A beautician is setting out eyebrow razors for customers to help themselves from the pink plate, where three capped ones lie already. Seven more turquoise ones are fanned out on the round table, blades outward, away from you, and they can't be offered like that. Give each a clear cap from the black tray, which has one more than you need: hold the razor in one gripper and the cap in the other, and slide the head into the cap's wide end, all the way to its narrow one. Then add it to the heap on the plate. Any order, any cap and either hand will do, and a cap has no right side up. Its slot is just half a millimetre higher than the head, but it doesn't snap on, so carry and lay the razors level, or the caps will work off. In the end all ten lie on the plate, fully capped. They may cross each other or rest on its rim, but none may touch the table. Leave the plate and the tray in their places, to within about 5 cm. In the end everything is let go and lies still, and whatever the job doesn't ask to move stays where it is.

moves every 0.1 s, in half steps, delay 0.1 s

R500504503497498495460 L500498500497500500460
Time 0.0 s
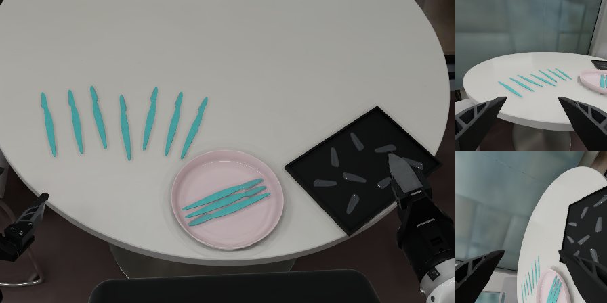C556 R567669356478518596537592491073e565657218 L439694362545520587589501453073e459666245

R501508506495496491460 L500498500496500502460
R503512513491492480465 L500496500491500505466
R506518515486490473485 L501496498486500507485
R505518519486488470495 L501490498487500510495
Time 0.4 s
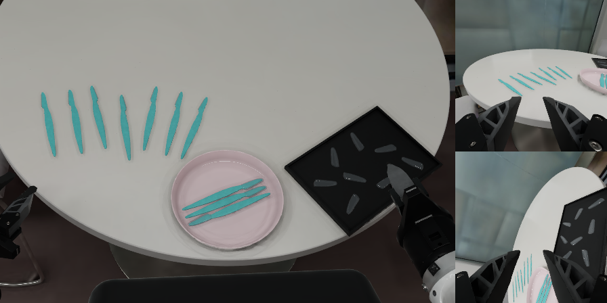C556 R568672358477526594547587487029e568657220 L439693362545525586589500454028e459666244

R505518519486488470500 L501492498485500509500
R506518521484488469500 L500492500485500509500
R506520521484486469500 L500492500485500509500
R505518522486486470500 L501490498486500507500
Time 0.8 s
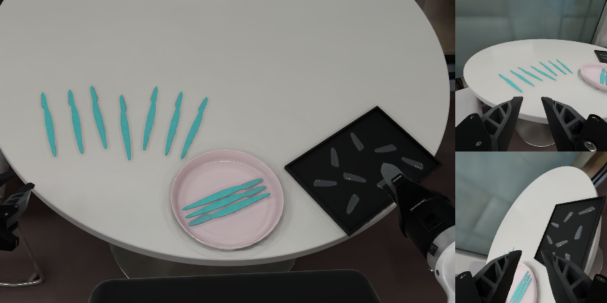C556 R569676361477542588566573482026e577659227 L438692362543537583589500454025e458666244

R506520521484488469500 L501490498488502508500
R505518519484488469500 L501492498487502510500
R505518522484488469500e565486551 L500492500485500509500
R506520521484488469500e571478553 L502488501486500507500
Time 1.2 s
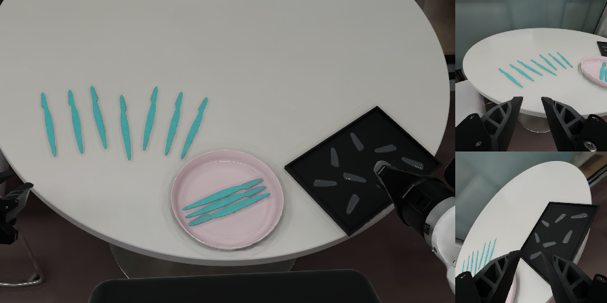C556 R570681364481558579582554481026e585659236 L438691361540548578589500455025e455666244

R508520519485486467500 L502486501486500507500e467498502
R505520519484486469500 L500488503487502510500e463498501
R506520521484488469500e550476562 L499490502487502510500
R505518522486488470500e553468564 L500490500485500509500
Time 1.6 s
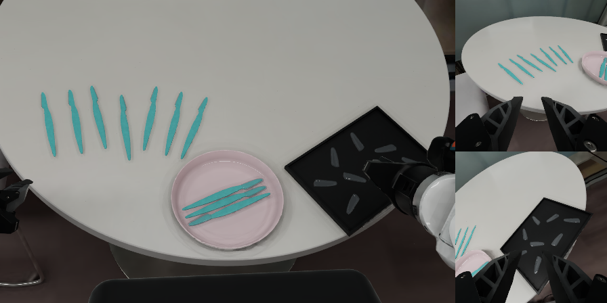C556 R572686368489570570593532483026e595656247 L438689361537558573589499455025e450666244

R510518519487488471500 L502488501488500508500
R504510514491492482500 L500490503493502505500
R503508513493494486500e529474537 L500492503495502503500
R504510511491494485500e537466540 L499494502493500505500e472496503
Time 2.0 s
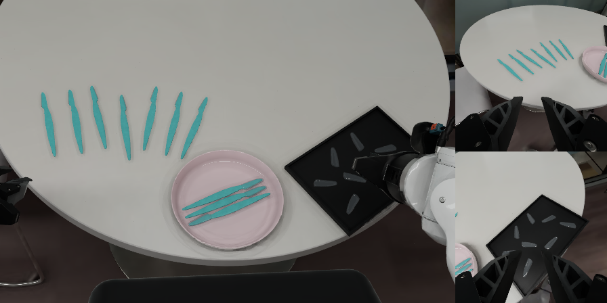C556 R573689371496577564598516487026e601652257 L438688361535565568589499455025e446665246

R510510510492494481500 L500494500493500505500e470494501
R505508509493494484500 L500494500493502505500
R502508510493494486500e519476534 L500496500495502503500
R502506510493496489500e525468536 L499494502495500503500
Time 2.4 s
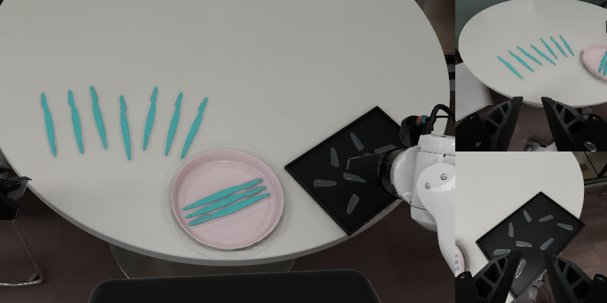C556 R573692372502581559600504491026e605648264 L438687361533569565589499455025e441664247

R509502508496498492500
R503500505 L502496501
hold
hold
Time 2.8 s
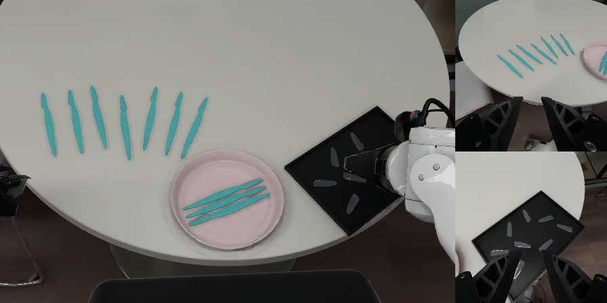C556 R574692373505582557600500492026e608644268 L438686361532570563589499455025e439664247

hold
Le473492488
Le447484480
L497504497e434478477
L498504496e431472477
L495506496e425466477
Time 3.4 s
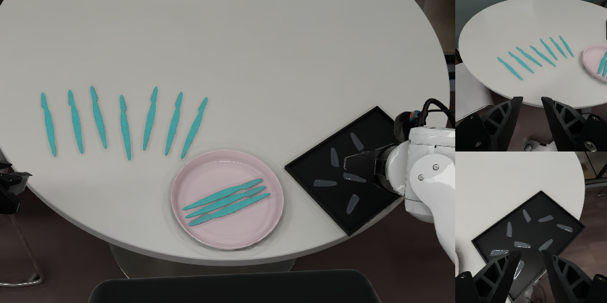C556 R574693373505582557600500492026e607644268 L439685362533570564589499455025e433662245

L494510495e420458478
L494510495e416452480
L498510493e416446483
L497508495e409438485
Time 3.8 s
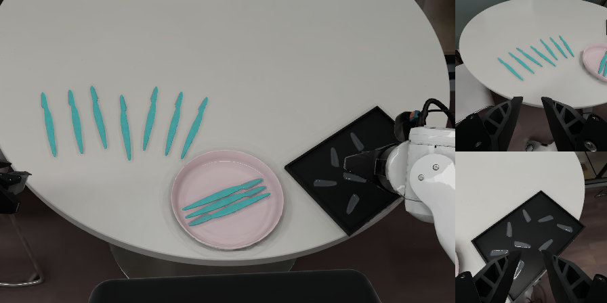C556 R574693373505582557600500492026e608644268 L438685362533569564589500454025e421656242

L498508496e402426487
L497508495e400418493
L495508493e402412497
L495508493e406406501
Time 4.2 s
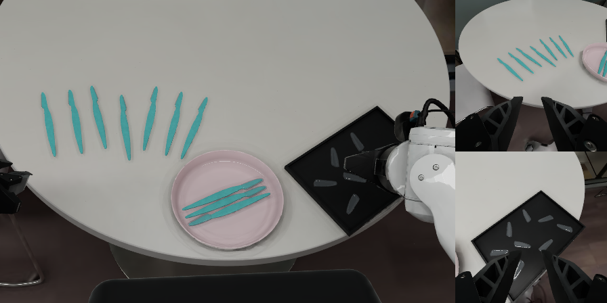C556 R574693373505582557600500492026e608644268 L439685362533569564589500454025e412650241

L497506495e408400508
L495506493e407390512
L492508494e409382519
L489508494e416378524
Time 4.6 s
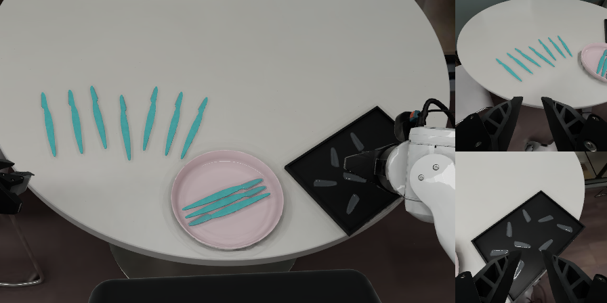C556 R574693373505582557600500492026e608644268 L440685362534569564588500453025e402640242

L487508494496494502500e425378529
L479508493496492502500e436382530
L475510492494490501500e448388532
L475508492494490501500e459392534
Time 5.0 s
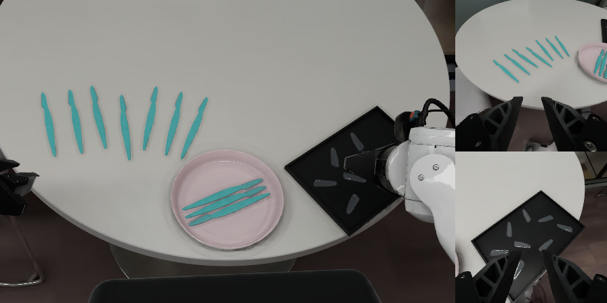C556 R574693373505582557600500492026e608644268 L441685362535569563587500451025e392627246

L467508493496488502500e468398533
L458506497496486502500e475404531
L450506495496482502500e483414524
L442504499496478502500e486420520
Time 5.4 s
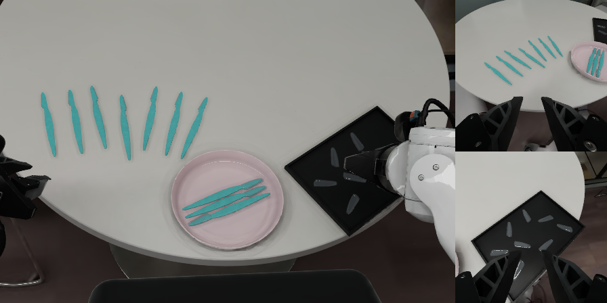C556 R574693373505582557600500492026e608644268 L446686361539569561584500446025e387612254

L432504498494476501500e489422517
L427504497496474499500e491422514
L422504498496472499500e493418515
L418506500497468497500e496412517
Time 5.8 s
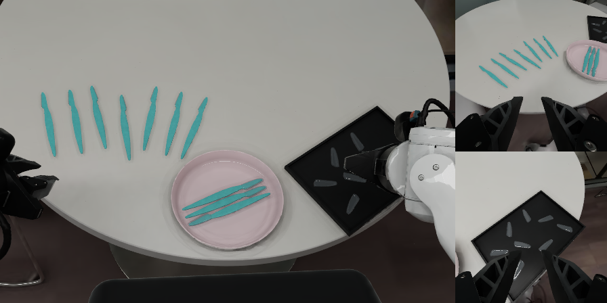C556 R574693373505582557600500492026e608644268 L449686361540570559582501443025e386605259

L415506500497466497500e499404523
L413506499495466496500e500418513
L410506499495464496500e500432503
L408506502497462495500e498450493
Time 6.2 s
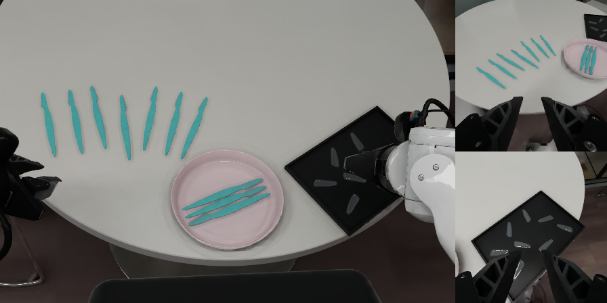C556 R574693373505582557600500492026e608644268 L450686361541570558581502441025e387598264

L411506502497462495500e497468482
L421508502498462493500
L435512501498462490500
L439516496496462489500
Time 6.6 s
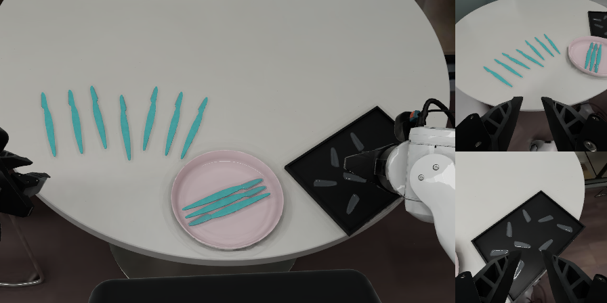C556 R574693373505582557600500492026e608644268 L446684361538571559581505441025e387591266

L440516495495464488500
L440518495495464488500
L439518496495464488500
L454514496495472491500
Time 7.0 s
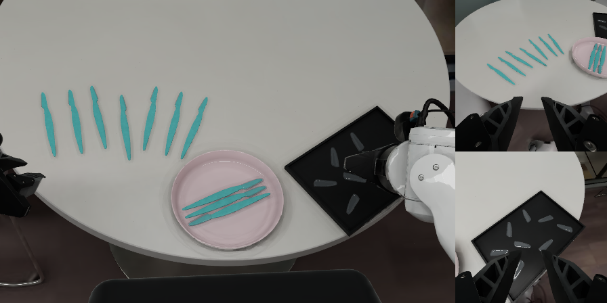C556 R574693373505582557600500492026e608644268 L443685361536571561584503446025e387591265

L473506498498482493500
L486504499498488496500
L493502499498492496500
hold
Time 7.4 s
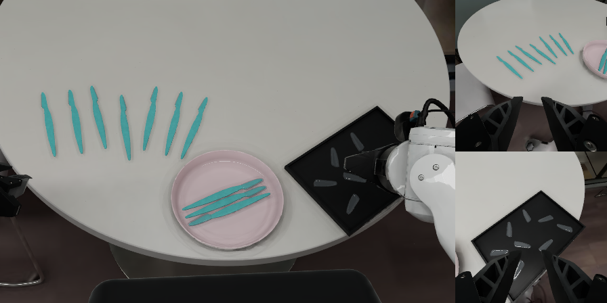C556 R574693373505582557600500492026e608644268 L439686361532570563589500454025e386592263

hold
hold
Re519476508
Re536454516
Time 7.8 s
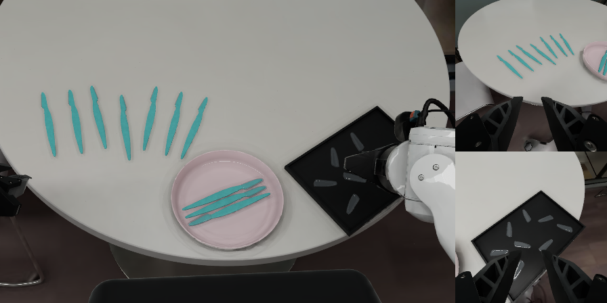C556 R574693373504582557600500492026e608643268 L438686361533570563589499455025e386592263

R506498499e541442523
R503498500e539438525
R504500498e540428527
R507502498e537422530
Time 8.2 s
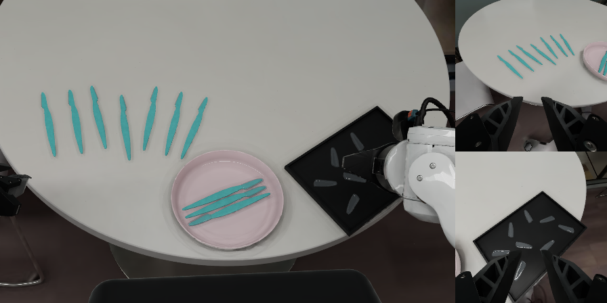C556 R573692373504582557600500493026e614635272 L438686361532570563589499455025e386592263

R514500496e536416532
R517502496e531412531
R519502495e526408534
R518504494e522400539
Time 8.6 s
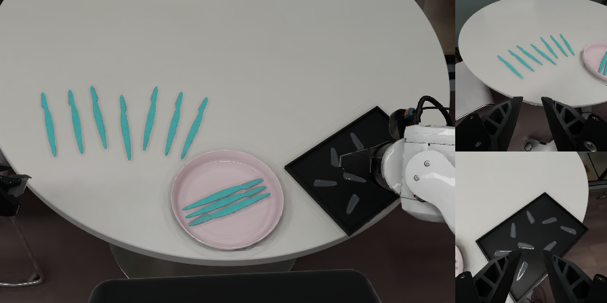C556 R572692374503582557600500494026e618625277 L438686361532570563589499455025e386592263

R518504494e520386545
R524504493e517372552
R532506493498508499500e513370550
R539506491498510499500e513380541
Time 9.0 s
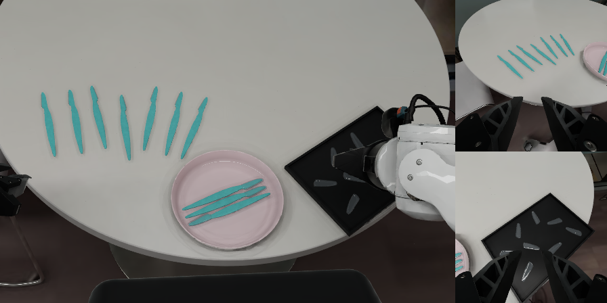C556 R569692374502582558600500497026e619620281 L438686361532570563589499455025e386592263

R547506490498512499500e515390533
R554506490500512497500e514398524
R559506489500514497500e513408519
R561506488500514497500e514418511
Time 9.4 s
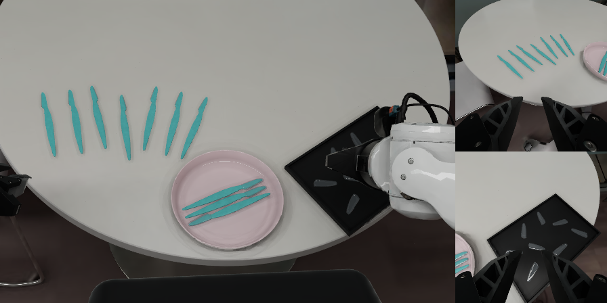C556 R566692375500582558600500499026e619614285 L438686361532570563589499455025e386592263

R564506488498516499500e513430506
R564506488498516499500
R561506488498516499500
R551508488499514502500e511458496
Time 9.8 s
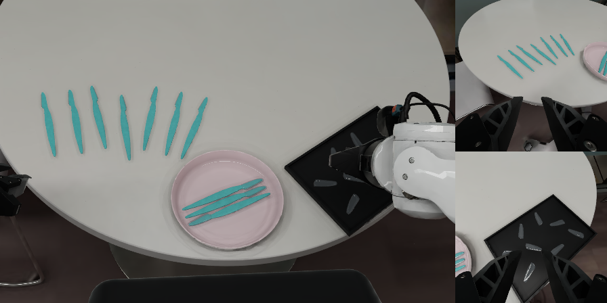C556 R568691375502582558600499499026e620610286 L438686361532570563589499455025e386592263

R543512486499514502500e508460499
R544508490499514502500
R543506489499512502500
R543508489499514502500
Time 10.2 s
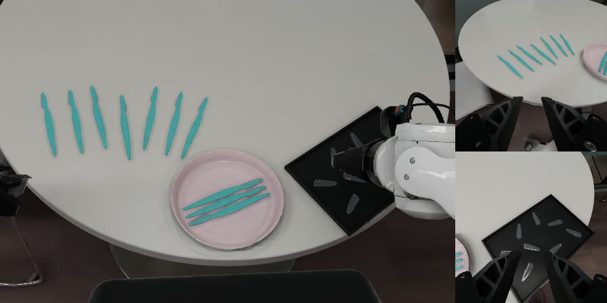C556 R570691374502582558600499498026e620607287 L438686361532570563589499455025e386592263

R532508490500510500500
R519508492
R512508492
R507504495
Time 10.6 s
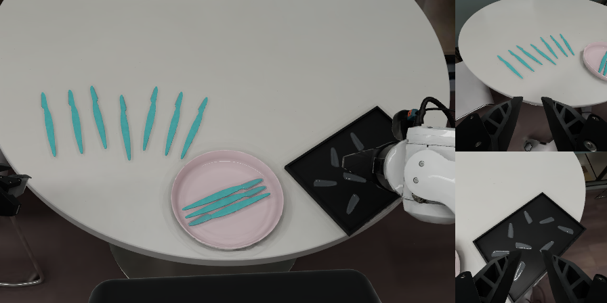C556 R573692374505582558600499493026e621605286 L438686361532570563589499455025e386592263

R504504498
hold
hold
hold
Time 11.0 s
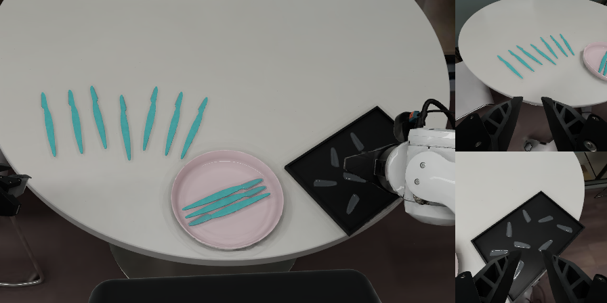C556 R574692373505582557600499493026e621605286 L438686361532570563589499455025e386592263

hold
R496502502497500500500 L502504510502494501500
R493502505494498501500 L506508518503488500500
R485506511492496501500 L522518533504480498500
R479508519489496501500 L529524547507470498500
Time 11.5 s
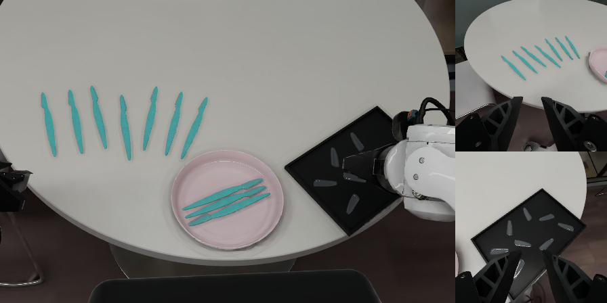C556 R574693373505583555600499493026e620605287 L438687363529569566592500460025e387592265

R474508522486496501500 L535530552507468498500
R474506522486496501500 L536532550506468499500
R475506524487496500500 L536530553506466499500
R475506524487496500500 L541530554507466498500
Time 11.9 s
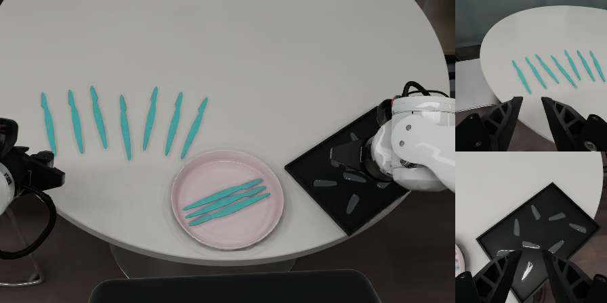C556 R569696376502589546600500496026e616606294 L442692376509564576599500489025e395595284

R475508521487496500500 L541530554508466499500
R478506521487496500500 L539530550507470501500
R483504514493498499500 L533520532504484501500
R487508515497498500500 L524520525503488500500
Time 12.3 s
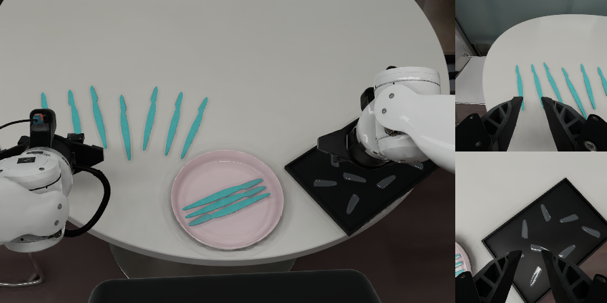C556 R565698379501593537600499499026e611606300 L447696385491560580599500512025e406602298

R490514512494498501500 L512522526503486500500
R492516509494500501500 L517522524503490500500
R492514506496500499500 L513518519503492500500
R493514505 L509514515502492501500
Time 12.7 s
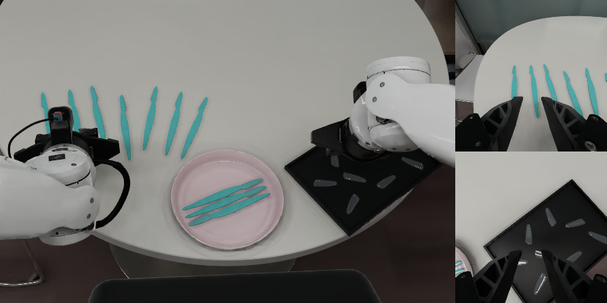C556 R563699383501594535600500499026e607607304 L450700391483558580598500521025e414608304

R496510502497498500500 L508510509
R499512502 L506508508
R500514503 L502512507
R499516502 L504514508501498498500
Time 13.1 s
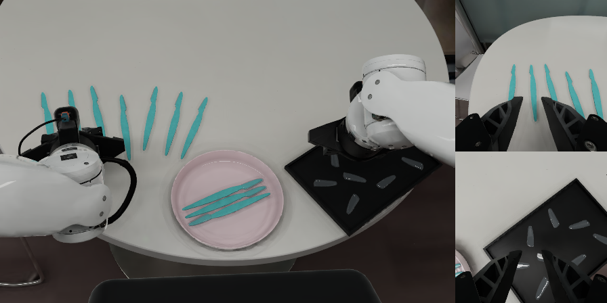C556 R562701384500594534600500500026e606608305 L451702393480557580597500524025e417610305

R499516502 L505514507
R500514503 L505510507
R499508502 L503506505
R498504499 L505502504
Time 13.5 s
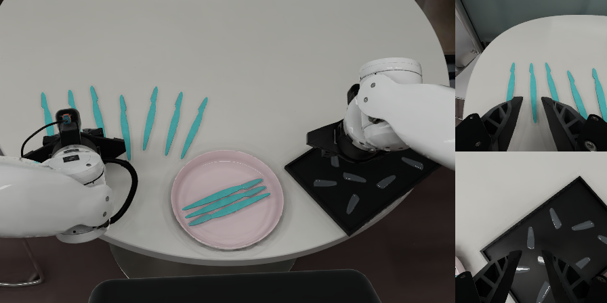C556 R562703384500594533600500500026e605609306 L450705394480557580597500525025e418612306

L504500501
L504500501
L504500501
hold
hold
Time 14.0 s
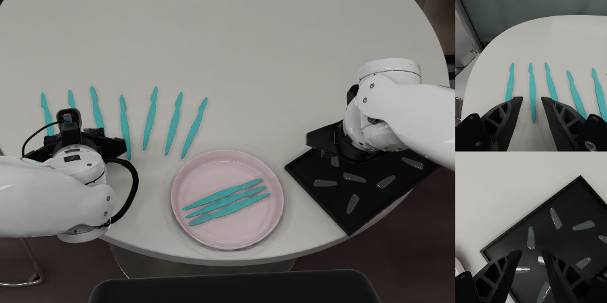C556 R562704384500594533600500500026e604609306 L451705394480557580597500525025e419612306

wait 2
R499510507 L499510507
R501520514 L497520513
R501516511 L496518507
R501514508498500499500 L496516507499498502500
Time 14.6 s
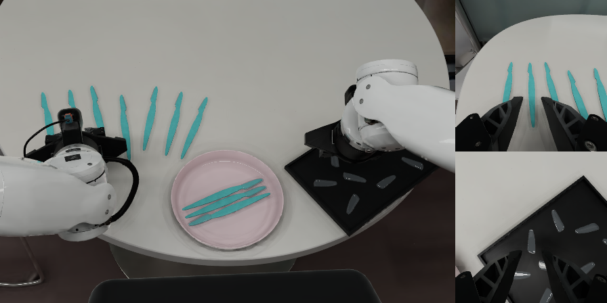C556 R562705386500594533600500500026e603610307 L451706395480557580597499525025e420613306

R500514510 L497514510
R500514510 L500514510
R501514508 L498514509
R501508506 L499508504
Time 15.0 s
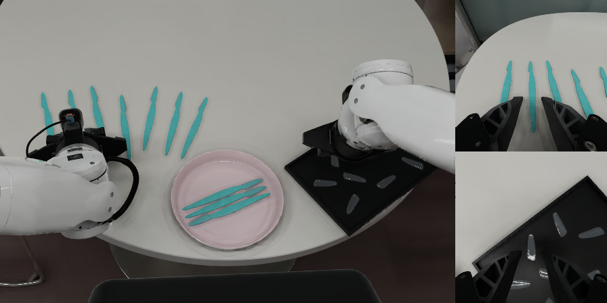C556 R562708388501594533600499500026e601612309 L450710397479557580597500525025e422616307

R500510503 L500508503
R500512503 L499512504
R502510501 L499510502
R502506501 L499506502
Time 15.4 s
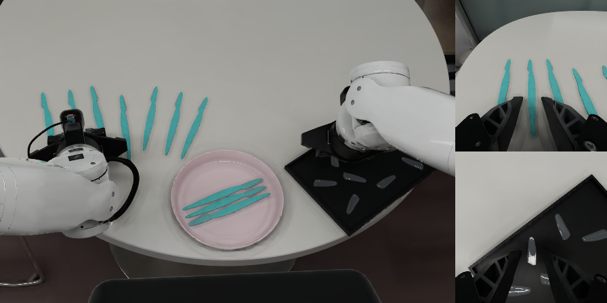C556 R562710389501594533600499500026e599612310 L450711398479557580597500525025e423617307

R500504503 L500506503
R500504503497500500474 L500504500500500500475
R502502501497500500474 L500502497500500500475
R500500500500500500487 L500502497500500500488
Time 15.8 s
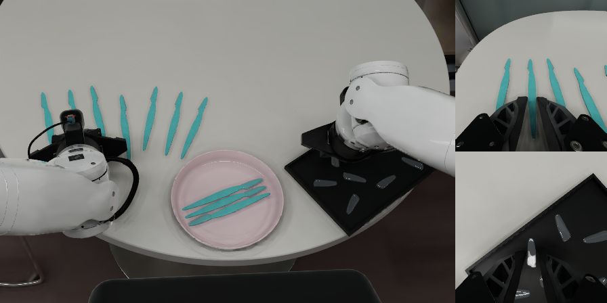C556 R562711389501595532600499500013e598613310 L450712399479557580597500526010e424618307

R498500499500500500489 L500502497500500500492
R500500497500500500489 L500502497500500500492
R501500498500500500489 L500502497500500500492
hold
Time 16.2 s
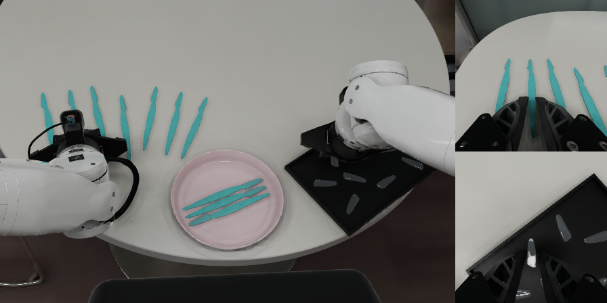C556 R561711389501595532600499500012e598613310 L450712399479557580597500526009e424618307

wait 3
R500484500 L500490500
R500470500 L500480500
R492456509502502501490 L515456497500504500492
R484450516502504501490 L531436497502506501492
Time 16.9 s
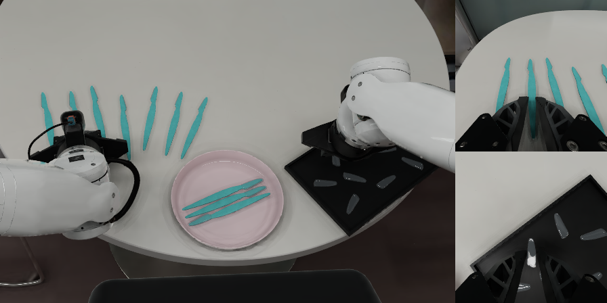C556 R562708388501595531600499500012e599612310 L451710397480558579597500525009e423616307

R474466522502508501490 L551442495503512500492
R466486526502508501490 L563458490503516500492
R461496525500508500490 L564468482502516501492
R476498517 L540478492500510500492
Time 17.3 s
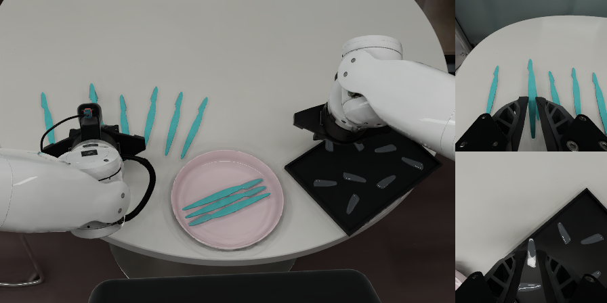C556 R557703392502595532600499495012e596610312 L461702394486557581599500517009e421611308

R475498518502506501490 L546486494501512498492
R472500521502510501490 L559492489503514500492
R463498524500510500490 L576492483502518501492
R461498525500510500490 L575494481500518500492
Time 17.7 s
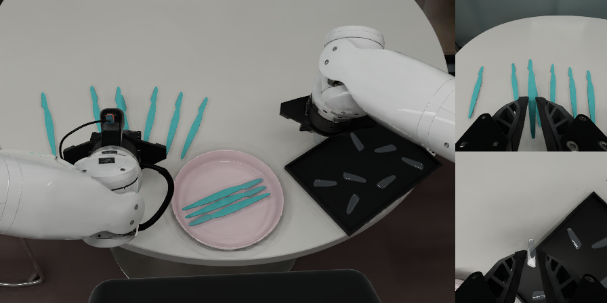C556 R552703396504595532599499489012e590612316 L472700391494557582600500508009e423610309

R461498525502510501490 L574494483501518498492
R463500524502510501490 L574494483503518500492
R463500524500510500490 L575494481502518501492
R461498525500510500490 L575496481500518500492
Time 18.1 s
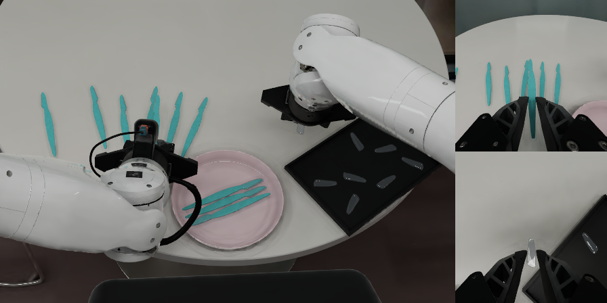C556 R545703400506595531598499481012e581613319 L486700387504557582600500495009e427610311

R461498525500510500490 L573496480500518500492
R463498524500510500490 L576496480503518500492
R461500522502510501490 L577496478503518500492
R461500522502510501490 L575498478500518500492
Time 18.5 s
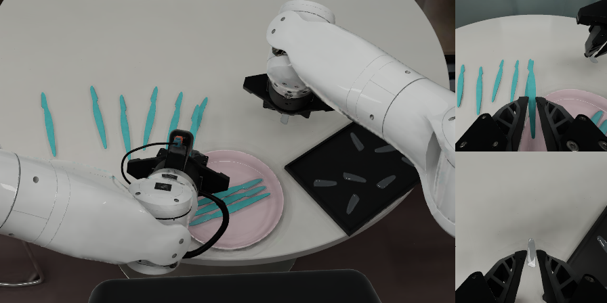C556 R539703405509595531597499474012e571615322 L501700382514557581599500483009e432611313

R471498510500506500490 L568496481500516500492
R477496499 L560496484501514498492
R485498496500502500490 L549496488500512500492
R487498497 L539496493500508500492
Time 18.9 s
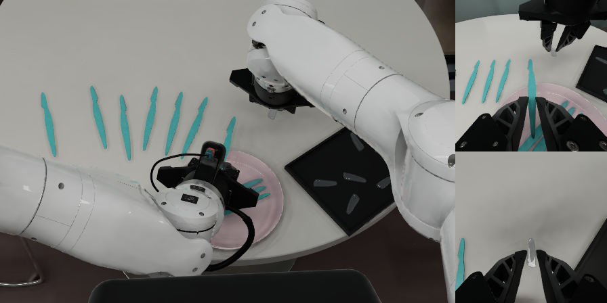C556 R534702407510595531596499471012e564615323 L513700378522557579596500473009e437612314

R485498496500502500490 L531494497503506500492
R490498497 L523496498
R489498494 L518496500500504500492
R494498492 L516496500500504500492
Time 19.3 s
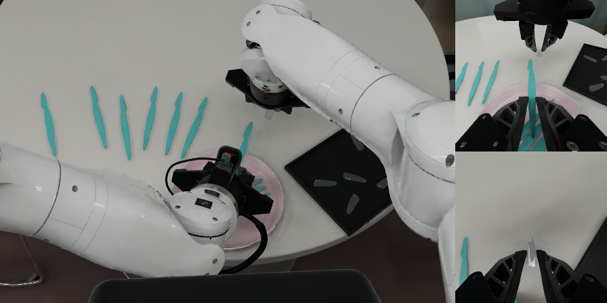C556 R533702406511594531595499469012e563615323 L519700376526557578595500469009e440612315

R495498491 L516494503501504498492
R498498493 L517494501
R495496493 L517494501503504500492
R498496493 L516496500
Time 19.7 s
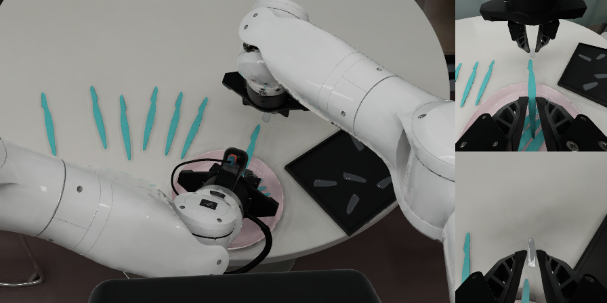C556 R532702404511595531595499470012e565615323 L521700375528557577594499466009e441612315

R498498496 L507496504
L502496504
L501496506
L501496506
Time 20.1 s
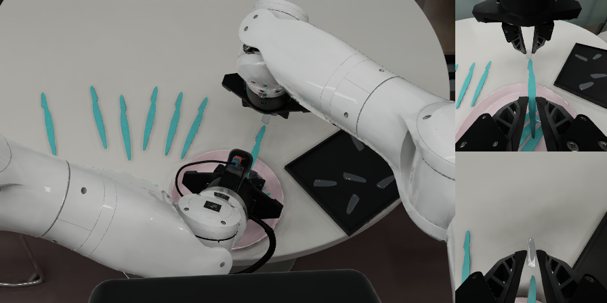C556 R531702404511595531595499470012e566615322 L523700375529557577594499466009e442613315

L501496506
L502496504
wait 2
R499496494
R499494489
R500496490
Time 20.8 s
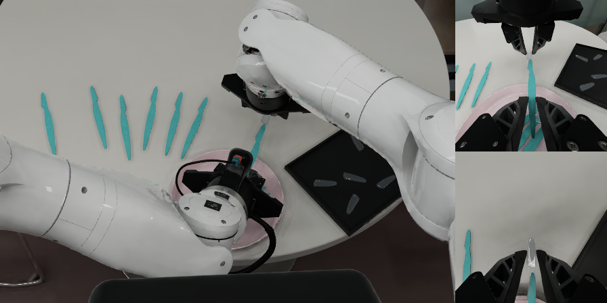C556 R531701403511595531595499469012e567615322 L523700375529557577594500466009e442613315

R499496494
R498496496
R498496496
R500496500
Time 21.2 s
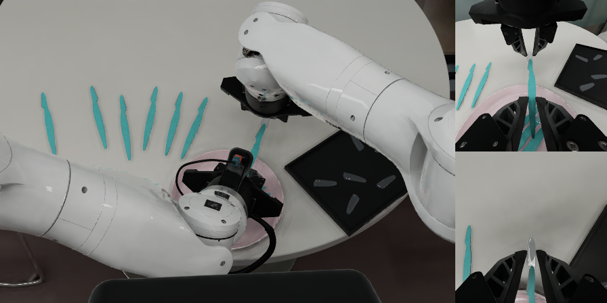C556 R531701401511595531595499470012e568615322 L523700375529557577594500466009e442613315

R502494501
R500494500
R500494500
R499494502
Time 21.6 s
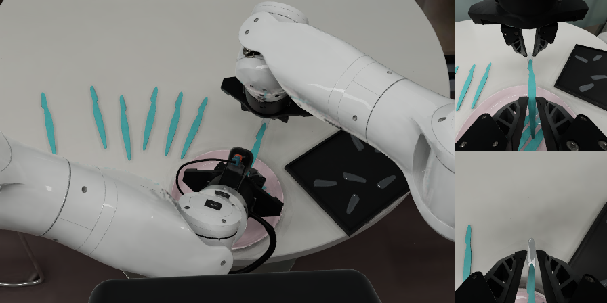C556 R531701401511595530595499470012e569615322 L523699376529557577594500465009e442613315

R500492503
R499492502
R499492502
R497496500
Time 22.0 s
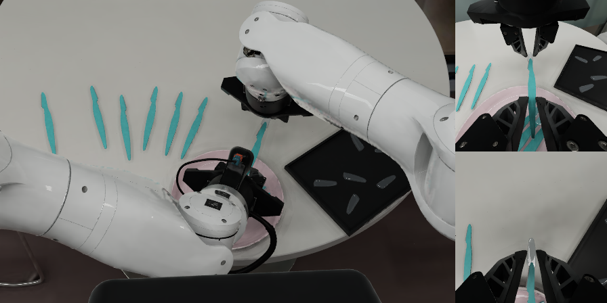C556 R531700400511595530595499469012e569615322 L523699376529557577594500465009e442613315

R498500499
R497502497
R497504497
hold
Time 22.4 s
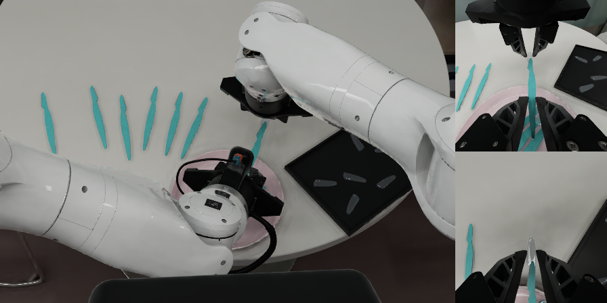C556 R531700400511595531595499469012e570615322 L523699376529557577594500465009e442613315

hold
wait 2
R504500511
R508500522
R509500523
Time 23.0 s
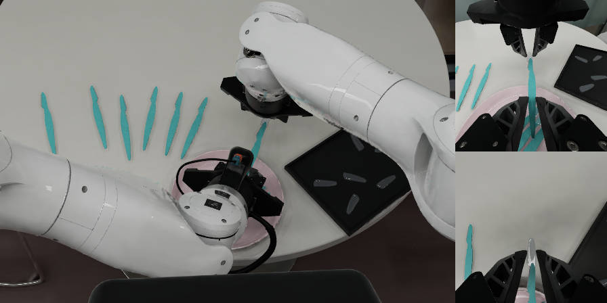C556 R531701401510595531595499469012e569615322 L523699376529557577594500465009e442613315

R505500519
R504498517
R503498513
R504498508503498500490
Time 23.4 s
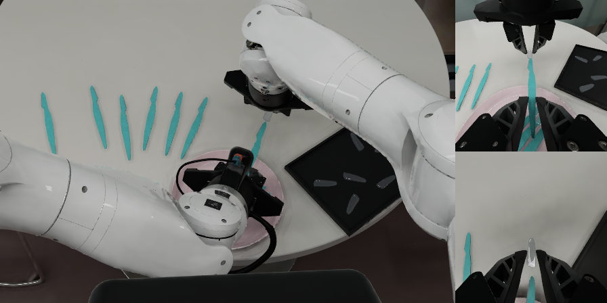C556 R532701405511595531595499469012e566615323 L523699376529557577594500465009e442613315

R502498507
R503500505503496500490
R505500507506496499490
R503496500
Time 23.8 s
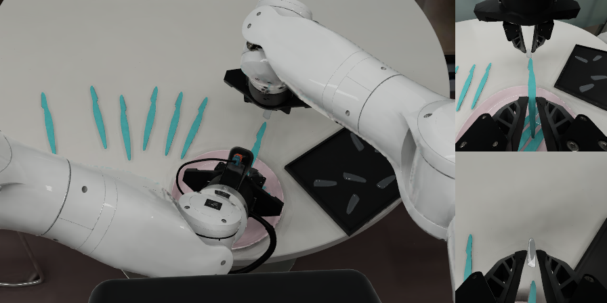C556 R532701406510594533596500471012e566615323 L523699376529557577594500465009e442613315

R501492493
R501494496
R503496500
R502496501
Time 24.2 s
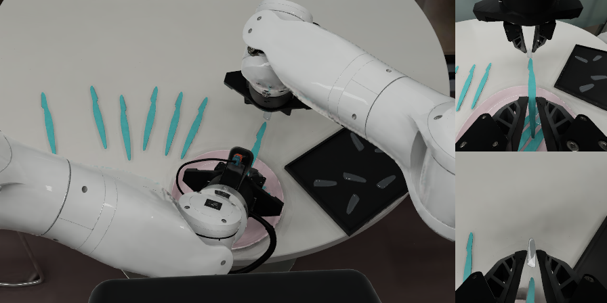C556 R532700405510594534596500472012e568615322 L523699376529557577594500465009e442613315

R502496501
hold
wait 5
R498496493
R497494485
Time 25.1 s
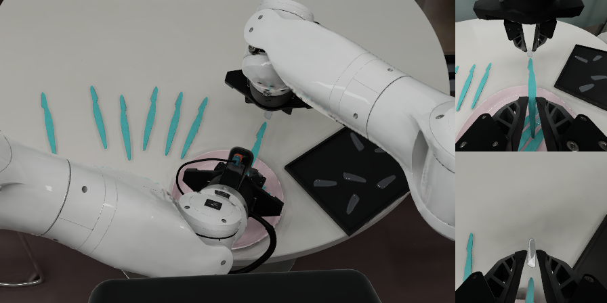C556 R532700405510594534596500472012e569614322 L523699376529557577594500465009e442613315

R497496487
R498498493
R498500493
R498500493
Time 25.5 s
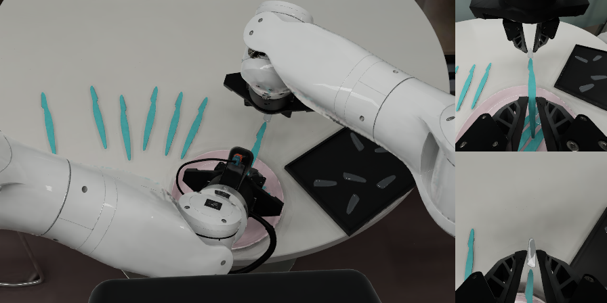C556 R532699403510593534596500472012e571614322 L523699376529557577594500465009e442613315

R499500494
R500498497
hold
R498496499
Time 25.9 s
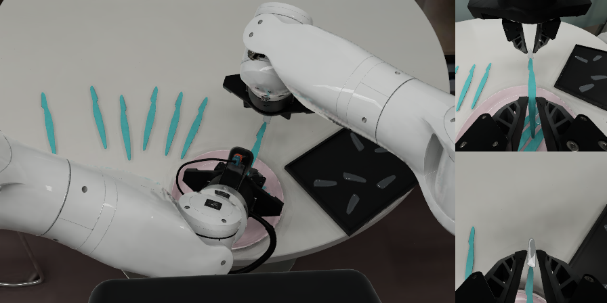C556 R532699402510594534596500472012e572614322 L523699376529557577594500465009e442613315

R498496499
R498494499
R499494502
R499494502
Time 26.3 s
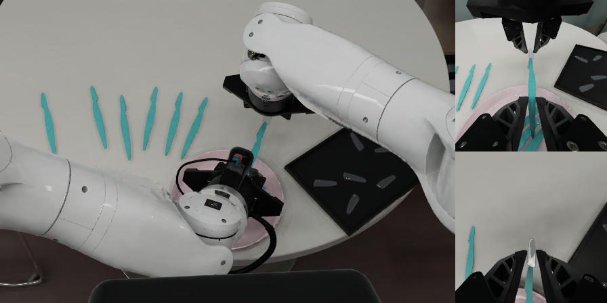C556 R532699401510594534596500472012e572614322 L523699376529557577594500465009e442613315

R497494500
R498498499
R497502497
R497504497
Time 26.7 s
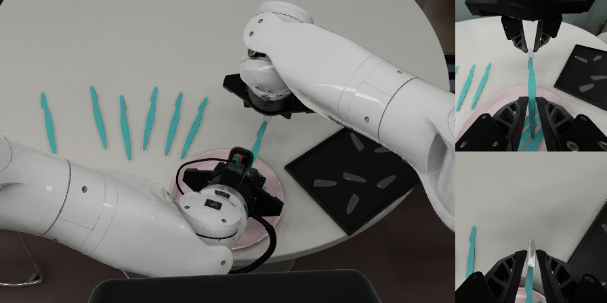C556 R531698401510594534596500472012e573614322 L523699376529557577594500465009e442613315

R497506495
R498506496
R500504497
hold
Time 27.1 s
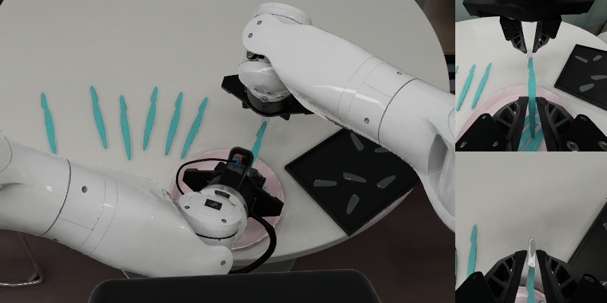C556 R531698401510593534596500472012e573614322 L523699376529557577594500465009e442613315

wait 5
R498502493501500498490
R497502487504500498490
R494502479504498498490
R495502475503498497490
R495502481
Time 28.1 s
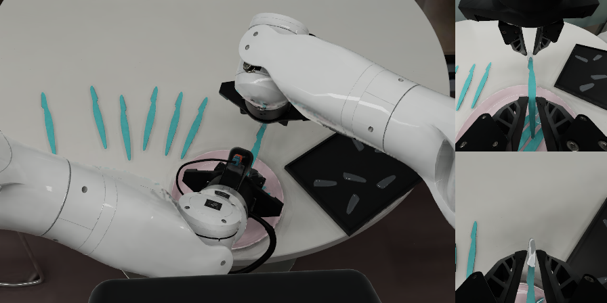C556 R530699398511592537596500472012e575614321 L523700376529557577594500465009e442613315

R494502485
R497500485
R496500483
R496502486
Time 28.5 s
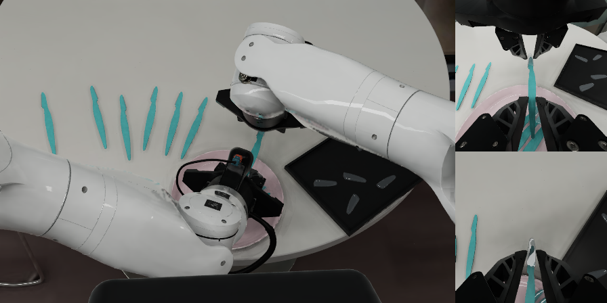C556 R529699395511592537596499473012e577614320 L523700375529557577594500465009e442613315

R497502487
R497502485
R498502490
R498502496
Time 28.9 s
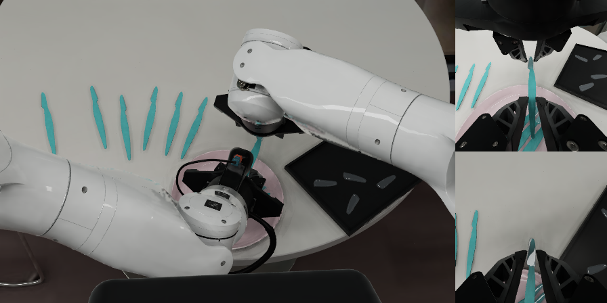C556 R529699393511592537596500472012e578614320 L523700375529557577594500465009e442613315

R498502496
R498502496
R498502496
R498502496
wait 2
R500500497500500500514
R498500499500500500514
R498500499500498500511
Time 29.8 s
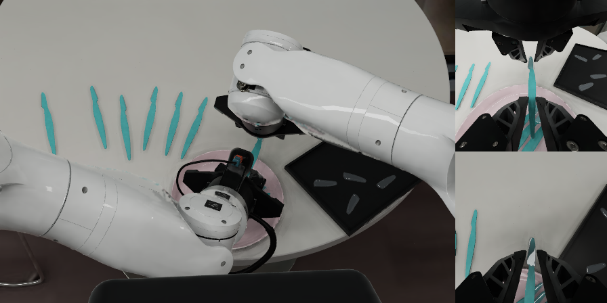C556 R528699392511592537596499473018e578615320 L523700375529557577594500465009e442613315

R503498505
R501496506
R502496504
hold
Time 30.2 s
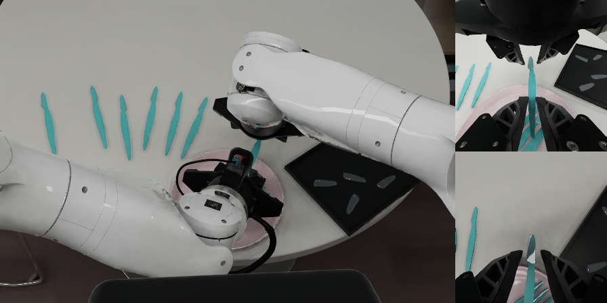C556 R528699392511592537596499473024e578614320 L523700376529557577594500465009e442613315

R503490513
R506482521
R512470533 L497500495
R511462540 L496500489500498500492
R526472529499492502500 L487500471500490500492
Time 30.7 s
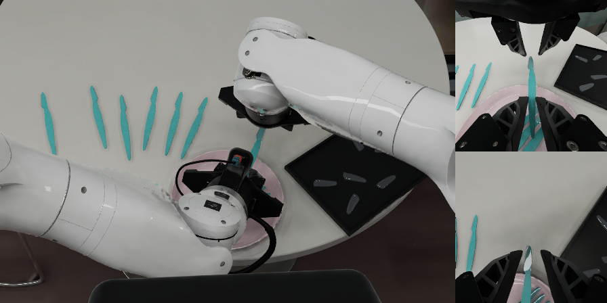C556 R530697395511592537596499474024e578613320 L523699375529557577594500466009e442613315

R535488511497484503500 L483502455500486500492
R555500499497480500500 L481510438497484500492
R562506494496478499500 L479514431497480500492
R560506493494478501500 L487524443494486501492
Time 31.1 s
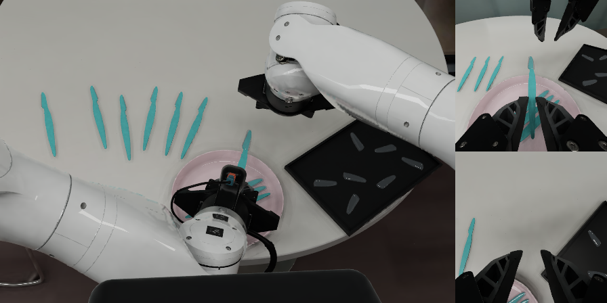C556 R538694398506593536599499486024e584610319 L518699367518556581598500478009e442614315

R553504495494480501500 L496532458492494501492
R539502496497486500500 L495524478494496501492
R531502497498490499500 L499524486494498501492
R527502496497488500500 L499526494
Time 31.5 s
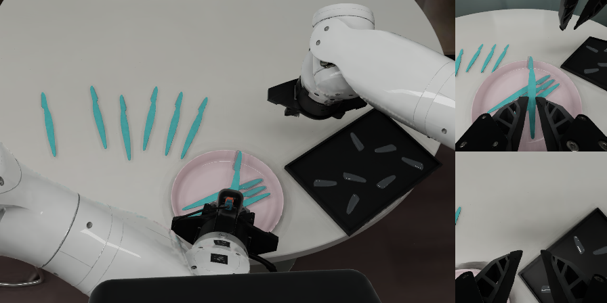C556 R547695397501594533600499499024e591609316 L516703361514559580599499483009e443617314

R525502498497490500500 L501524496494500501492
R524502499498492499500 L502520494
R520502498498494499500 L501516496
R514500499 L501514496
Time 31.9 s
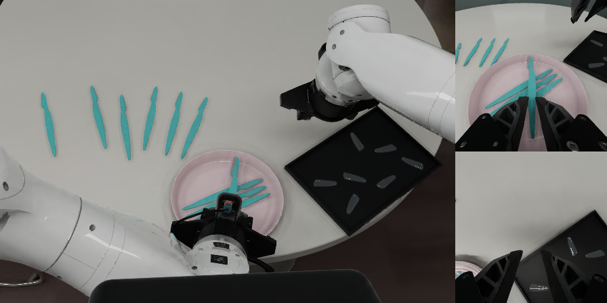C556 R551695396498595532600499507024e593608315 L516706361513560579599500484009e444619314

R513500500500496500500 L501512496
R514500499500494500500 L504514495497500500492
R517502498498494499500 L504514495
R511500499e502482501 L502510494
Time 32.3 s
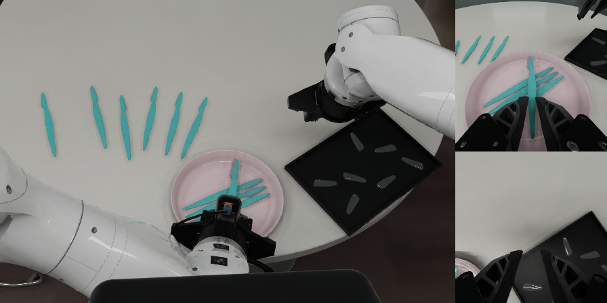C556 R554695396498595531599499510024e595607314 L516708361513561578599499484009e444620313

R506500499e500484503 L501506496
R505496504 L503504497
L503504497
L501506496
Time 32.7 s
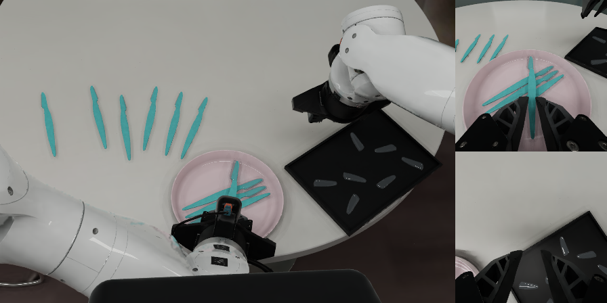C556 R555695396498595531599499511024e595605314 L516709361513561578599499484009e444620313

L501506496
L503504497
hold
hold
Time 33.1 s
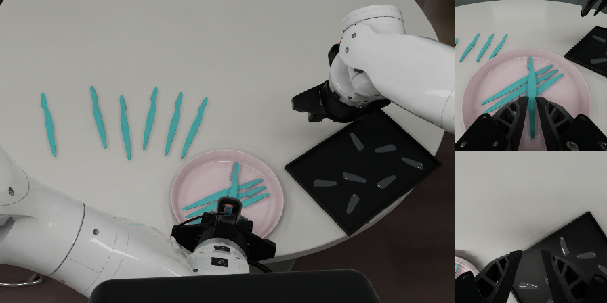C556 R555695396498595531599499511024e595605314 L516709360513561578599499484009e445620313

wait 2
R504502498499498502500 L500500500499500502514
R510502498499496502500 L500500500500500500514
R525502495498492499500 L499490502500500500511
R536504494498488499500 L499482502
R539504493498488499500 L498458506
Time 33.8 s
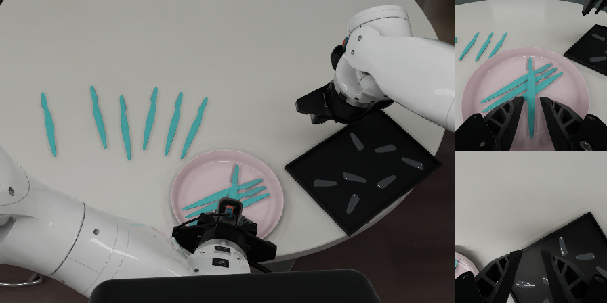C556 R557696395495595530599500517024e596605314 L516709360513562577599500484021e444620313

R539506493496488499500e511480496 L495440509
R539504493496488499500e507476498 L481452536501504498500
R542502496498488496500 L466472557500508500500
R525500498500494497500 L465488546
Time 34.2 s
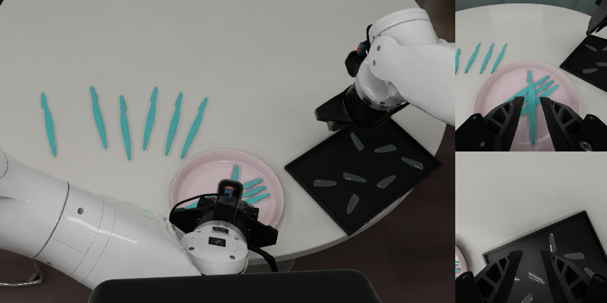C556 R564697394493596527596500526024e598602313 L515701363516563576598499480021e440614314

R524502496498494499500 L469492547500502500500
R525502495498492499500 L468498554498508499500
R529504496498494499500e502478501 L457494565502504501500
R528504494498492499500e497476503 L455494564500504503500
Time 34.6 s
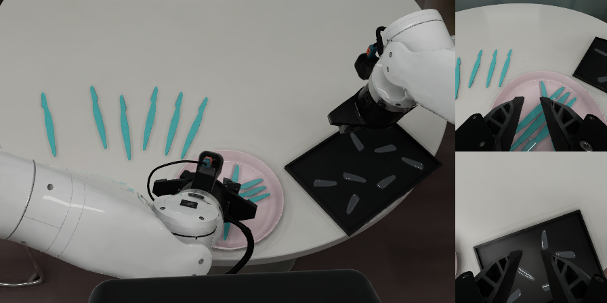C556 R568698393491596525595500532024e599601312 L509700373520563575597499476021e434611313

R531500497498490496500 L461496564499506502500
R525500498498492499500 L456494563502504501500
R520508501498494499500 L465502552502504501500
R517512501498494499500 L474508541
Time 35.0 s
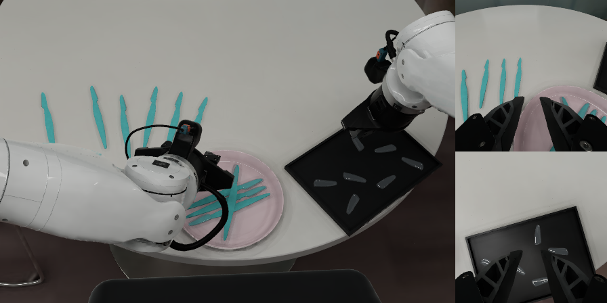C556 R573698392491597523593500538024e599598312 L503700384523563574596499471021e430608313

R512514502 L479510535499502502500
R508514499e488492508 L486510527
R507512498498498499500e488488508 L488508521
R507506501 L491506514500502500500
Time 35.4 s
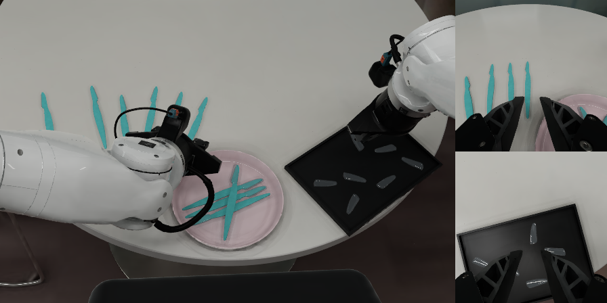C556 R574700392490597523592501539024e598598313 L499701391524564573595500470021e430608312

R503506505501498498500 L495510509
R502512504 L496512507
R502516501 L498516506
R500516500 L501514506
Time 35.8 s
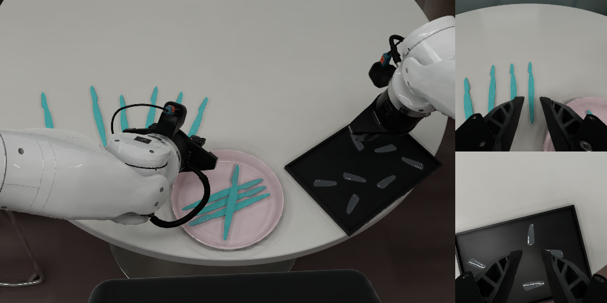C556 R575702393491597523591499541024e596598314 L498703393524564573595499469021e430609312

R500512500 L499512504
R500508500e489496507 L502506501
R500504500e492494506
hold
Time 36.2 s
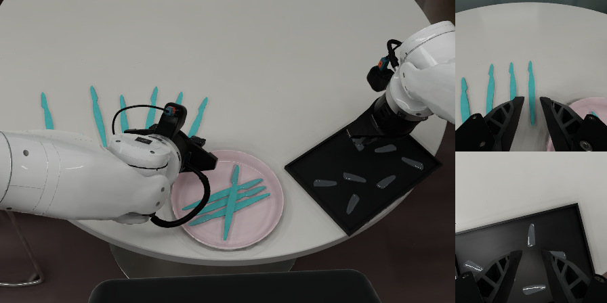C556 R575704393491597522591500541024e595598315 L498705394524564573595499469021e431611313

hold
hold
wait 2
R498512506500498500500 L501512506
R495522512 L501522508
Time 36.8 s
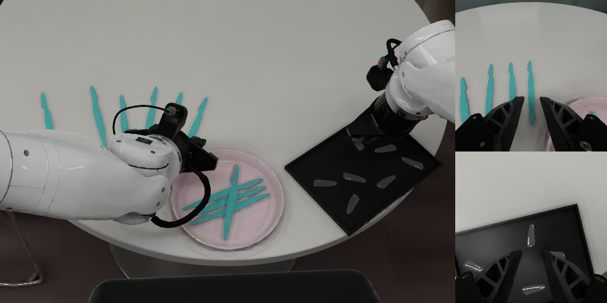C556 R575704394491597522591499541024e594598315 L498705395524564573595500469021e432611313

R495520506 L501518506
R495516506 L502514504
R494514511499498502500 L502512507
R494516508 L503514505
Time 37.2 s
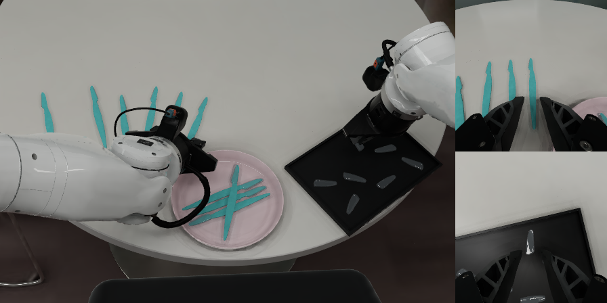C556 R575707396490597522591499541024e592600317 L498708396524564573595500469021e433613313

R495516506 L503512505
R496510502 L502508504
R497510503 L502508504
R496514505 L503510505
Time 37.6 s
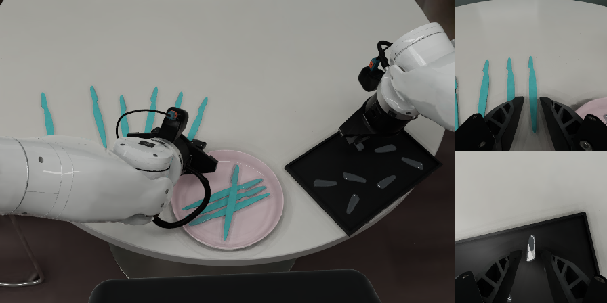C556 R574709397490597522591500542024e588603318 L498711397524564573595500469021e435615313

R496512502 L503508503
R497508500 L504508498
R500506500 L503510497
R500506500500498500475 L504508495498502499478
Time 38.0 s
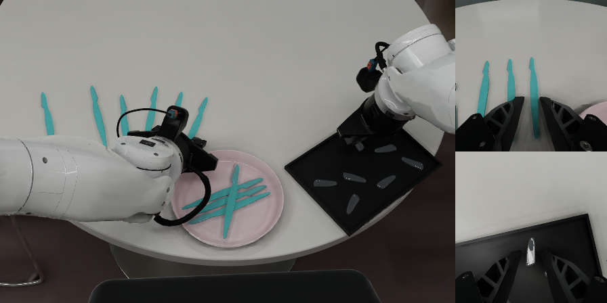C556 R573710398490597522591500542024e587605319 L498711399524563574595500469021e436616313

R498504499500498500475 L502508494497502500478
R498502499500498500488 L499506494499500502491
R498502499500500500489 L499506494499500502492
R498502499500500500489 L499506494497500500492
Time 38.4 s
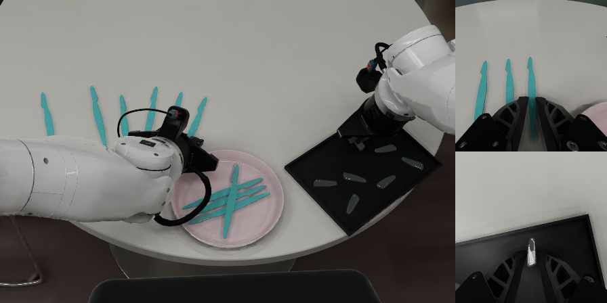C556 R573711398490597522590500543012e586605319 L499712399525563573595500468009e437616313

R498502499498500499489 L499506494497500500492
L498504496
L500504497
L501504496
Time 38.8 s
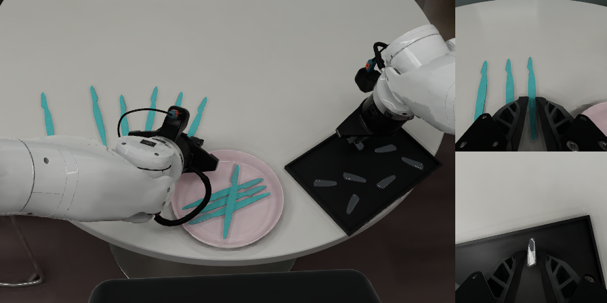C556 R573711398490597522590500543012e586605319 L499712399524563573595500468009e436616313

L498504496
L498504496
L500504497
L501504496
L498504496
L498504496
L501504496
L501504496
L498504496
L498504496
R501486498 L500494497
R501470498 L501484496
R492454504502504501490 L508460491
R483444512503512503490 L515438491
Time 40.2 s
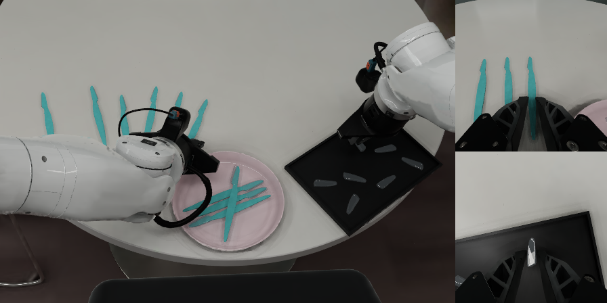C556 R573709397491598520591499542012e587603319 L499711396524565572595500468009e436614313

R462460515503522503490 L530432486
R449478518503530503490 L543440476504502498492
R458490510503518503490 L532464483
R457494506503518503490 L534480484
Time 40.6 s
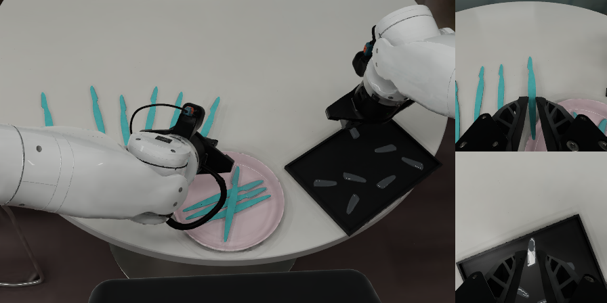C556 R568703399495597523596499527012e587601319 L505702391525565572594500467009e434609314

R453494510502528501490e471496513 L542486475
R437494513502532504490e460498517 L560488461
R442492517503532500490 L560492459
R445490517503534500490 L557494459500502497492
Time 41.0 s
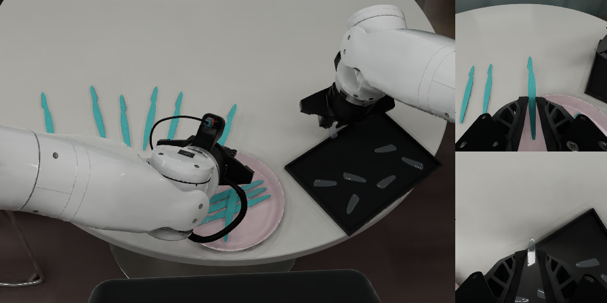C556 R559703399499597523600499506012e582601321 L513700385524565572595501467009e437609315

R440494513502534501490 L559494460
R441494511503532503490 L555494462
R449494512503528503490 L552494465503502497492
R463494511500520503490 L539494475
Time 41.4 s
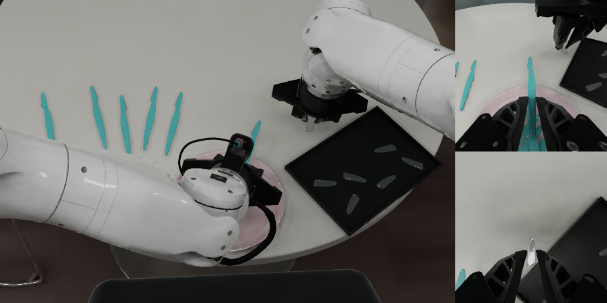C556 R549703401506597523598499482012e575604323 L523700377526565572594500466009e442611316

R473494504502512501490 L529494480
R481492498502508501490 L527492483
R482492493500506503490 L527492486
R487490500502506501490 L523492491
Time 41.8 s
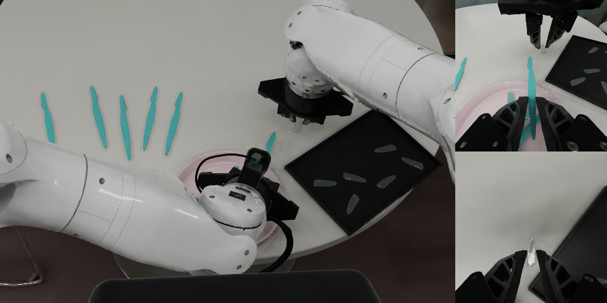C556 R545703400507597522596499474012e572605324 L528701372526564572594500466009e446613316

R489490501e508510496 L518492491
R490490502e508512496 L514492496
R489494494 L514492496
R495494491 L514492496501502498492
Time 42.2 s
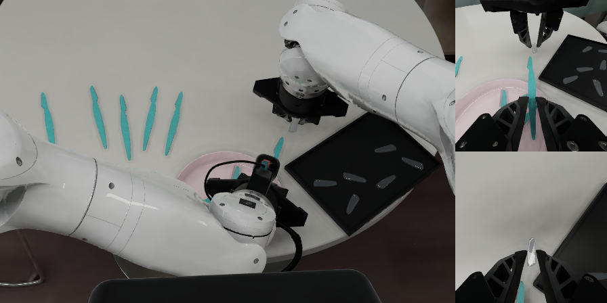C556 R543703399508597522596499472012e573606323 L531701370526564572594500466009e448613316

R494490492 L515492494
R495488496 L513492497
R496488502 L510492500
R498490506 L505492504
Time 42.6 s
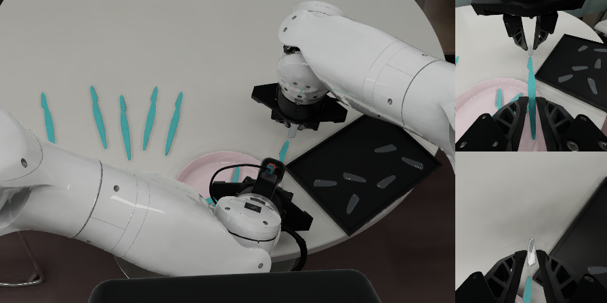C556 R543703397508597522596499472012e575606323 L533701368527565571593500464009e449613316

R496490507 L503492505
R498490506 L503492505
R498490506 L503492505
R499494504 L502494504
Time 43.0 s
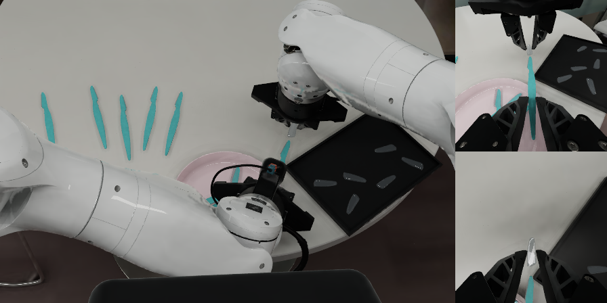C556 R542702397508597522596499472012e575606323 L533700368527564571593500464009e449614316

L500496503
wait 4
R496498492
R496496483
R496496486
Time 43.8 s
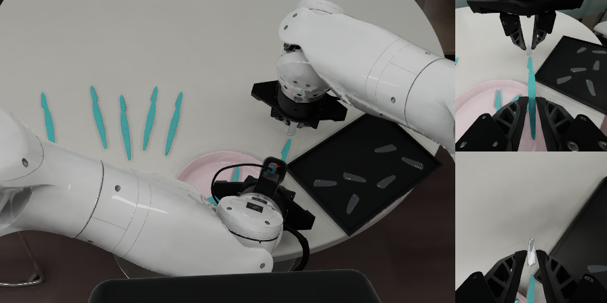C556 R542701397507597523596499471012e576605323 L533700369527564572594500465009e449613316

R499498492
R498500493
R498500493
R498500493e508510496
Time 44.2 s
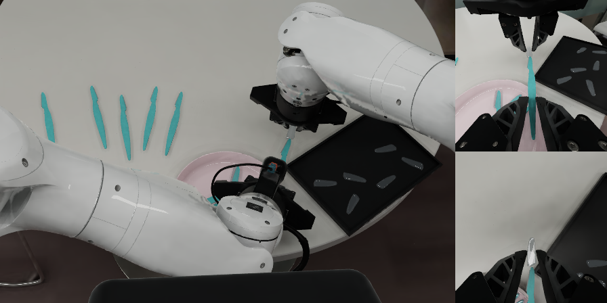C556 R541701395507597523596499472012e578604322 L533700369527564572594500465009e449613316

R500498497e508512496
R497502495
R499500494
R499500494
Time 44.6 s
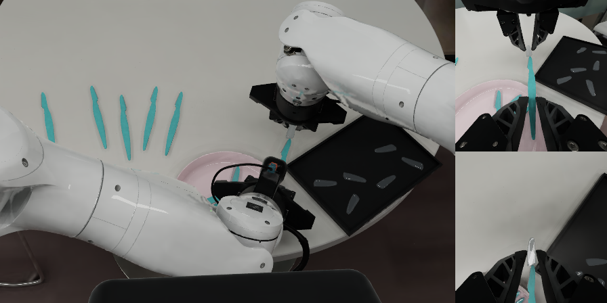C556 R541700395507597523596500471012e579605322 L533700369528564572593500465009e449613316

R498500496
R498498496
R498498496
R497498495
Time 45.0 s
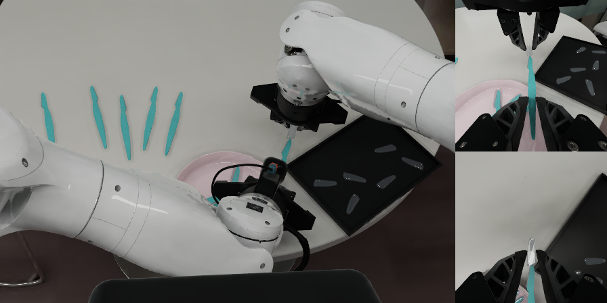C556 R542700394508597523596499471012e579605322 L533700368528564572593499464009e449613316

R495502493
R495504493
R497506495
R498508493
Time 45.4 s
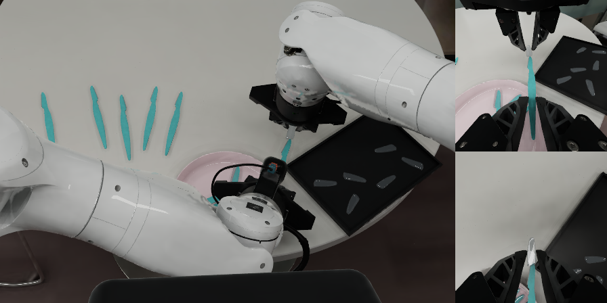C556 R541699394507597523596500471012e579605322 L533700369528564572593500465009e449613316

R499508494
R499506494
R499506494
R499506494
R501506496
R500506497
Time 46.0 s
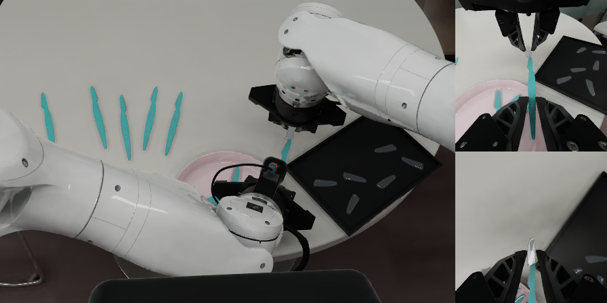C556 R541700394507597523596500471012e580605322 L533700369527564572594500465009e449613316

R500504497
hold
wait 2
R504500514
R510500526
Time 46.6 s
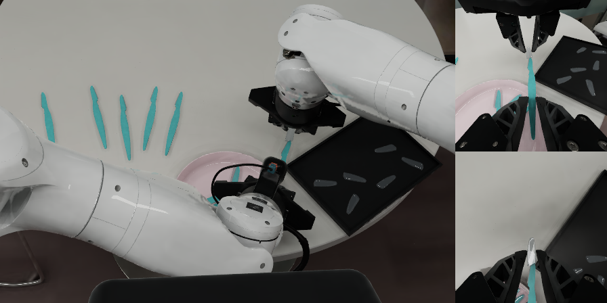C556 R541700394507597523596500472012e579605322 L533700369527564572594500465009e449613316

R510498532
R503496521
R501504511500504500490
R501510506497506500490
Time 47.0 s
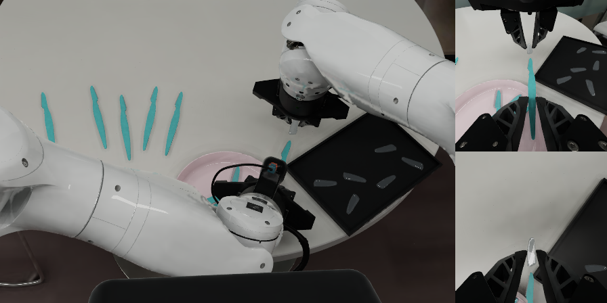C556 R543701397508597522596499471012e576607322 L533700369527564572594500465009e449613316

R499508504
R499506504497504503490
R501508506496504502490
R501504506
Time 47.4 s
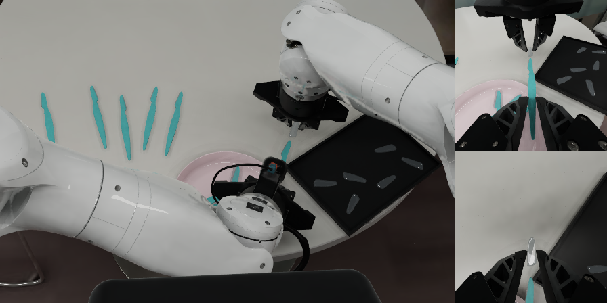C556 R543703398508598520595499468012e574608323 L533700369527564572594500465009e449613316

R494496501
R495490496
R496490499e511506496
R501490506e507506498
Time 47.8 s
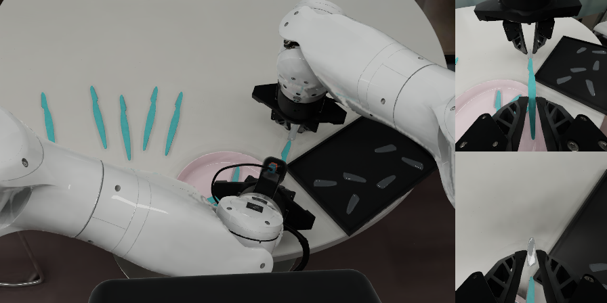C556 R543704397508598519595498468012e573609323 L533700369527564572594500465009e449613316

R497496503
hold
R500496503
R500496503
R500496503
hold
R498496493
R496494486
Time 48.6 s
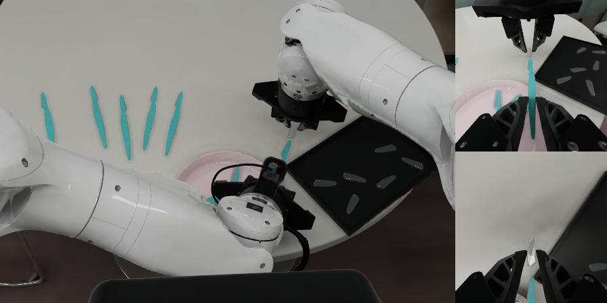C556 R543703397508598519595499468012e573610322 L533700369527564572594500465009e449613316

R495494488
R496496492
R498498493
R498498493
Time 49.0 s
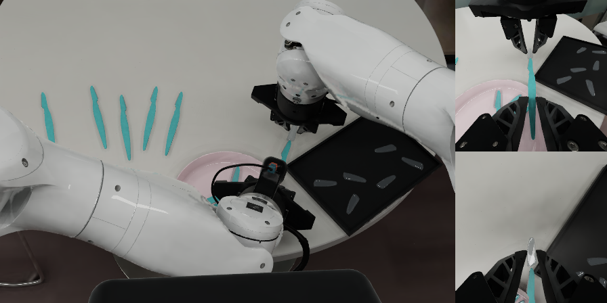C556 R542702395508598519595499468012e576609322 L533700369527564572594500465009e449613316

R498498496
R497496497
R497496497
R497496497
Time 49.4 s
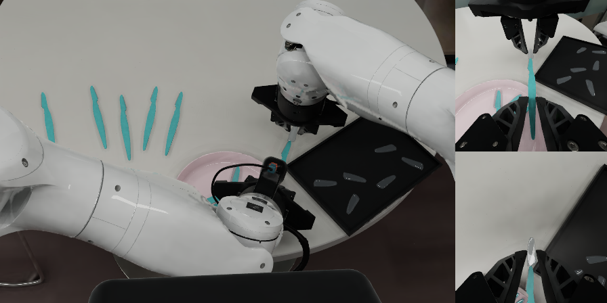C556 R542702394508598519595499468012e577609322 L533700369528564572594500465009e449613316

R497496497
R497496497
R498494499e505508497
R498494499e505508497
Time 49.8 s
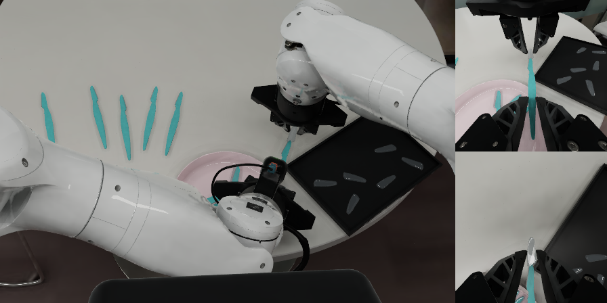C556 R542701394508598519595498468012e577608322 L533699369528564572593499465009e449613316

R495498496
R495502496 L500502497
R497504495 L498502499
R497506495
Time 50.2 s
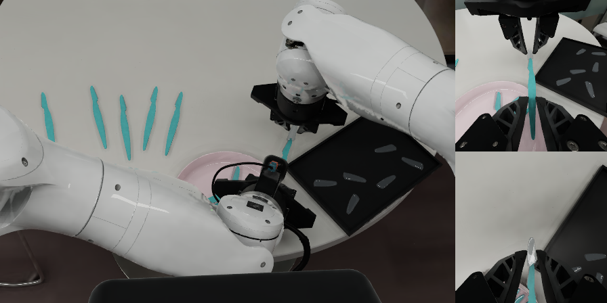C556 R542701394508598519595499468012e578609321 L534699369528564572594499465009e449613316

R497506495
R500504497
R500504497
R500504497
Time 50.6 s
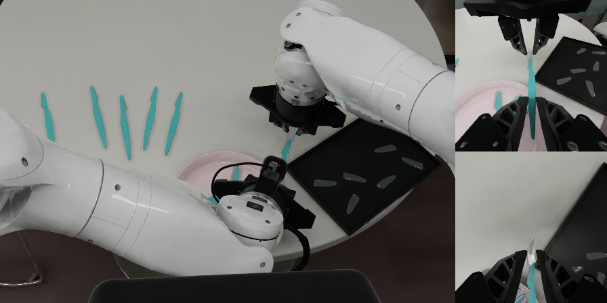C556 R541701393508598519595499468012e578609321 L533699369528564572594500465009e449613316

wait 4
R498500493499502502490
R497500487
R494500479
R492498478497502500490
R493498484
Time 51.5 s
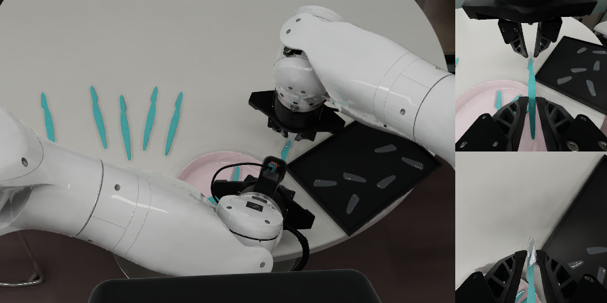C556 R540701390507598518594499467012e580609321 L533700369527564572594500465009e449613316

R495496488
R495496488
R495496488
R495496488
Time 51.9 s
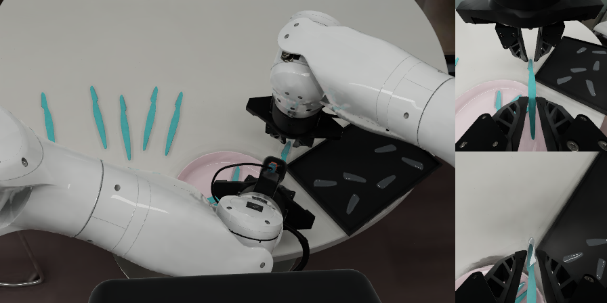C556 R540701387508598517594499466012e582609320 L533700369527564572593500465009e449613316

R492498488
R493498489
R495496493
R497496495e505508497
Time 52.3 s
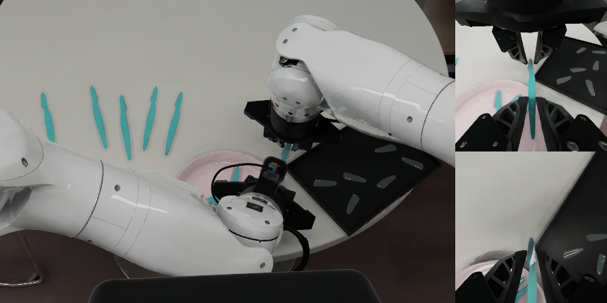C556 R539701385508598518594499466012e583609320 L533700368528564572593499464009e449613316

R495498496e503508497
R495500496
R495500496
R495500496
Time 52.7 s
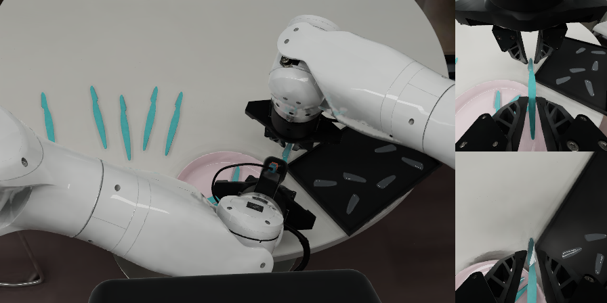C556 R539701385508598518594499466012e583610319 L534700368528564572593499464009e449613316

R495500496
R495500496
R497500497
R497500497
R497500497
R497500497
R497500497
R497500497500500500514
R497500497500500500514
R497500497500500500511
R503498505 L501500496
R503498505 L503500497
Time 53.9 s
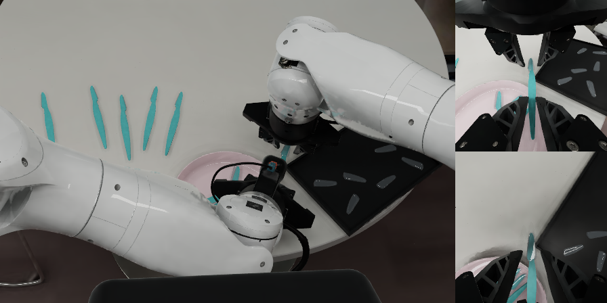C556 R538701384507598517594499466024e583610319 L533700369527564572594500465009e449613316

R502500504
hold
R504490511
R508482519
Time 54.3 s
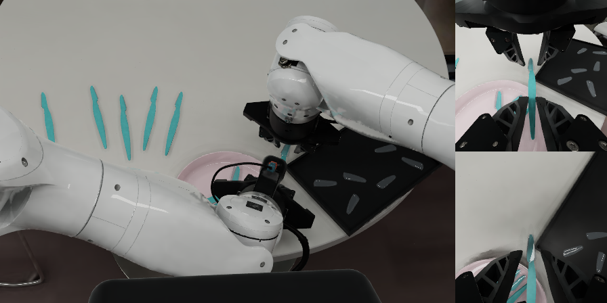C556 R539701385508598517594499466025e583610319 L533700369527564572594500465009e449613316

R510470532 L495500496500498500492
R513462541 L492500494
R521472525502506501500 L478502489506494499492
R526486506503512500500 L462500487510490498492
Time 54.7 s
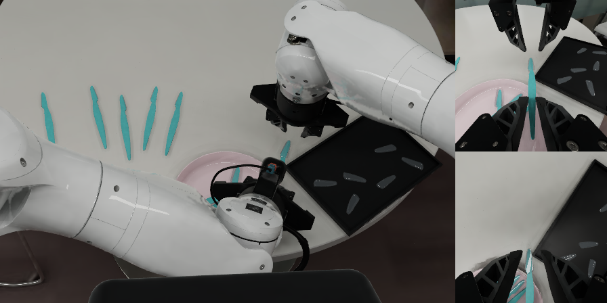C556 R541697390508598517594498466025e582608320 L533699368527564572594499465009e449613316

R534500490501514498500 L445506473510486498492
R535504485502514501500 L433506468507484498492
R525504489502510501500 L455510476503490500492
R526504488500510500500 L458508481503492500492
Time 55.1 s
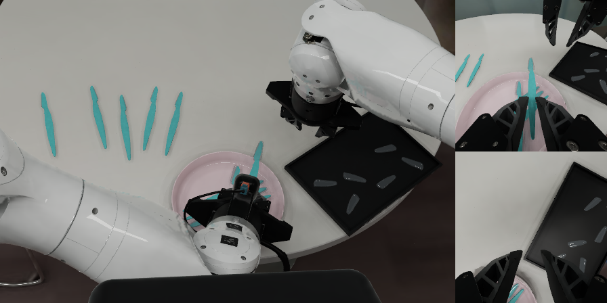C556 R547695389510598518590499457025e586607318 L522699364520557579597500475009e444615315

R528504484500512500500 L455504479503490500492
R525504489500510500500 L464508481499492502492
R526504488500510500500 L479516488499494502492
R527504486500512500500 L481524492
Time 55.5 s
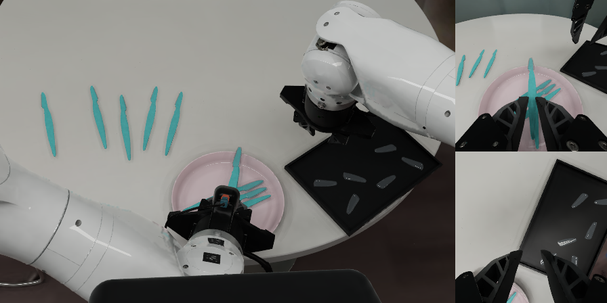C556 R552696387511598518587499450025e590608317 L515700361516556581598500481009e441615314

R526504488500510500500e519510487 L484524492497496500492
R519502490500508500500e517510488 L491522495
R516504490500508500500 L496522499497498500492
R515504491500506500500 L498520499496500502492
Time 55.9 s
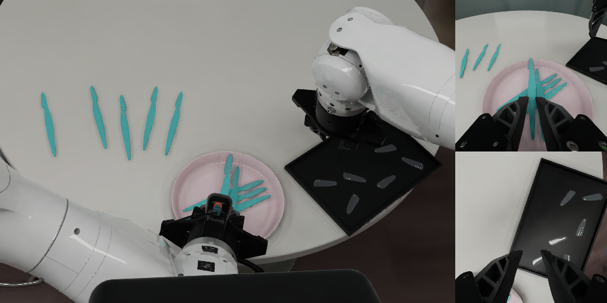C556 R557696385513598517583499444025e593609314 L513703360514557581599500483009e441618313

R514502493500506500500 L500518497
R514502493 L501516498
R514502493500506500500 L501518498497500500492
R514502493502506501500 L500518497
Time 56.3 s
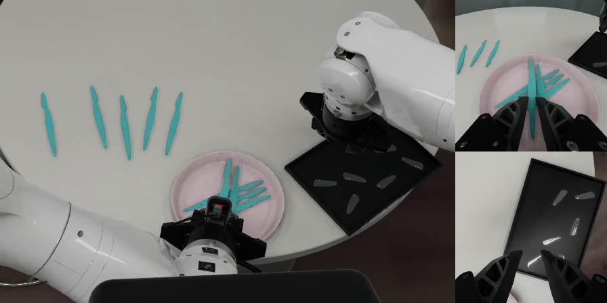C556 R559697384514598517581499441025e595609313 L513707360513558580599500483009e441619313

R509502495 L500512497
R504502498 L500508497
L500504497
hold
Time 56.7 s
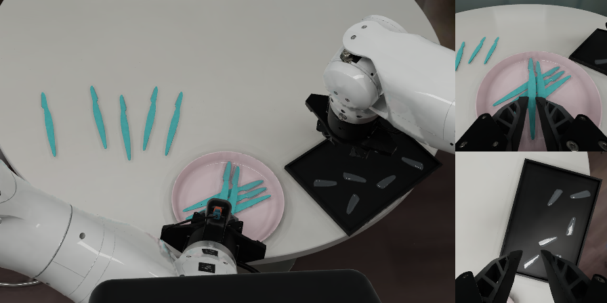C556 R561697383513598517579500439025e597609312 L512708360513559580599500483009e442620313

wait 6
R504500498500502500500 L500500500498500499514
R507500495500504500500 L500500500498500499513
R516500490501508498500 L499492502499500502510
R521502487500510497500 L502480501
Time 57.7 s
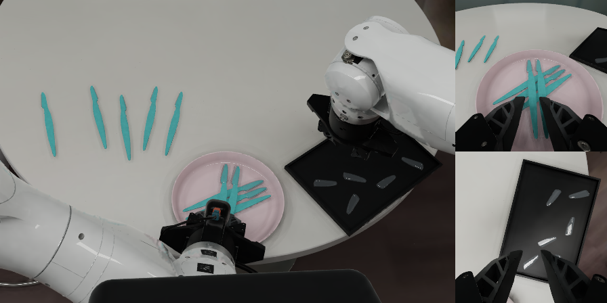C556 R562697383514597517578500438025e598609312 L512709360513560579599500483020e441620313

R526502485498512499500 L499458507
R526502485500512500500 L495442512
R524502486500510500500 L478456536
R523502485500510500500 L464478556498500499500
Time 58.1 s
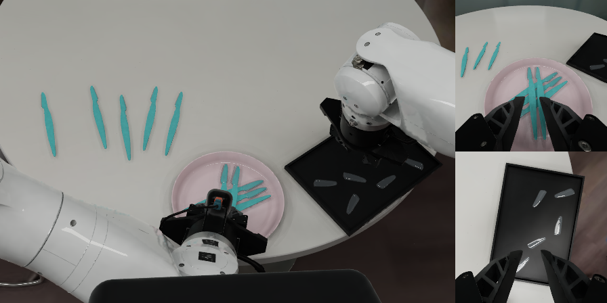C556 R566698380516597517573500432025e600609310 L512702361514560579598500482020e439616314

R515502489500508500500 L465492546
R513502490500506500500 L465490549
R513502490500506500500 L463496555498500499500
R516502490498508499500 L451494566
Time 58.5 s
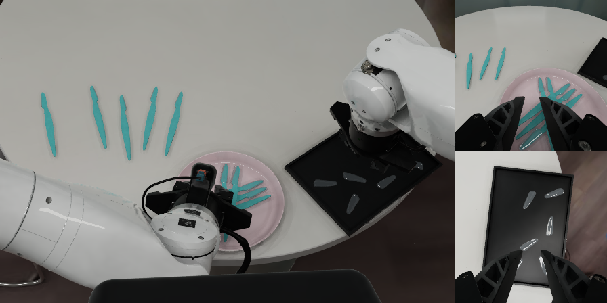C556 R570698378517597516569500428025e603609308 L506700369515561578598500482020e433612313

R516502490498508499500 L451494566499498502500
R516502490501508498500 L454494566
R517502488501508498500 L455492564498498499500
R509500492 L473494540
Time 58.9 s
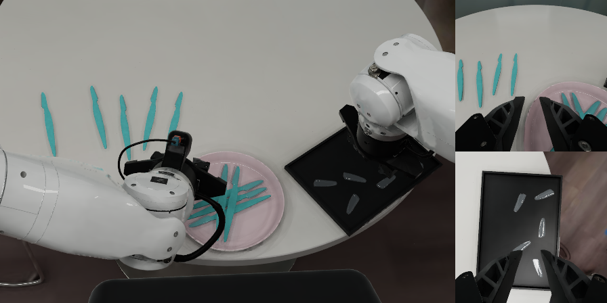C556 R573698376518597516565500424025e604609306 L497700381514563576598500482020e429609312

R509506495500504500500 L476500535
R511512496 L482506534
R513514497500504500500 L479508535
R511512499 L484508526497498500500
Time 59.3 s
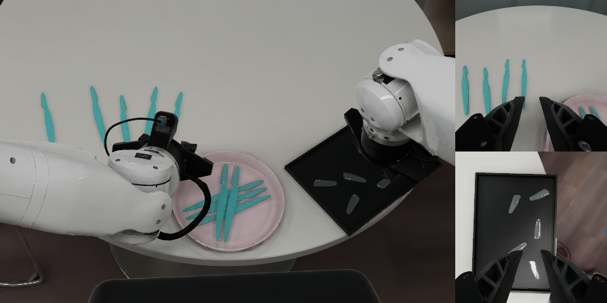C556 R574699375518597516563500423025e605609305 L493701389514563577598500482020e428609311

R511510499 L486508520
R510508498498502499500 L493504518
R510510498 L495508512
R507512501 L500510510
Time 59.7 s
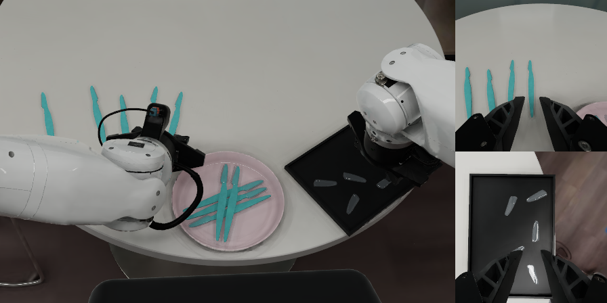C556 R576701375519597515562500422025e606610305 L490702393513564576599500483020e428610311

R507514501 L501512508
R504514501 L502512507
R503512500 L501510506
R501506498 L502504501
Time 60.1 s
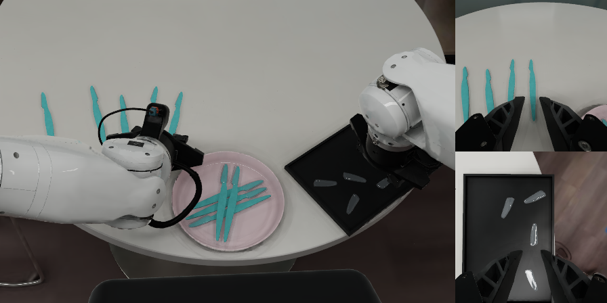C556 R577703376519597515562500421025e605610305 L489705394513564576599500483020e429611312

R500504500
R500502500
hold
R507512504 L504510508
R515522507 L506520515
R513518503 L504516511
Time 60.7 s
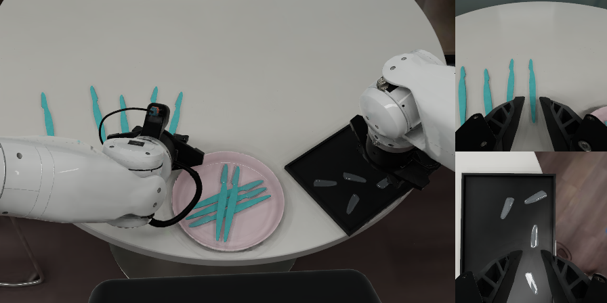C556 R578705376519597515562500422025e605611305 L490706396513564576599500483020e430612312

R512514502 L505514507
R510514503 L504514511
R512514505 L505514509
R510514503498498499500 L504512508
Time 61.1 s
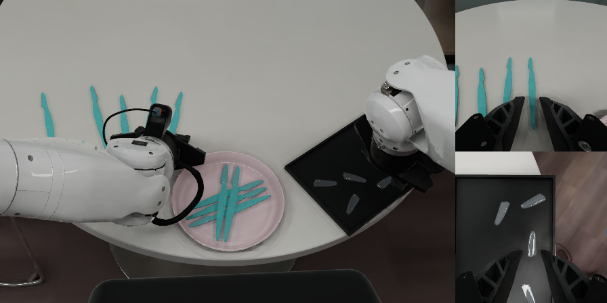C556 R581708377519597515562500421025e604612305 L490709398513564576599500483020e433615312

R506510502 L503508505
R506510502 L501510506
R505512504 L503512505
R504510501 L502508504
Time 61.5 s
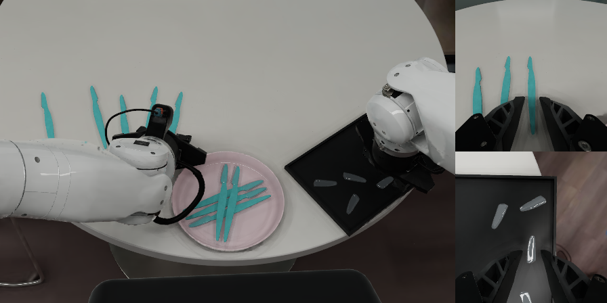C556 R582710378519597515562499422025e604613306 L491711399513564576599500483020e434616312

R500506500e500512497 L502506501
R502506501e500512497 L500504503
R500504500499500502475 L502504501498502499479
R500502500499500502475 L501504498498502499479
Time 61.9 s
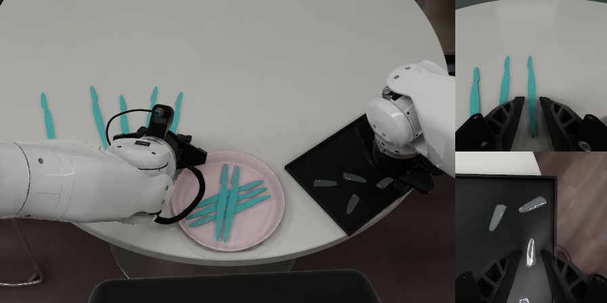C556 R583711378519597515563499422019e603614306 L491712400514564576598500483014e435617312

R498502499500500500487 L500502497500500500491
R498502499500500500489 L497502497499500502492
R498502499500500500489 L497502497499500502492
R498502499500500500489
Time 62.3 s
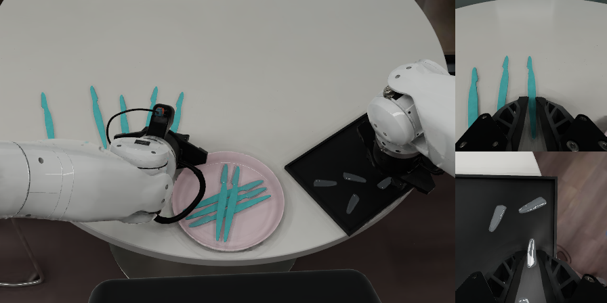C556 R583711378519597515563499422012e603614306 L491712400514564576598499482009e435617312

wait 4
R500486500 L500492500
R500472500 L500482500
R488454511500494500490 L511458493
R477446522502490501490 L523434491501502498492
R456462534502482501490 L545438480503506497492
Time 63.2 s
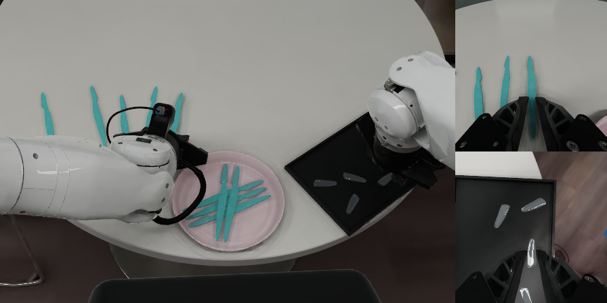C556 R581706378519597514565498424012e603613306 L492708397513565574598500482009e434614312

R443482541502476501490 L554450475504508498492
R448492538503480500490 L551468472503508497492
R451494537503478500490 L553476474504506498492
R446496541501474498490 L558484470503506500492
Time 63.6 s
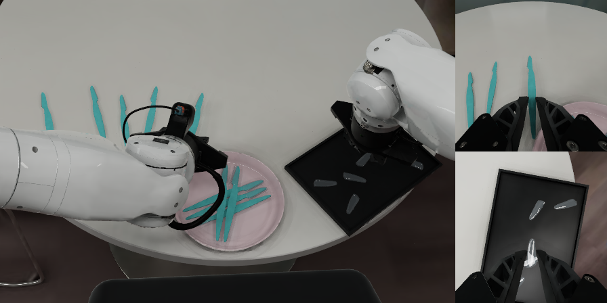C556 R571703385516597517576500435012e598612311 L500701391517565574598500478009e433610313

R450494539501478498490 L561490470501508498492
R447494539500478500490 L558490470503508497492
R444494542500476500490 L559492466503508497492
R450494539503480500490 L556494466501508498492
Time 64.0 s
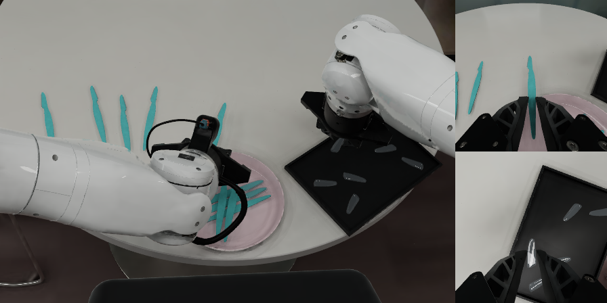C556 R560703392512597519586499449012e589613316 L510700385520565574597500474009e437610314

R450494539503478500490 L558494467501508498492
R447494539501476498490 L562494466501508498492
R450494536501480498490 L559494466501506498492
R465492520501488498490 L551492472503506497492
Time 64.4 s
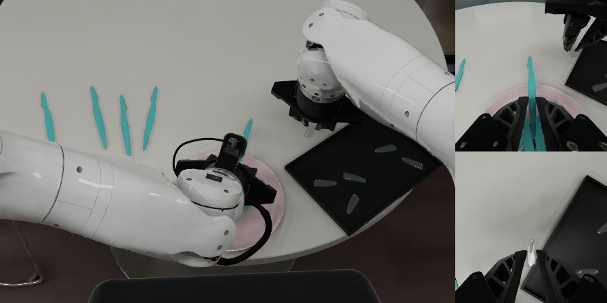C556 R550703398509597522593500463012e579613320 L519701378523565573595500470009e441611315

R482492509501494498490 L545492477503506497492
R487492503500494500490 L538494479
R490494502 L535494482501504498492
R492494504503496500490 L530494486
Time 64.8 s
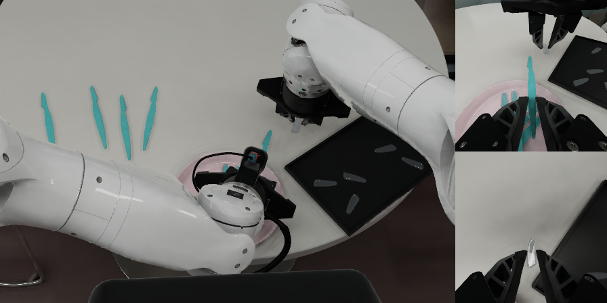C556 R544703400507597522595500469012e574613321 L527700372525565572594500467009e445612316

R493494505 L522492492
R497492500 L521492494
R501492496 L519492495503502497492
R501492493 L521494494
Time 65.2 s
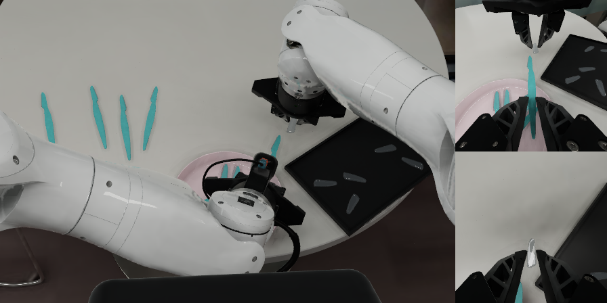C556 R542703400507597523596500471012e574613321 L529700370525565572594501466009e447613316

R502492494 L519494492
R501492496 L519494492501502498492
R503492500 L514494499
R503494503 L509494502
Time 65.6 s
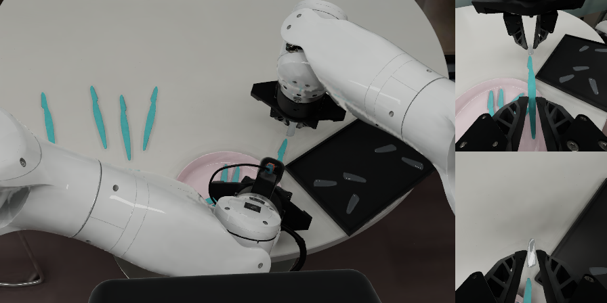C556 R542702398507597523596500472012e577613321 L532700368527565572594500465009e449613316

R505494504 L506494502
R503494505 L506494502
R503494505 L506494502
R502494504 L507494504
R503496503 L506494502
L504496501
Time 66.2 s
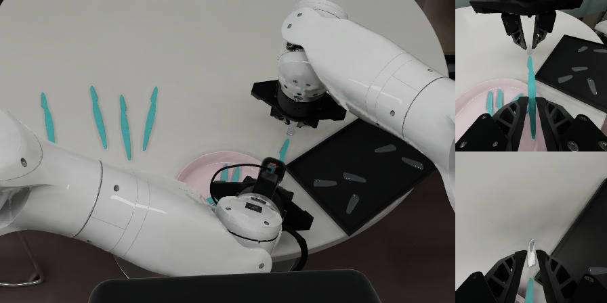C556 R542702398507597523596500471012e577613321 L533700368527564572594500465009e449613316

hold
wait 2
R496494492
R493492484
R493494486
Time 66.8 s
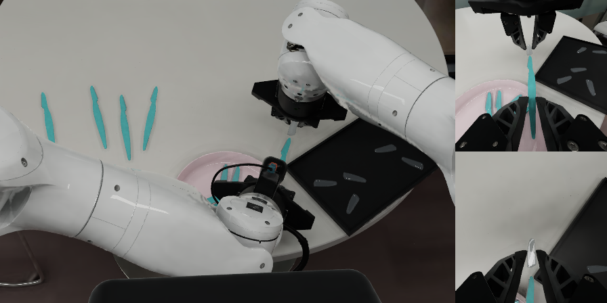C556 R542701397508597523596500471012e577612321 L533700369527564572594500465009e449613316

R498498490
R499498492
R498498493
R498498496
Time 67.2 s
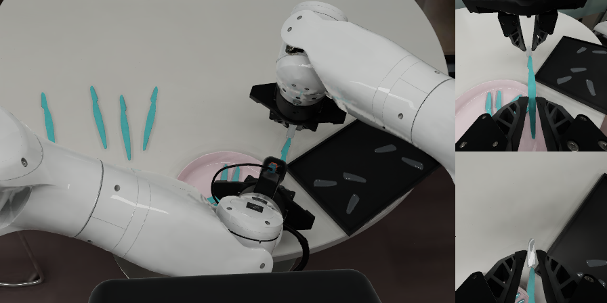C556 R541700395507597523596500471012e580612320 L533700369527564572593500465009e449613316

hold
R498498496
R498498496
R498498499
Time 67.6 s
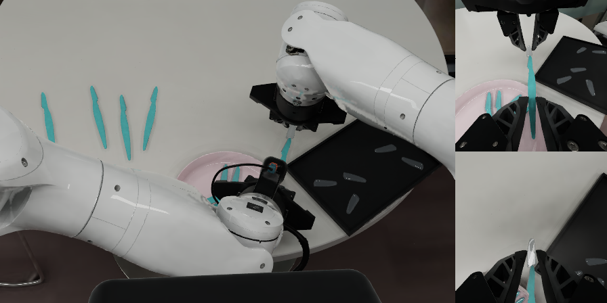C556 R541700395507597523596500471012e580612320 L533700368527564572593500465009e449613316

R500496500
R500496500
R498496499
R498496499
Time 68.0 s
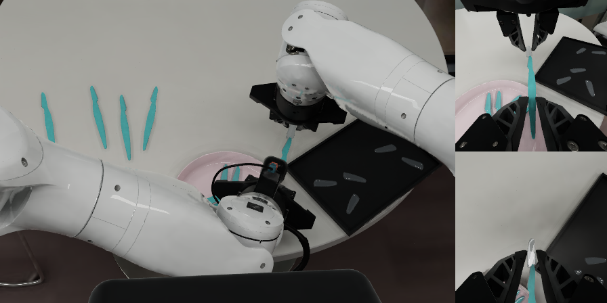C556 R541699394507597523596500471012e580611320 L533699369527564572593500465009e449613316

R497498497
R498502496
R498504496
R498506496
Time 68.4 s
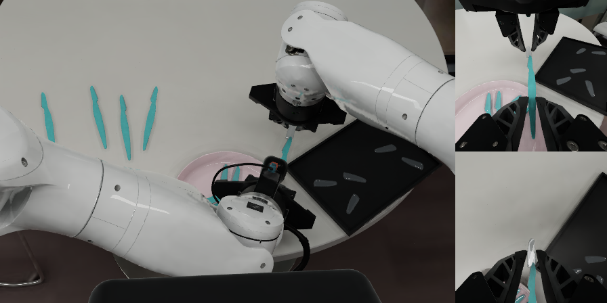C556 R541699394507597523596500471012e581611320 L533699369528564572593500465009e449613316

R498504496
R500504497
hold
hold
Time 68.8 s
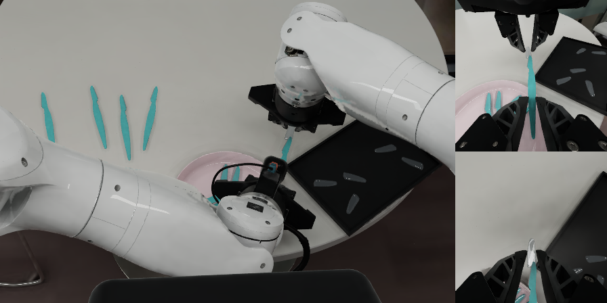C556 R541699394507597523596500471012e581611320 L533699369527564572594500465009e449613316

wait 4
R499500494
R500500487501504498490
R495500478
R493502474500502500490
R495500481
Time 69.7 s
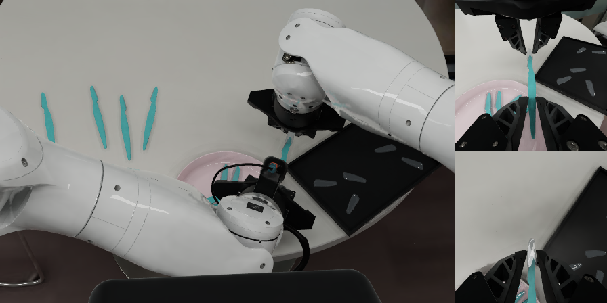C556 R541700392508597524595499469012e583612319 L533699369527564572594500465009e449613316

R496500483
R494500485
R493500484
R496500486
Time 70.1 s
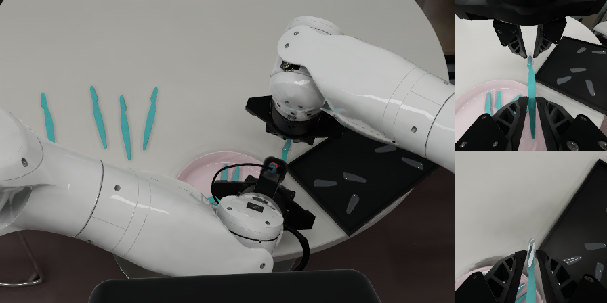C556 R540700388508597524595500469012e585612318 L533699369527564572593500465009e449613316

R496500486
R496500486
R496500489
R497500495
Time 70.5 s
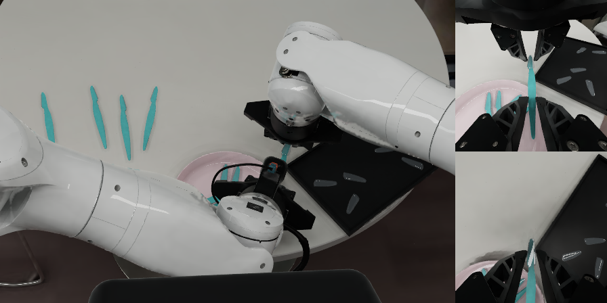C556 R539700386508597524595500468012e586612318 L533699368527564572593500464009e449613316

R497502495
R497502495
R497502495
R495502496
R495502496
R498500496
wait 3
R498500499500500500514
R498500499500500500514
R497500500500500500511
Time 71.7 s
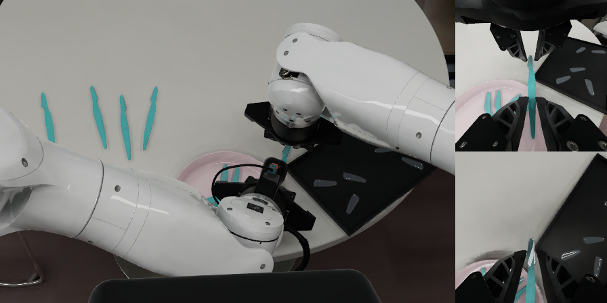C556 R539700385509597524595499469018e586612318 L533700368527564572593500464009e449613316

R503498505
R503498505
R502498504
R502498504
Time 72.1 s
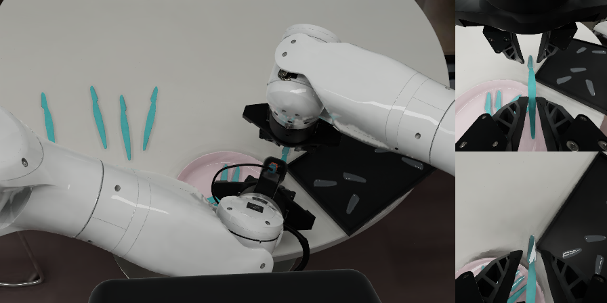C556 R539700385508597524595499469024e586612318 L533700368527564572593500465009e449613316

R504490511
R506482521
R509470533 L497500497
R509462539502504501500 L495500496
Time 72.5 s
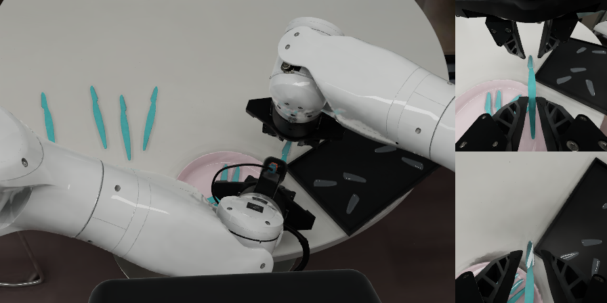C556 R540698387509597524595499469024e586611318 L533700368527564572594500465009e449613316

R508472525502516501500 L486500489504494498492
R506488505499524502500 L476500483507490498492
R505500491496530502500 L467506468503488500492
R506504487496534502500 L458506463500484500492
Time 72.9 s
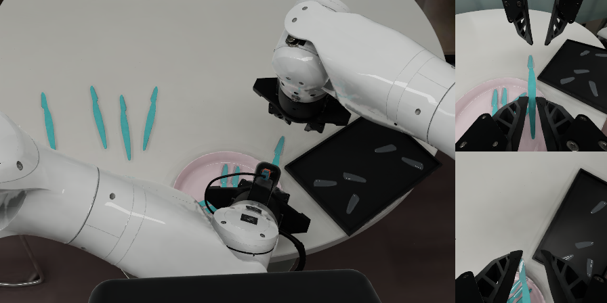C556 R542694391512597522590499456024e584610319 L530699367524561575595500470009e448614316

R504506485497536503500 L461506465500484500492
R506508484497536503500 L465508466497486500492
R506508484497534503500 L475520474494490501492
R504506485497532503500 L484528482494494501492
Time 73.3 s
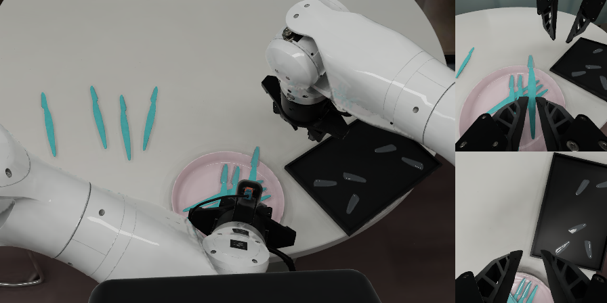C556 R544695388515597517575500434024e583611319 L522699361516561577598499480009e446616315

R502504491497520503500 L490524490
R501504493497514503500 L494522495
R502504491499516502500 L497522497496500502492
R502502491499514502500 L501522496
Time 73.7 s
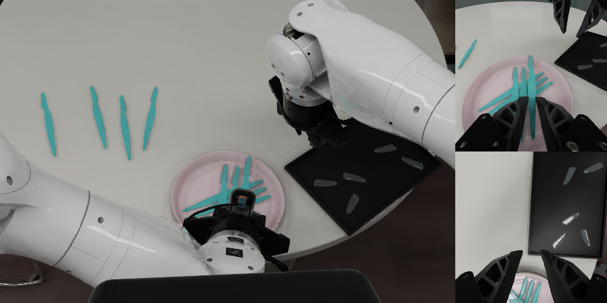C556 R545695386516598513564500423024e583612319 L520704359514563577598500483009e445618314

R501502493499512502500 L503518497
R501502496499512502500 L502518494497500500492
R502504494499512502500 L501518496
R504502493499514502500 L501518496496500499492
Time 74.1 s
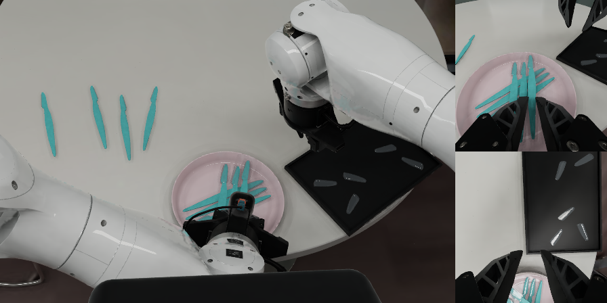C556 R545696385516598511557500418024e583613319 L520707359513564576598500483009e446619314

R501502493499508502500 L501514496
L500508497
L500504497
L500504497
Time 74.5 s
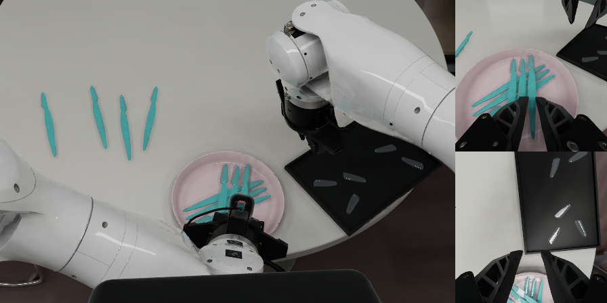C556 R546696384517598510553500415024e583613319 L520708359514565575598499483009e446620314

L500504497
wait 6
R500502500500504500500 L500500500500500500514
R501502498500506500500 L500500500500500500514
R503506497500510500500 L500490500500500500510
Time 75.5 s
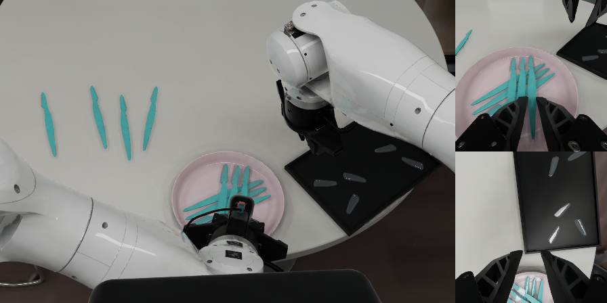C556 R546696384516598510552500414024e583613318 L520709359514565575598499483015e446620314

R505508494499516502500 L500482500
R505510491499518502500 L499460504
R505510494499518502500 L496442507
R506510492499518502500 L474452528502498501500
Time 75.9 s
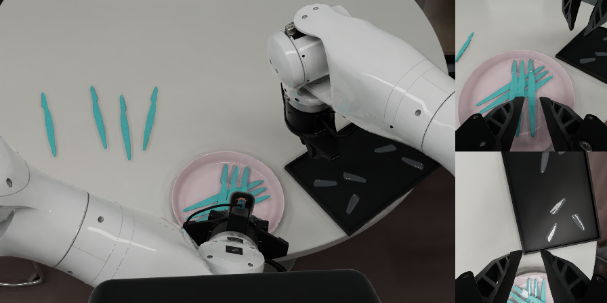C556 R546698383516598508542500409024e584614318 L520704358514566574598499482021e444618314

R506508492499520502500 L456474544
R505508491499518502500 L441490553499496502500
R505508494499516502500 L441494553
R507508495500512500500 L451492547500496500500
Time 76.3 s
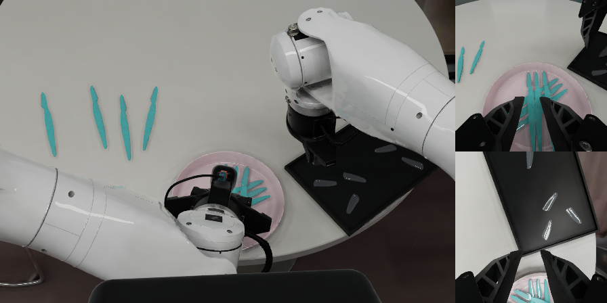C556 R547699381516599505531500405024e584615318 L512700366513567573599500483021e438613314

R505506497500512500500 L449494546
R504506495499512502500 L447494549497498500500
R502506494499512502500 L449494546
R505508494500512500500 L449492549500496500500
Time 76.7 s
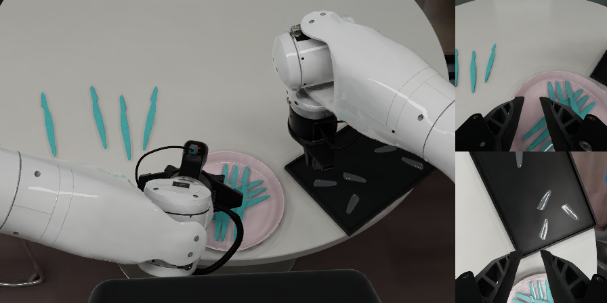C556 R547700380515599504523500403024e584616317 L502700374512568572599500484021e431610313

R505508494500514500500 L449496549
R504506495499512502500e499516494 L449494546500494500500
R503506497499512502500e499516494 L450494545
R502508494499514502500 L451494547500498500500
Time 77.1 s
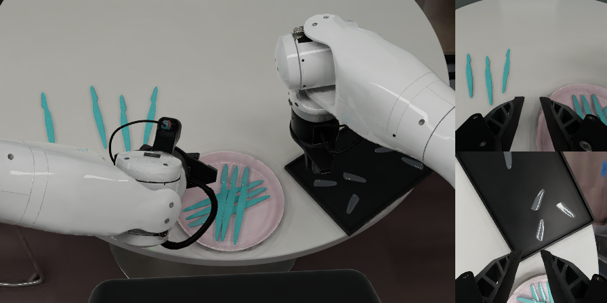C556 R548702379515599502514500401024e584618316 L493700383510569571599499486021e426608311

R502508494500512500500 L449494546
R502506494500510500500 L460500539499496502500
R503504497499508502500 L471506533
R503504497499508502500 L477506528
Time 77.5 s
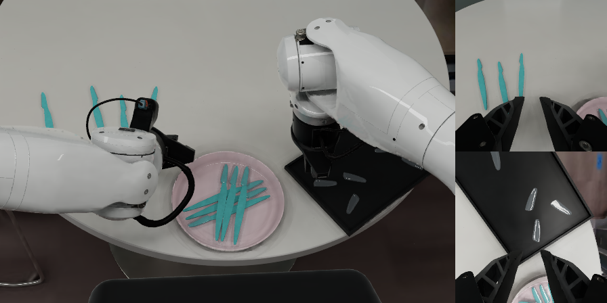C556 R548703378515599501507500400024e585619316 L485701390509570571599500488021e424607310

R504504498500508500500 L483506520
R503504497 L487508515
R501502498502504501500 L490504512
L495508509
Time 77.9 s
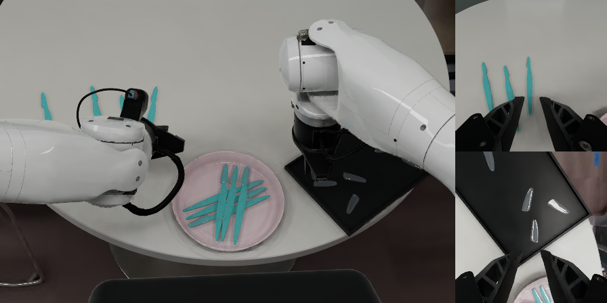C556 R549703378514599500502500400024e585620316 L480702395509570571599499489021e424607310

R501502498500504500500 L499510507
L501514506
R501502498500504500500 L501514506
L499510504
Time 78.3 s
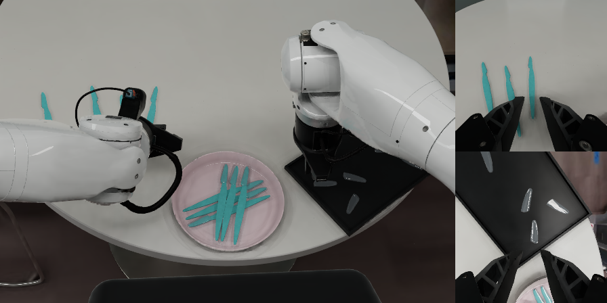C556 R549704378514599500500500400024e585620315 L480704396509570571599499489021e425608310

L502504501
hold
hold
hold
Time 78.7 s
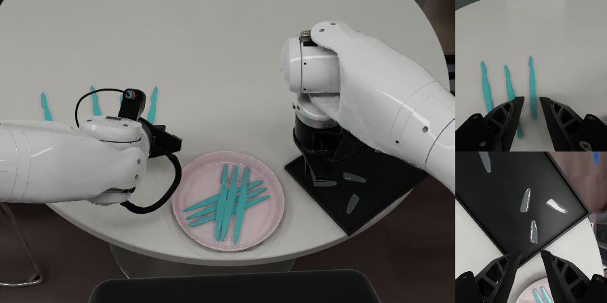C556 R549704378514599500499500400024e585620315 L479705397509570571599499489021e425609310

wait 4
R508512499 L501510508
R517522498 L501520514
R517518496 L502518510
R517516496 L504514508
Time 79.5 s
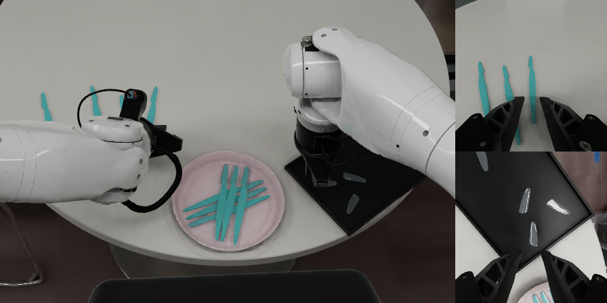C556 R550706377514599500499500400024e586621315 L480707399509570571599500488021e427611311

R516516500 L502514510
R517516498 L501514511
R515512497 L502512510
R513508497 L502506507
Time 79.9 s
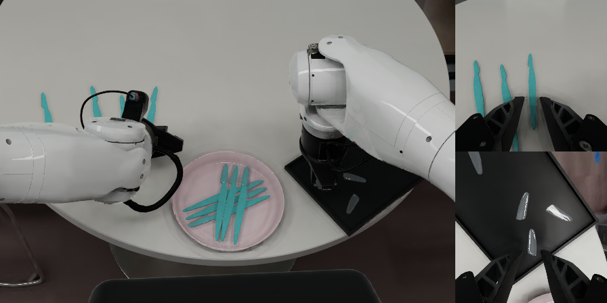C556 R553709377514599500499500400024e587622314 L480710400508570571599500488021e429613311

R508510499e499514494 L502508504
R507512501e497516495 L502510504
R505512497 L502508504
R504508498 L502506504
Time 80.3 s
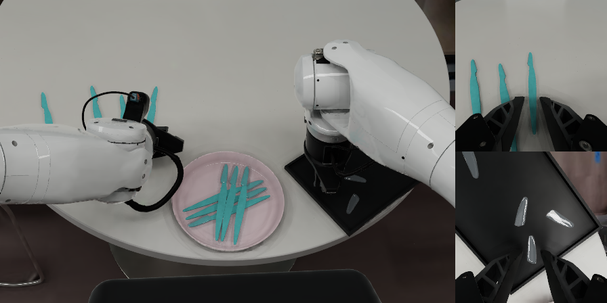C556 R554711377514599500499500400024e587624313 L480712401508570571599500488021e431614311

R504508501 L502504504
R503506500500502500476 L502504501497498500479
R503506500500502500475 L501504498497498500478
R503504497498500499487 L503502497498500499491
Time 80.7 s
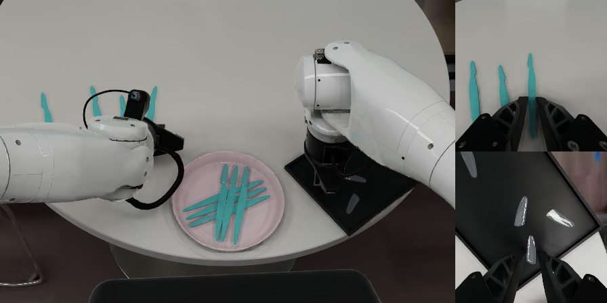C556 R554711377513599500498500400013e587625312 L480712402508570571599500489009e432615312

R504502498498500499489 L501502496498500499492
R504502498498500499489 L501502496500500500492
R504502498498500499489 L501502496500500500492
R504502498
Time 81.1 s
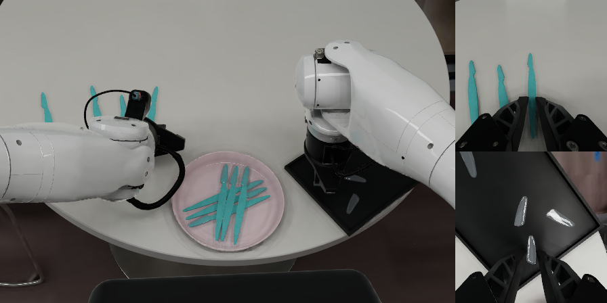C556 R554711377513599500498500400012e587625312 L481712402508570571599500489009e432615312

R504502498
R504502498
R504502498
R504502498
R503502500
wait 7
R503490500 L500492500
R503476500 L500482500
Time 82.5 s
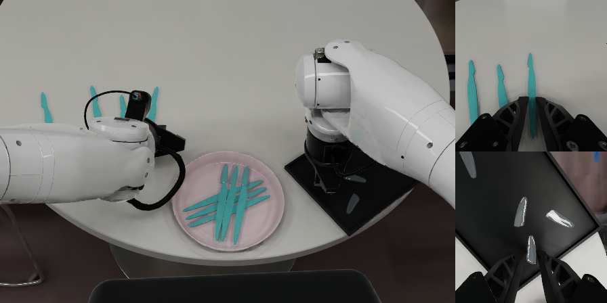C556 R555711376513599499498499400012e587624313 L481712402508570571599500489009e431614312

R498456506503494500490 L510456498500504500492
R493440518503488500490 L520432498501510498492
R491456529502476501490 L538430492504518498492
R488478540503468503490 L550440484504524498492
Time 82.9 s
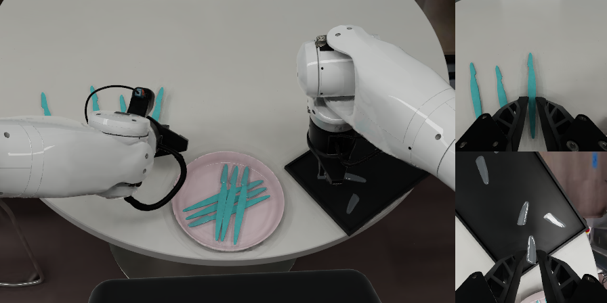C556 R555704377514599499505498400012e588621313 L483706398511572569599500483009e428610312

R490492528503480500490 L539462488503518497492
R489494530503480500490 L540474489504520498492
R486494535502468501490 L553484479503526500492
R486494543502464501490 L567486469501532498492
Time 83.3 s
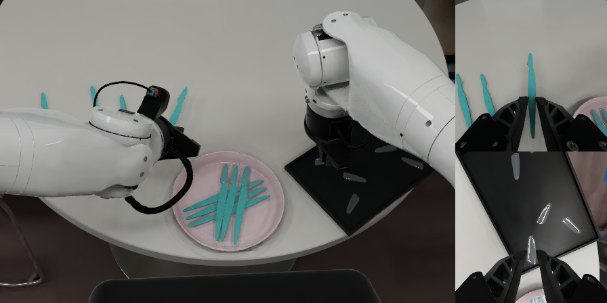C556 R553703382514599502521499402012e585620316 L490701394521571567596500471009e426606311

R484494544502464501490 L567484472504532498492
R483494543502466501490 L564486472504530498492
R483494543503466500490 L568486471504532498492
R484494541503466500490 L568486471503532500492
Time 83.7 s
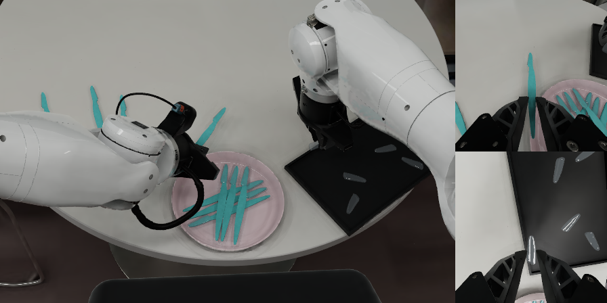C556 R551703390512599505547499412012e578618319 L503701386535571561587499450009e427604312

R485494537502470501490 L560486474501528498492
R488494527502480501490 L544486487503520497492
R487494513502490501490 L535486492504516498492
R486494504502492501490 L533486491503514500492
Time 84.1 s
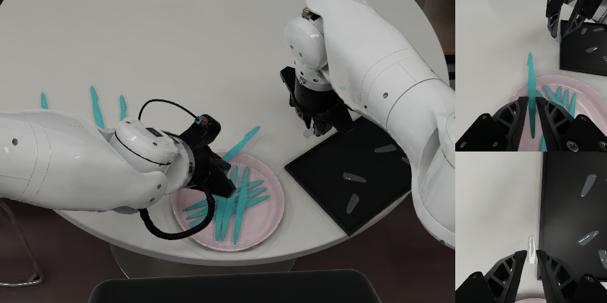C556 R549702396511599508565499424012e570617321 L514701379547571552575499434009e430603313

R485492503502492501490 L531486494503512500492
R486492504502494501490 L528486497504512498492
R489494504 L524488499504510498492
R490494502502496501490 L517486504503506500492
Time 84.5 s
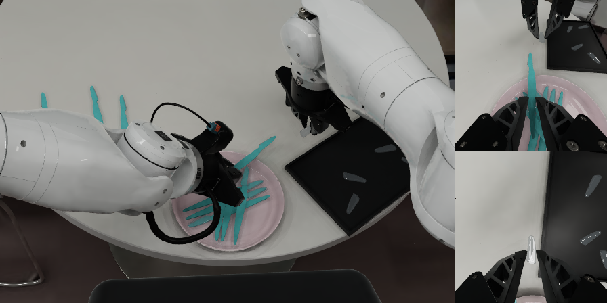C556 R548702396511599508568499426012e570617321 L519701376551571548569499428009e431603314

R487494500 L516486506503506500492
R485494496 L517486504503506497492
R487494494 L517486504503506497492
R489494494 L516488503504506498492
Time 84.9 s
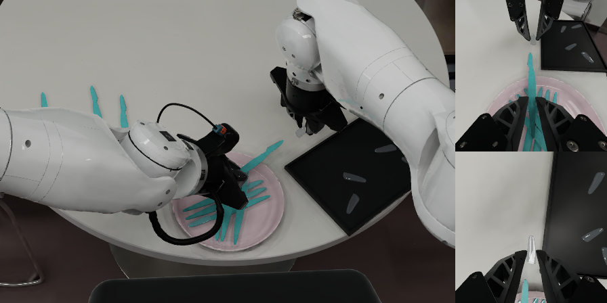C556 R546701396511599509569499427012e570617321 L521701374553571546566499425009e432602314

R493496496 L512488505
R496496499 L509488508
R497498500 L508488509
R496498502 L506488508
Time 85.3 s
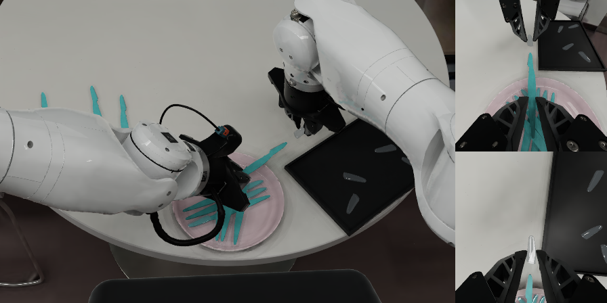C556 R545701395511599509569499428012e571617321 L522701374554571545565499424009e433602315

R496498502 L506486508
R496498502 L505488509
R496498502 L504490508
L503492505
L503494503
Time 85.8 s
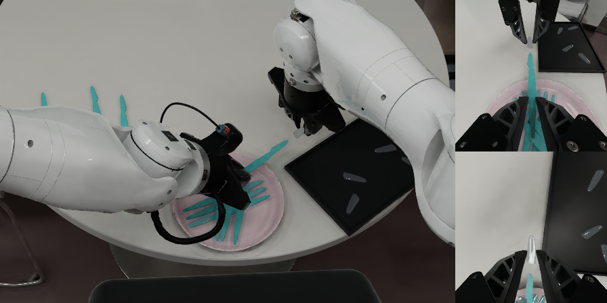C556 R545701395511599509569499428012e571617321 L522700374554571545564500423009e433602315

L503496503
hold
hold
hold
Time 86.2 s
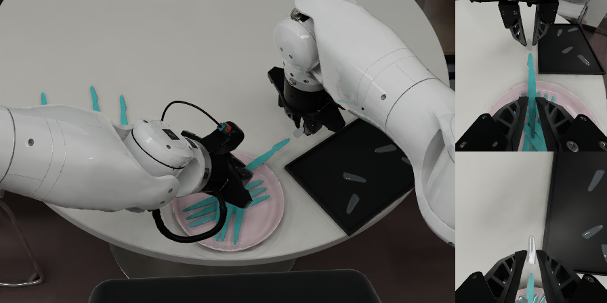C556 R545701395510599509569500428012e571617321 L523700375555570546564500423009e433602315

hold
R494496492
R486494486
R489496488
R494500492
R496500492
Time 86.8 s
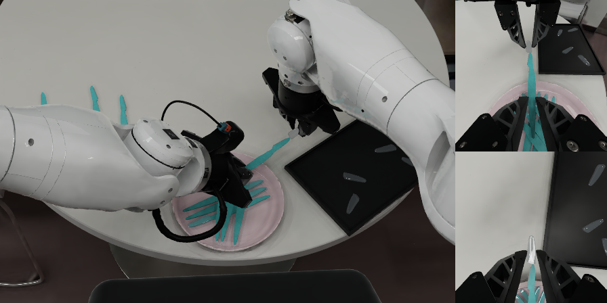C556 R542700394510599510569500428012e572617321 L523700375555570546564500423009e433602315

R498500493
R499500494
hold
R500498497
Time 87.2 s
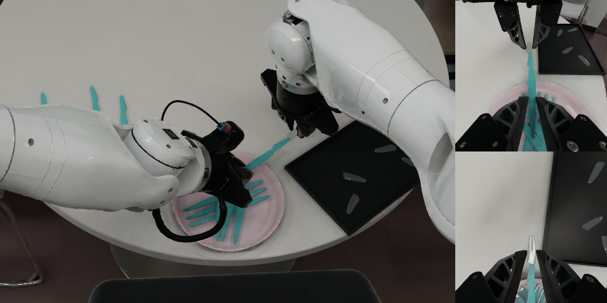C556 R542700393510599510569500428012e573617321 L523700375555570546564500423009e433602315

hold
R500496497
R500496497
R501496498
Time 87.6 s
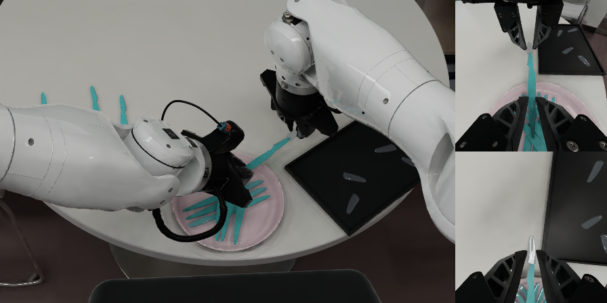C556 R541700392510599509569500428012e573617321 L523699375555570546564500423009e433602315

R500494500
R500494500
R498496499
R497500497
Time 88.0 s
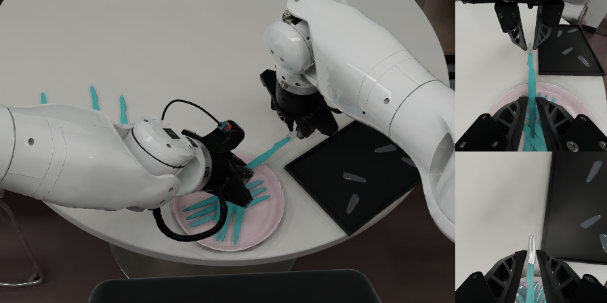C556 R541699392510599509569500428012e574617321 L523699375555570546564500423009e433602315

R497502497
R497504497
R497504497
R500502497
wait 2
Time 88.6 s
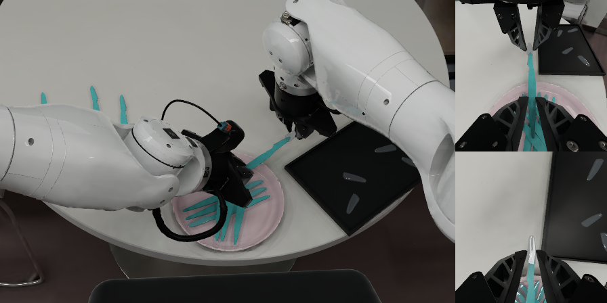C556 R541699392510599509569500428012e574617321 L523699375555570546564500423009e433602315

hold
hold
R497502495
R492502491503498497490
R487502487
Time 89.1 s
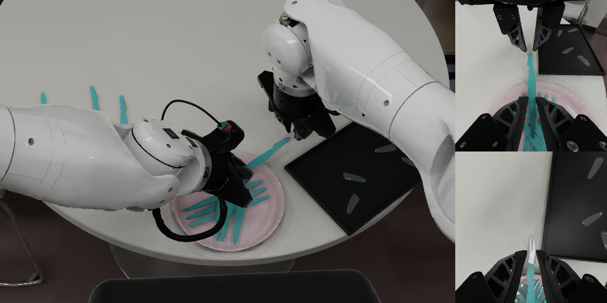C556 R540699391510599510569500427012e574617320 L523699375555570546564500423009e433602315

R486500483501496498490
R490500487
R493502489
R492502491
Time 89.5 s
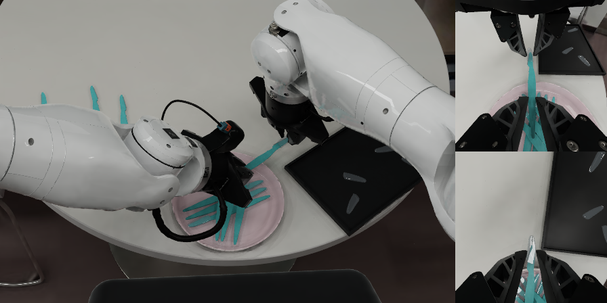C556 R537699389511599511570500429012e576617320 L523699375555570546564500423009e433602315

R490500490
R492500491e502490504
R492502491e502488504
R495498493
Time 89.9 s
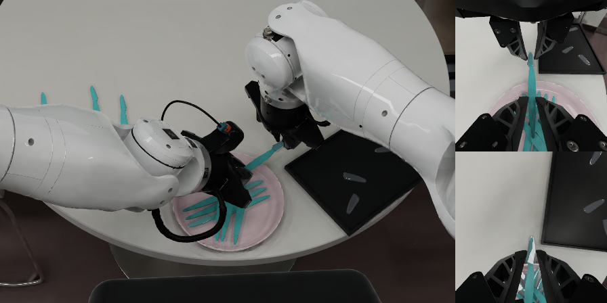C556 R536700387511599511570500429012e576617320 L523700375554570546564500423009e433602315

R495498496
R495498496
hold
hold
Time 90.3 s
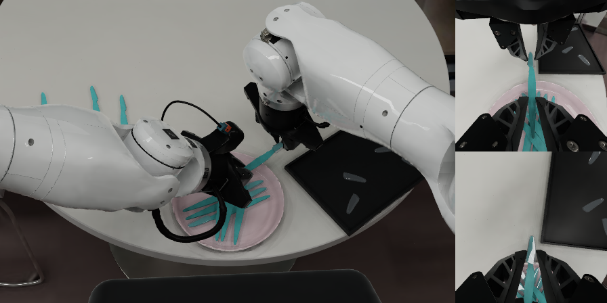C556 R535700386512599511570500429012e576616320 L523700375555570545564500423009e433602315

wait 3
R498500499500500500514
R498500499500500500514
R498500499500500500511
R503500503
hold
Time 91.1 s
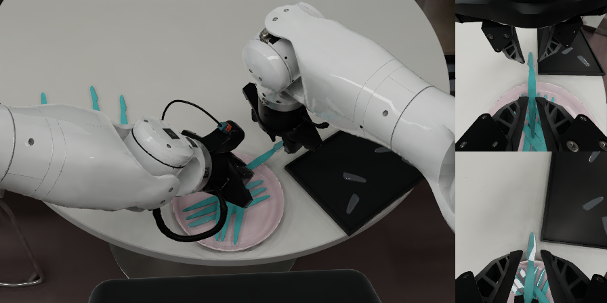C556 R535700386511599511570500429024e576616320 L523699375555570546564500423009e433602315

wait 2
R508492509
R514484514
R525470523 L497502497
R530462530 L497502497500496500492
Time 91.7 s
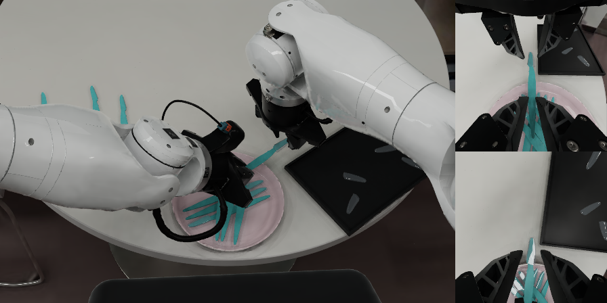C556 R537698387512599511571500429024e576615320 L523699375555570546564500423009e433602315

R529472521500508500500 L491502492503488497492
R522488508500514500500 L490500484502484494492
R517500498499516502500 L485504474501478496492
R517502496499518502500 L482502472501472496492
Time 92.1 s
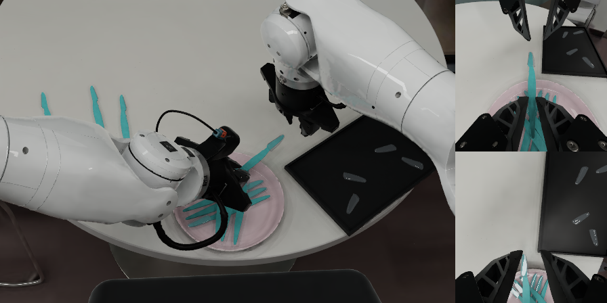C556 R541694390512599510566500425024e577613321 L521699374551568553571501430009e431603314

R516504493500520500500 L481502466500468497492
R516504493500518500500 L480504465498466499492
R515504491499516502500 L482502465497468497492
R515504491499518502500 L480502465497468497492
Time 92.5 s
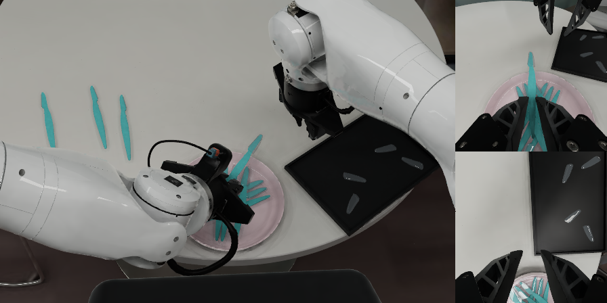C556 R545694390514599509555500417024e579613320 L516699369537567564586501449009e429607313

R515504491499518502500 L480502468497466500492
R515504491499516502500 L482504465497468500492
R515504491499518502500 L490504468497474497492
R515506491500518500500 L490506471497478497492
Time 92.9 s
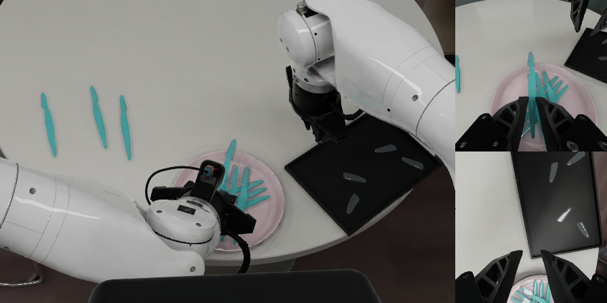C556 R548695388514599507544500410024e581614319 L510699364521567571596501472009e431611312

R515506491500516500500 L492516481496482499492
R515504491499516502500 L500526484494490501492
R509502495500510503500 L501520493497494500492
R507502495499508502500 L501518496497498500492
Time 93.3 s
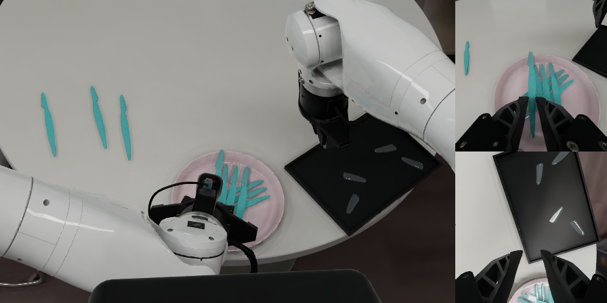C556 R551695387515599505534500406024e582614318 L509702361513569572598500482009e433614312

R504502495500508500500 L501518496
R505502497500508500500 L503518497496500499492
R505502497 L503518497
R507502498499506502500 L501518498
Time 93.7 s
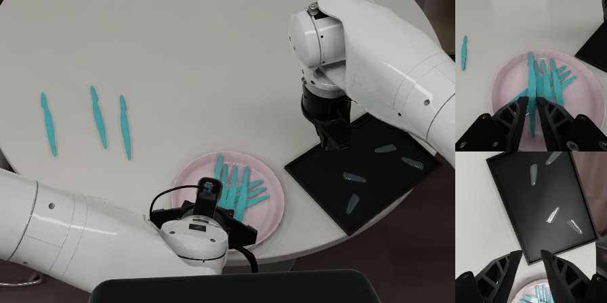C556 R552696386515599504529500404024e583615318 L509705360512570571599500483009e434616312

R503502497 L503512497
R504502498500504500500 L503512497497500500492
R505502497500506500500 L503514497
R505502497 L503510497
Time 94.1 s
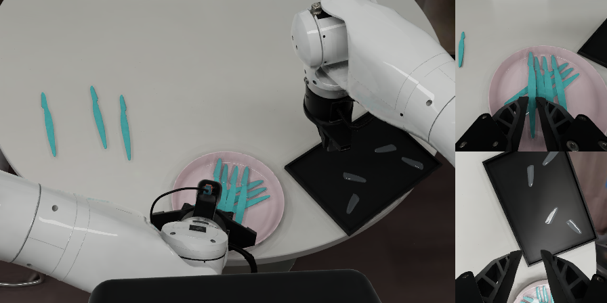C556 R552696386515599504526500403024e584615318 L508707361512571570599500483009e434617312

L503504497
hold
hold
hold
R501502498500502500500 L501502498497502500514
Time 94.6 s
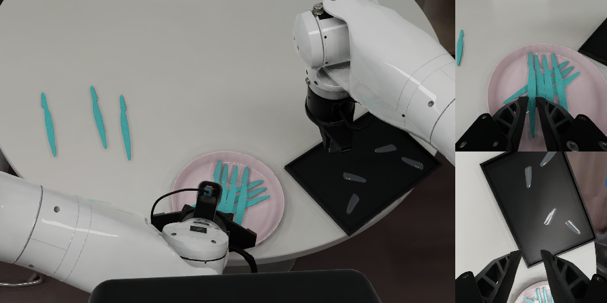C556 R553696386515599504524500403024e584615318 L509709360512571569599500484009e435618312

R503504497500506500500 L501502498499502502514
R507506495499510502500 L499490502500500500511
R512510495499514502500 L499480502
R515512494500516500500 L497460503
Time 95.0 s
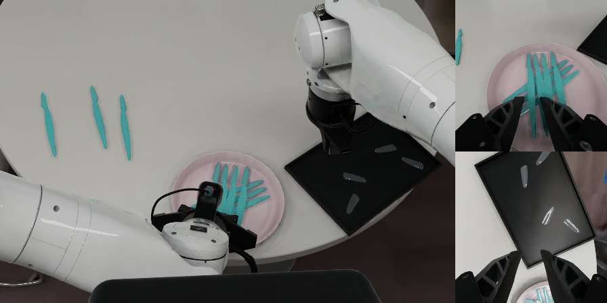C556 R554697385514599502519500402024e584615317 L509708360512572569599500483021e434617312

R515512494500516500500 L495444506500498500500
R514510496500516500500 L473456527501490498500
R514510496500516500500 L453478542500484500500
R515512497500514500500 L439494549502482501500
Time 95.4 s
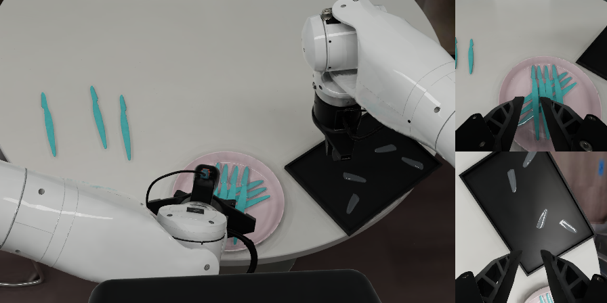C556 R556699384515599501508499400024e585617316 L505700363510572569599499487021e431613312

R514510496500512500500 L441494553502482501500
R511508496502510501500 L449498543500484500500
R510508498502512501500 L450496542501484498500
R511508496500512500500 L446498544500484500500
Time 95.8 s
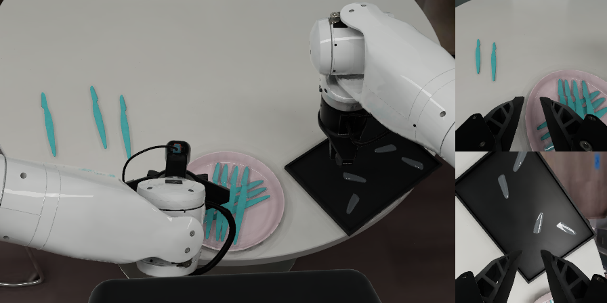C556 R559701383514599500500500400024e587618316 L494700372501571570600500499021e428612311

R510508498500510500500 L450498542500484500500
R513508497500510500500e502514494 L449496543502484501500
R511508496500512500500 L448498545502484501500
R509510495500512500500 L450498542500484500500
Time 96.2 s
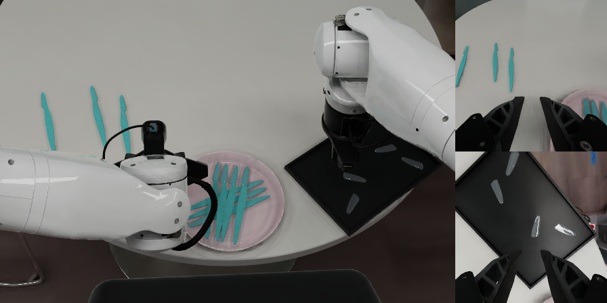C556 R560702383514599499494500400024e587619315 L485700379494571570600500509021e426611310

R510508498500510500500 L461504535500488500500
R510506498500508500500 L469510529500492500500
R508504499500508500500 L475514521498492499500
R506504499 L482512516498494499500
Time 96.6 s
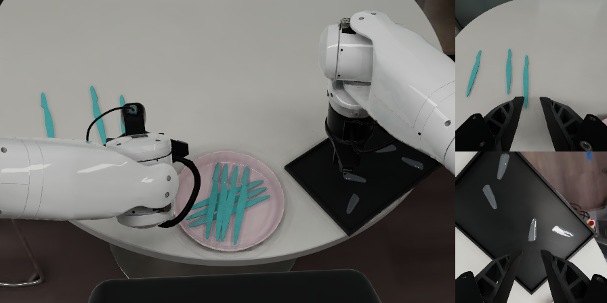C556 R562703382514599498486500401024e588620314 L476701387486570570598500519021e426612310

R506504499500504500500 L489508514500496500500
R506504499 L492508509
R506502499500504500500 L498510506
R504502501 L498512506
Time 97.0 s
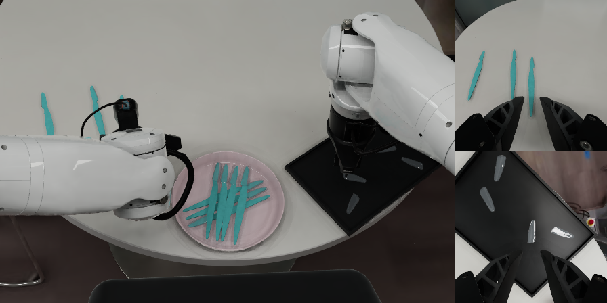C556 R562704381513599497484499401024e588620314 L473702390484570570598500522021e426613310

R504502501500504500500 L499514504498498499500
R504502501 L499514504
R503502500500504500500 L500512503
L502506501
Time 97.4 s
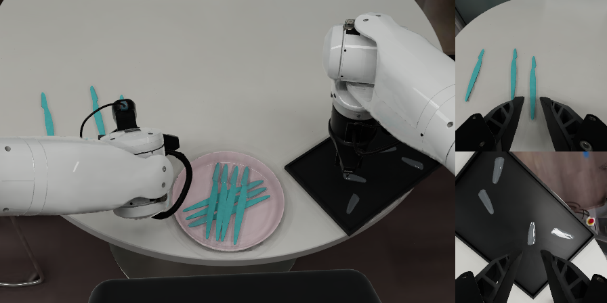C556 R563704381513599497482499402024e588621314 L472704391484570570597500523021e427614310

hold
L504502498
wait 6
R507510498 L499510507
R514520499 L499520514
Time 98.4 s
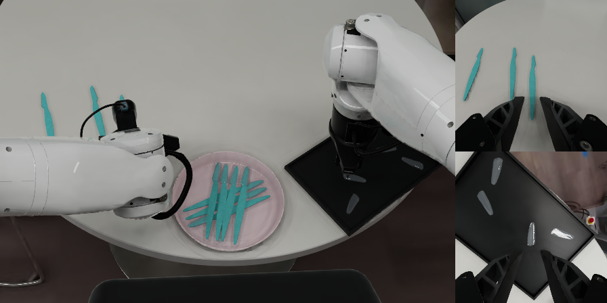C556 R563704381513599497481499402024e588621314 L472705392484570569597500523021e427615310

R513516497 L497516510
R511512496 L498514509
R510512498 L498514509
R514514496 L498516509
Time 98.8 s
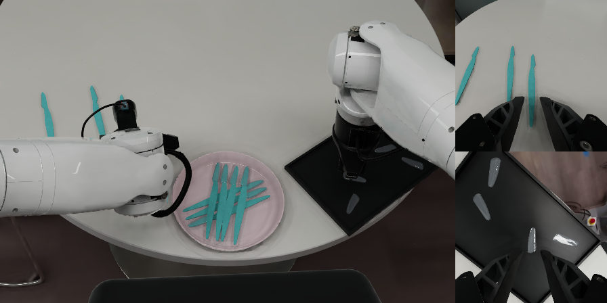C556 R565708381513599497481500402024e588622313 L472708394484570569597499523021e429616310

R511512496501500498500 L498514509
R507506498 L498508506
R504506498 L499508504
R506510499e498514493 L499512504
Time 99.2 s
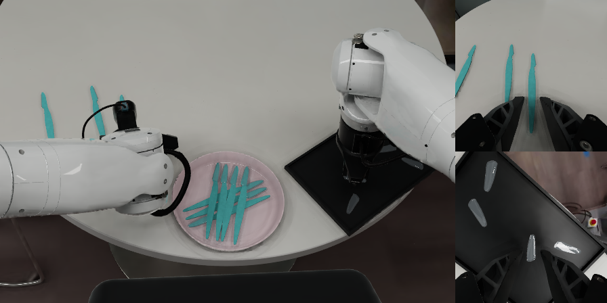C556 R567710380514599497480500402024e589623312 L471711396484570569597500523021e431618310

R504508498e498514493 L500510503
R498506496 L499506502
R496504499 L500504500
R497504500500500500476 L498504499500500500478
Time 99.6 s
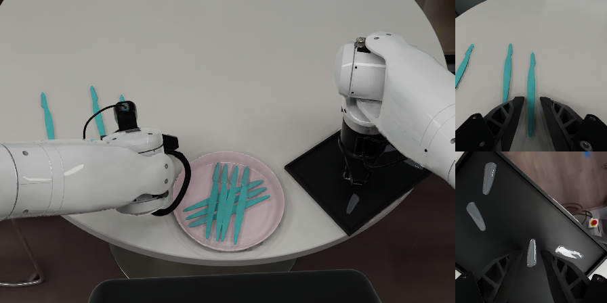C556 R568711380514599497480500402024e589625311 L472712396484570569597499523021e432619310

R500502500500500500476 L498504499500500500478
R500500500500498500488 L500504497499500502490
R498500499500498500489 L500504497499500502492
R498502499500500500489 L500504497500500500492
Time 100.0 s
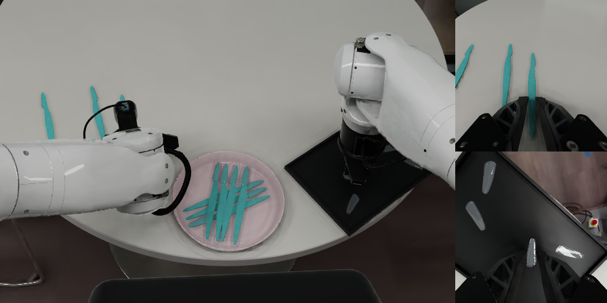C556 R568711380514599497480500402012e589625311 L472712397484570570597499523009e432619310

R498502499500500500489 L500504497500500500492
L500504497
L500504497
L500504497
L500504497
L500504497
L500504497
L500504497
L500504497
L500504497
L500504497
L500504497
L500504497
L500504497
R500486500 L500492497
R500472500 L500482497
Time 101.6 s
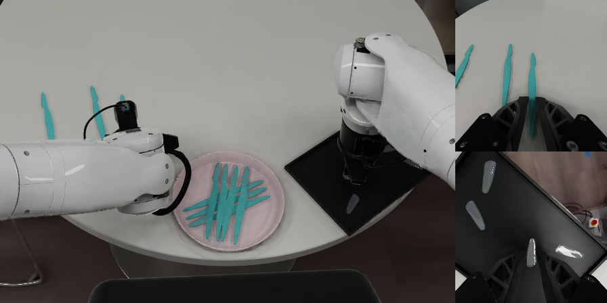C556 R568711380514599497480500402012e589624311 L472712397484570570597499523009e432618310

R498454506500494500490 L508458496500506500492
R494444513500486500490 L517434498500510500492
R484462523502474501490 L536436494503520500492
R477482531503468500490 L553448486504530498492
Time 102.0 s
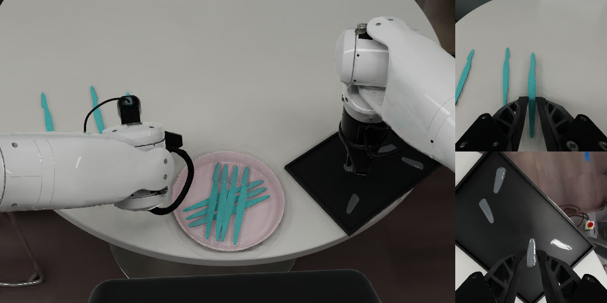C556 R567704381513599498488499401012e590622312 L475705394488571569599500517009e429614310

R483494520501480498490 L534470490503520500492
R481494520500478500490 L533482491503520500492
R478496526500466500490 L551490485503530500492
R470494530501462498490 L565492478502536501492
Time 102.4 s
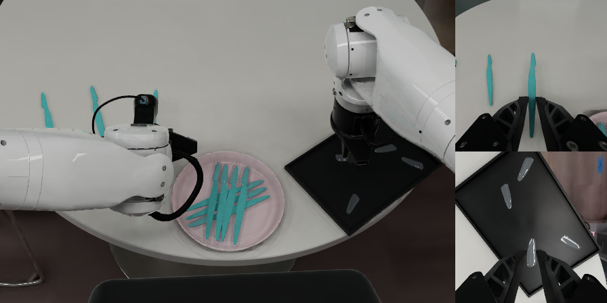C556 R563703385514599501508499400012e586621315 L485701390502571570600499499009e426610310

R470494530501462498490 L562492478503534503492
R471494533500462500490 L563490480503534500492
R472494531500462500490 L567492478503536500492
R472494531503462500490 L565490481503536500492
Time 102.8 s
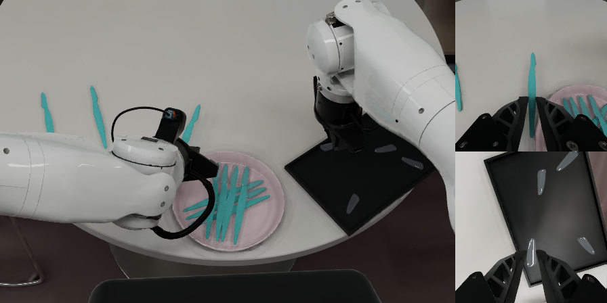C556 R557703391513599504537499407012e579620318 L498701384519571568596499473009e426609311

R472494531501462498490 L566492476503536500492
R473494530500464500490 L563490480504534498492
R474494528500470500490 L556492482503530500492
R485494521501480498490 L539492491503520500492
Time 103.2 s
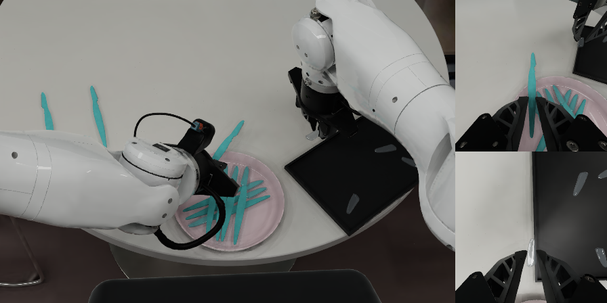C556 R551703396511599508561500421012e572618320 L511701379536570561587499450009e428607312

R487494510501488498490 L532490495503516500492
R487492503501492498490 L529492496503516500492
R489492501500494500490 L528492497503514500492
R489492501500494500490 L520492498503512500492
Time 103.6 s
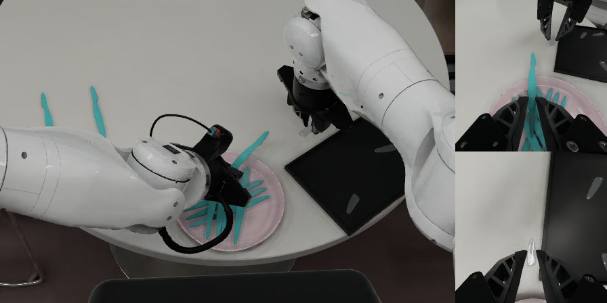C556 R548702397510599509568499426012e569618321 L518701376544570556580498440009e430606313

R493494502 L518492500503510500492
R494494501501496498490 L510492503504506501492
R493494496 L513492503504506501492
R492492494 L514492501503508500492
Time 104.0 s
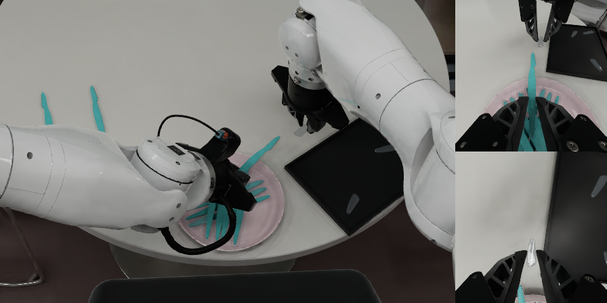C556 R546702397510599509570500429012e569618321 L521701374547570554576499435009e431606314

R495494493 L516492500503508500492
R495496493 L510492503502506501492
R498496496 L507492504
L502492510
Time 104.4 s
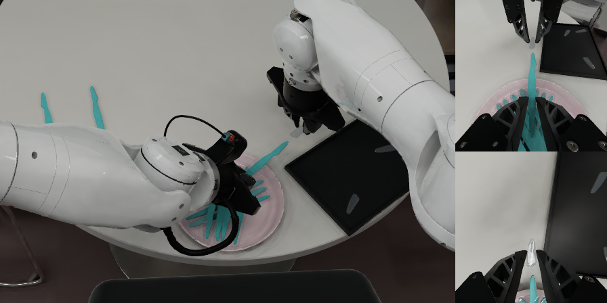C556 R544701396510599510570500429012e570618321 L523701373549570551573499431009e432606314

R504498501 L501492508
R502498501 L501492506
L501492506
L501492506
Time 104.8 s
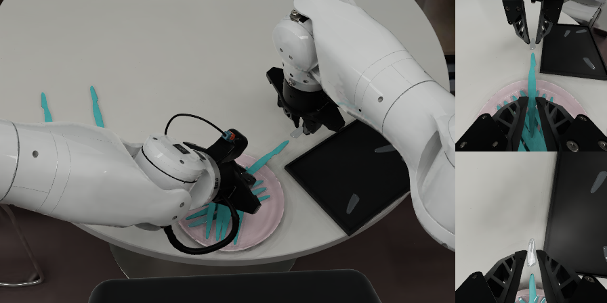C556 R544701396510599510570500429012e570618321 L523701373549570551573499431009e433606314

L501494506
L500498503
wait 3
R494496495
R489492488
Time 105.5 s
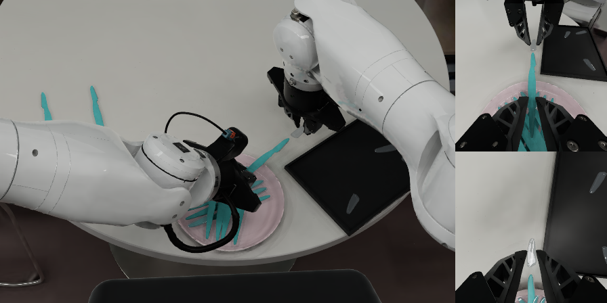C556 R545701395511599509570499428012e571618321 L523700374550570552573499431009e433605314

R489494491
R494498495
R494500495
R494500495
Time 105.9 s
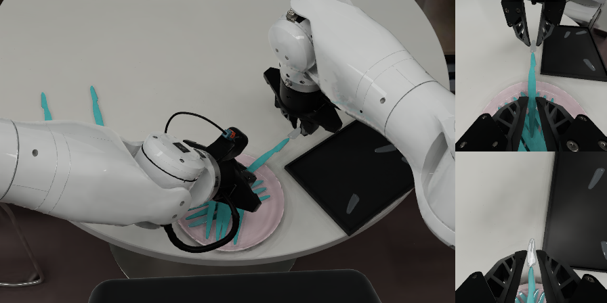C556 R543700394511599510570499428012e572618321 L523700374550570552573499431009e433605314

R495500496
R497500495
R495498496
R495498496e505490504
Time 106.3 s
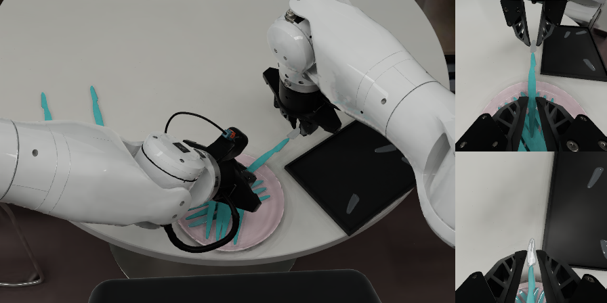C556 R543700394511599510570499428012e572617321 L523700374550570552573499431009e433605314

R495498496e505488504
R496496499
R494496498
R496496499
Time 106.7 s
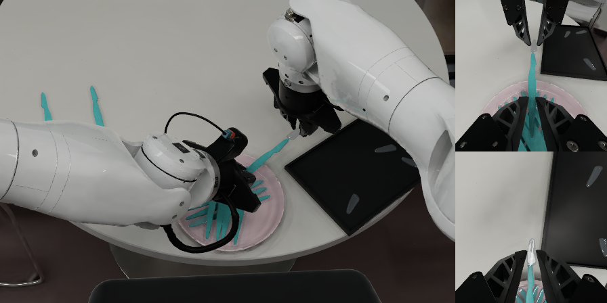C556 R542699393511599509570499428012e573616321 L523700374549570552573500431009e433605314

R497496497
R498500499
R497504497
R497506497
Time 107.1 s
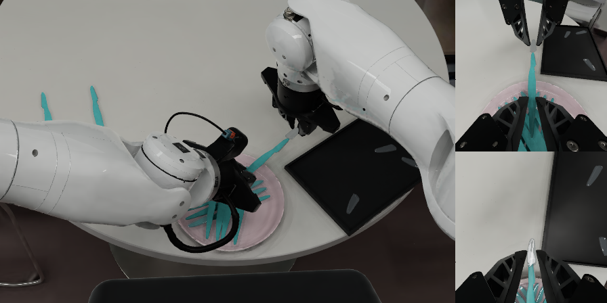C556 R542699393511599510570499428012e573616321 L523700374550570552573500431009e433605314

R495506496
R495506496
R497504497
R498504499
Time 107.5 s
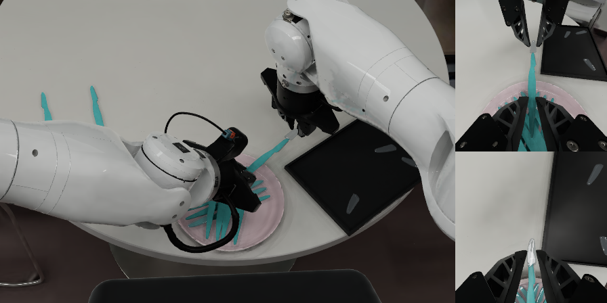C556 R542699393511599510570500428012e573616321 L523700374550570552573500431009e433605314

R498504499
R498504499
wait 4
R511500509
R520500517
R525498520
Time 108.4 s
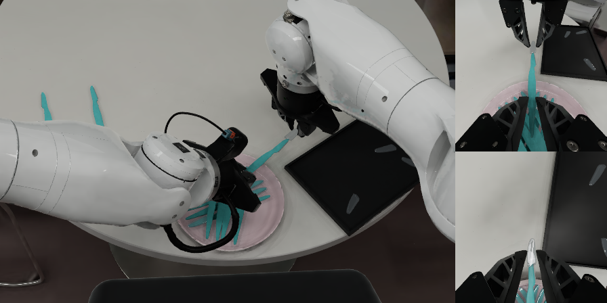C556 R543700393510599509570499429012e572616321 L523700374549570552573500431009e433605314

R514496514
R505502509500502503490
R502508507
R505506504499504502490
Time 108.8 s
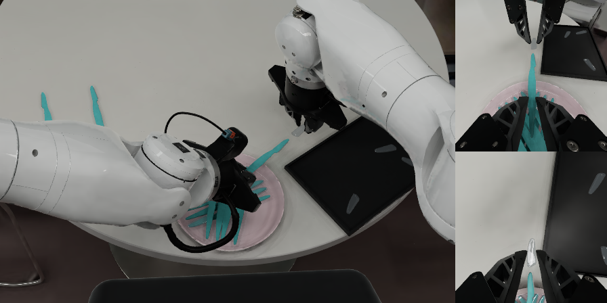C556 R545701396510599509570500429012e571616321 L523700374549570552573500431009e433605314

R503508503
R503510503497502503490
R502508501
R498498499
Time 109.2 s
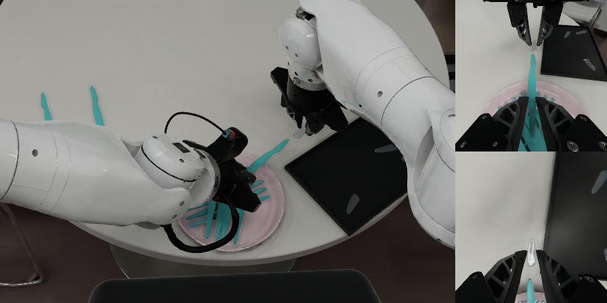C556 R546703396509599508569500428012e569617322 L523700374549570552573500431009e433605314

R493490496
R494492498
R502494501
R502496501
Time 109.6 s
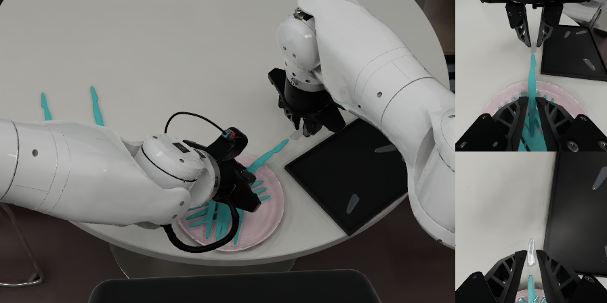C556 R545702395508599507569500428012e569617321 L523700374549570552573500431009e433605314

R502496501
R502496501
R503496503
R500496503
hold
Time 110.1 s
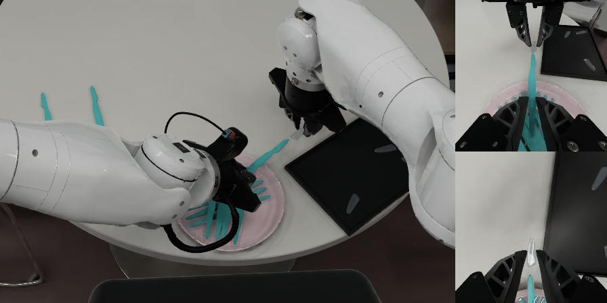C556 R545702395508599508569500428012e569617321 L523700374549570552573500431009e433605314

hold
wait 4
R492498494
R487496487
R490496490
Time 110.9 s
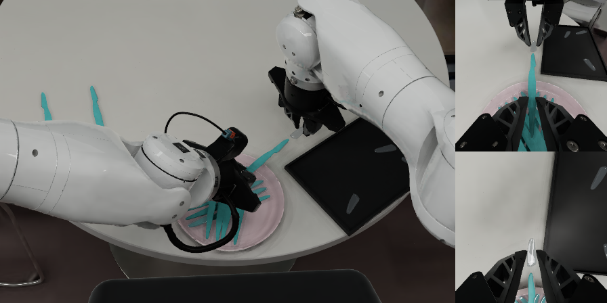C556 R544701395508599508569500427012e570617321 L523700374549570552573500431009e433605314

R495498493
R495500493
R494500495
R498502496
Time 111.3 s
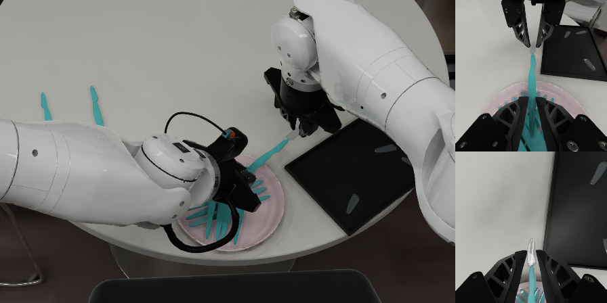C556 R543701394508599508569500427012e571616321 L523700374549570552573500431009e433605314

R498500496
R497500495
R495498496
R495498496
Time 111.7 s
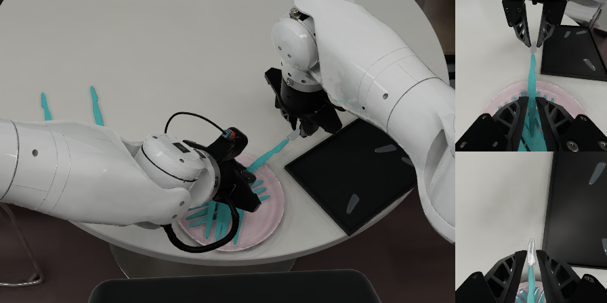C556 R543700394509599508568500427012e572616321 L523700374550570552573500431009e433605314

R495498496
R494496498
R494496498
R493496496
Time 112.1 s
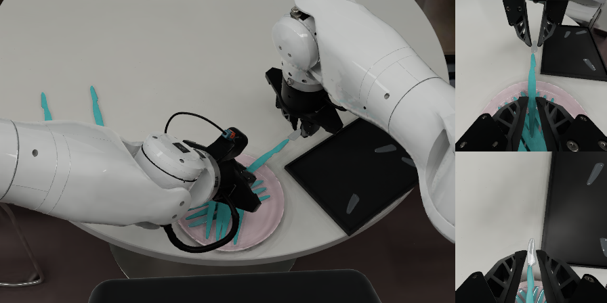C556 R543700393509599508568500427012e572616321 L523700374550570552573500431009e433605314

R495500496
R497504497
R497506497
R497508497
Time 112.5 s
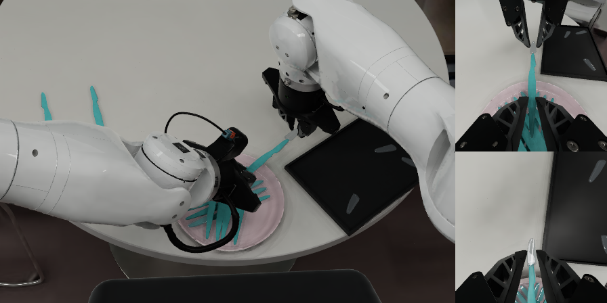C556 R542700393508599508569500427012e572616321 L523700374550570552573500431009e433605314

R498506496
R500504497
R500504497
R500504497
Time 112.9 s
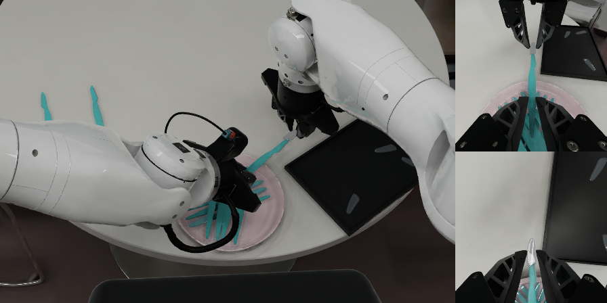C556 R541700393508599508569500427012e572616321 L523700374549570552573500431009e433605314

R501504498
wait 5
R512500510
R520500519
R522498521
R509494515
R502500510500502500490
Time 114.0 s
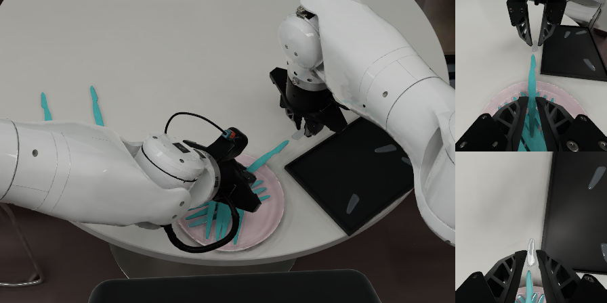C556 R545701395508599507569499427012e570617321 L523700374550570552573499431009e433605314

R499508507
R499506504500502500490
R500508503499504502490
R500510503
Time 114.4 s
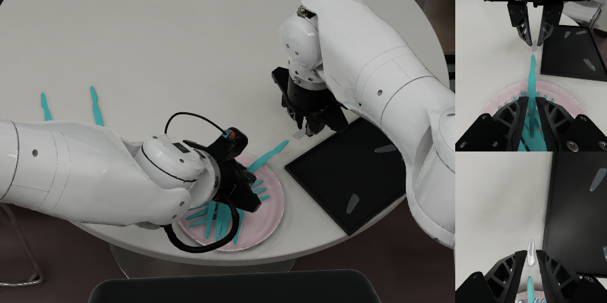C556 R546703396509599507568499426012e568617322 L523700374550570552573499431009e433605314

R499506502
R493496499
R490490497
R491490498
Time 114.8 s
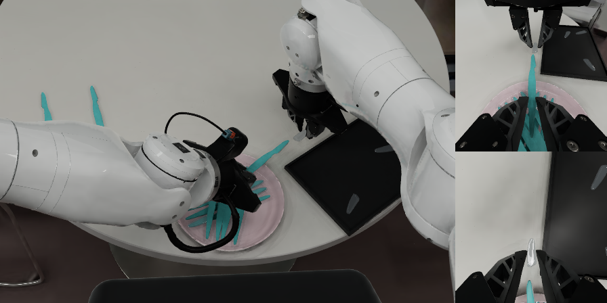C556 R546704395508599506567499426012e567617322 L523700374550570552573499431009e433605314

R496492502
R497494503
R497494503
R497494503
R497494503
R497496503
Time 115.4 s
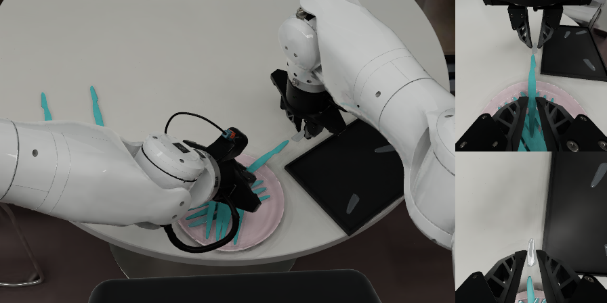C556 R545703395508599506567499426012e568617322 L523700374550570552573499431009e433605314

hold
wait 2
R494496495
R486494489
R488496490
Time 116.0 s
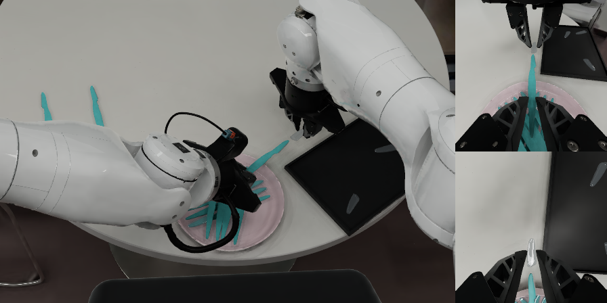C556 R544702395508599506567499425012e569617322 L523700374550570552573499431009e433605314

R495498493
R497500495
R494500495
R495500496
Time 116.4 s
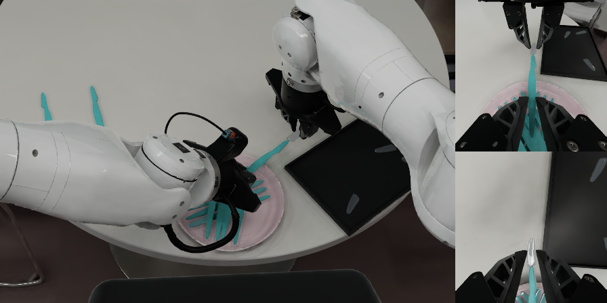C556 R543702394508599506567499426012e570617321 L523700374550570552573499431009e433605314

R498500496
R495498496
R495498496
R495498496
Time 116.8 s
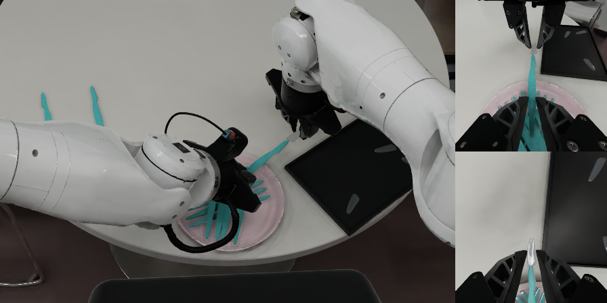C556 R543701393508599506567499425012e571617321 L523700374550570552573500431009e433605314

R495496496
R494496498
R494496498
R496496499
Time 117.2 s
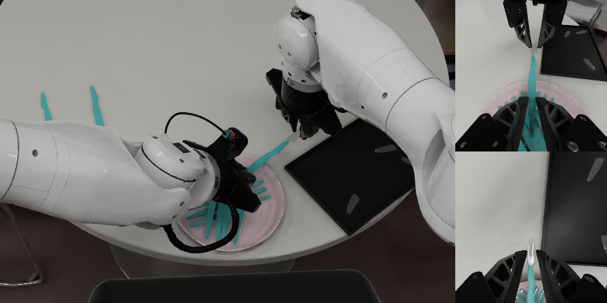C556 R543701393508599506567499425012e571617321 L523700374549570552573500431009e433605314

R494500498
R495504496
R495506496
R498508496
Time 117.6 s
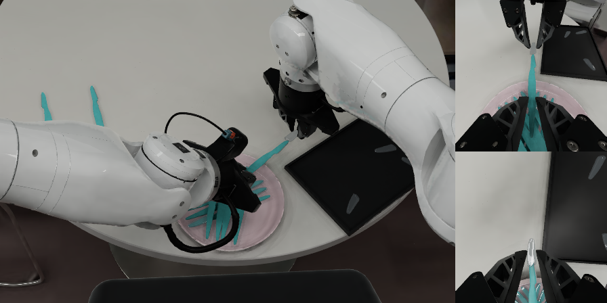C556 R542700393508599506567499426012e571617321 L523700374550570552573500431009e433605314

R498506496
R500504497
R500504497
R501504498
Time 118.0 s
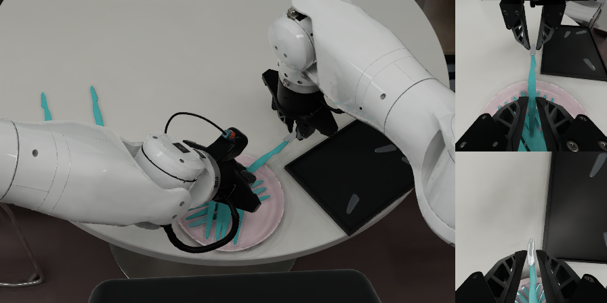C556 R541701392508600506567500426012e571617321 L523700374550570552573500431009e433605314

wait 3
R512502510
R522502518
R522500521
R510496516
R502502510499502502490
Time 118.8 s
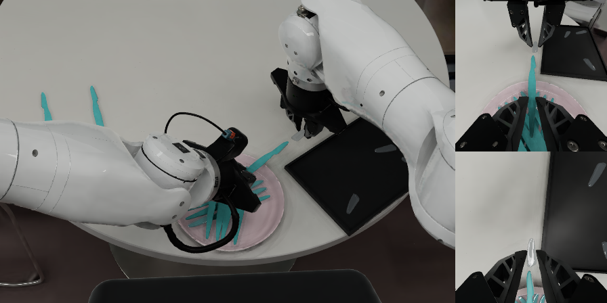C556 R545702395508600506567499426012e569617322 L523700374550570552573500431009e433605314

R501508506
R497506503497502503490
R499508502
R500510503497502503490
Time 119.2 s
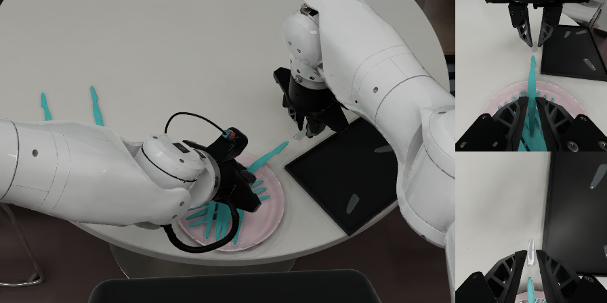C556 R546703396507600504566499425012e566617322 L523700374550570552573500431009e433605314

R499508502
R493498499
R488490495
R491492498
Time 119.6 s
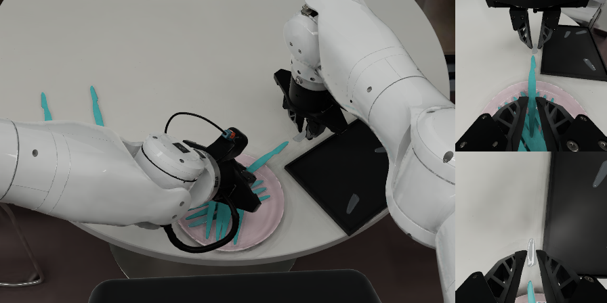C556 R546705396506600503566498425012e563617322 L523700374550570552573500431009e433605314

R499496502
R499496502
R499496502
R496496502
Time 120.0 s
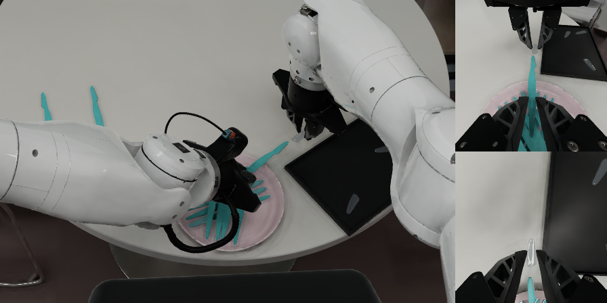C556 R546704395506600503566498425012e564617322 L523700374550570552573500431009e433605314

R499496502
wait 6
R492496494
R486492489
R488494493
R494500495
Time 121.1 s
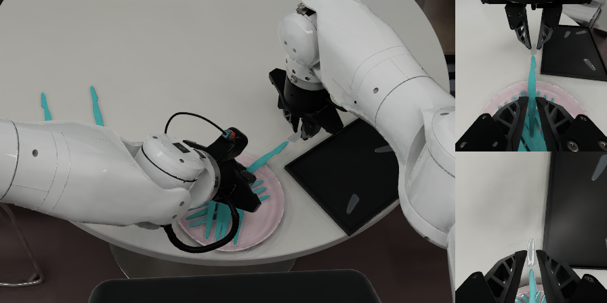C556 R544703394506600503565499424012e567617322 L523700374550570552573500431009e433605314

R495500493
R495500493
R497500495
R498500496
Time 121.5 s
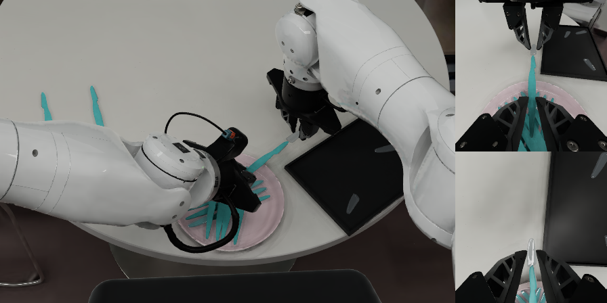C556 R543702394506600504566499424012e568617322 L523700374550570552573500431009e433605314

R497500497
R497500497
R497498497
R495498496
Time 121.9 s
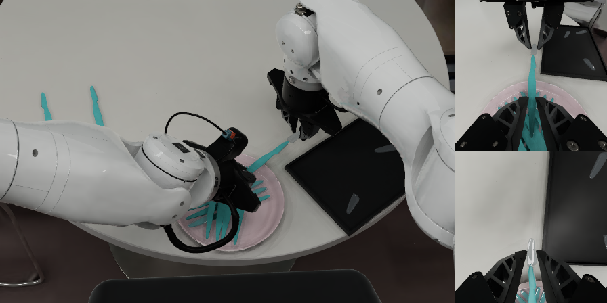C556 R543702393506600504565499424012e569617322 L523700374550570552573500431009e433605314

R494496498
R494496498
R494496498
R497500497
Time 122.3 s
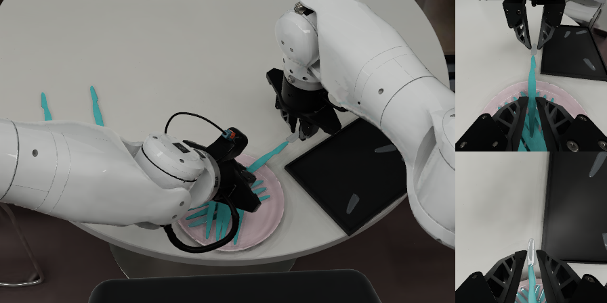C556 R542701393506600503566499425012e569617322 L523700374549570552573500431009e433605314

R497504497
R497506497
R495508496
R495506496
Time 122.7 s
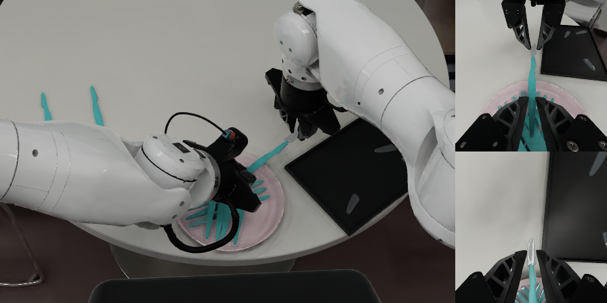C556 R542701393506600503565499424012e569617321 L523700374550570552573500431009e433605314

R497504497
hold
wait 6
R512502510
R522504518
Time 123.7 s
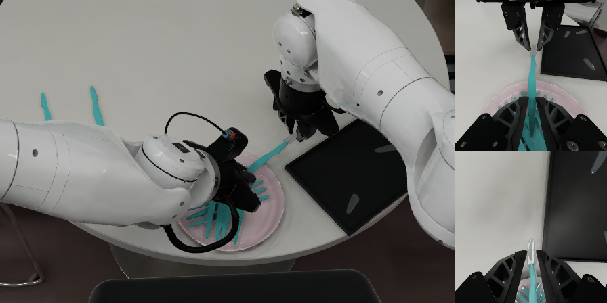C556 R542702393506600503566499425012e569617321 L523700374549570552573500431009e433605314

R525502520
R513496513
R504502508499502502490
R503508505
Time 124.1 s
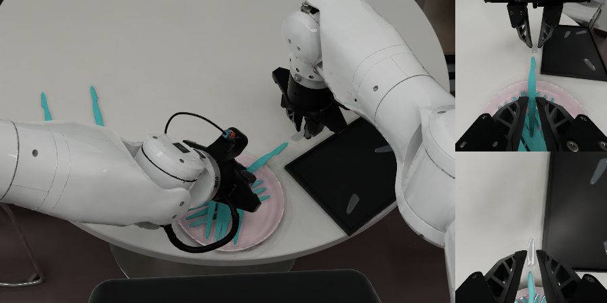C556 R545703395506600503566498425012e565617322 L523700374550570552573500431009e433605314

R502506504
R500508503497500503490
R502512501
R502506501
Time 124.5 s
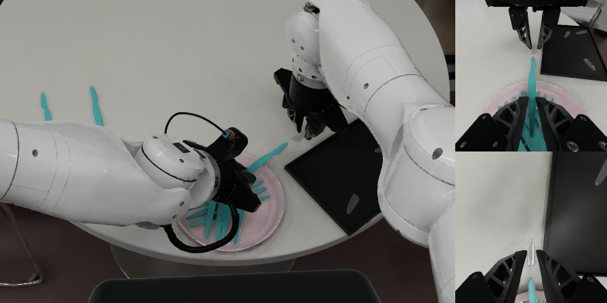C556 R546705396504600502566498425012e561617322 L523700374550570552573500431009e433605314

R497498497
R495492496e514504499
R497492497
R497496500
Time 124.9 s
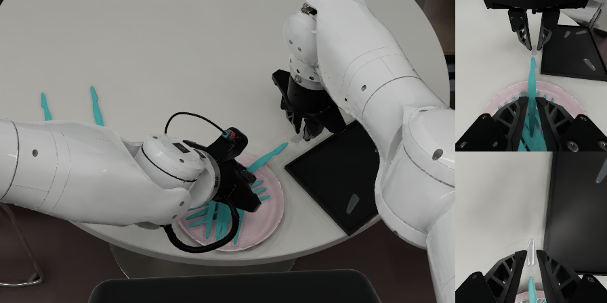C556 R545705395505600501566498425012e561618322 L523700374550570552573500431009e433605314

hold
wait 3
R497496497
R492494494
R491494492
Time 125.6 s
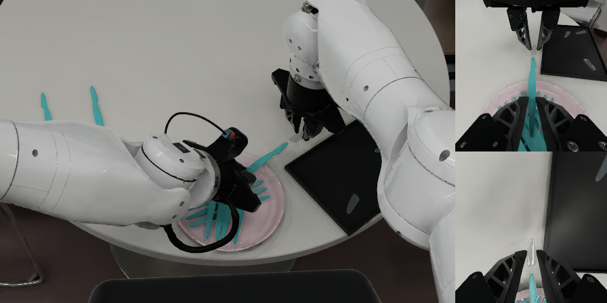C556 R544704395504600501565498424012e562618322 L523700374550570552573500431009e433605314

R492496494
R494498495
R494500495
R497500495
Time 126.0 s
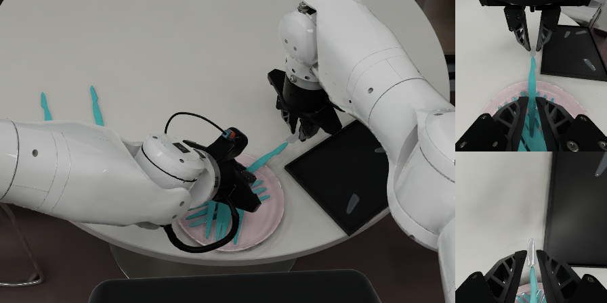C556 R543703394504600501565498424012e564618322 L523700374550570552573500431009e433605314

R497500495
hold
hold
hold
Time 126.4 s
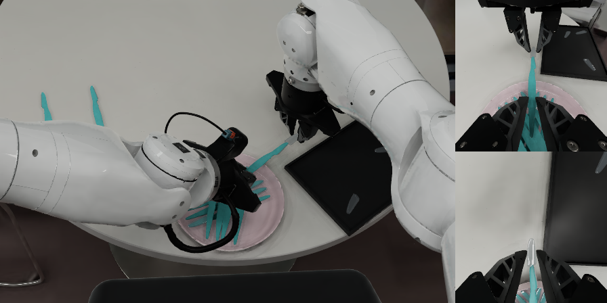C556 R542703393504600501566498424012e565618321 L523700374550570552573500431009e433605314

hold
R498500499
R498498499
R498498499
R498498499
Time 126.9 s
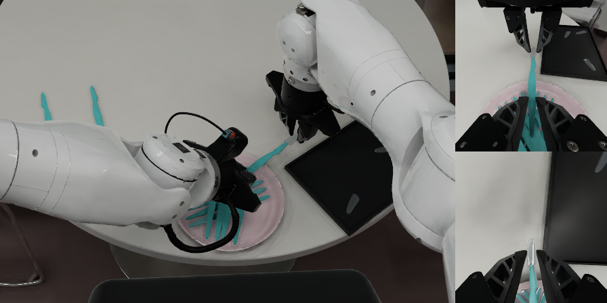C556 R542703393504600501565498424012e566618321 L523700374550570552573500431009e433605314

hold
R498498499
hold
R498496499
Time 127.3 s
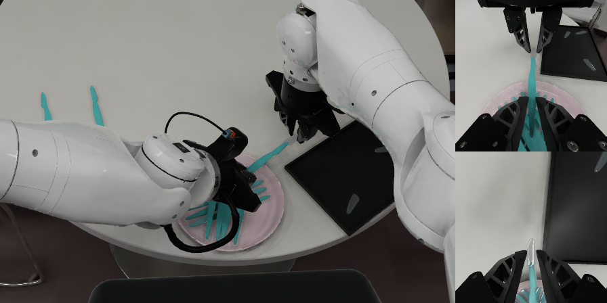C556 R542703393504600501565498424012e566618321 L523700374550570552573499431009e433605314

hold
hold
hold
R498496499
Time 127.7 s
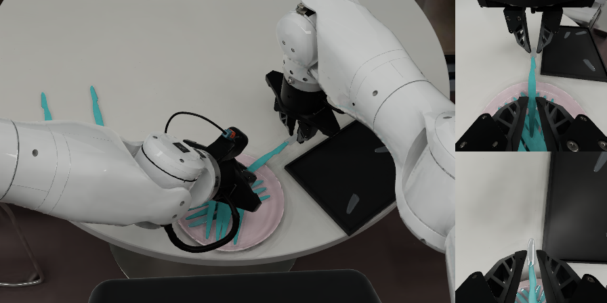C556 R542703393504600501565498424012e567618321 L524700374550570552573499431009e433605314

R498498499
R498500499
R497502497
R497502497
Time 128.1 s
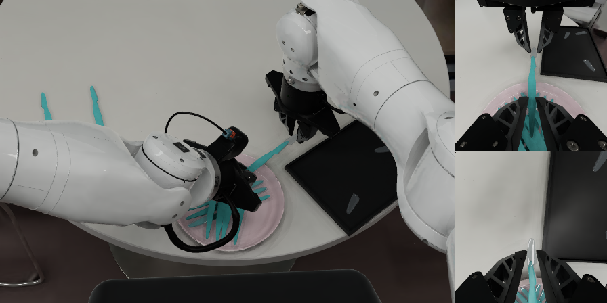C556 R542703392504600501565498424012e567618321 L524700374550570552573499431009e433605314

hold
hold
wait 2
R495500496
R491498492
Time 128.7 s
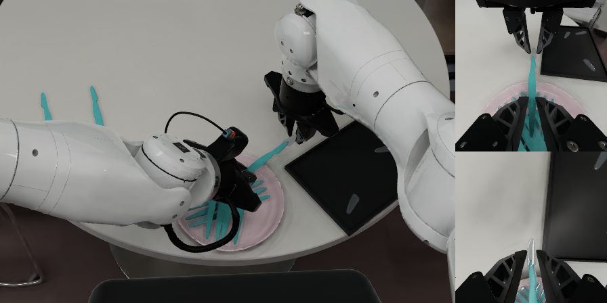C556 R541703392504600501565498424012e567619321 L524700374550570552573499431009e433605314

R486498486
R484498484
R489498488
R490498490
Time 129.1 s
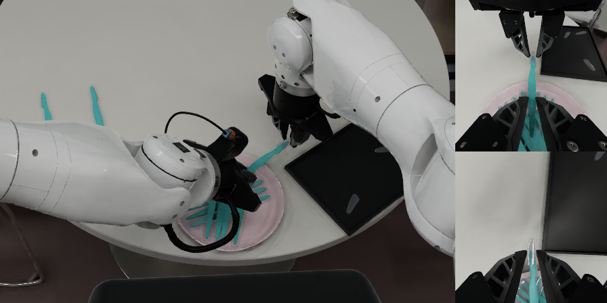C556 R538702390504600501565498424012e569619321 L524700374550570552573499431009e433605314

R490498490
R489498488
R492498491
R492498491
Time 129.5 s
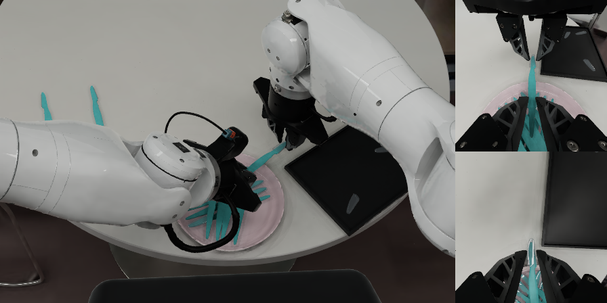C556 R537702388504600501565498424012e571620320 L524700374550570552573499431009e433605314

R491498492
R494500495
R495500496
R497500497
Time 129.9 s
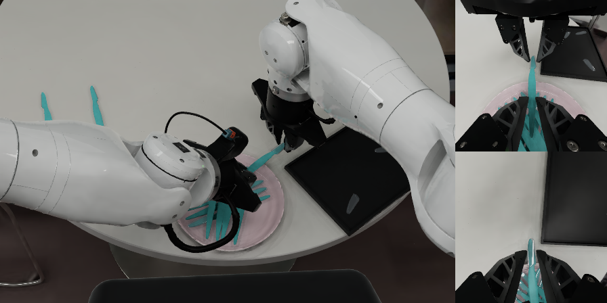C556 R536702387504600502565498424012e572620320 L524700374550570552573499431009e433605314

R497500497
R497500497
R497500497
R497500497
R497500497
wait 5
R497498500499502502514
R497498500499502502514
R499500502500500500511
R506500505
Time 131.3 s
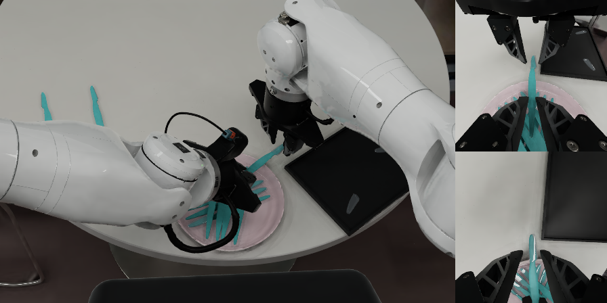C556 R535702386503600500565498424024e571620320 L523700374550570552572499431009e433605314

R505500504
R503500503
hold
R509492508
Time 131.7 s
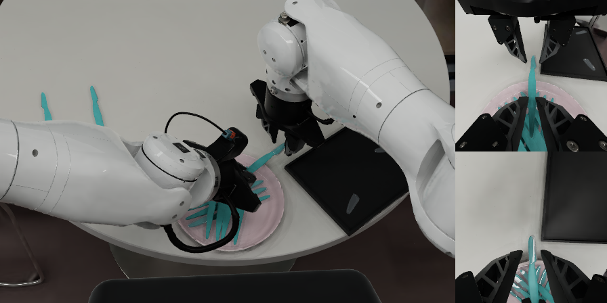C556 R535702386504600501565498424024e571620320 L523700374550570552573500431009e432605314

R514484514
R526470522 L497498495501498498492
R532462527 L494498492503496497492
R532474508505498497500 L482500472505488494492
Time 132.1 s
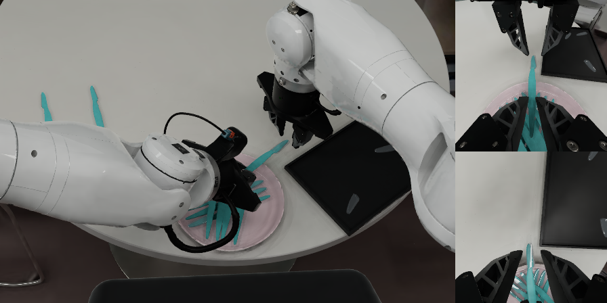C556 R539698389504600501566498425024e572618320 L523699374550569553573500432009e432606314

R531490487508494494500 L467504455509480492492
R531504469508488491500 L460510436509474492492
R532508464508490491500 L460512436508474491492
R521508471505492494500 L475510451502484494492
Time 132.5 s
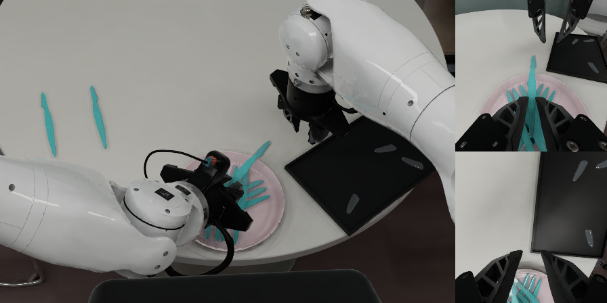C556 R545696387509599507569499428024e580617318 L517699367544561566583500445009e427609311

R523506472505492494500e543484486 L481520464498490499492
R526506472508492494500e547480484 L486518476500490500492
R526502478506492492500 L489520475499494502492
R521502481505494494500 L497520485
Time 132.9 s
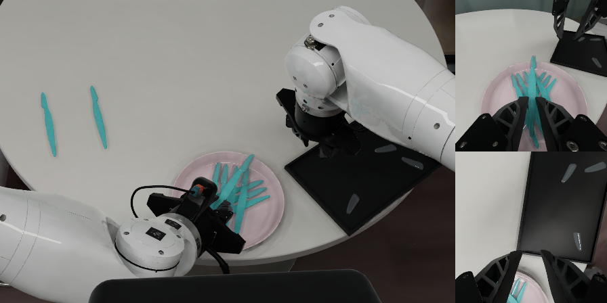C556 R549697382512599512573499432024e589615315 L512701361538560571588500453009e425613309

R515502481505494497500 L501522493497500500492
R515504481505496497500 L501522496
R514504483503498497500e518482494 L501518496496500502492
R510504485503496497500e515478497 L501516496
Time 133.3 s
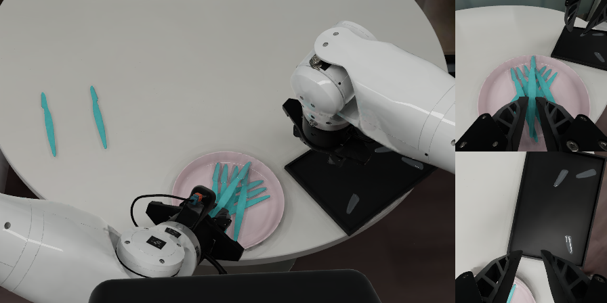C556 R552698378515598516576499435024e594614313 L512705360537561570588500453009e426615309

R509498495 L503510497
R508498494 L503510497
R510500490503498497500 L501514496497502500492
R510502490 L501514496
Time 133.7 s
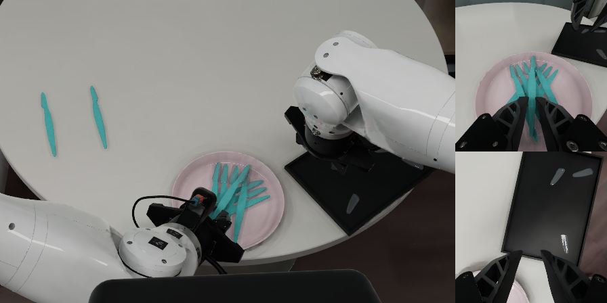C556 R553698376516597518577499436024e596612312 L512707360537561570588500453009e426615309

R505502494 L500508497
Re504488501 L501506496
Re502488501 L501504496
L501504496
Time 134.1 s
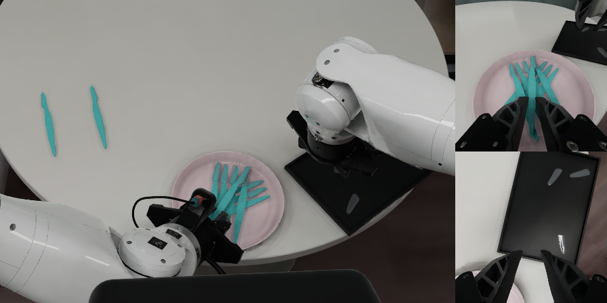C556 R554698376517597518577499437024e597611312 L512708360537562569588499453009e426616309

L501504496
L501504496
L500502497
hold
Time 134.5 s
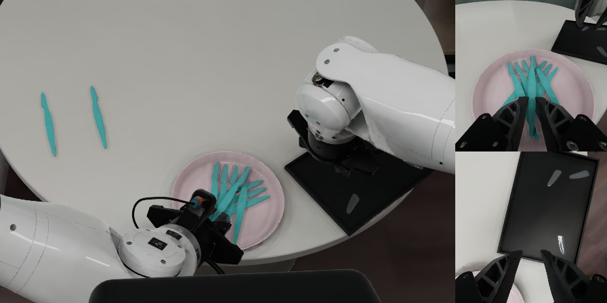C556 R554698376517597518577499437024e597610312 L512708360538562569588499453009e426616309

hold
hold
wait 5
R503500497503498500500 L500500500500500500514
R505500494 L500500500500500500514
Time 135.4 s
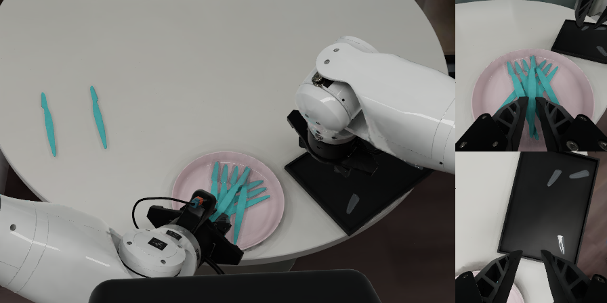C556 R554698375517597519577499437024e597610312 L512708360538562569588499453009e426616309

R509500489503496497500 L500490500500500500510
R511500486504494495500 L500482500
R512500482505494497500 L498460506500498500500
R512500482505496497500 L492444509500496500500
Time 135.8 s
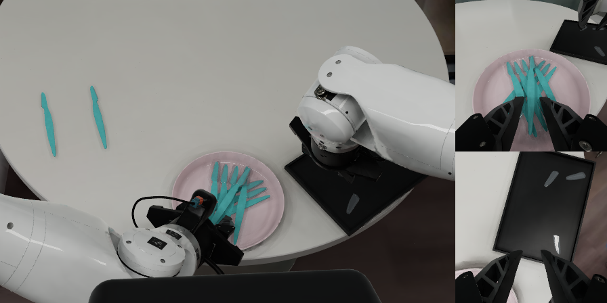C556 R556698373518596522579499439024e600610310 L512706359537563568588499452021e425615309

R512500482504496495500e515482491 L472454528500484500500
R511502483503494497500e514480493 L449478543500474500500
R509498492 L461492532500482500500
R509498492504498498500 L459494534499482502500
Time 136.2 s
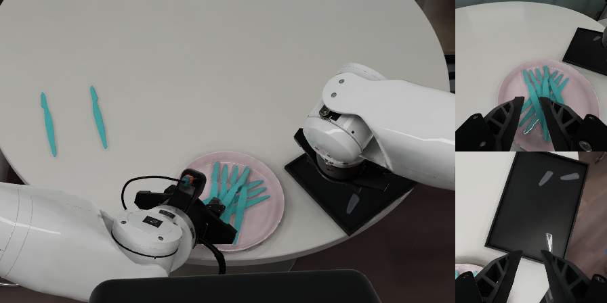C556 R558698370519595525581499442024e603608308 L506700363530564571593499462021e422611308

R508500491505496497500 L447496542497474500500
R509502486 L442494548499472502500
R507500488503496497500 L442496545499474502500
R507500488 L440498544497472500500
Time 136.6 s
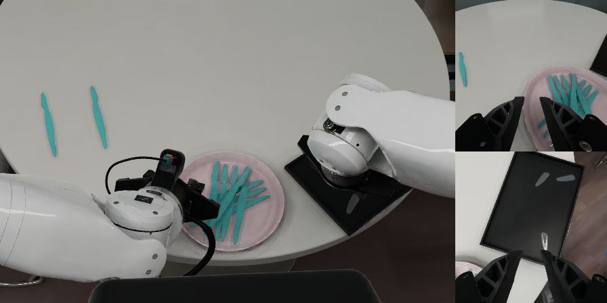C556 R559698368520594527582499443024e605607307 L497700370519565573597499476021e421611308

R507500488504496498500 L440498544497472500500
R510500488504496498500 L443498544500474500500
R509502486504496498500 L440498544497472500500
R509500489e507486495 L440500541497472500500
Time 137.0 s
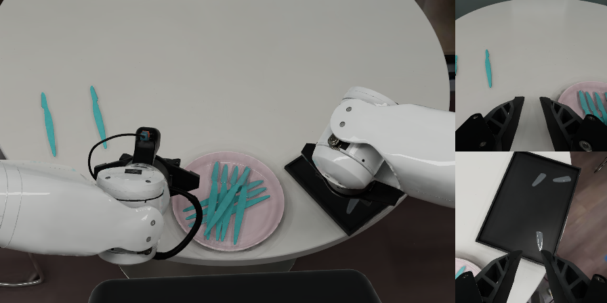C556 R561698365521593531584499446025e607606304 L484700379503567574600499497021e420611307

R509500486503496497500e507486495 L442496543498472499500
R510498490505496497500 L440500541497472500500
R507500488 L444498542497474500500
R506500492 L471498526500486500500
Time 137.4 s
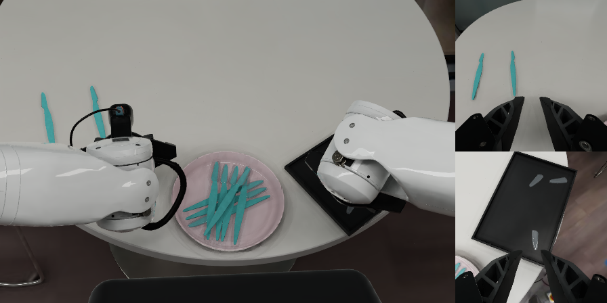C556 R563698363521592534585500447025e609605303 L471700388488569571599500517021e421611307

R505506497501498498500 L477504522500488500500
R506512499 L474512522498488499500
R505514497501498498500 L473510524498486499500
R507512495 L479508519500490500500
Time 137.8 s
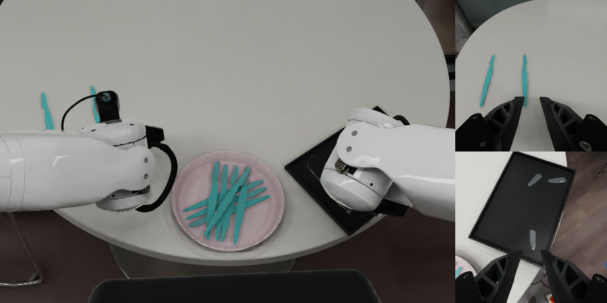C556 R563699362521591535586500448025e610605302 L465701392482570569597500526021e422612308

R505510497 L486506514500492500500
R504508498501498498500 L488506511498494499500
R504510501 L494508511498496499500
R503514500 L495510509
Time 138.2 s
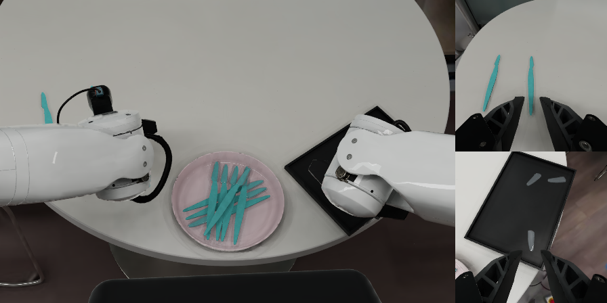C556 R564701362522591536586500449025e610605302 L462702395478570568595500531021e424614308

R504514501 L498512506
R503514503 L498512506500498500500
R503512503 L498510506
R502508501 L500506503
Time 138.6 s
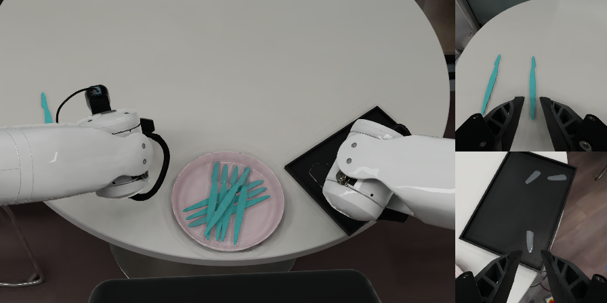C556 R565703362522591536586500449025e610606302 L461705397477570567595500532021e425615309

R500504500
hold
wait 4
R504512508 L499512507
R507520516 L497520513
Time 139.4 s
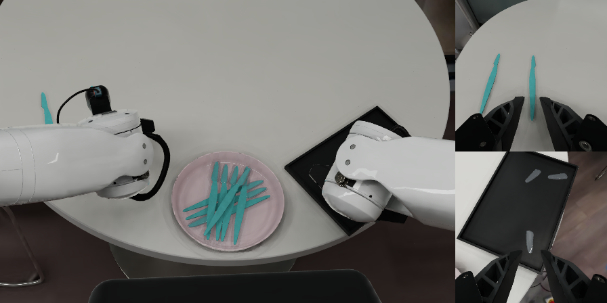C556 R565704363522591536586500449025e609607302 L461705397478570567595499532021e426615309

R507516511 L496516507
R505514509 L498514506
R504514511 L498514509500498500500
R505514509 L498514509
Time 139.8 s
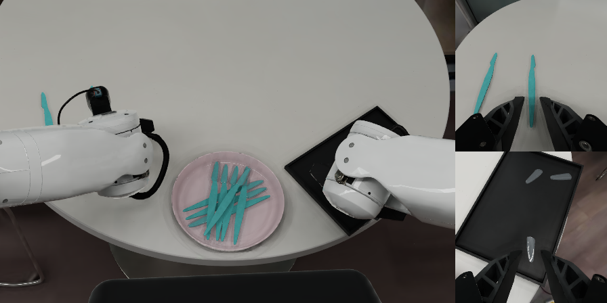C556 R566707366522591536586500449025e608608303 L460708399477570568595499532021e428617309

R504512508 L499512507
R503508505 L499508504
R502510504 L499510504
R502512504 L499512504
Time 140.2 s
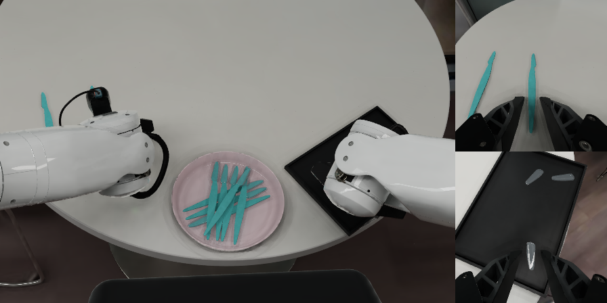C556 R567709367522590536586500449025e607609304 L460710401477570567594499533021e430619309

R502510501 L499510502
R502506501 L499506502
R499506502 L500506503
R500504500500500500475 L500504500500500500479
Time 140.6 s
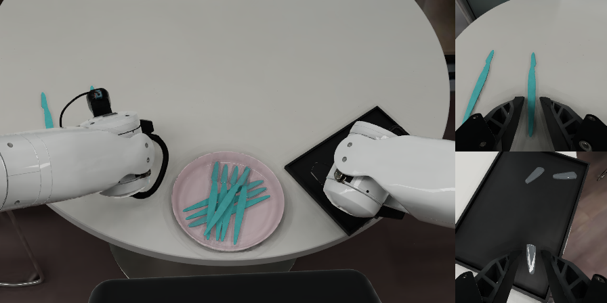C556 R568711368522591536586500449025e607609304 L460712401477570567594499533021e431620309

R498502499499500502475 L500504497499500502479
R498502499499500502488 L500504497499500502491
R500502497500500500489 L503504497500500500492
R500502497500500500489 L500504497500500500492
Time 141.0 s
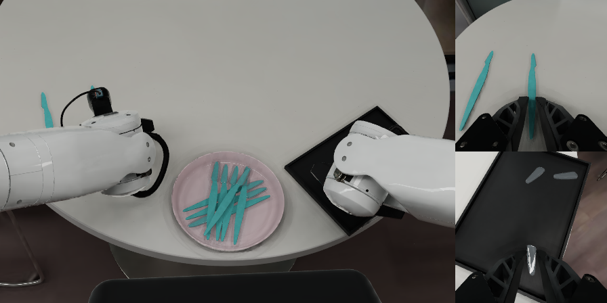C556 R568711368522591536586500449013e606610304 L460712402477570568594499533009e431620309

R500502497500500500489 L498504496
L500502497
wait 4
R498486499 L500492497
R498470499 L498482499
R503454505500494500490 L506456499500504500492
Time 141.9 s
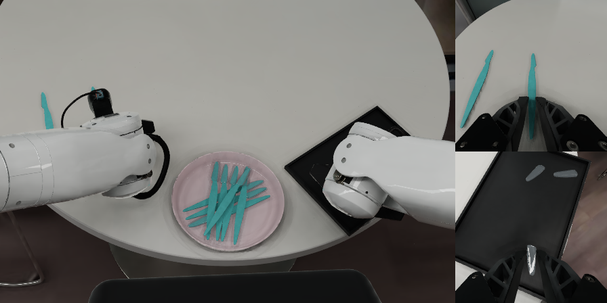C556 R567710367522591536586499449013e607609304 L460712401477570567594500533009e430619309

R504446514502488501490 L510432503501508498492
R504462517503478500490 L523432503504514498492
R506480518503470500490 L531444500503520500492
R509492515503466500490 L539466496503524500492
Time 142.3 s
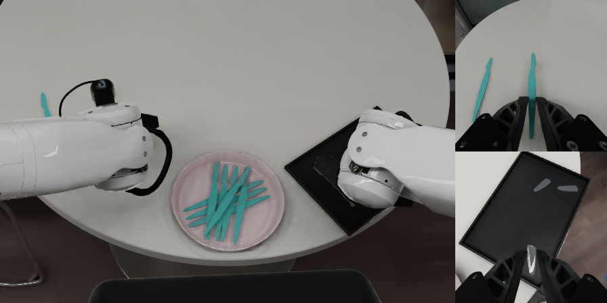C556 R567704368516591538592499462013e610605301 L464703398483571568597500525009e426614309

R510492516503464500490 L538478498506524499492
R510492513501464498490 L539488493503524500492
R510490516503466500490 L542488493503524500492
R510490516503466500490 L539484496504524501492
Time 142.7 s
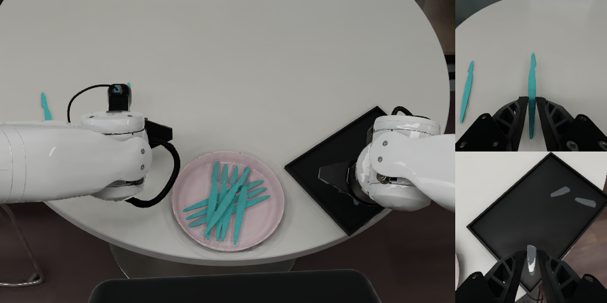C556 R567704369505591541599500489012e613603298 L473702395495571570600500507009e423611309

R514492517503466500490 L539488493503524500492
R513492519503466500490 L541488495503524500492
R514492517503466497490 L541486495503524500492
R513492519503464497490 L541486495504524498492
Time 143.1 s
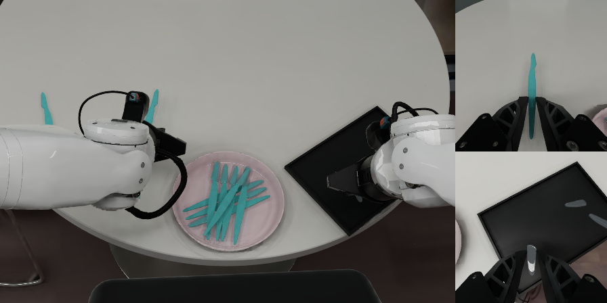C556 R567704371493591540599501516012e616602295 L482702392508571570599500489009e422610309

R513492519503464500490 L541486495504524498492
R515492520503466500490 L541488495503524500492
R513492519504466498490 L542486496503524500492
R512492520504466498490 L543486494503524500492
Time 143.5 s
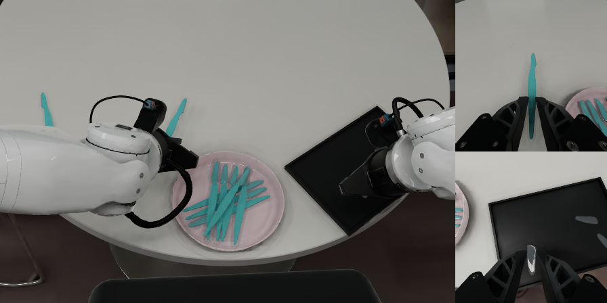C556 R568704372481591537590501543012e616600295 L490702389521571567596499471009e422608309

R512492517501466498490 L545488493503526500492
R510492519501464498490 L543488494504526498492
R511490522504464498490 L542486496506524499492
R511492522504464498490 L542488496504524501492
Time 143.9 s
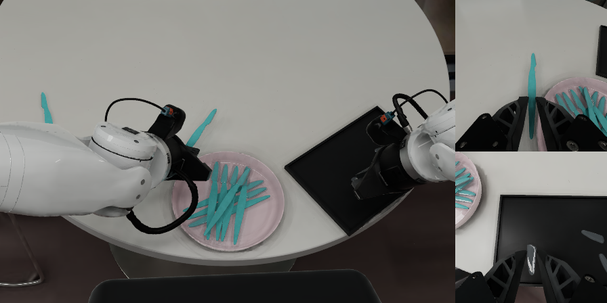C556 R569704373472591530575501566012e615599296 L499702385533571562589499454009e423607310

R509492520504464498490 L545488496503524500492
R509492520504464498490 L544486497503524500492
R508492519503464500490 L544486497503524500492
R509492520503464500490 L544486497504524498492
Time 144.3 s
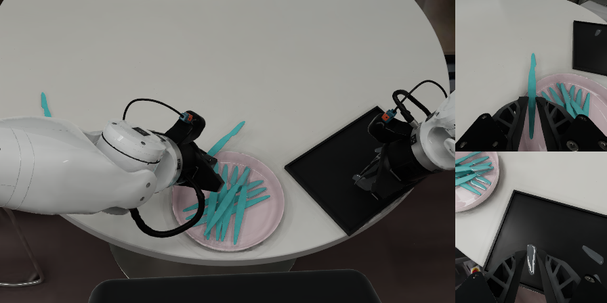C556 R570703374464591522554501584012e612597300 L508702381544571555579499439009e426606311

R509494520504464498490 L542488496504524498492
R509494520503464497490 L542490496503524500492
R506494518503464497490 L544488497504526501492
R508496519504464498490 L545486496506526499492
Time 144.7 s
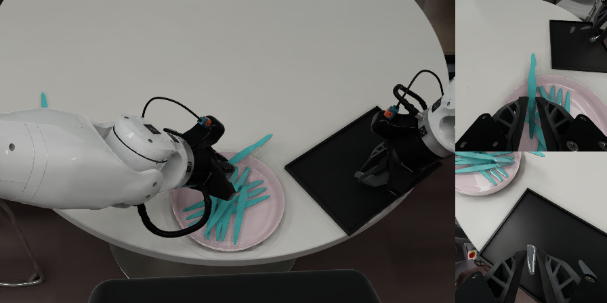C556 R571703376459591512529501596012e607598305 L517702378554571546567498426009e429605313

R507498516503464500490 L543488494504524498492
R509498518501464498490 L543488494503524500492
R507498516501464498490 L545488496503524500492
R506498518503464497490 L547488497504526498492
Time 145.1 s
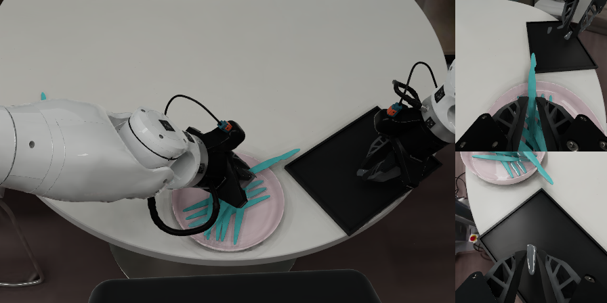C556 R572703378457590500502501600012e600600311 L526701374561570536552498415009e434605315

R506498515503468497490 L541490497504524498492
R501498514503480500490 L526490503503514500492
R495496509503490500490 L522490502503512500492
R489494507503494500490 L523490501503512500492
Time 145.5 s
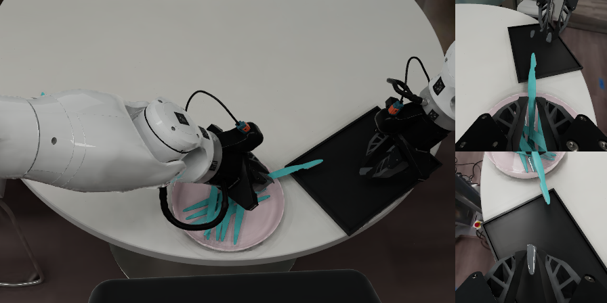C556 R573703379459591492483501599012e594604315 L533701372566570527540498408009e439605316

R486492507502494501490 L522490502503512500492
R488492508502494501490 L520490504503510500492
R492492509 L513490506504506498492
R489492507 L512490505504504498492
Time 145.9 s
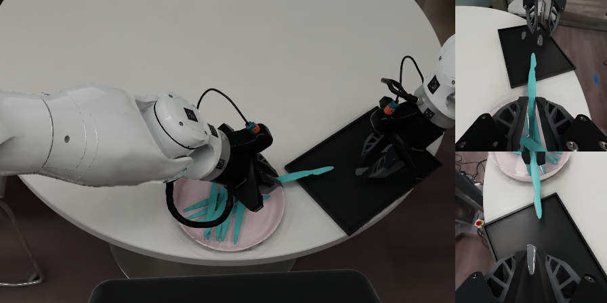C556 R571703378459591490479501598012e593604316 L536701371568570522533498406009e442605317

R485492506 L509492505503506500492
R483490504 L513492503503506500492
R491490505 L511492506
R496492507 L508492506
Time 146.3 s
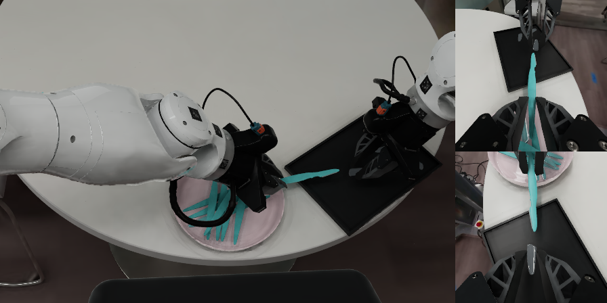C556 R568703378459590490478501598012e593603316 L538701370568570521530499405009e443605317

R501494508 L504492508
R501494508 L502492510
R501494508 L502492510
R501494508 L501492508
R499494507 L502492507
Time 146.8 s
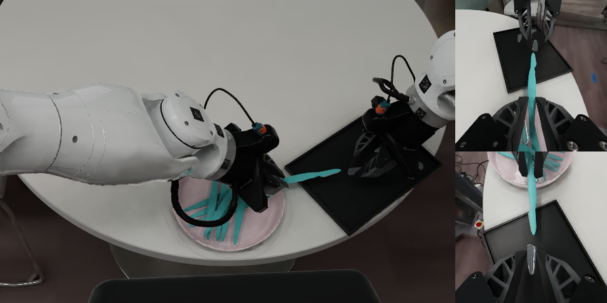C556 R568702378459591490478501598012e593603316 L538701370569570521530499405009e444605317

R501496506 L502494504
L500496503
L500496503
hold
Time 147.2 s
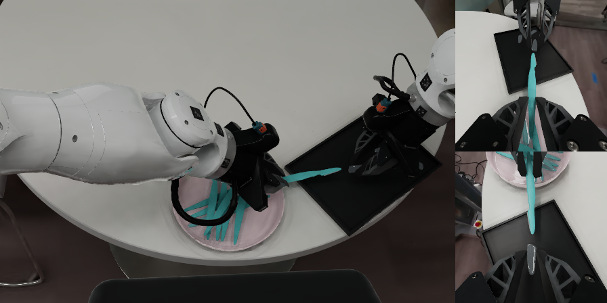C556 R568702379459591491479500598012e593602316 L538700371569570521530500405009e444605317

hold
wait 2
R494498498
R488496498
R485496496
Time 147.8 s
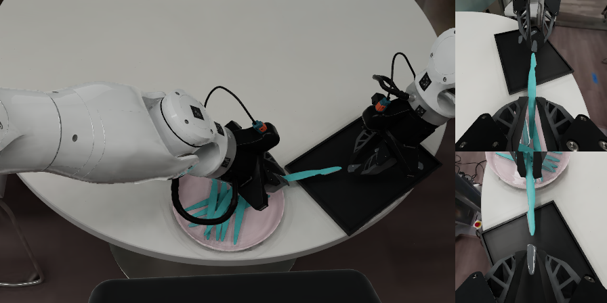C556 R567701379459591491479500598012e593602316 L538700371569569521530500404009e444605317

R487496497
R493498496
R494498498
R495500496
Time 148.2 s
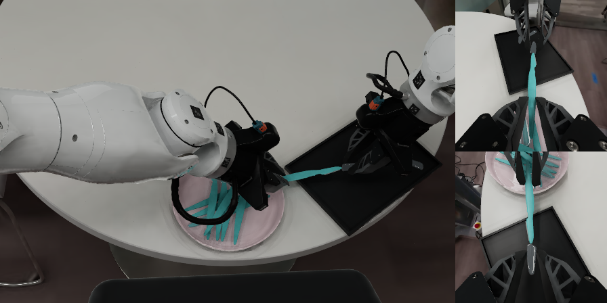C556 R565700379458591491479500598012e593601316 L538700371569569521530500404009e444605317

R497500497
hold
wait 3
R498502496
R495502493
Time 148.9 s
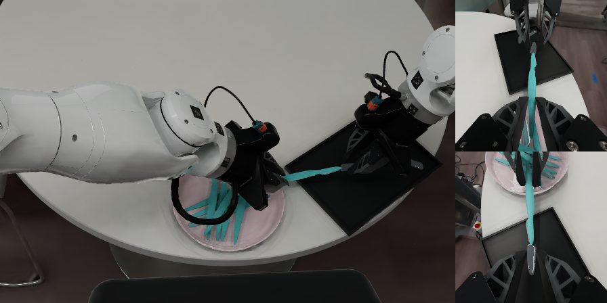C556 R564700379459591491479500598012e593600316 L538700371569570521530500404009e444605317

R495500496
R495498496
R497496497
R496496499
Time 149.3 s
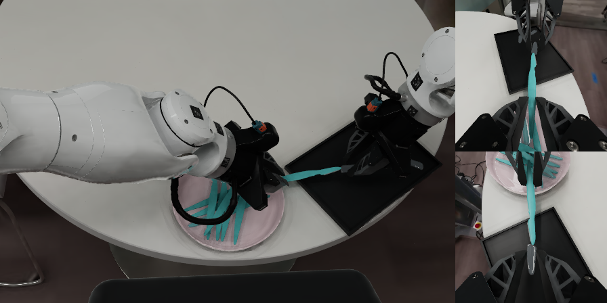C556 R564700378459591491479500598012e594600316 L538700371569570521530500404009e443605317

R496496499
R496496499
R496496499
hold
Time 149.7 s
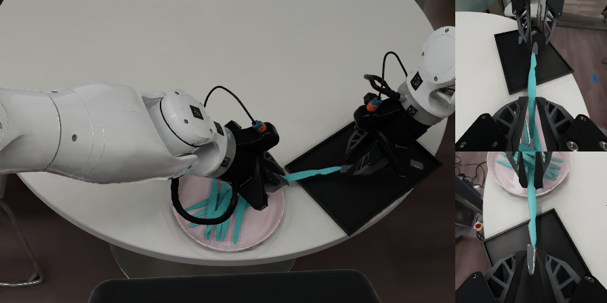C556 R564700378459591491479500598012e594599315 L538700371569569521530500404009e443605317

R499498502
R499498502
R497498500
R497500500
R496502502
R497504500
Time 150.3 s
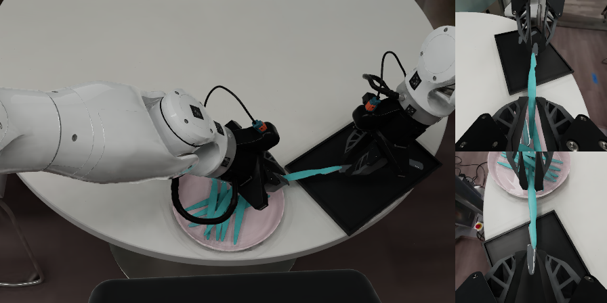C556 R563700377459591491479500598012e594599315 L538700371569569521530500404009e443605317

R497504500
hold
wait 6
R493500499501494498490
R488500498503492500490
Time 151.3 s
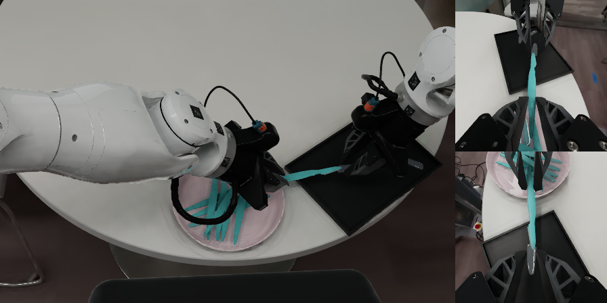C556 R563700378459591491479500598012e594599316 L538700371569570521530500404009e444605317

R478500498502492501490
R478498498500494500490
R481498498
R487498497
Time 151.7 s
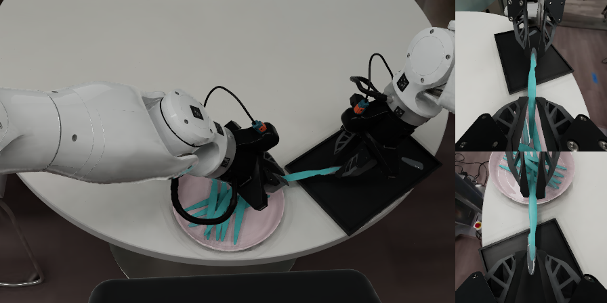C556 R559700377459591490474499596012e593599316 L538700371569570521530500404009e444605317

R488498498
R487498497
R488498498
R488498498
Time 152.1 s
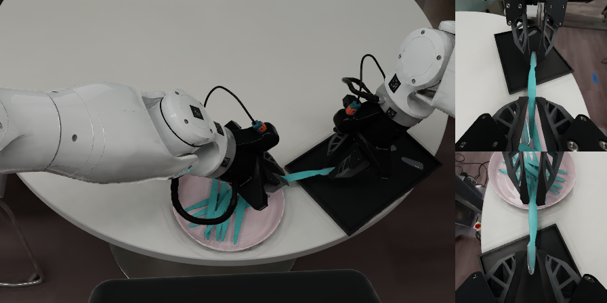C556 R556700376459591490474499596012e592598317 L538700371569570521530500404009e444605317

R487498497
R490498497
R494498501
R496498499
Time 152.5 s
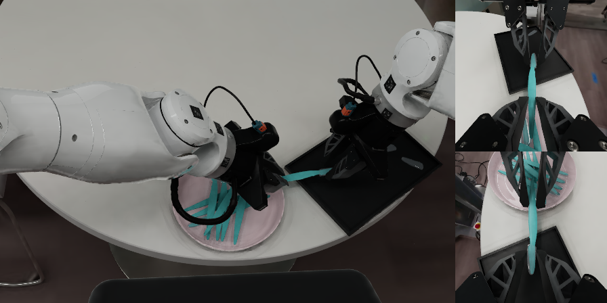C556 R555701376460591490474499597012e592598317 L538700371569570521530500404009e444605317

R494496501
R494496501
R496498499
R496498499
R496498499
R496498499
R497498500
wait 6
R497498500500498500514
R497498500500498500514
R497500500500500500511
R509502502 L498504499
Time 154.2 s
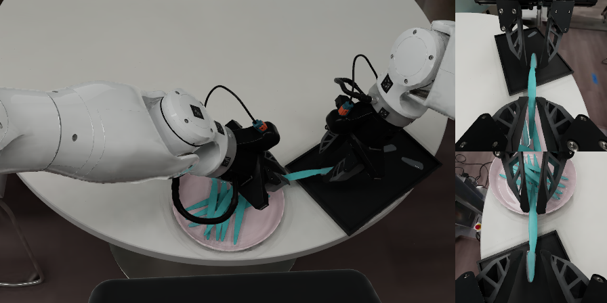C556 R553700376459591489472499596024e592598317 L539700371569569521530500404009e444605317

R507500501 L498504499
R506500502
R504500501
R513494503
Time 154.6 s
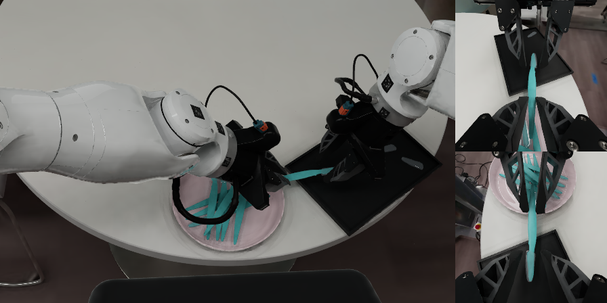C556 R554700376459591489473499596024e592598317 L539700371569569521529500404009e444605317

R522484505
R536472509 L496502499
R544464513 L494500498500498500492
R541474513501506498500 L488500493501488496492
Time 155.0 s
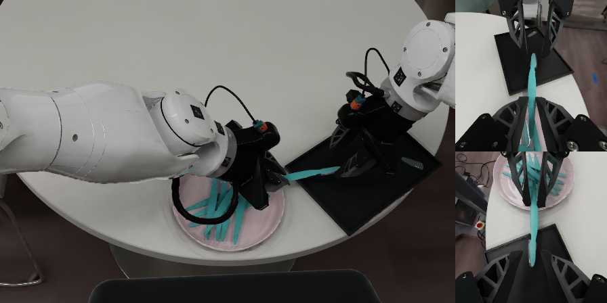C556 R559696376460591489472499596024e593596316 L538700371569569521530500405009e443605317

R531488510501510498500 L482500488501482493492
R529498506501512498500 L472500480501474493492
R529502506501512498500 L468498476501468493492
R527504504500512500500 L464498468499464494492
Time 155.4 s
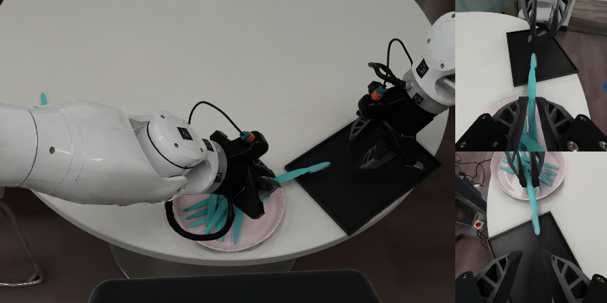C556 R564694378460591492478499598024e596595315 L535700370567567532542501409009e437605316

R527504504498514499500 L462498471498462496492
R530504504500514497500 L464498468498462496492
R530504504500514497500 L463498470500462497492
R530504504500514497500 L464500465500464497492
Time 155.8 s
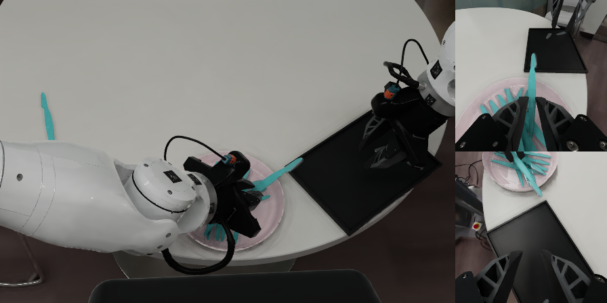C556 R571695380461592496488499599024e598595313 L525700365556565552568501427009e428608312

R529504506501514498500 L464500468498464496492
R529504506501514498500 L469502472497468497492
R530504504498512499500 L473502476498472499492
R529502506498512499500 L484510482498480499492
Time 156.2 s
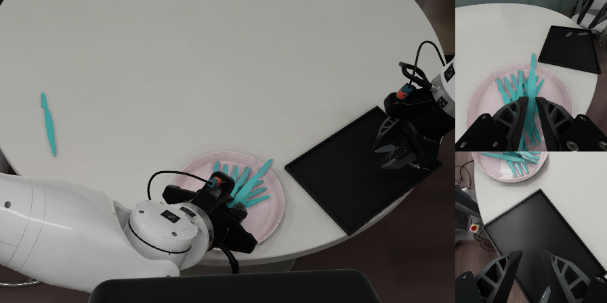C556 R576695381461592500497499600024e600596312 L518700360541564565584500446009e426612310

R530504504500514497500 L491520485496488499492
R524504502500512497500 L496522492494494501492
R517504501500508500500 L500520497
R510502503 L503516500497500500492
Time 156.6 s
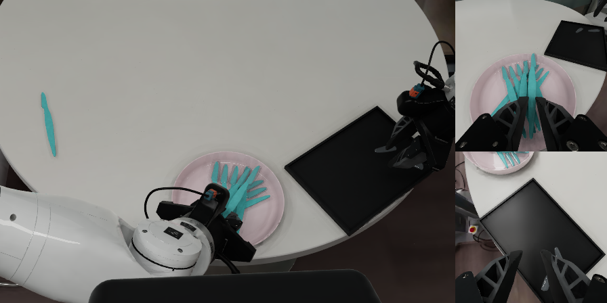C556 R581696382463593503505499600024e601596311 L515703357536566566588499453009e426615309

R512502502500504500500 L503516500
R510502500498506499500 L503514500497500500492
R510502500498506499500 L501514498
R512502502500504500500 L503514497496500502492
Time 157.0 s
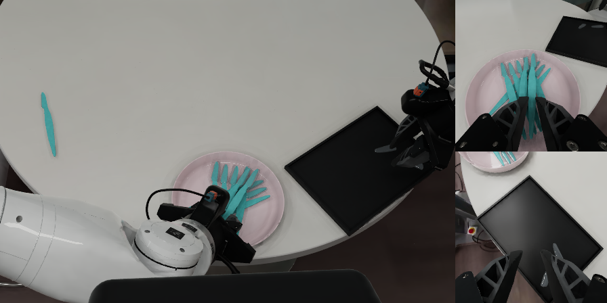C556 R583696382463593504508499600024e601596311 L516706358535567565588499453009e427616309

R508502499 L501510498
R504502498 L504504498
hold
hold
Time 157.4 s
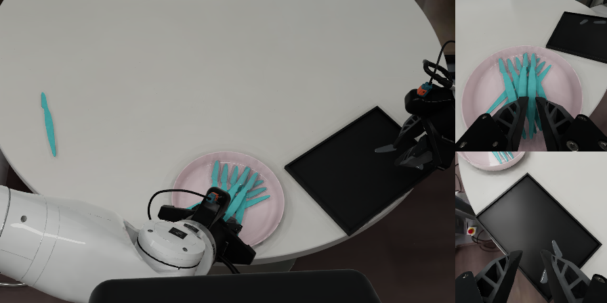C556 R584696382463593504510499600024e601597311 L516708358535568564588500453009e428617309

hold
hold
hold
hold
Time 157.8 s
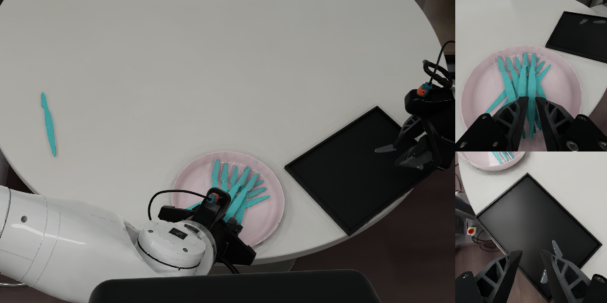C556 R584696382463593504510499600024e601597311 L516708357535568564588499453009e428617309

hold
hold
hold
R504500501500502500500 L500500500500500500514
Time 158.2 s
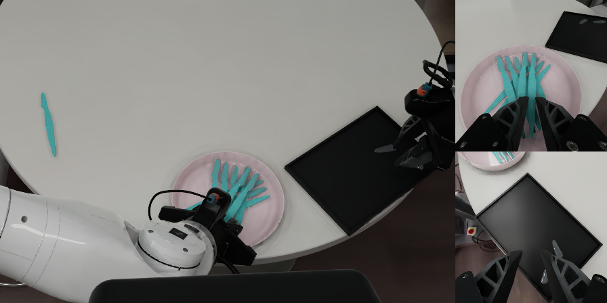C556 R584696382463593504510499600024e601597311 L516708357535568564588499453009e428617309

R507500501500504500500 L500500500500500500514
R514502501500506497500 L499490502500500500511
R519502502500508497500 L497480500
R520500504501508498500 L495460503
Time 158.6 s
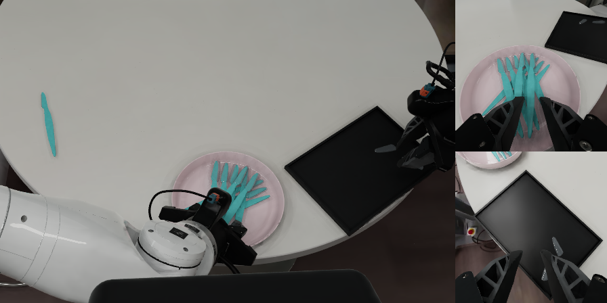C556 R586697382464593505513499599024e602597310 L516707357535569564588499453021e428616309

R522502505501510498500 L491446508503498500500
R523502503498510499500 L465460520504490498500
R522502505498508499500 L439484530504482498500
R513500503 L448498522503486500500
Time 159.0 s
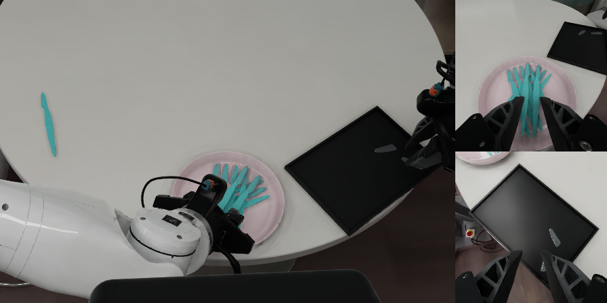C556 R590697383465593507519499598024e602597310 L512700359533567566590498456021e424612309

R509500502501504498500 L451500519502486501500
R510500503501506498500 L441498524503482500500
R513500503498506499500 L433498528504482501500
R513500503500506500500 L432500527504482501500
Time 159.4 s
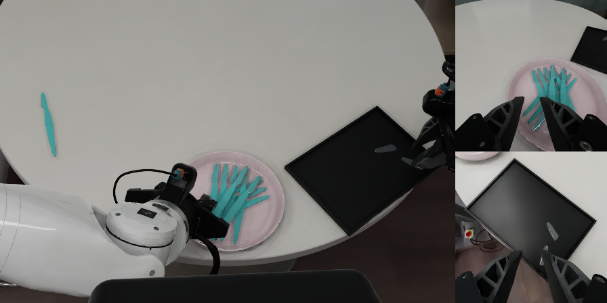C556 R592697383466594508522499598024e603597309 L503700363527566570594499466021e420612307

R513502503501506498500 L429500530503480500500
R512502502498506499500 L430502528503480500500
R512500502498506499500 L430500528504480501500
R515500504501506498500 L429500530504480501500
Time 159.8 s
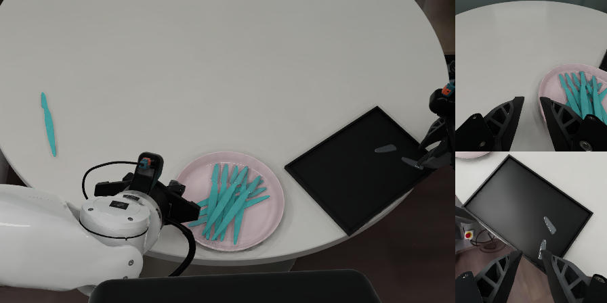C556 R595698383467594509526500596024e603598309 L488700369516564575598499480021e415611303

R512500505500506500500 L432500529503482500500
R513500503498506499500 L430500528503480500500
R516502503500506497500 L430498528504480501500
R510500503500506500500 L433500528504482501500
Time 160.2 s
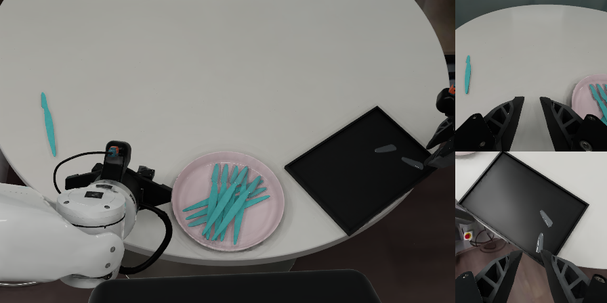C556 R598698384468594511530500595024e603599309 L475700375506562578600499493021e411611301

R513500503 L432500527504480501500
R515502504500506497500 L427500528504480501500
R512502505501506498500 L433500528503482500500
R510500503500506500500 L433498528503480500500
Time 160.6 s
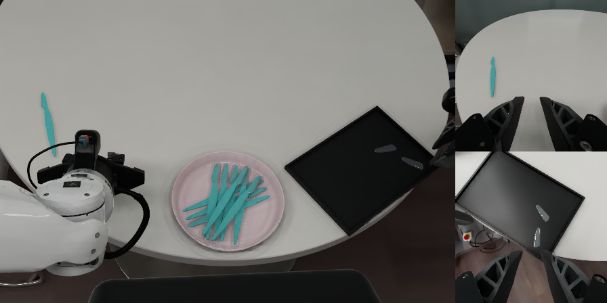C556 R601698384469594512534500594024e603599309 L464700380497560580600500504021e409611299

R513500503500506500500 L430498528504480501500
R513500503498506499500 L432498527504480501500
R507506504 L443506523502484501500
R503512505500504500500 L458510520502488501500
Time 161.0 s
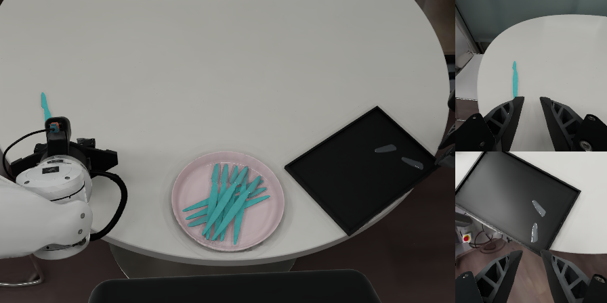C556 R604699384470595513538500593024e603600309 L449700386485558580598499519021e408612298

R499512504 L468512517502492501500
R499510504 L476510514502494501500
R499506504501502498500 L480506512502494501500
R497506503 L485504509
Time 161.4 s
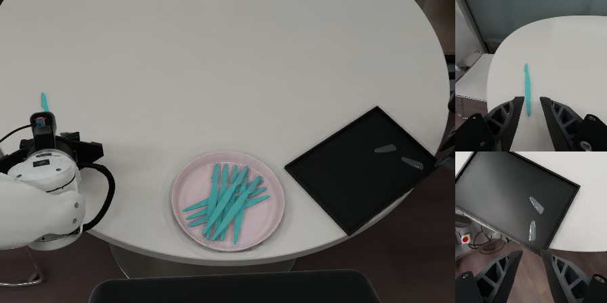C556 R604701385470595513540500592024e602602310 L442702389479557579597500525021e409613298

R495508503 L492506506501498498500
R496510505 L492510506
R493512505 L493514505500498500500
R492512504 L495512506
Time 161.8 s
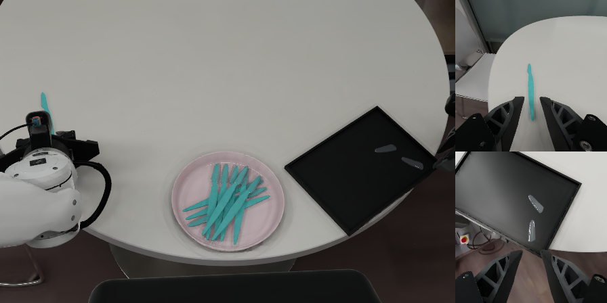C556 R604702385471595513540499592024e601603310 L441703391479557579596499526021e409614298

R495508503 L498508506
R495504503 L497504503
R497500503
R496498502
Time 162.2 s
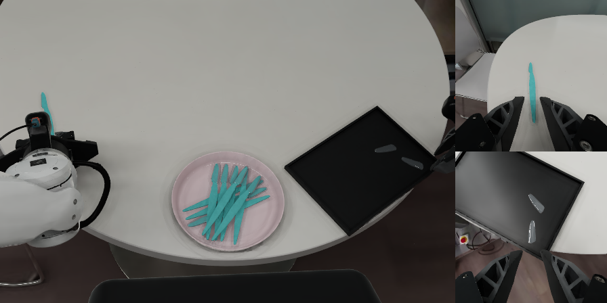C556 R604704385471595513540499592024e600605311 L440705392478557579596500527021e410615298

R497498503
R497498503
R497498503
hold
hold
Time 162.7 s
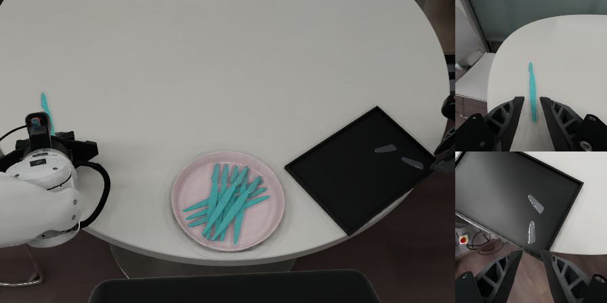C556 R604704386471595514540499592024e600605311 L440705392478557579596500527021e410615298

R496500502498500496500 L502500501496498499500
R492500504496498492500 L502500501491498498500
R491498505496498489500 L502494501490500497500
R493498505495498488500 L499494502490500497500
R496498505496498492500 L497494503494498498500
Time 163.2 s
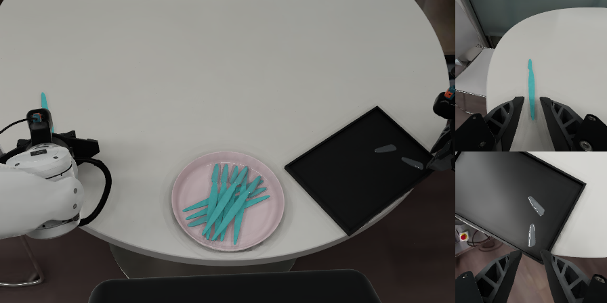C556 R602704386476596511539499592024e599604312 L440706391479562575596500527021e410614299

L499496502
R506500499
R506500499
R506500499
R504500498
hold
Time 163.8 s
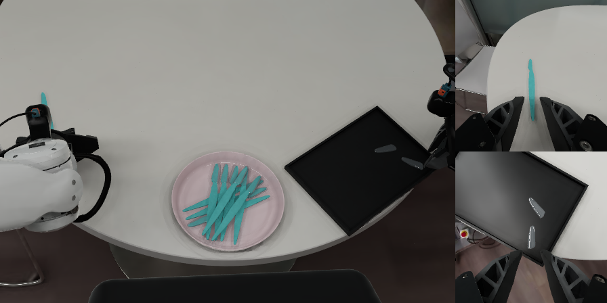C556 R601704387478597510539499592024e597604313 L440705391479564574596500528021e410613299

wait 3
R493510502 L498510509
R488518505 L496520515
R489516504 L500518510
R487514503 L501518506
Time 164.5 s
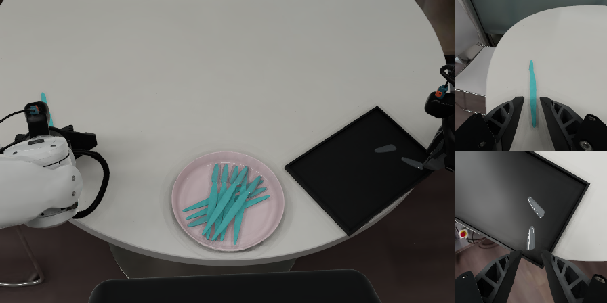C556 R601706387479597510539499592024e596605314 L439706394478563574596500528021e411614299

R488514505499502502500 L501518508
R486514504 L499518507
R487514503 L502518507
R490508502 L502512504
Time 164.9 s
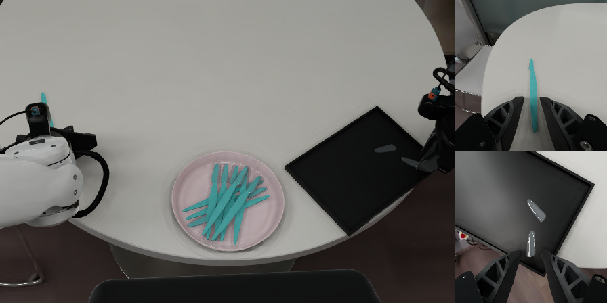C556 R599708388478597509540500592024e594608315 L439709395478563574596500528021e413616300

R492508504 L503512503
R492510504 L502516504
R493510502 L502514501
R493506502 L503510500
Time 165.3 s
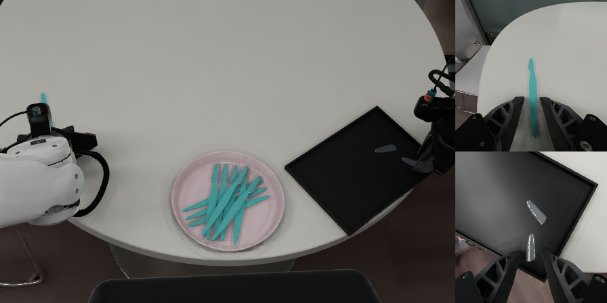C556 R598710388479597509540500592024e592609315 L438711397478563574596500528021e414617301

R494506501 L503508500
R494504501502500501475 L503506500498502499478
R494502501502500501475 L504506498498502499478
R496500499499500502488 L501504498500500500491
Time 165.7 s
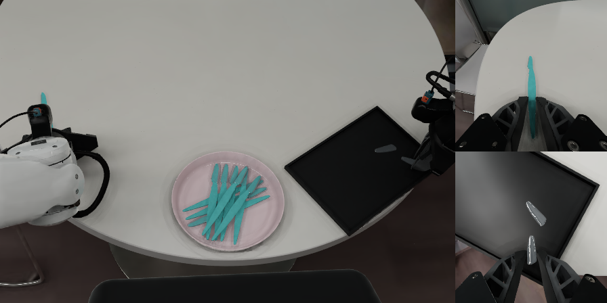C556 R598711389479597510540499592013e591610315 L439712397479564574596500528009e415617301

R497500500499500502489 L501504498500500500492
R496502502500500500489 L501504498500500500492
R494502501500498500489 L501502498499502502492
hold
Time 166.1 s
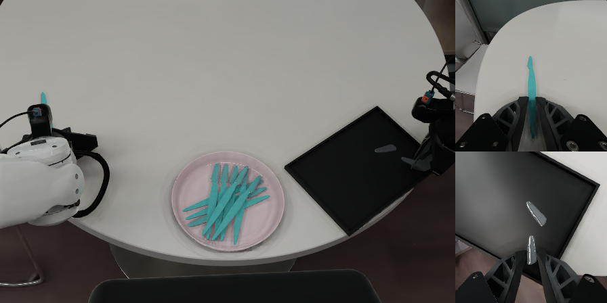C556 R598711388478597510540500592012e591611315 L439712397479564574596499528009e415617301

hold
hold
hold
R501484498 L501492498
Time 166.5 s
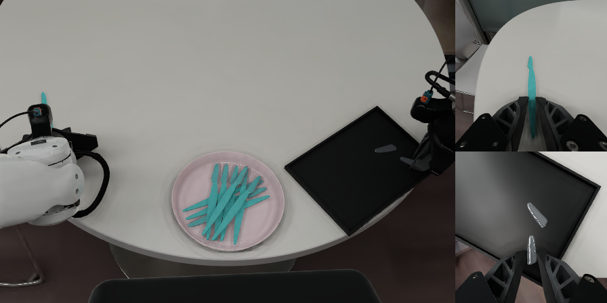C556 R597711388478597510540500592012e592610315 L439712397479564574596500528009e414617301

R500470500 L500480500
R496456505502508501490 L511456496
R489452507502514501490 L520436498501502498492
R472468508502520501490 L545442493503508497492
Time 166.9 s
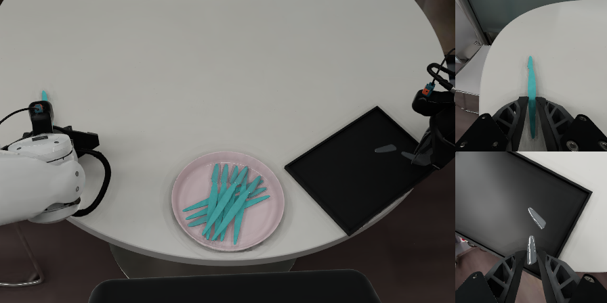C556 R596706388478597510543500590012e594605315 L441708395479565573596501526009e413615301

R461486512502528501490 L554454490503510500492
R465496508500520500490 L549470491503510500492
R467494509502522501490 L552482491501510498492
R460496511502530501490 L561492485501512498492
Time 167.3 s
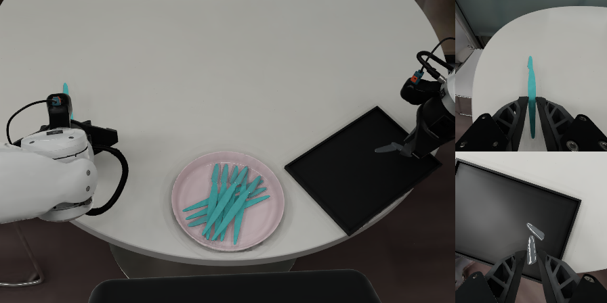C556 R590703390481597514558500582012e597600314 L450701393485565575598500520009e412611301

R465496508500522503490 L553494489503510500492
R465496508499522502490 L551494488502510501492
R461498512500530500490 L562496484500512500492
R462498508502520501490 L554494488501510498492
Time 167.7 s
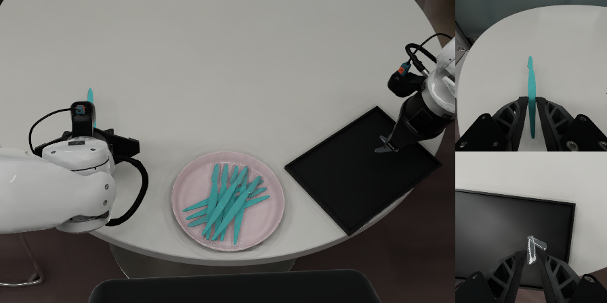C556 R584703392484597518573499568012e597599314 L461700389490564576599500513009e414611303

R462500505500520500490 L553494489501510498492
R460500508500530500490 L561496485502510501492
R462500505500520503490 L553496489501510498492
R462502505499520502490 L554496488501510498492
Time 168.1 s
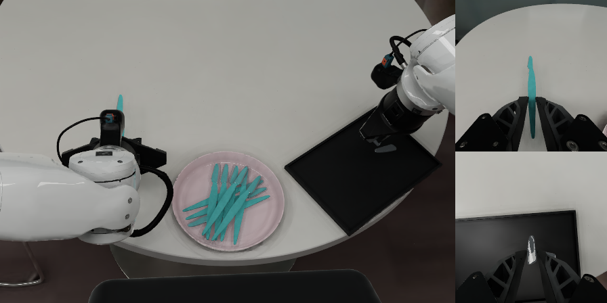C556 R577702394488597521584499554012e596600314 L472700386496564576600500506009e417612305

R460502508500530500490 L560498484500512500492
R459500505500520503490 L557498484501510498492
R462502502499520502490 L554498485501510498492
R462500508498530499490 L562498481500512500492
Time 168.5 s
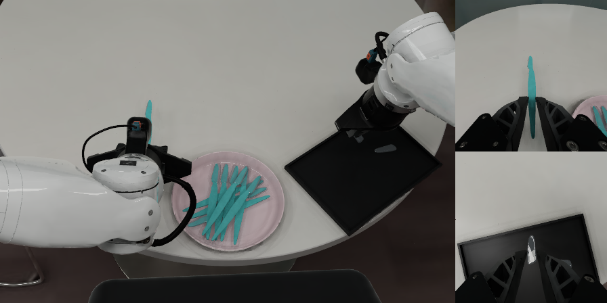C556 R571702396491597523592499538012e594602315 L482700384501564577600500499009e421613307

R459500505499520502490e479496513 L554498485500510500492
R461502504500520503490e476494514 L554498485500510500492
R468498510501528498490 L561498483500512500492
R467498509500520500490 L553498486501510498492
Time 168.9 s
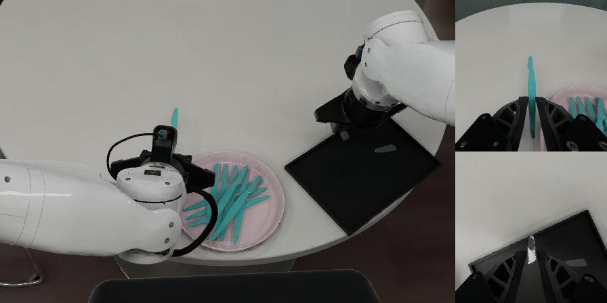C556 R564703397496597524598500520012e590603317 L493700380507564576600500491009e426614309

R462500508500520500490 L553498486501508498492
R463500511500530500490 L561500483500510500492
R464500506499522502490 L553498486501510498492
R464500506500522500490 L551496488501510498492
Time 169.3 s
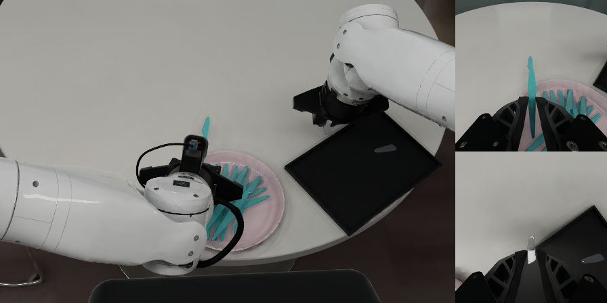C556 R556702399500597524600500502012e585605320 L505700377512564575599500484009e431615311

R461500509500530500490 L562498484500510500492
R462500505499520502490 L554498485500510500492
R466500506500520500490 L553496486501510498492
R468500510500528500490 L557496487501510498492
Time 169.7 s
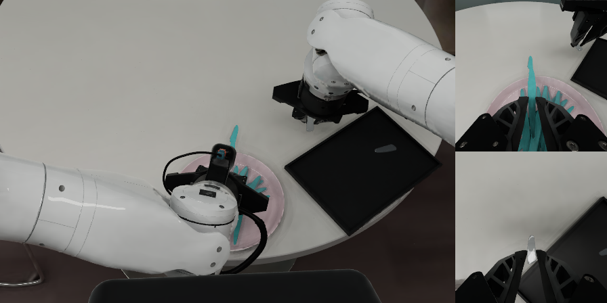C556 R550702400504597524599499485012e579607322 L515700374517565574597500477009e437616313

R464500506500520500490 L555498486501510498492
R477500499500512500490 L544496490501508498492
R485498493500508500490 L538496492501506498492
R489498491500506500490 L538496492501506498492
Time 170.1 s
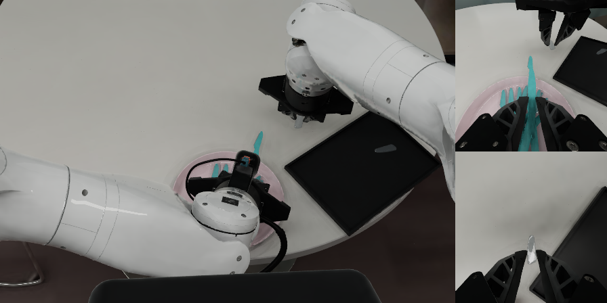C556 R545702401508597523596499472012e573608323 L524700371522564573596500471009e441617314

R488498493 L531496494
R491498495500504500490 L524496496500504500492
R494498495 L517496498
R494498492 L516496500
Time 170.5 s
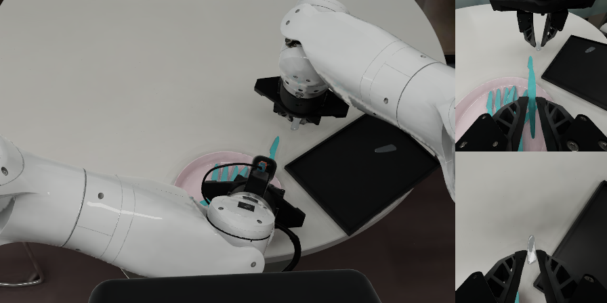C556 R543702400509597523595499468012e573608323 L529700369524564573595500468009e445618314

R495496491 L516496500501502498492
R498496490 L515498497
R498494490 L515498497501502498492
R499494492 L513496497
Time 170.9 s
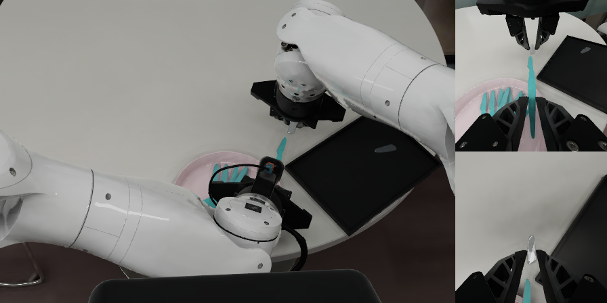C556 R542702398509597523595499469012e575608323 L532700369526564572594500467009e446618314

R501496498 L506496502
R502496501 L503498503
L500498503
hold
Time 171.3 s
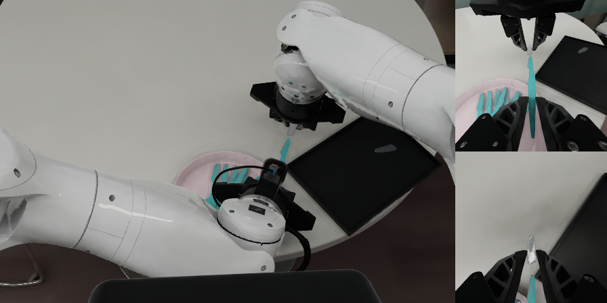C556 R542702397508597523595499469012e576608322 L533700368526564572594500466009e447618314

L500496503
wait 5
R499498494
R496496489
R495496488
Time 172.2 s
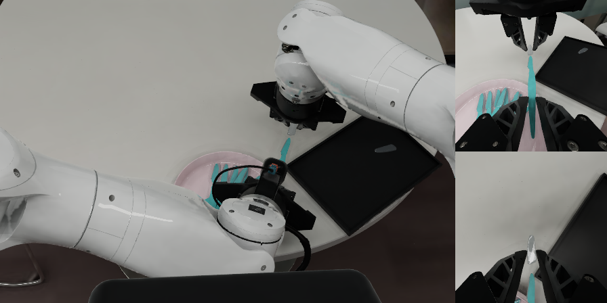C556 R542701396509597523595499468012e576607322 L533700368526564573594500466009e447618314

R496496489
R499496492
R498498493
R498500496
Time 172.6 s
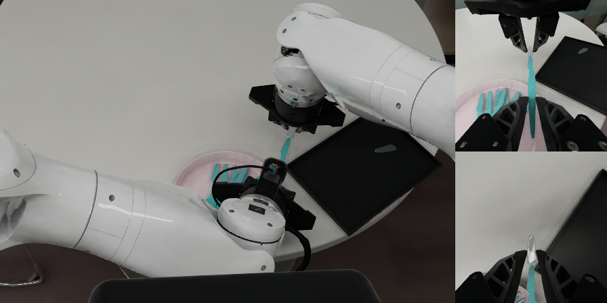C556 R541701394508597523595499468012e578606322 L533700368526564573594500466009e447618314

R498500496
hold
hold
hold
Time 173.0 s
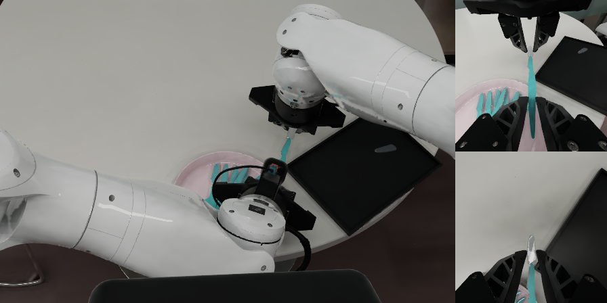C556 R541700394509597523595499468012e579606322 L533700368526564572594500466009e447618314

hold
R497500497
R495500493
R494498495
R495498496
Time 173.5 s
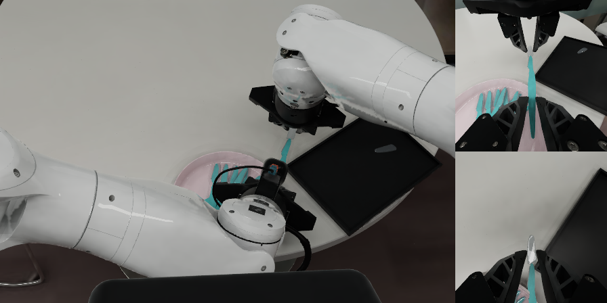C556 R541700394509597523595499468012e579606322 L533700368526564572594500466009e447618314

R495498496
R495498496
hold
R500498500
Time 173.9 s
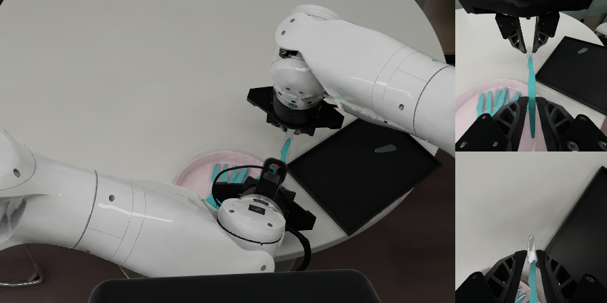C556 R540700393508597523595499468012e579606322 L533700368526564572594500466009e447618314

R500496500
hold
R502496501e507508495
Re507510495
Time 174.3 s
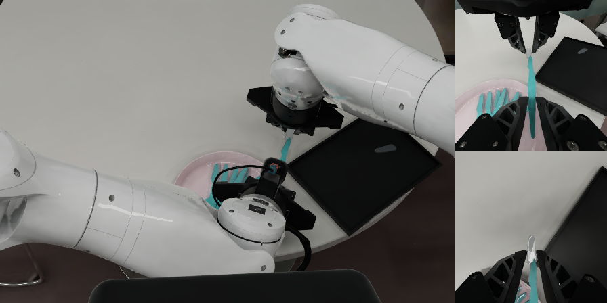C556 R540700393508597523595499469012e579606322 L533700368526564573594500466009e447618314

R500502497
R501504496 L500504497
R501506496
R501506496
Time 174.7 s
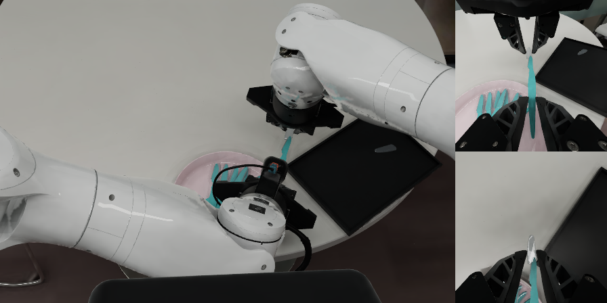C556 R540699392508597523595499469012e580607321 L533699369526563573594500466009e447618314

R501506496
R501504498
hold
hold
hold
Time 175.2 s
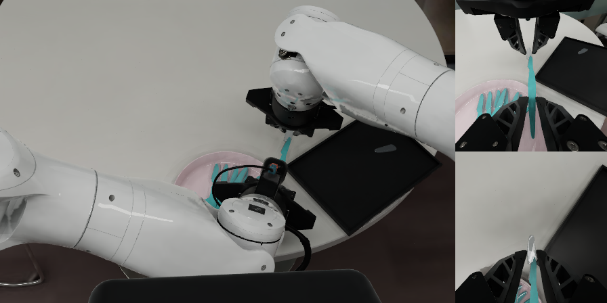C556 R540700392508597523595499469012e580607321 L533700369526564573594500466009e447618314

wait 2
R501500496
R499500489502502501490
R497500479
R495500475500502500490
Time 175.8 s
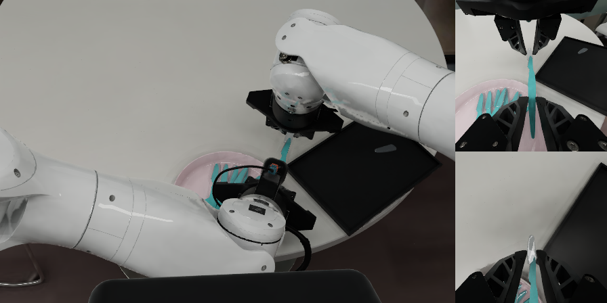C556 R540700391508597524595500467012e581607321 L533700368526564573594500466009e447618314

R496500483
R496498486
R494498485
R493498484
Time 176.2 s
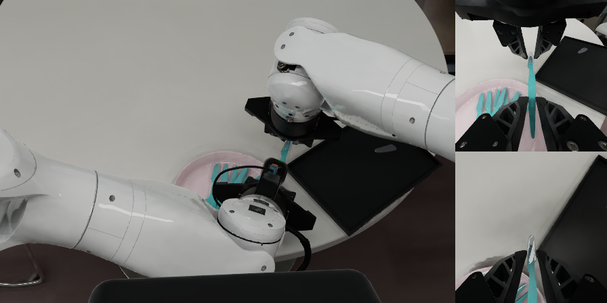C556 R539700387509597524594500466012e583607320 L533700368526564572594500466009e447618314

R493500486
R496500489
R497498487
R498498490
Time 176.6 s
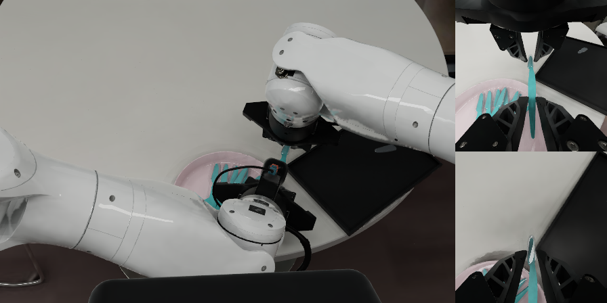C556 R539700385509597524594500466012e585607319 L533700368526564572594500466009e447618314

R497500495
R497500497
R497500497
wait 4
R500500497500500500514
R498500499500500500514
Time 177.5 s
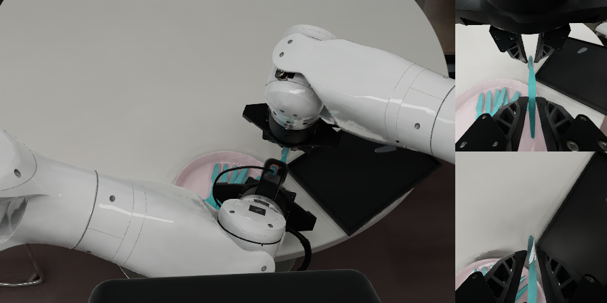C556 R539700384509597524594500466013e585607319 L533700368526564572594500466009e447618314

R498500499500498500511
R503498503
hold
hold
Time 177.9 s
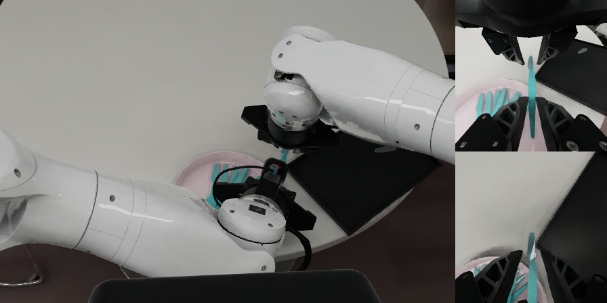C556 R538700384508597523594500467024e585607319 L533700368526564573594500466009e447618314

hold
R504490511
R505482519
R509470533 L496500499500502500492
R510462542 L491500498
R507472532 L480500496503506500492
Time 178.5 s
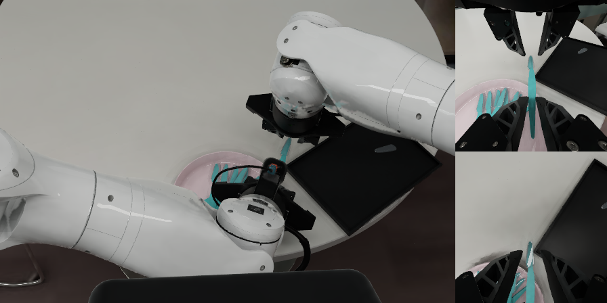C556 R540696388509597523595499468024e584605320 L533700368527564572594500466009e446618314

R502486517 L471500491507512498492
R497498503 L448502488506514499492
L437502485504516498492
L429500486503518500492
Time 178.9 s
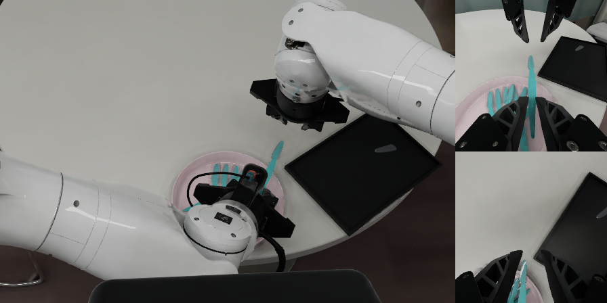C556 R541694391509597524594500467024e583604320 L526699366534560572590499457009e438616313

L425502485502518501492
L451500493499510502492
L460502495499506502492
L465498489500510500492
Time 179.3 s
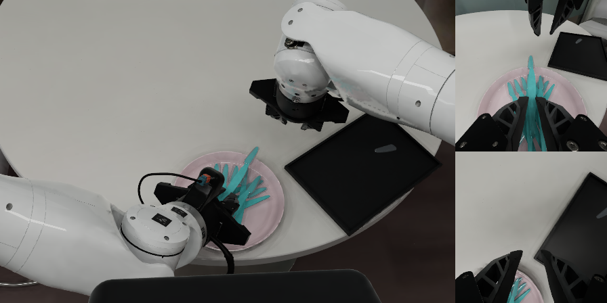C556 R541694391509597524594500467024e583604320 L515700364542560569586500448009e425611310

Re503512497 L467502493500506500492
Re503512497 L477510497499504502492
L484518494497506503492
R504502498 L484516497
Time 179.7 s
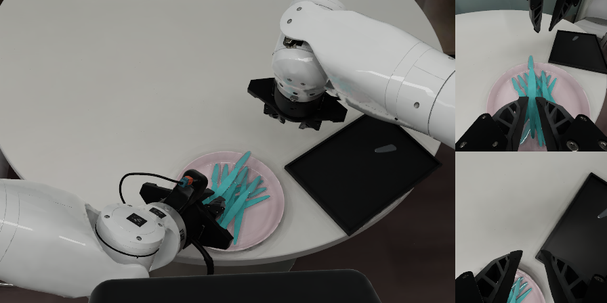C556 R540693391508597524595500467024e583605320 L511700363545560566583499444009e421609308

L492514501
L499516502499500502492
L500522497496500502492
L501520496
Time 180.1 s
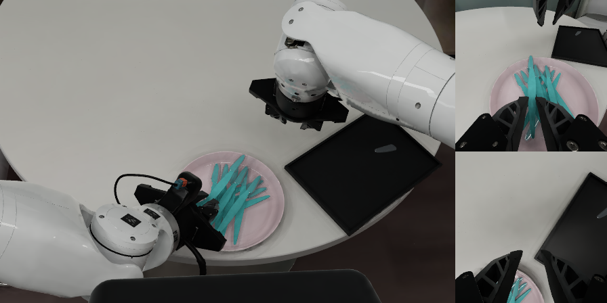C556 R540694391508597524594500467024e583606320 L509703363545561565583500444009e421609308

L501518496496502502492
L501518496
L500520497496500502492
L501516496
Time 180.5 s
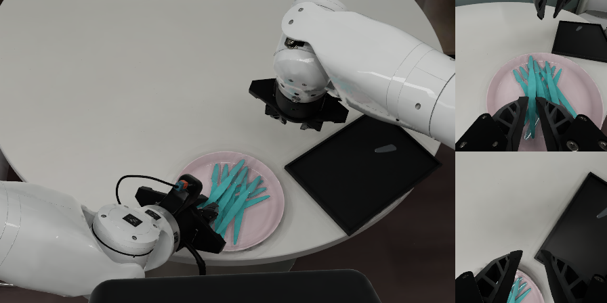C556 R540694391508597524594500467024e583606320 L509706363545563564582500443009e422610308

L501508496
L501504496
L501504496
L501504496
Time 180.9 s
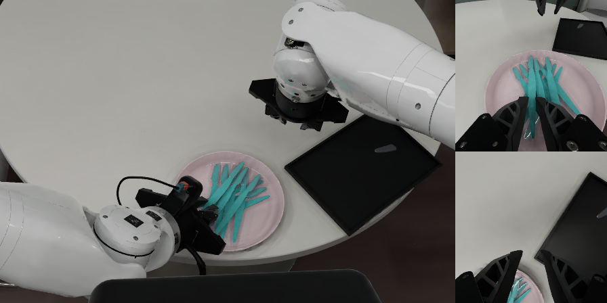C556 R540694391508597524594500467024e583606320 L509707363544563564582500443009e422611308

L501504496
hold
hold
hold
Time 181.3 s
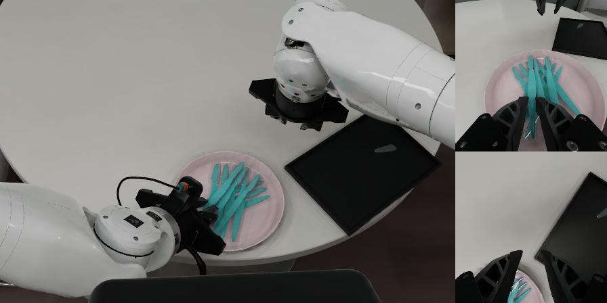C556 R540694391508597524594500467024e583606320 L509707363544563564582500443009e422611308

hold
L501502498499500502514
L500502500499500502514
L500498503500500500510
L497498503
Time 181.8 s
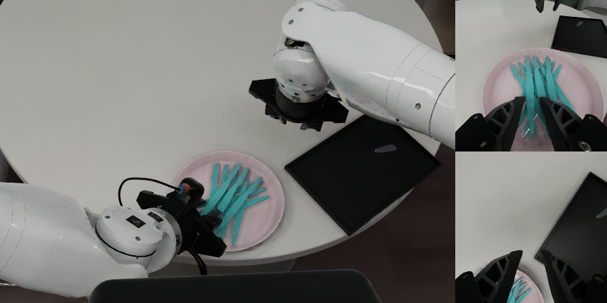C556 R540694391508597524594500467024e583606320 L509708362544564563582500443020e422611308

L497498503
hold
hold
L499488502
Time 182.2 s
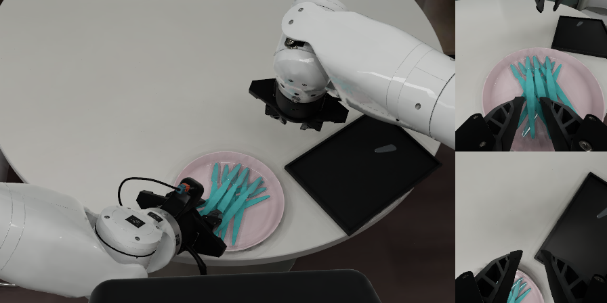C556 R540694391508597524594500467024e583606320 L509708362544564563582499443021e422611308

L502478501
L497456495
L493438489
L478428474
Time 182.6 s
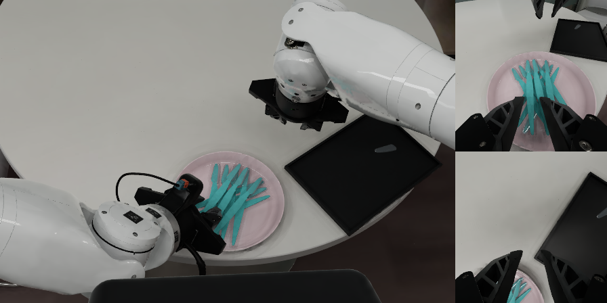C556 R540694391508597524594500467024e583606320 L508703361544565562582500443021e420608307

L467428458
L477458471
L491484492
hold
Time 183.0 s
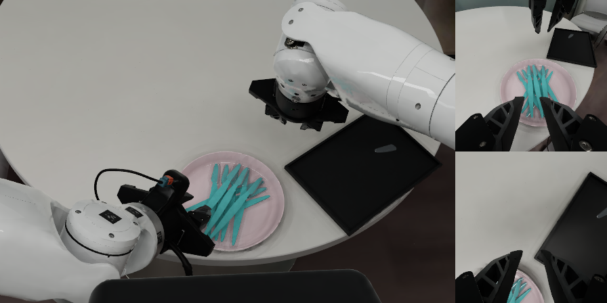C556 R540694391508597524594500467024e583606320 L504692355544564563582499443021e412601304

hold
hold
hold
hold
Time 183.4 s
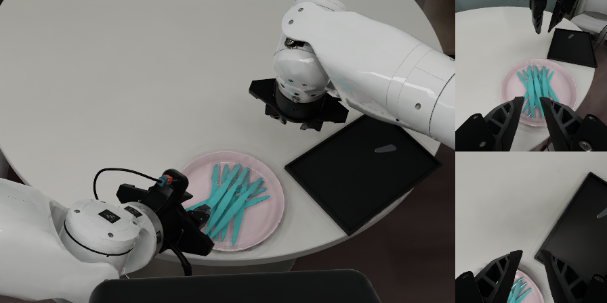C556 R540694391508597524594500467024e583606320 L504692355544564563582499443021e412601304

hold
hold
hold
hold
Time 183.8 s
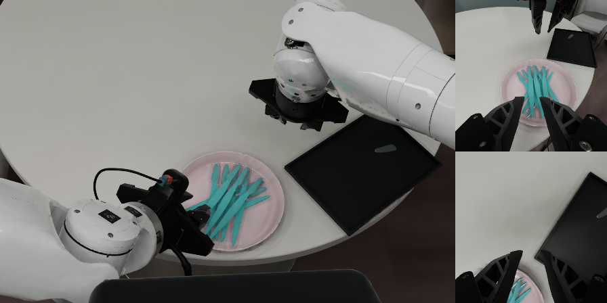C556 R540694391508597524594500467024e583606320 L504692355544564563582499443021e412601304

hold
hold
hold
hold
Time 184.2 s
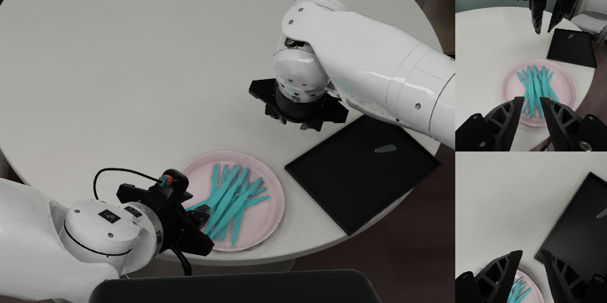C556 R540694391508597524594500467024e583606320 L504692355544564563582499443021e412601304

done
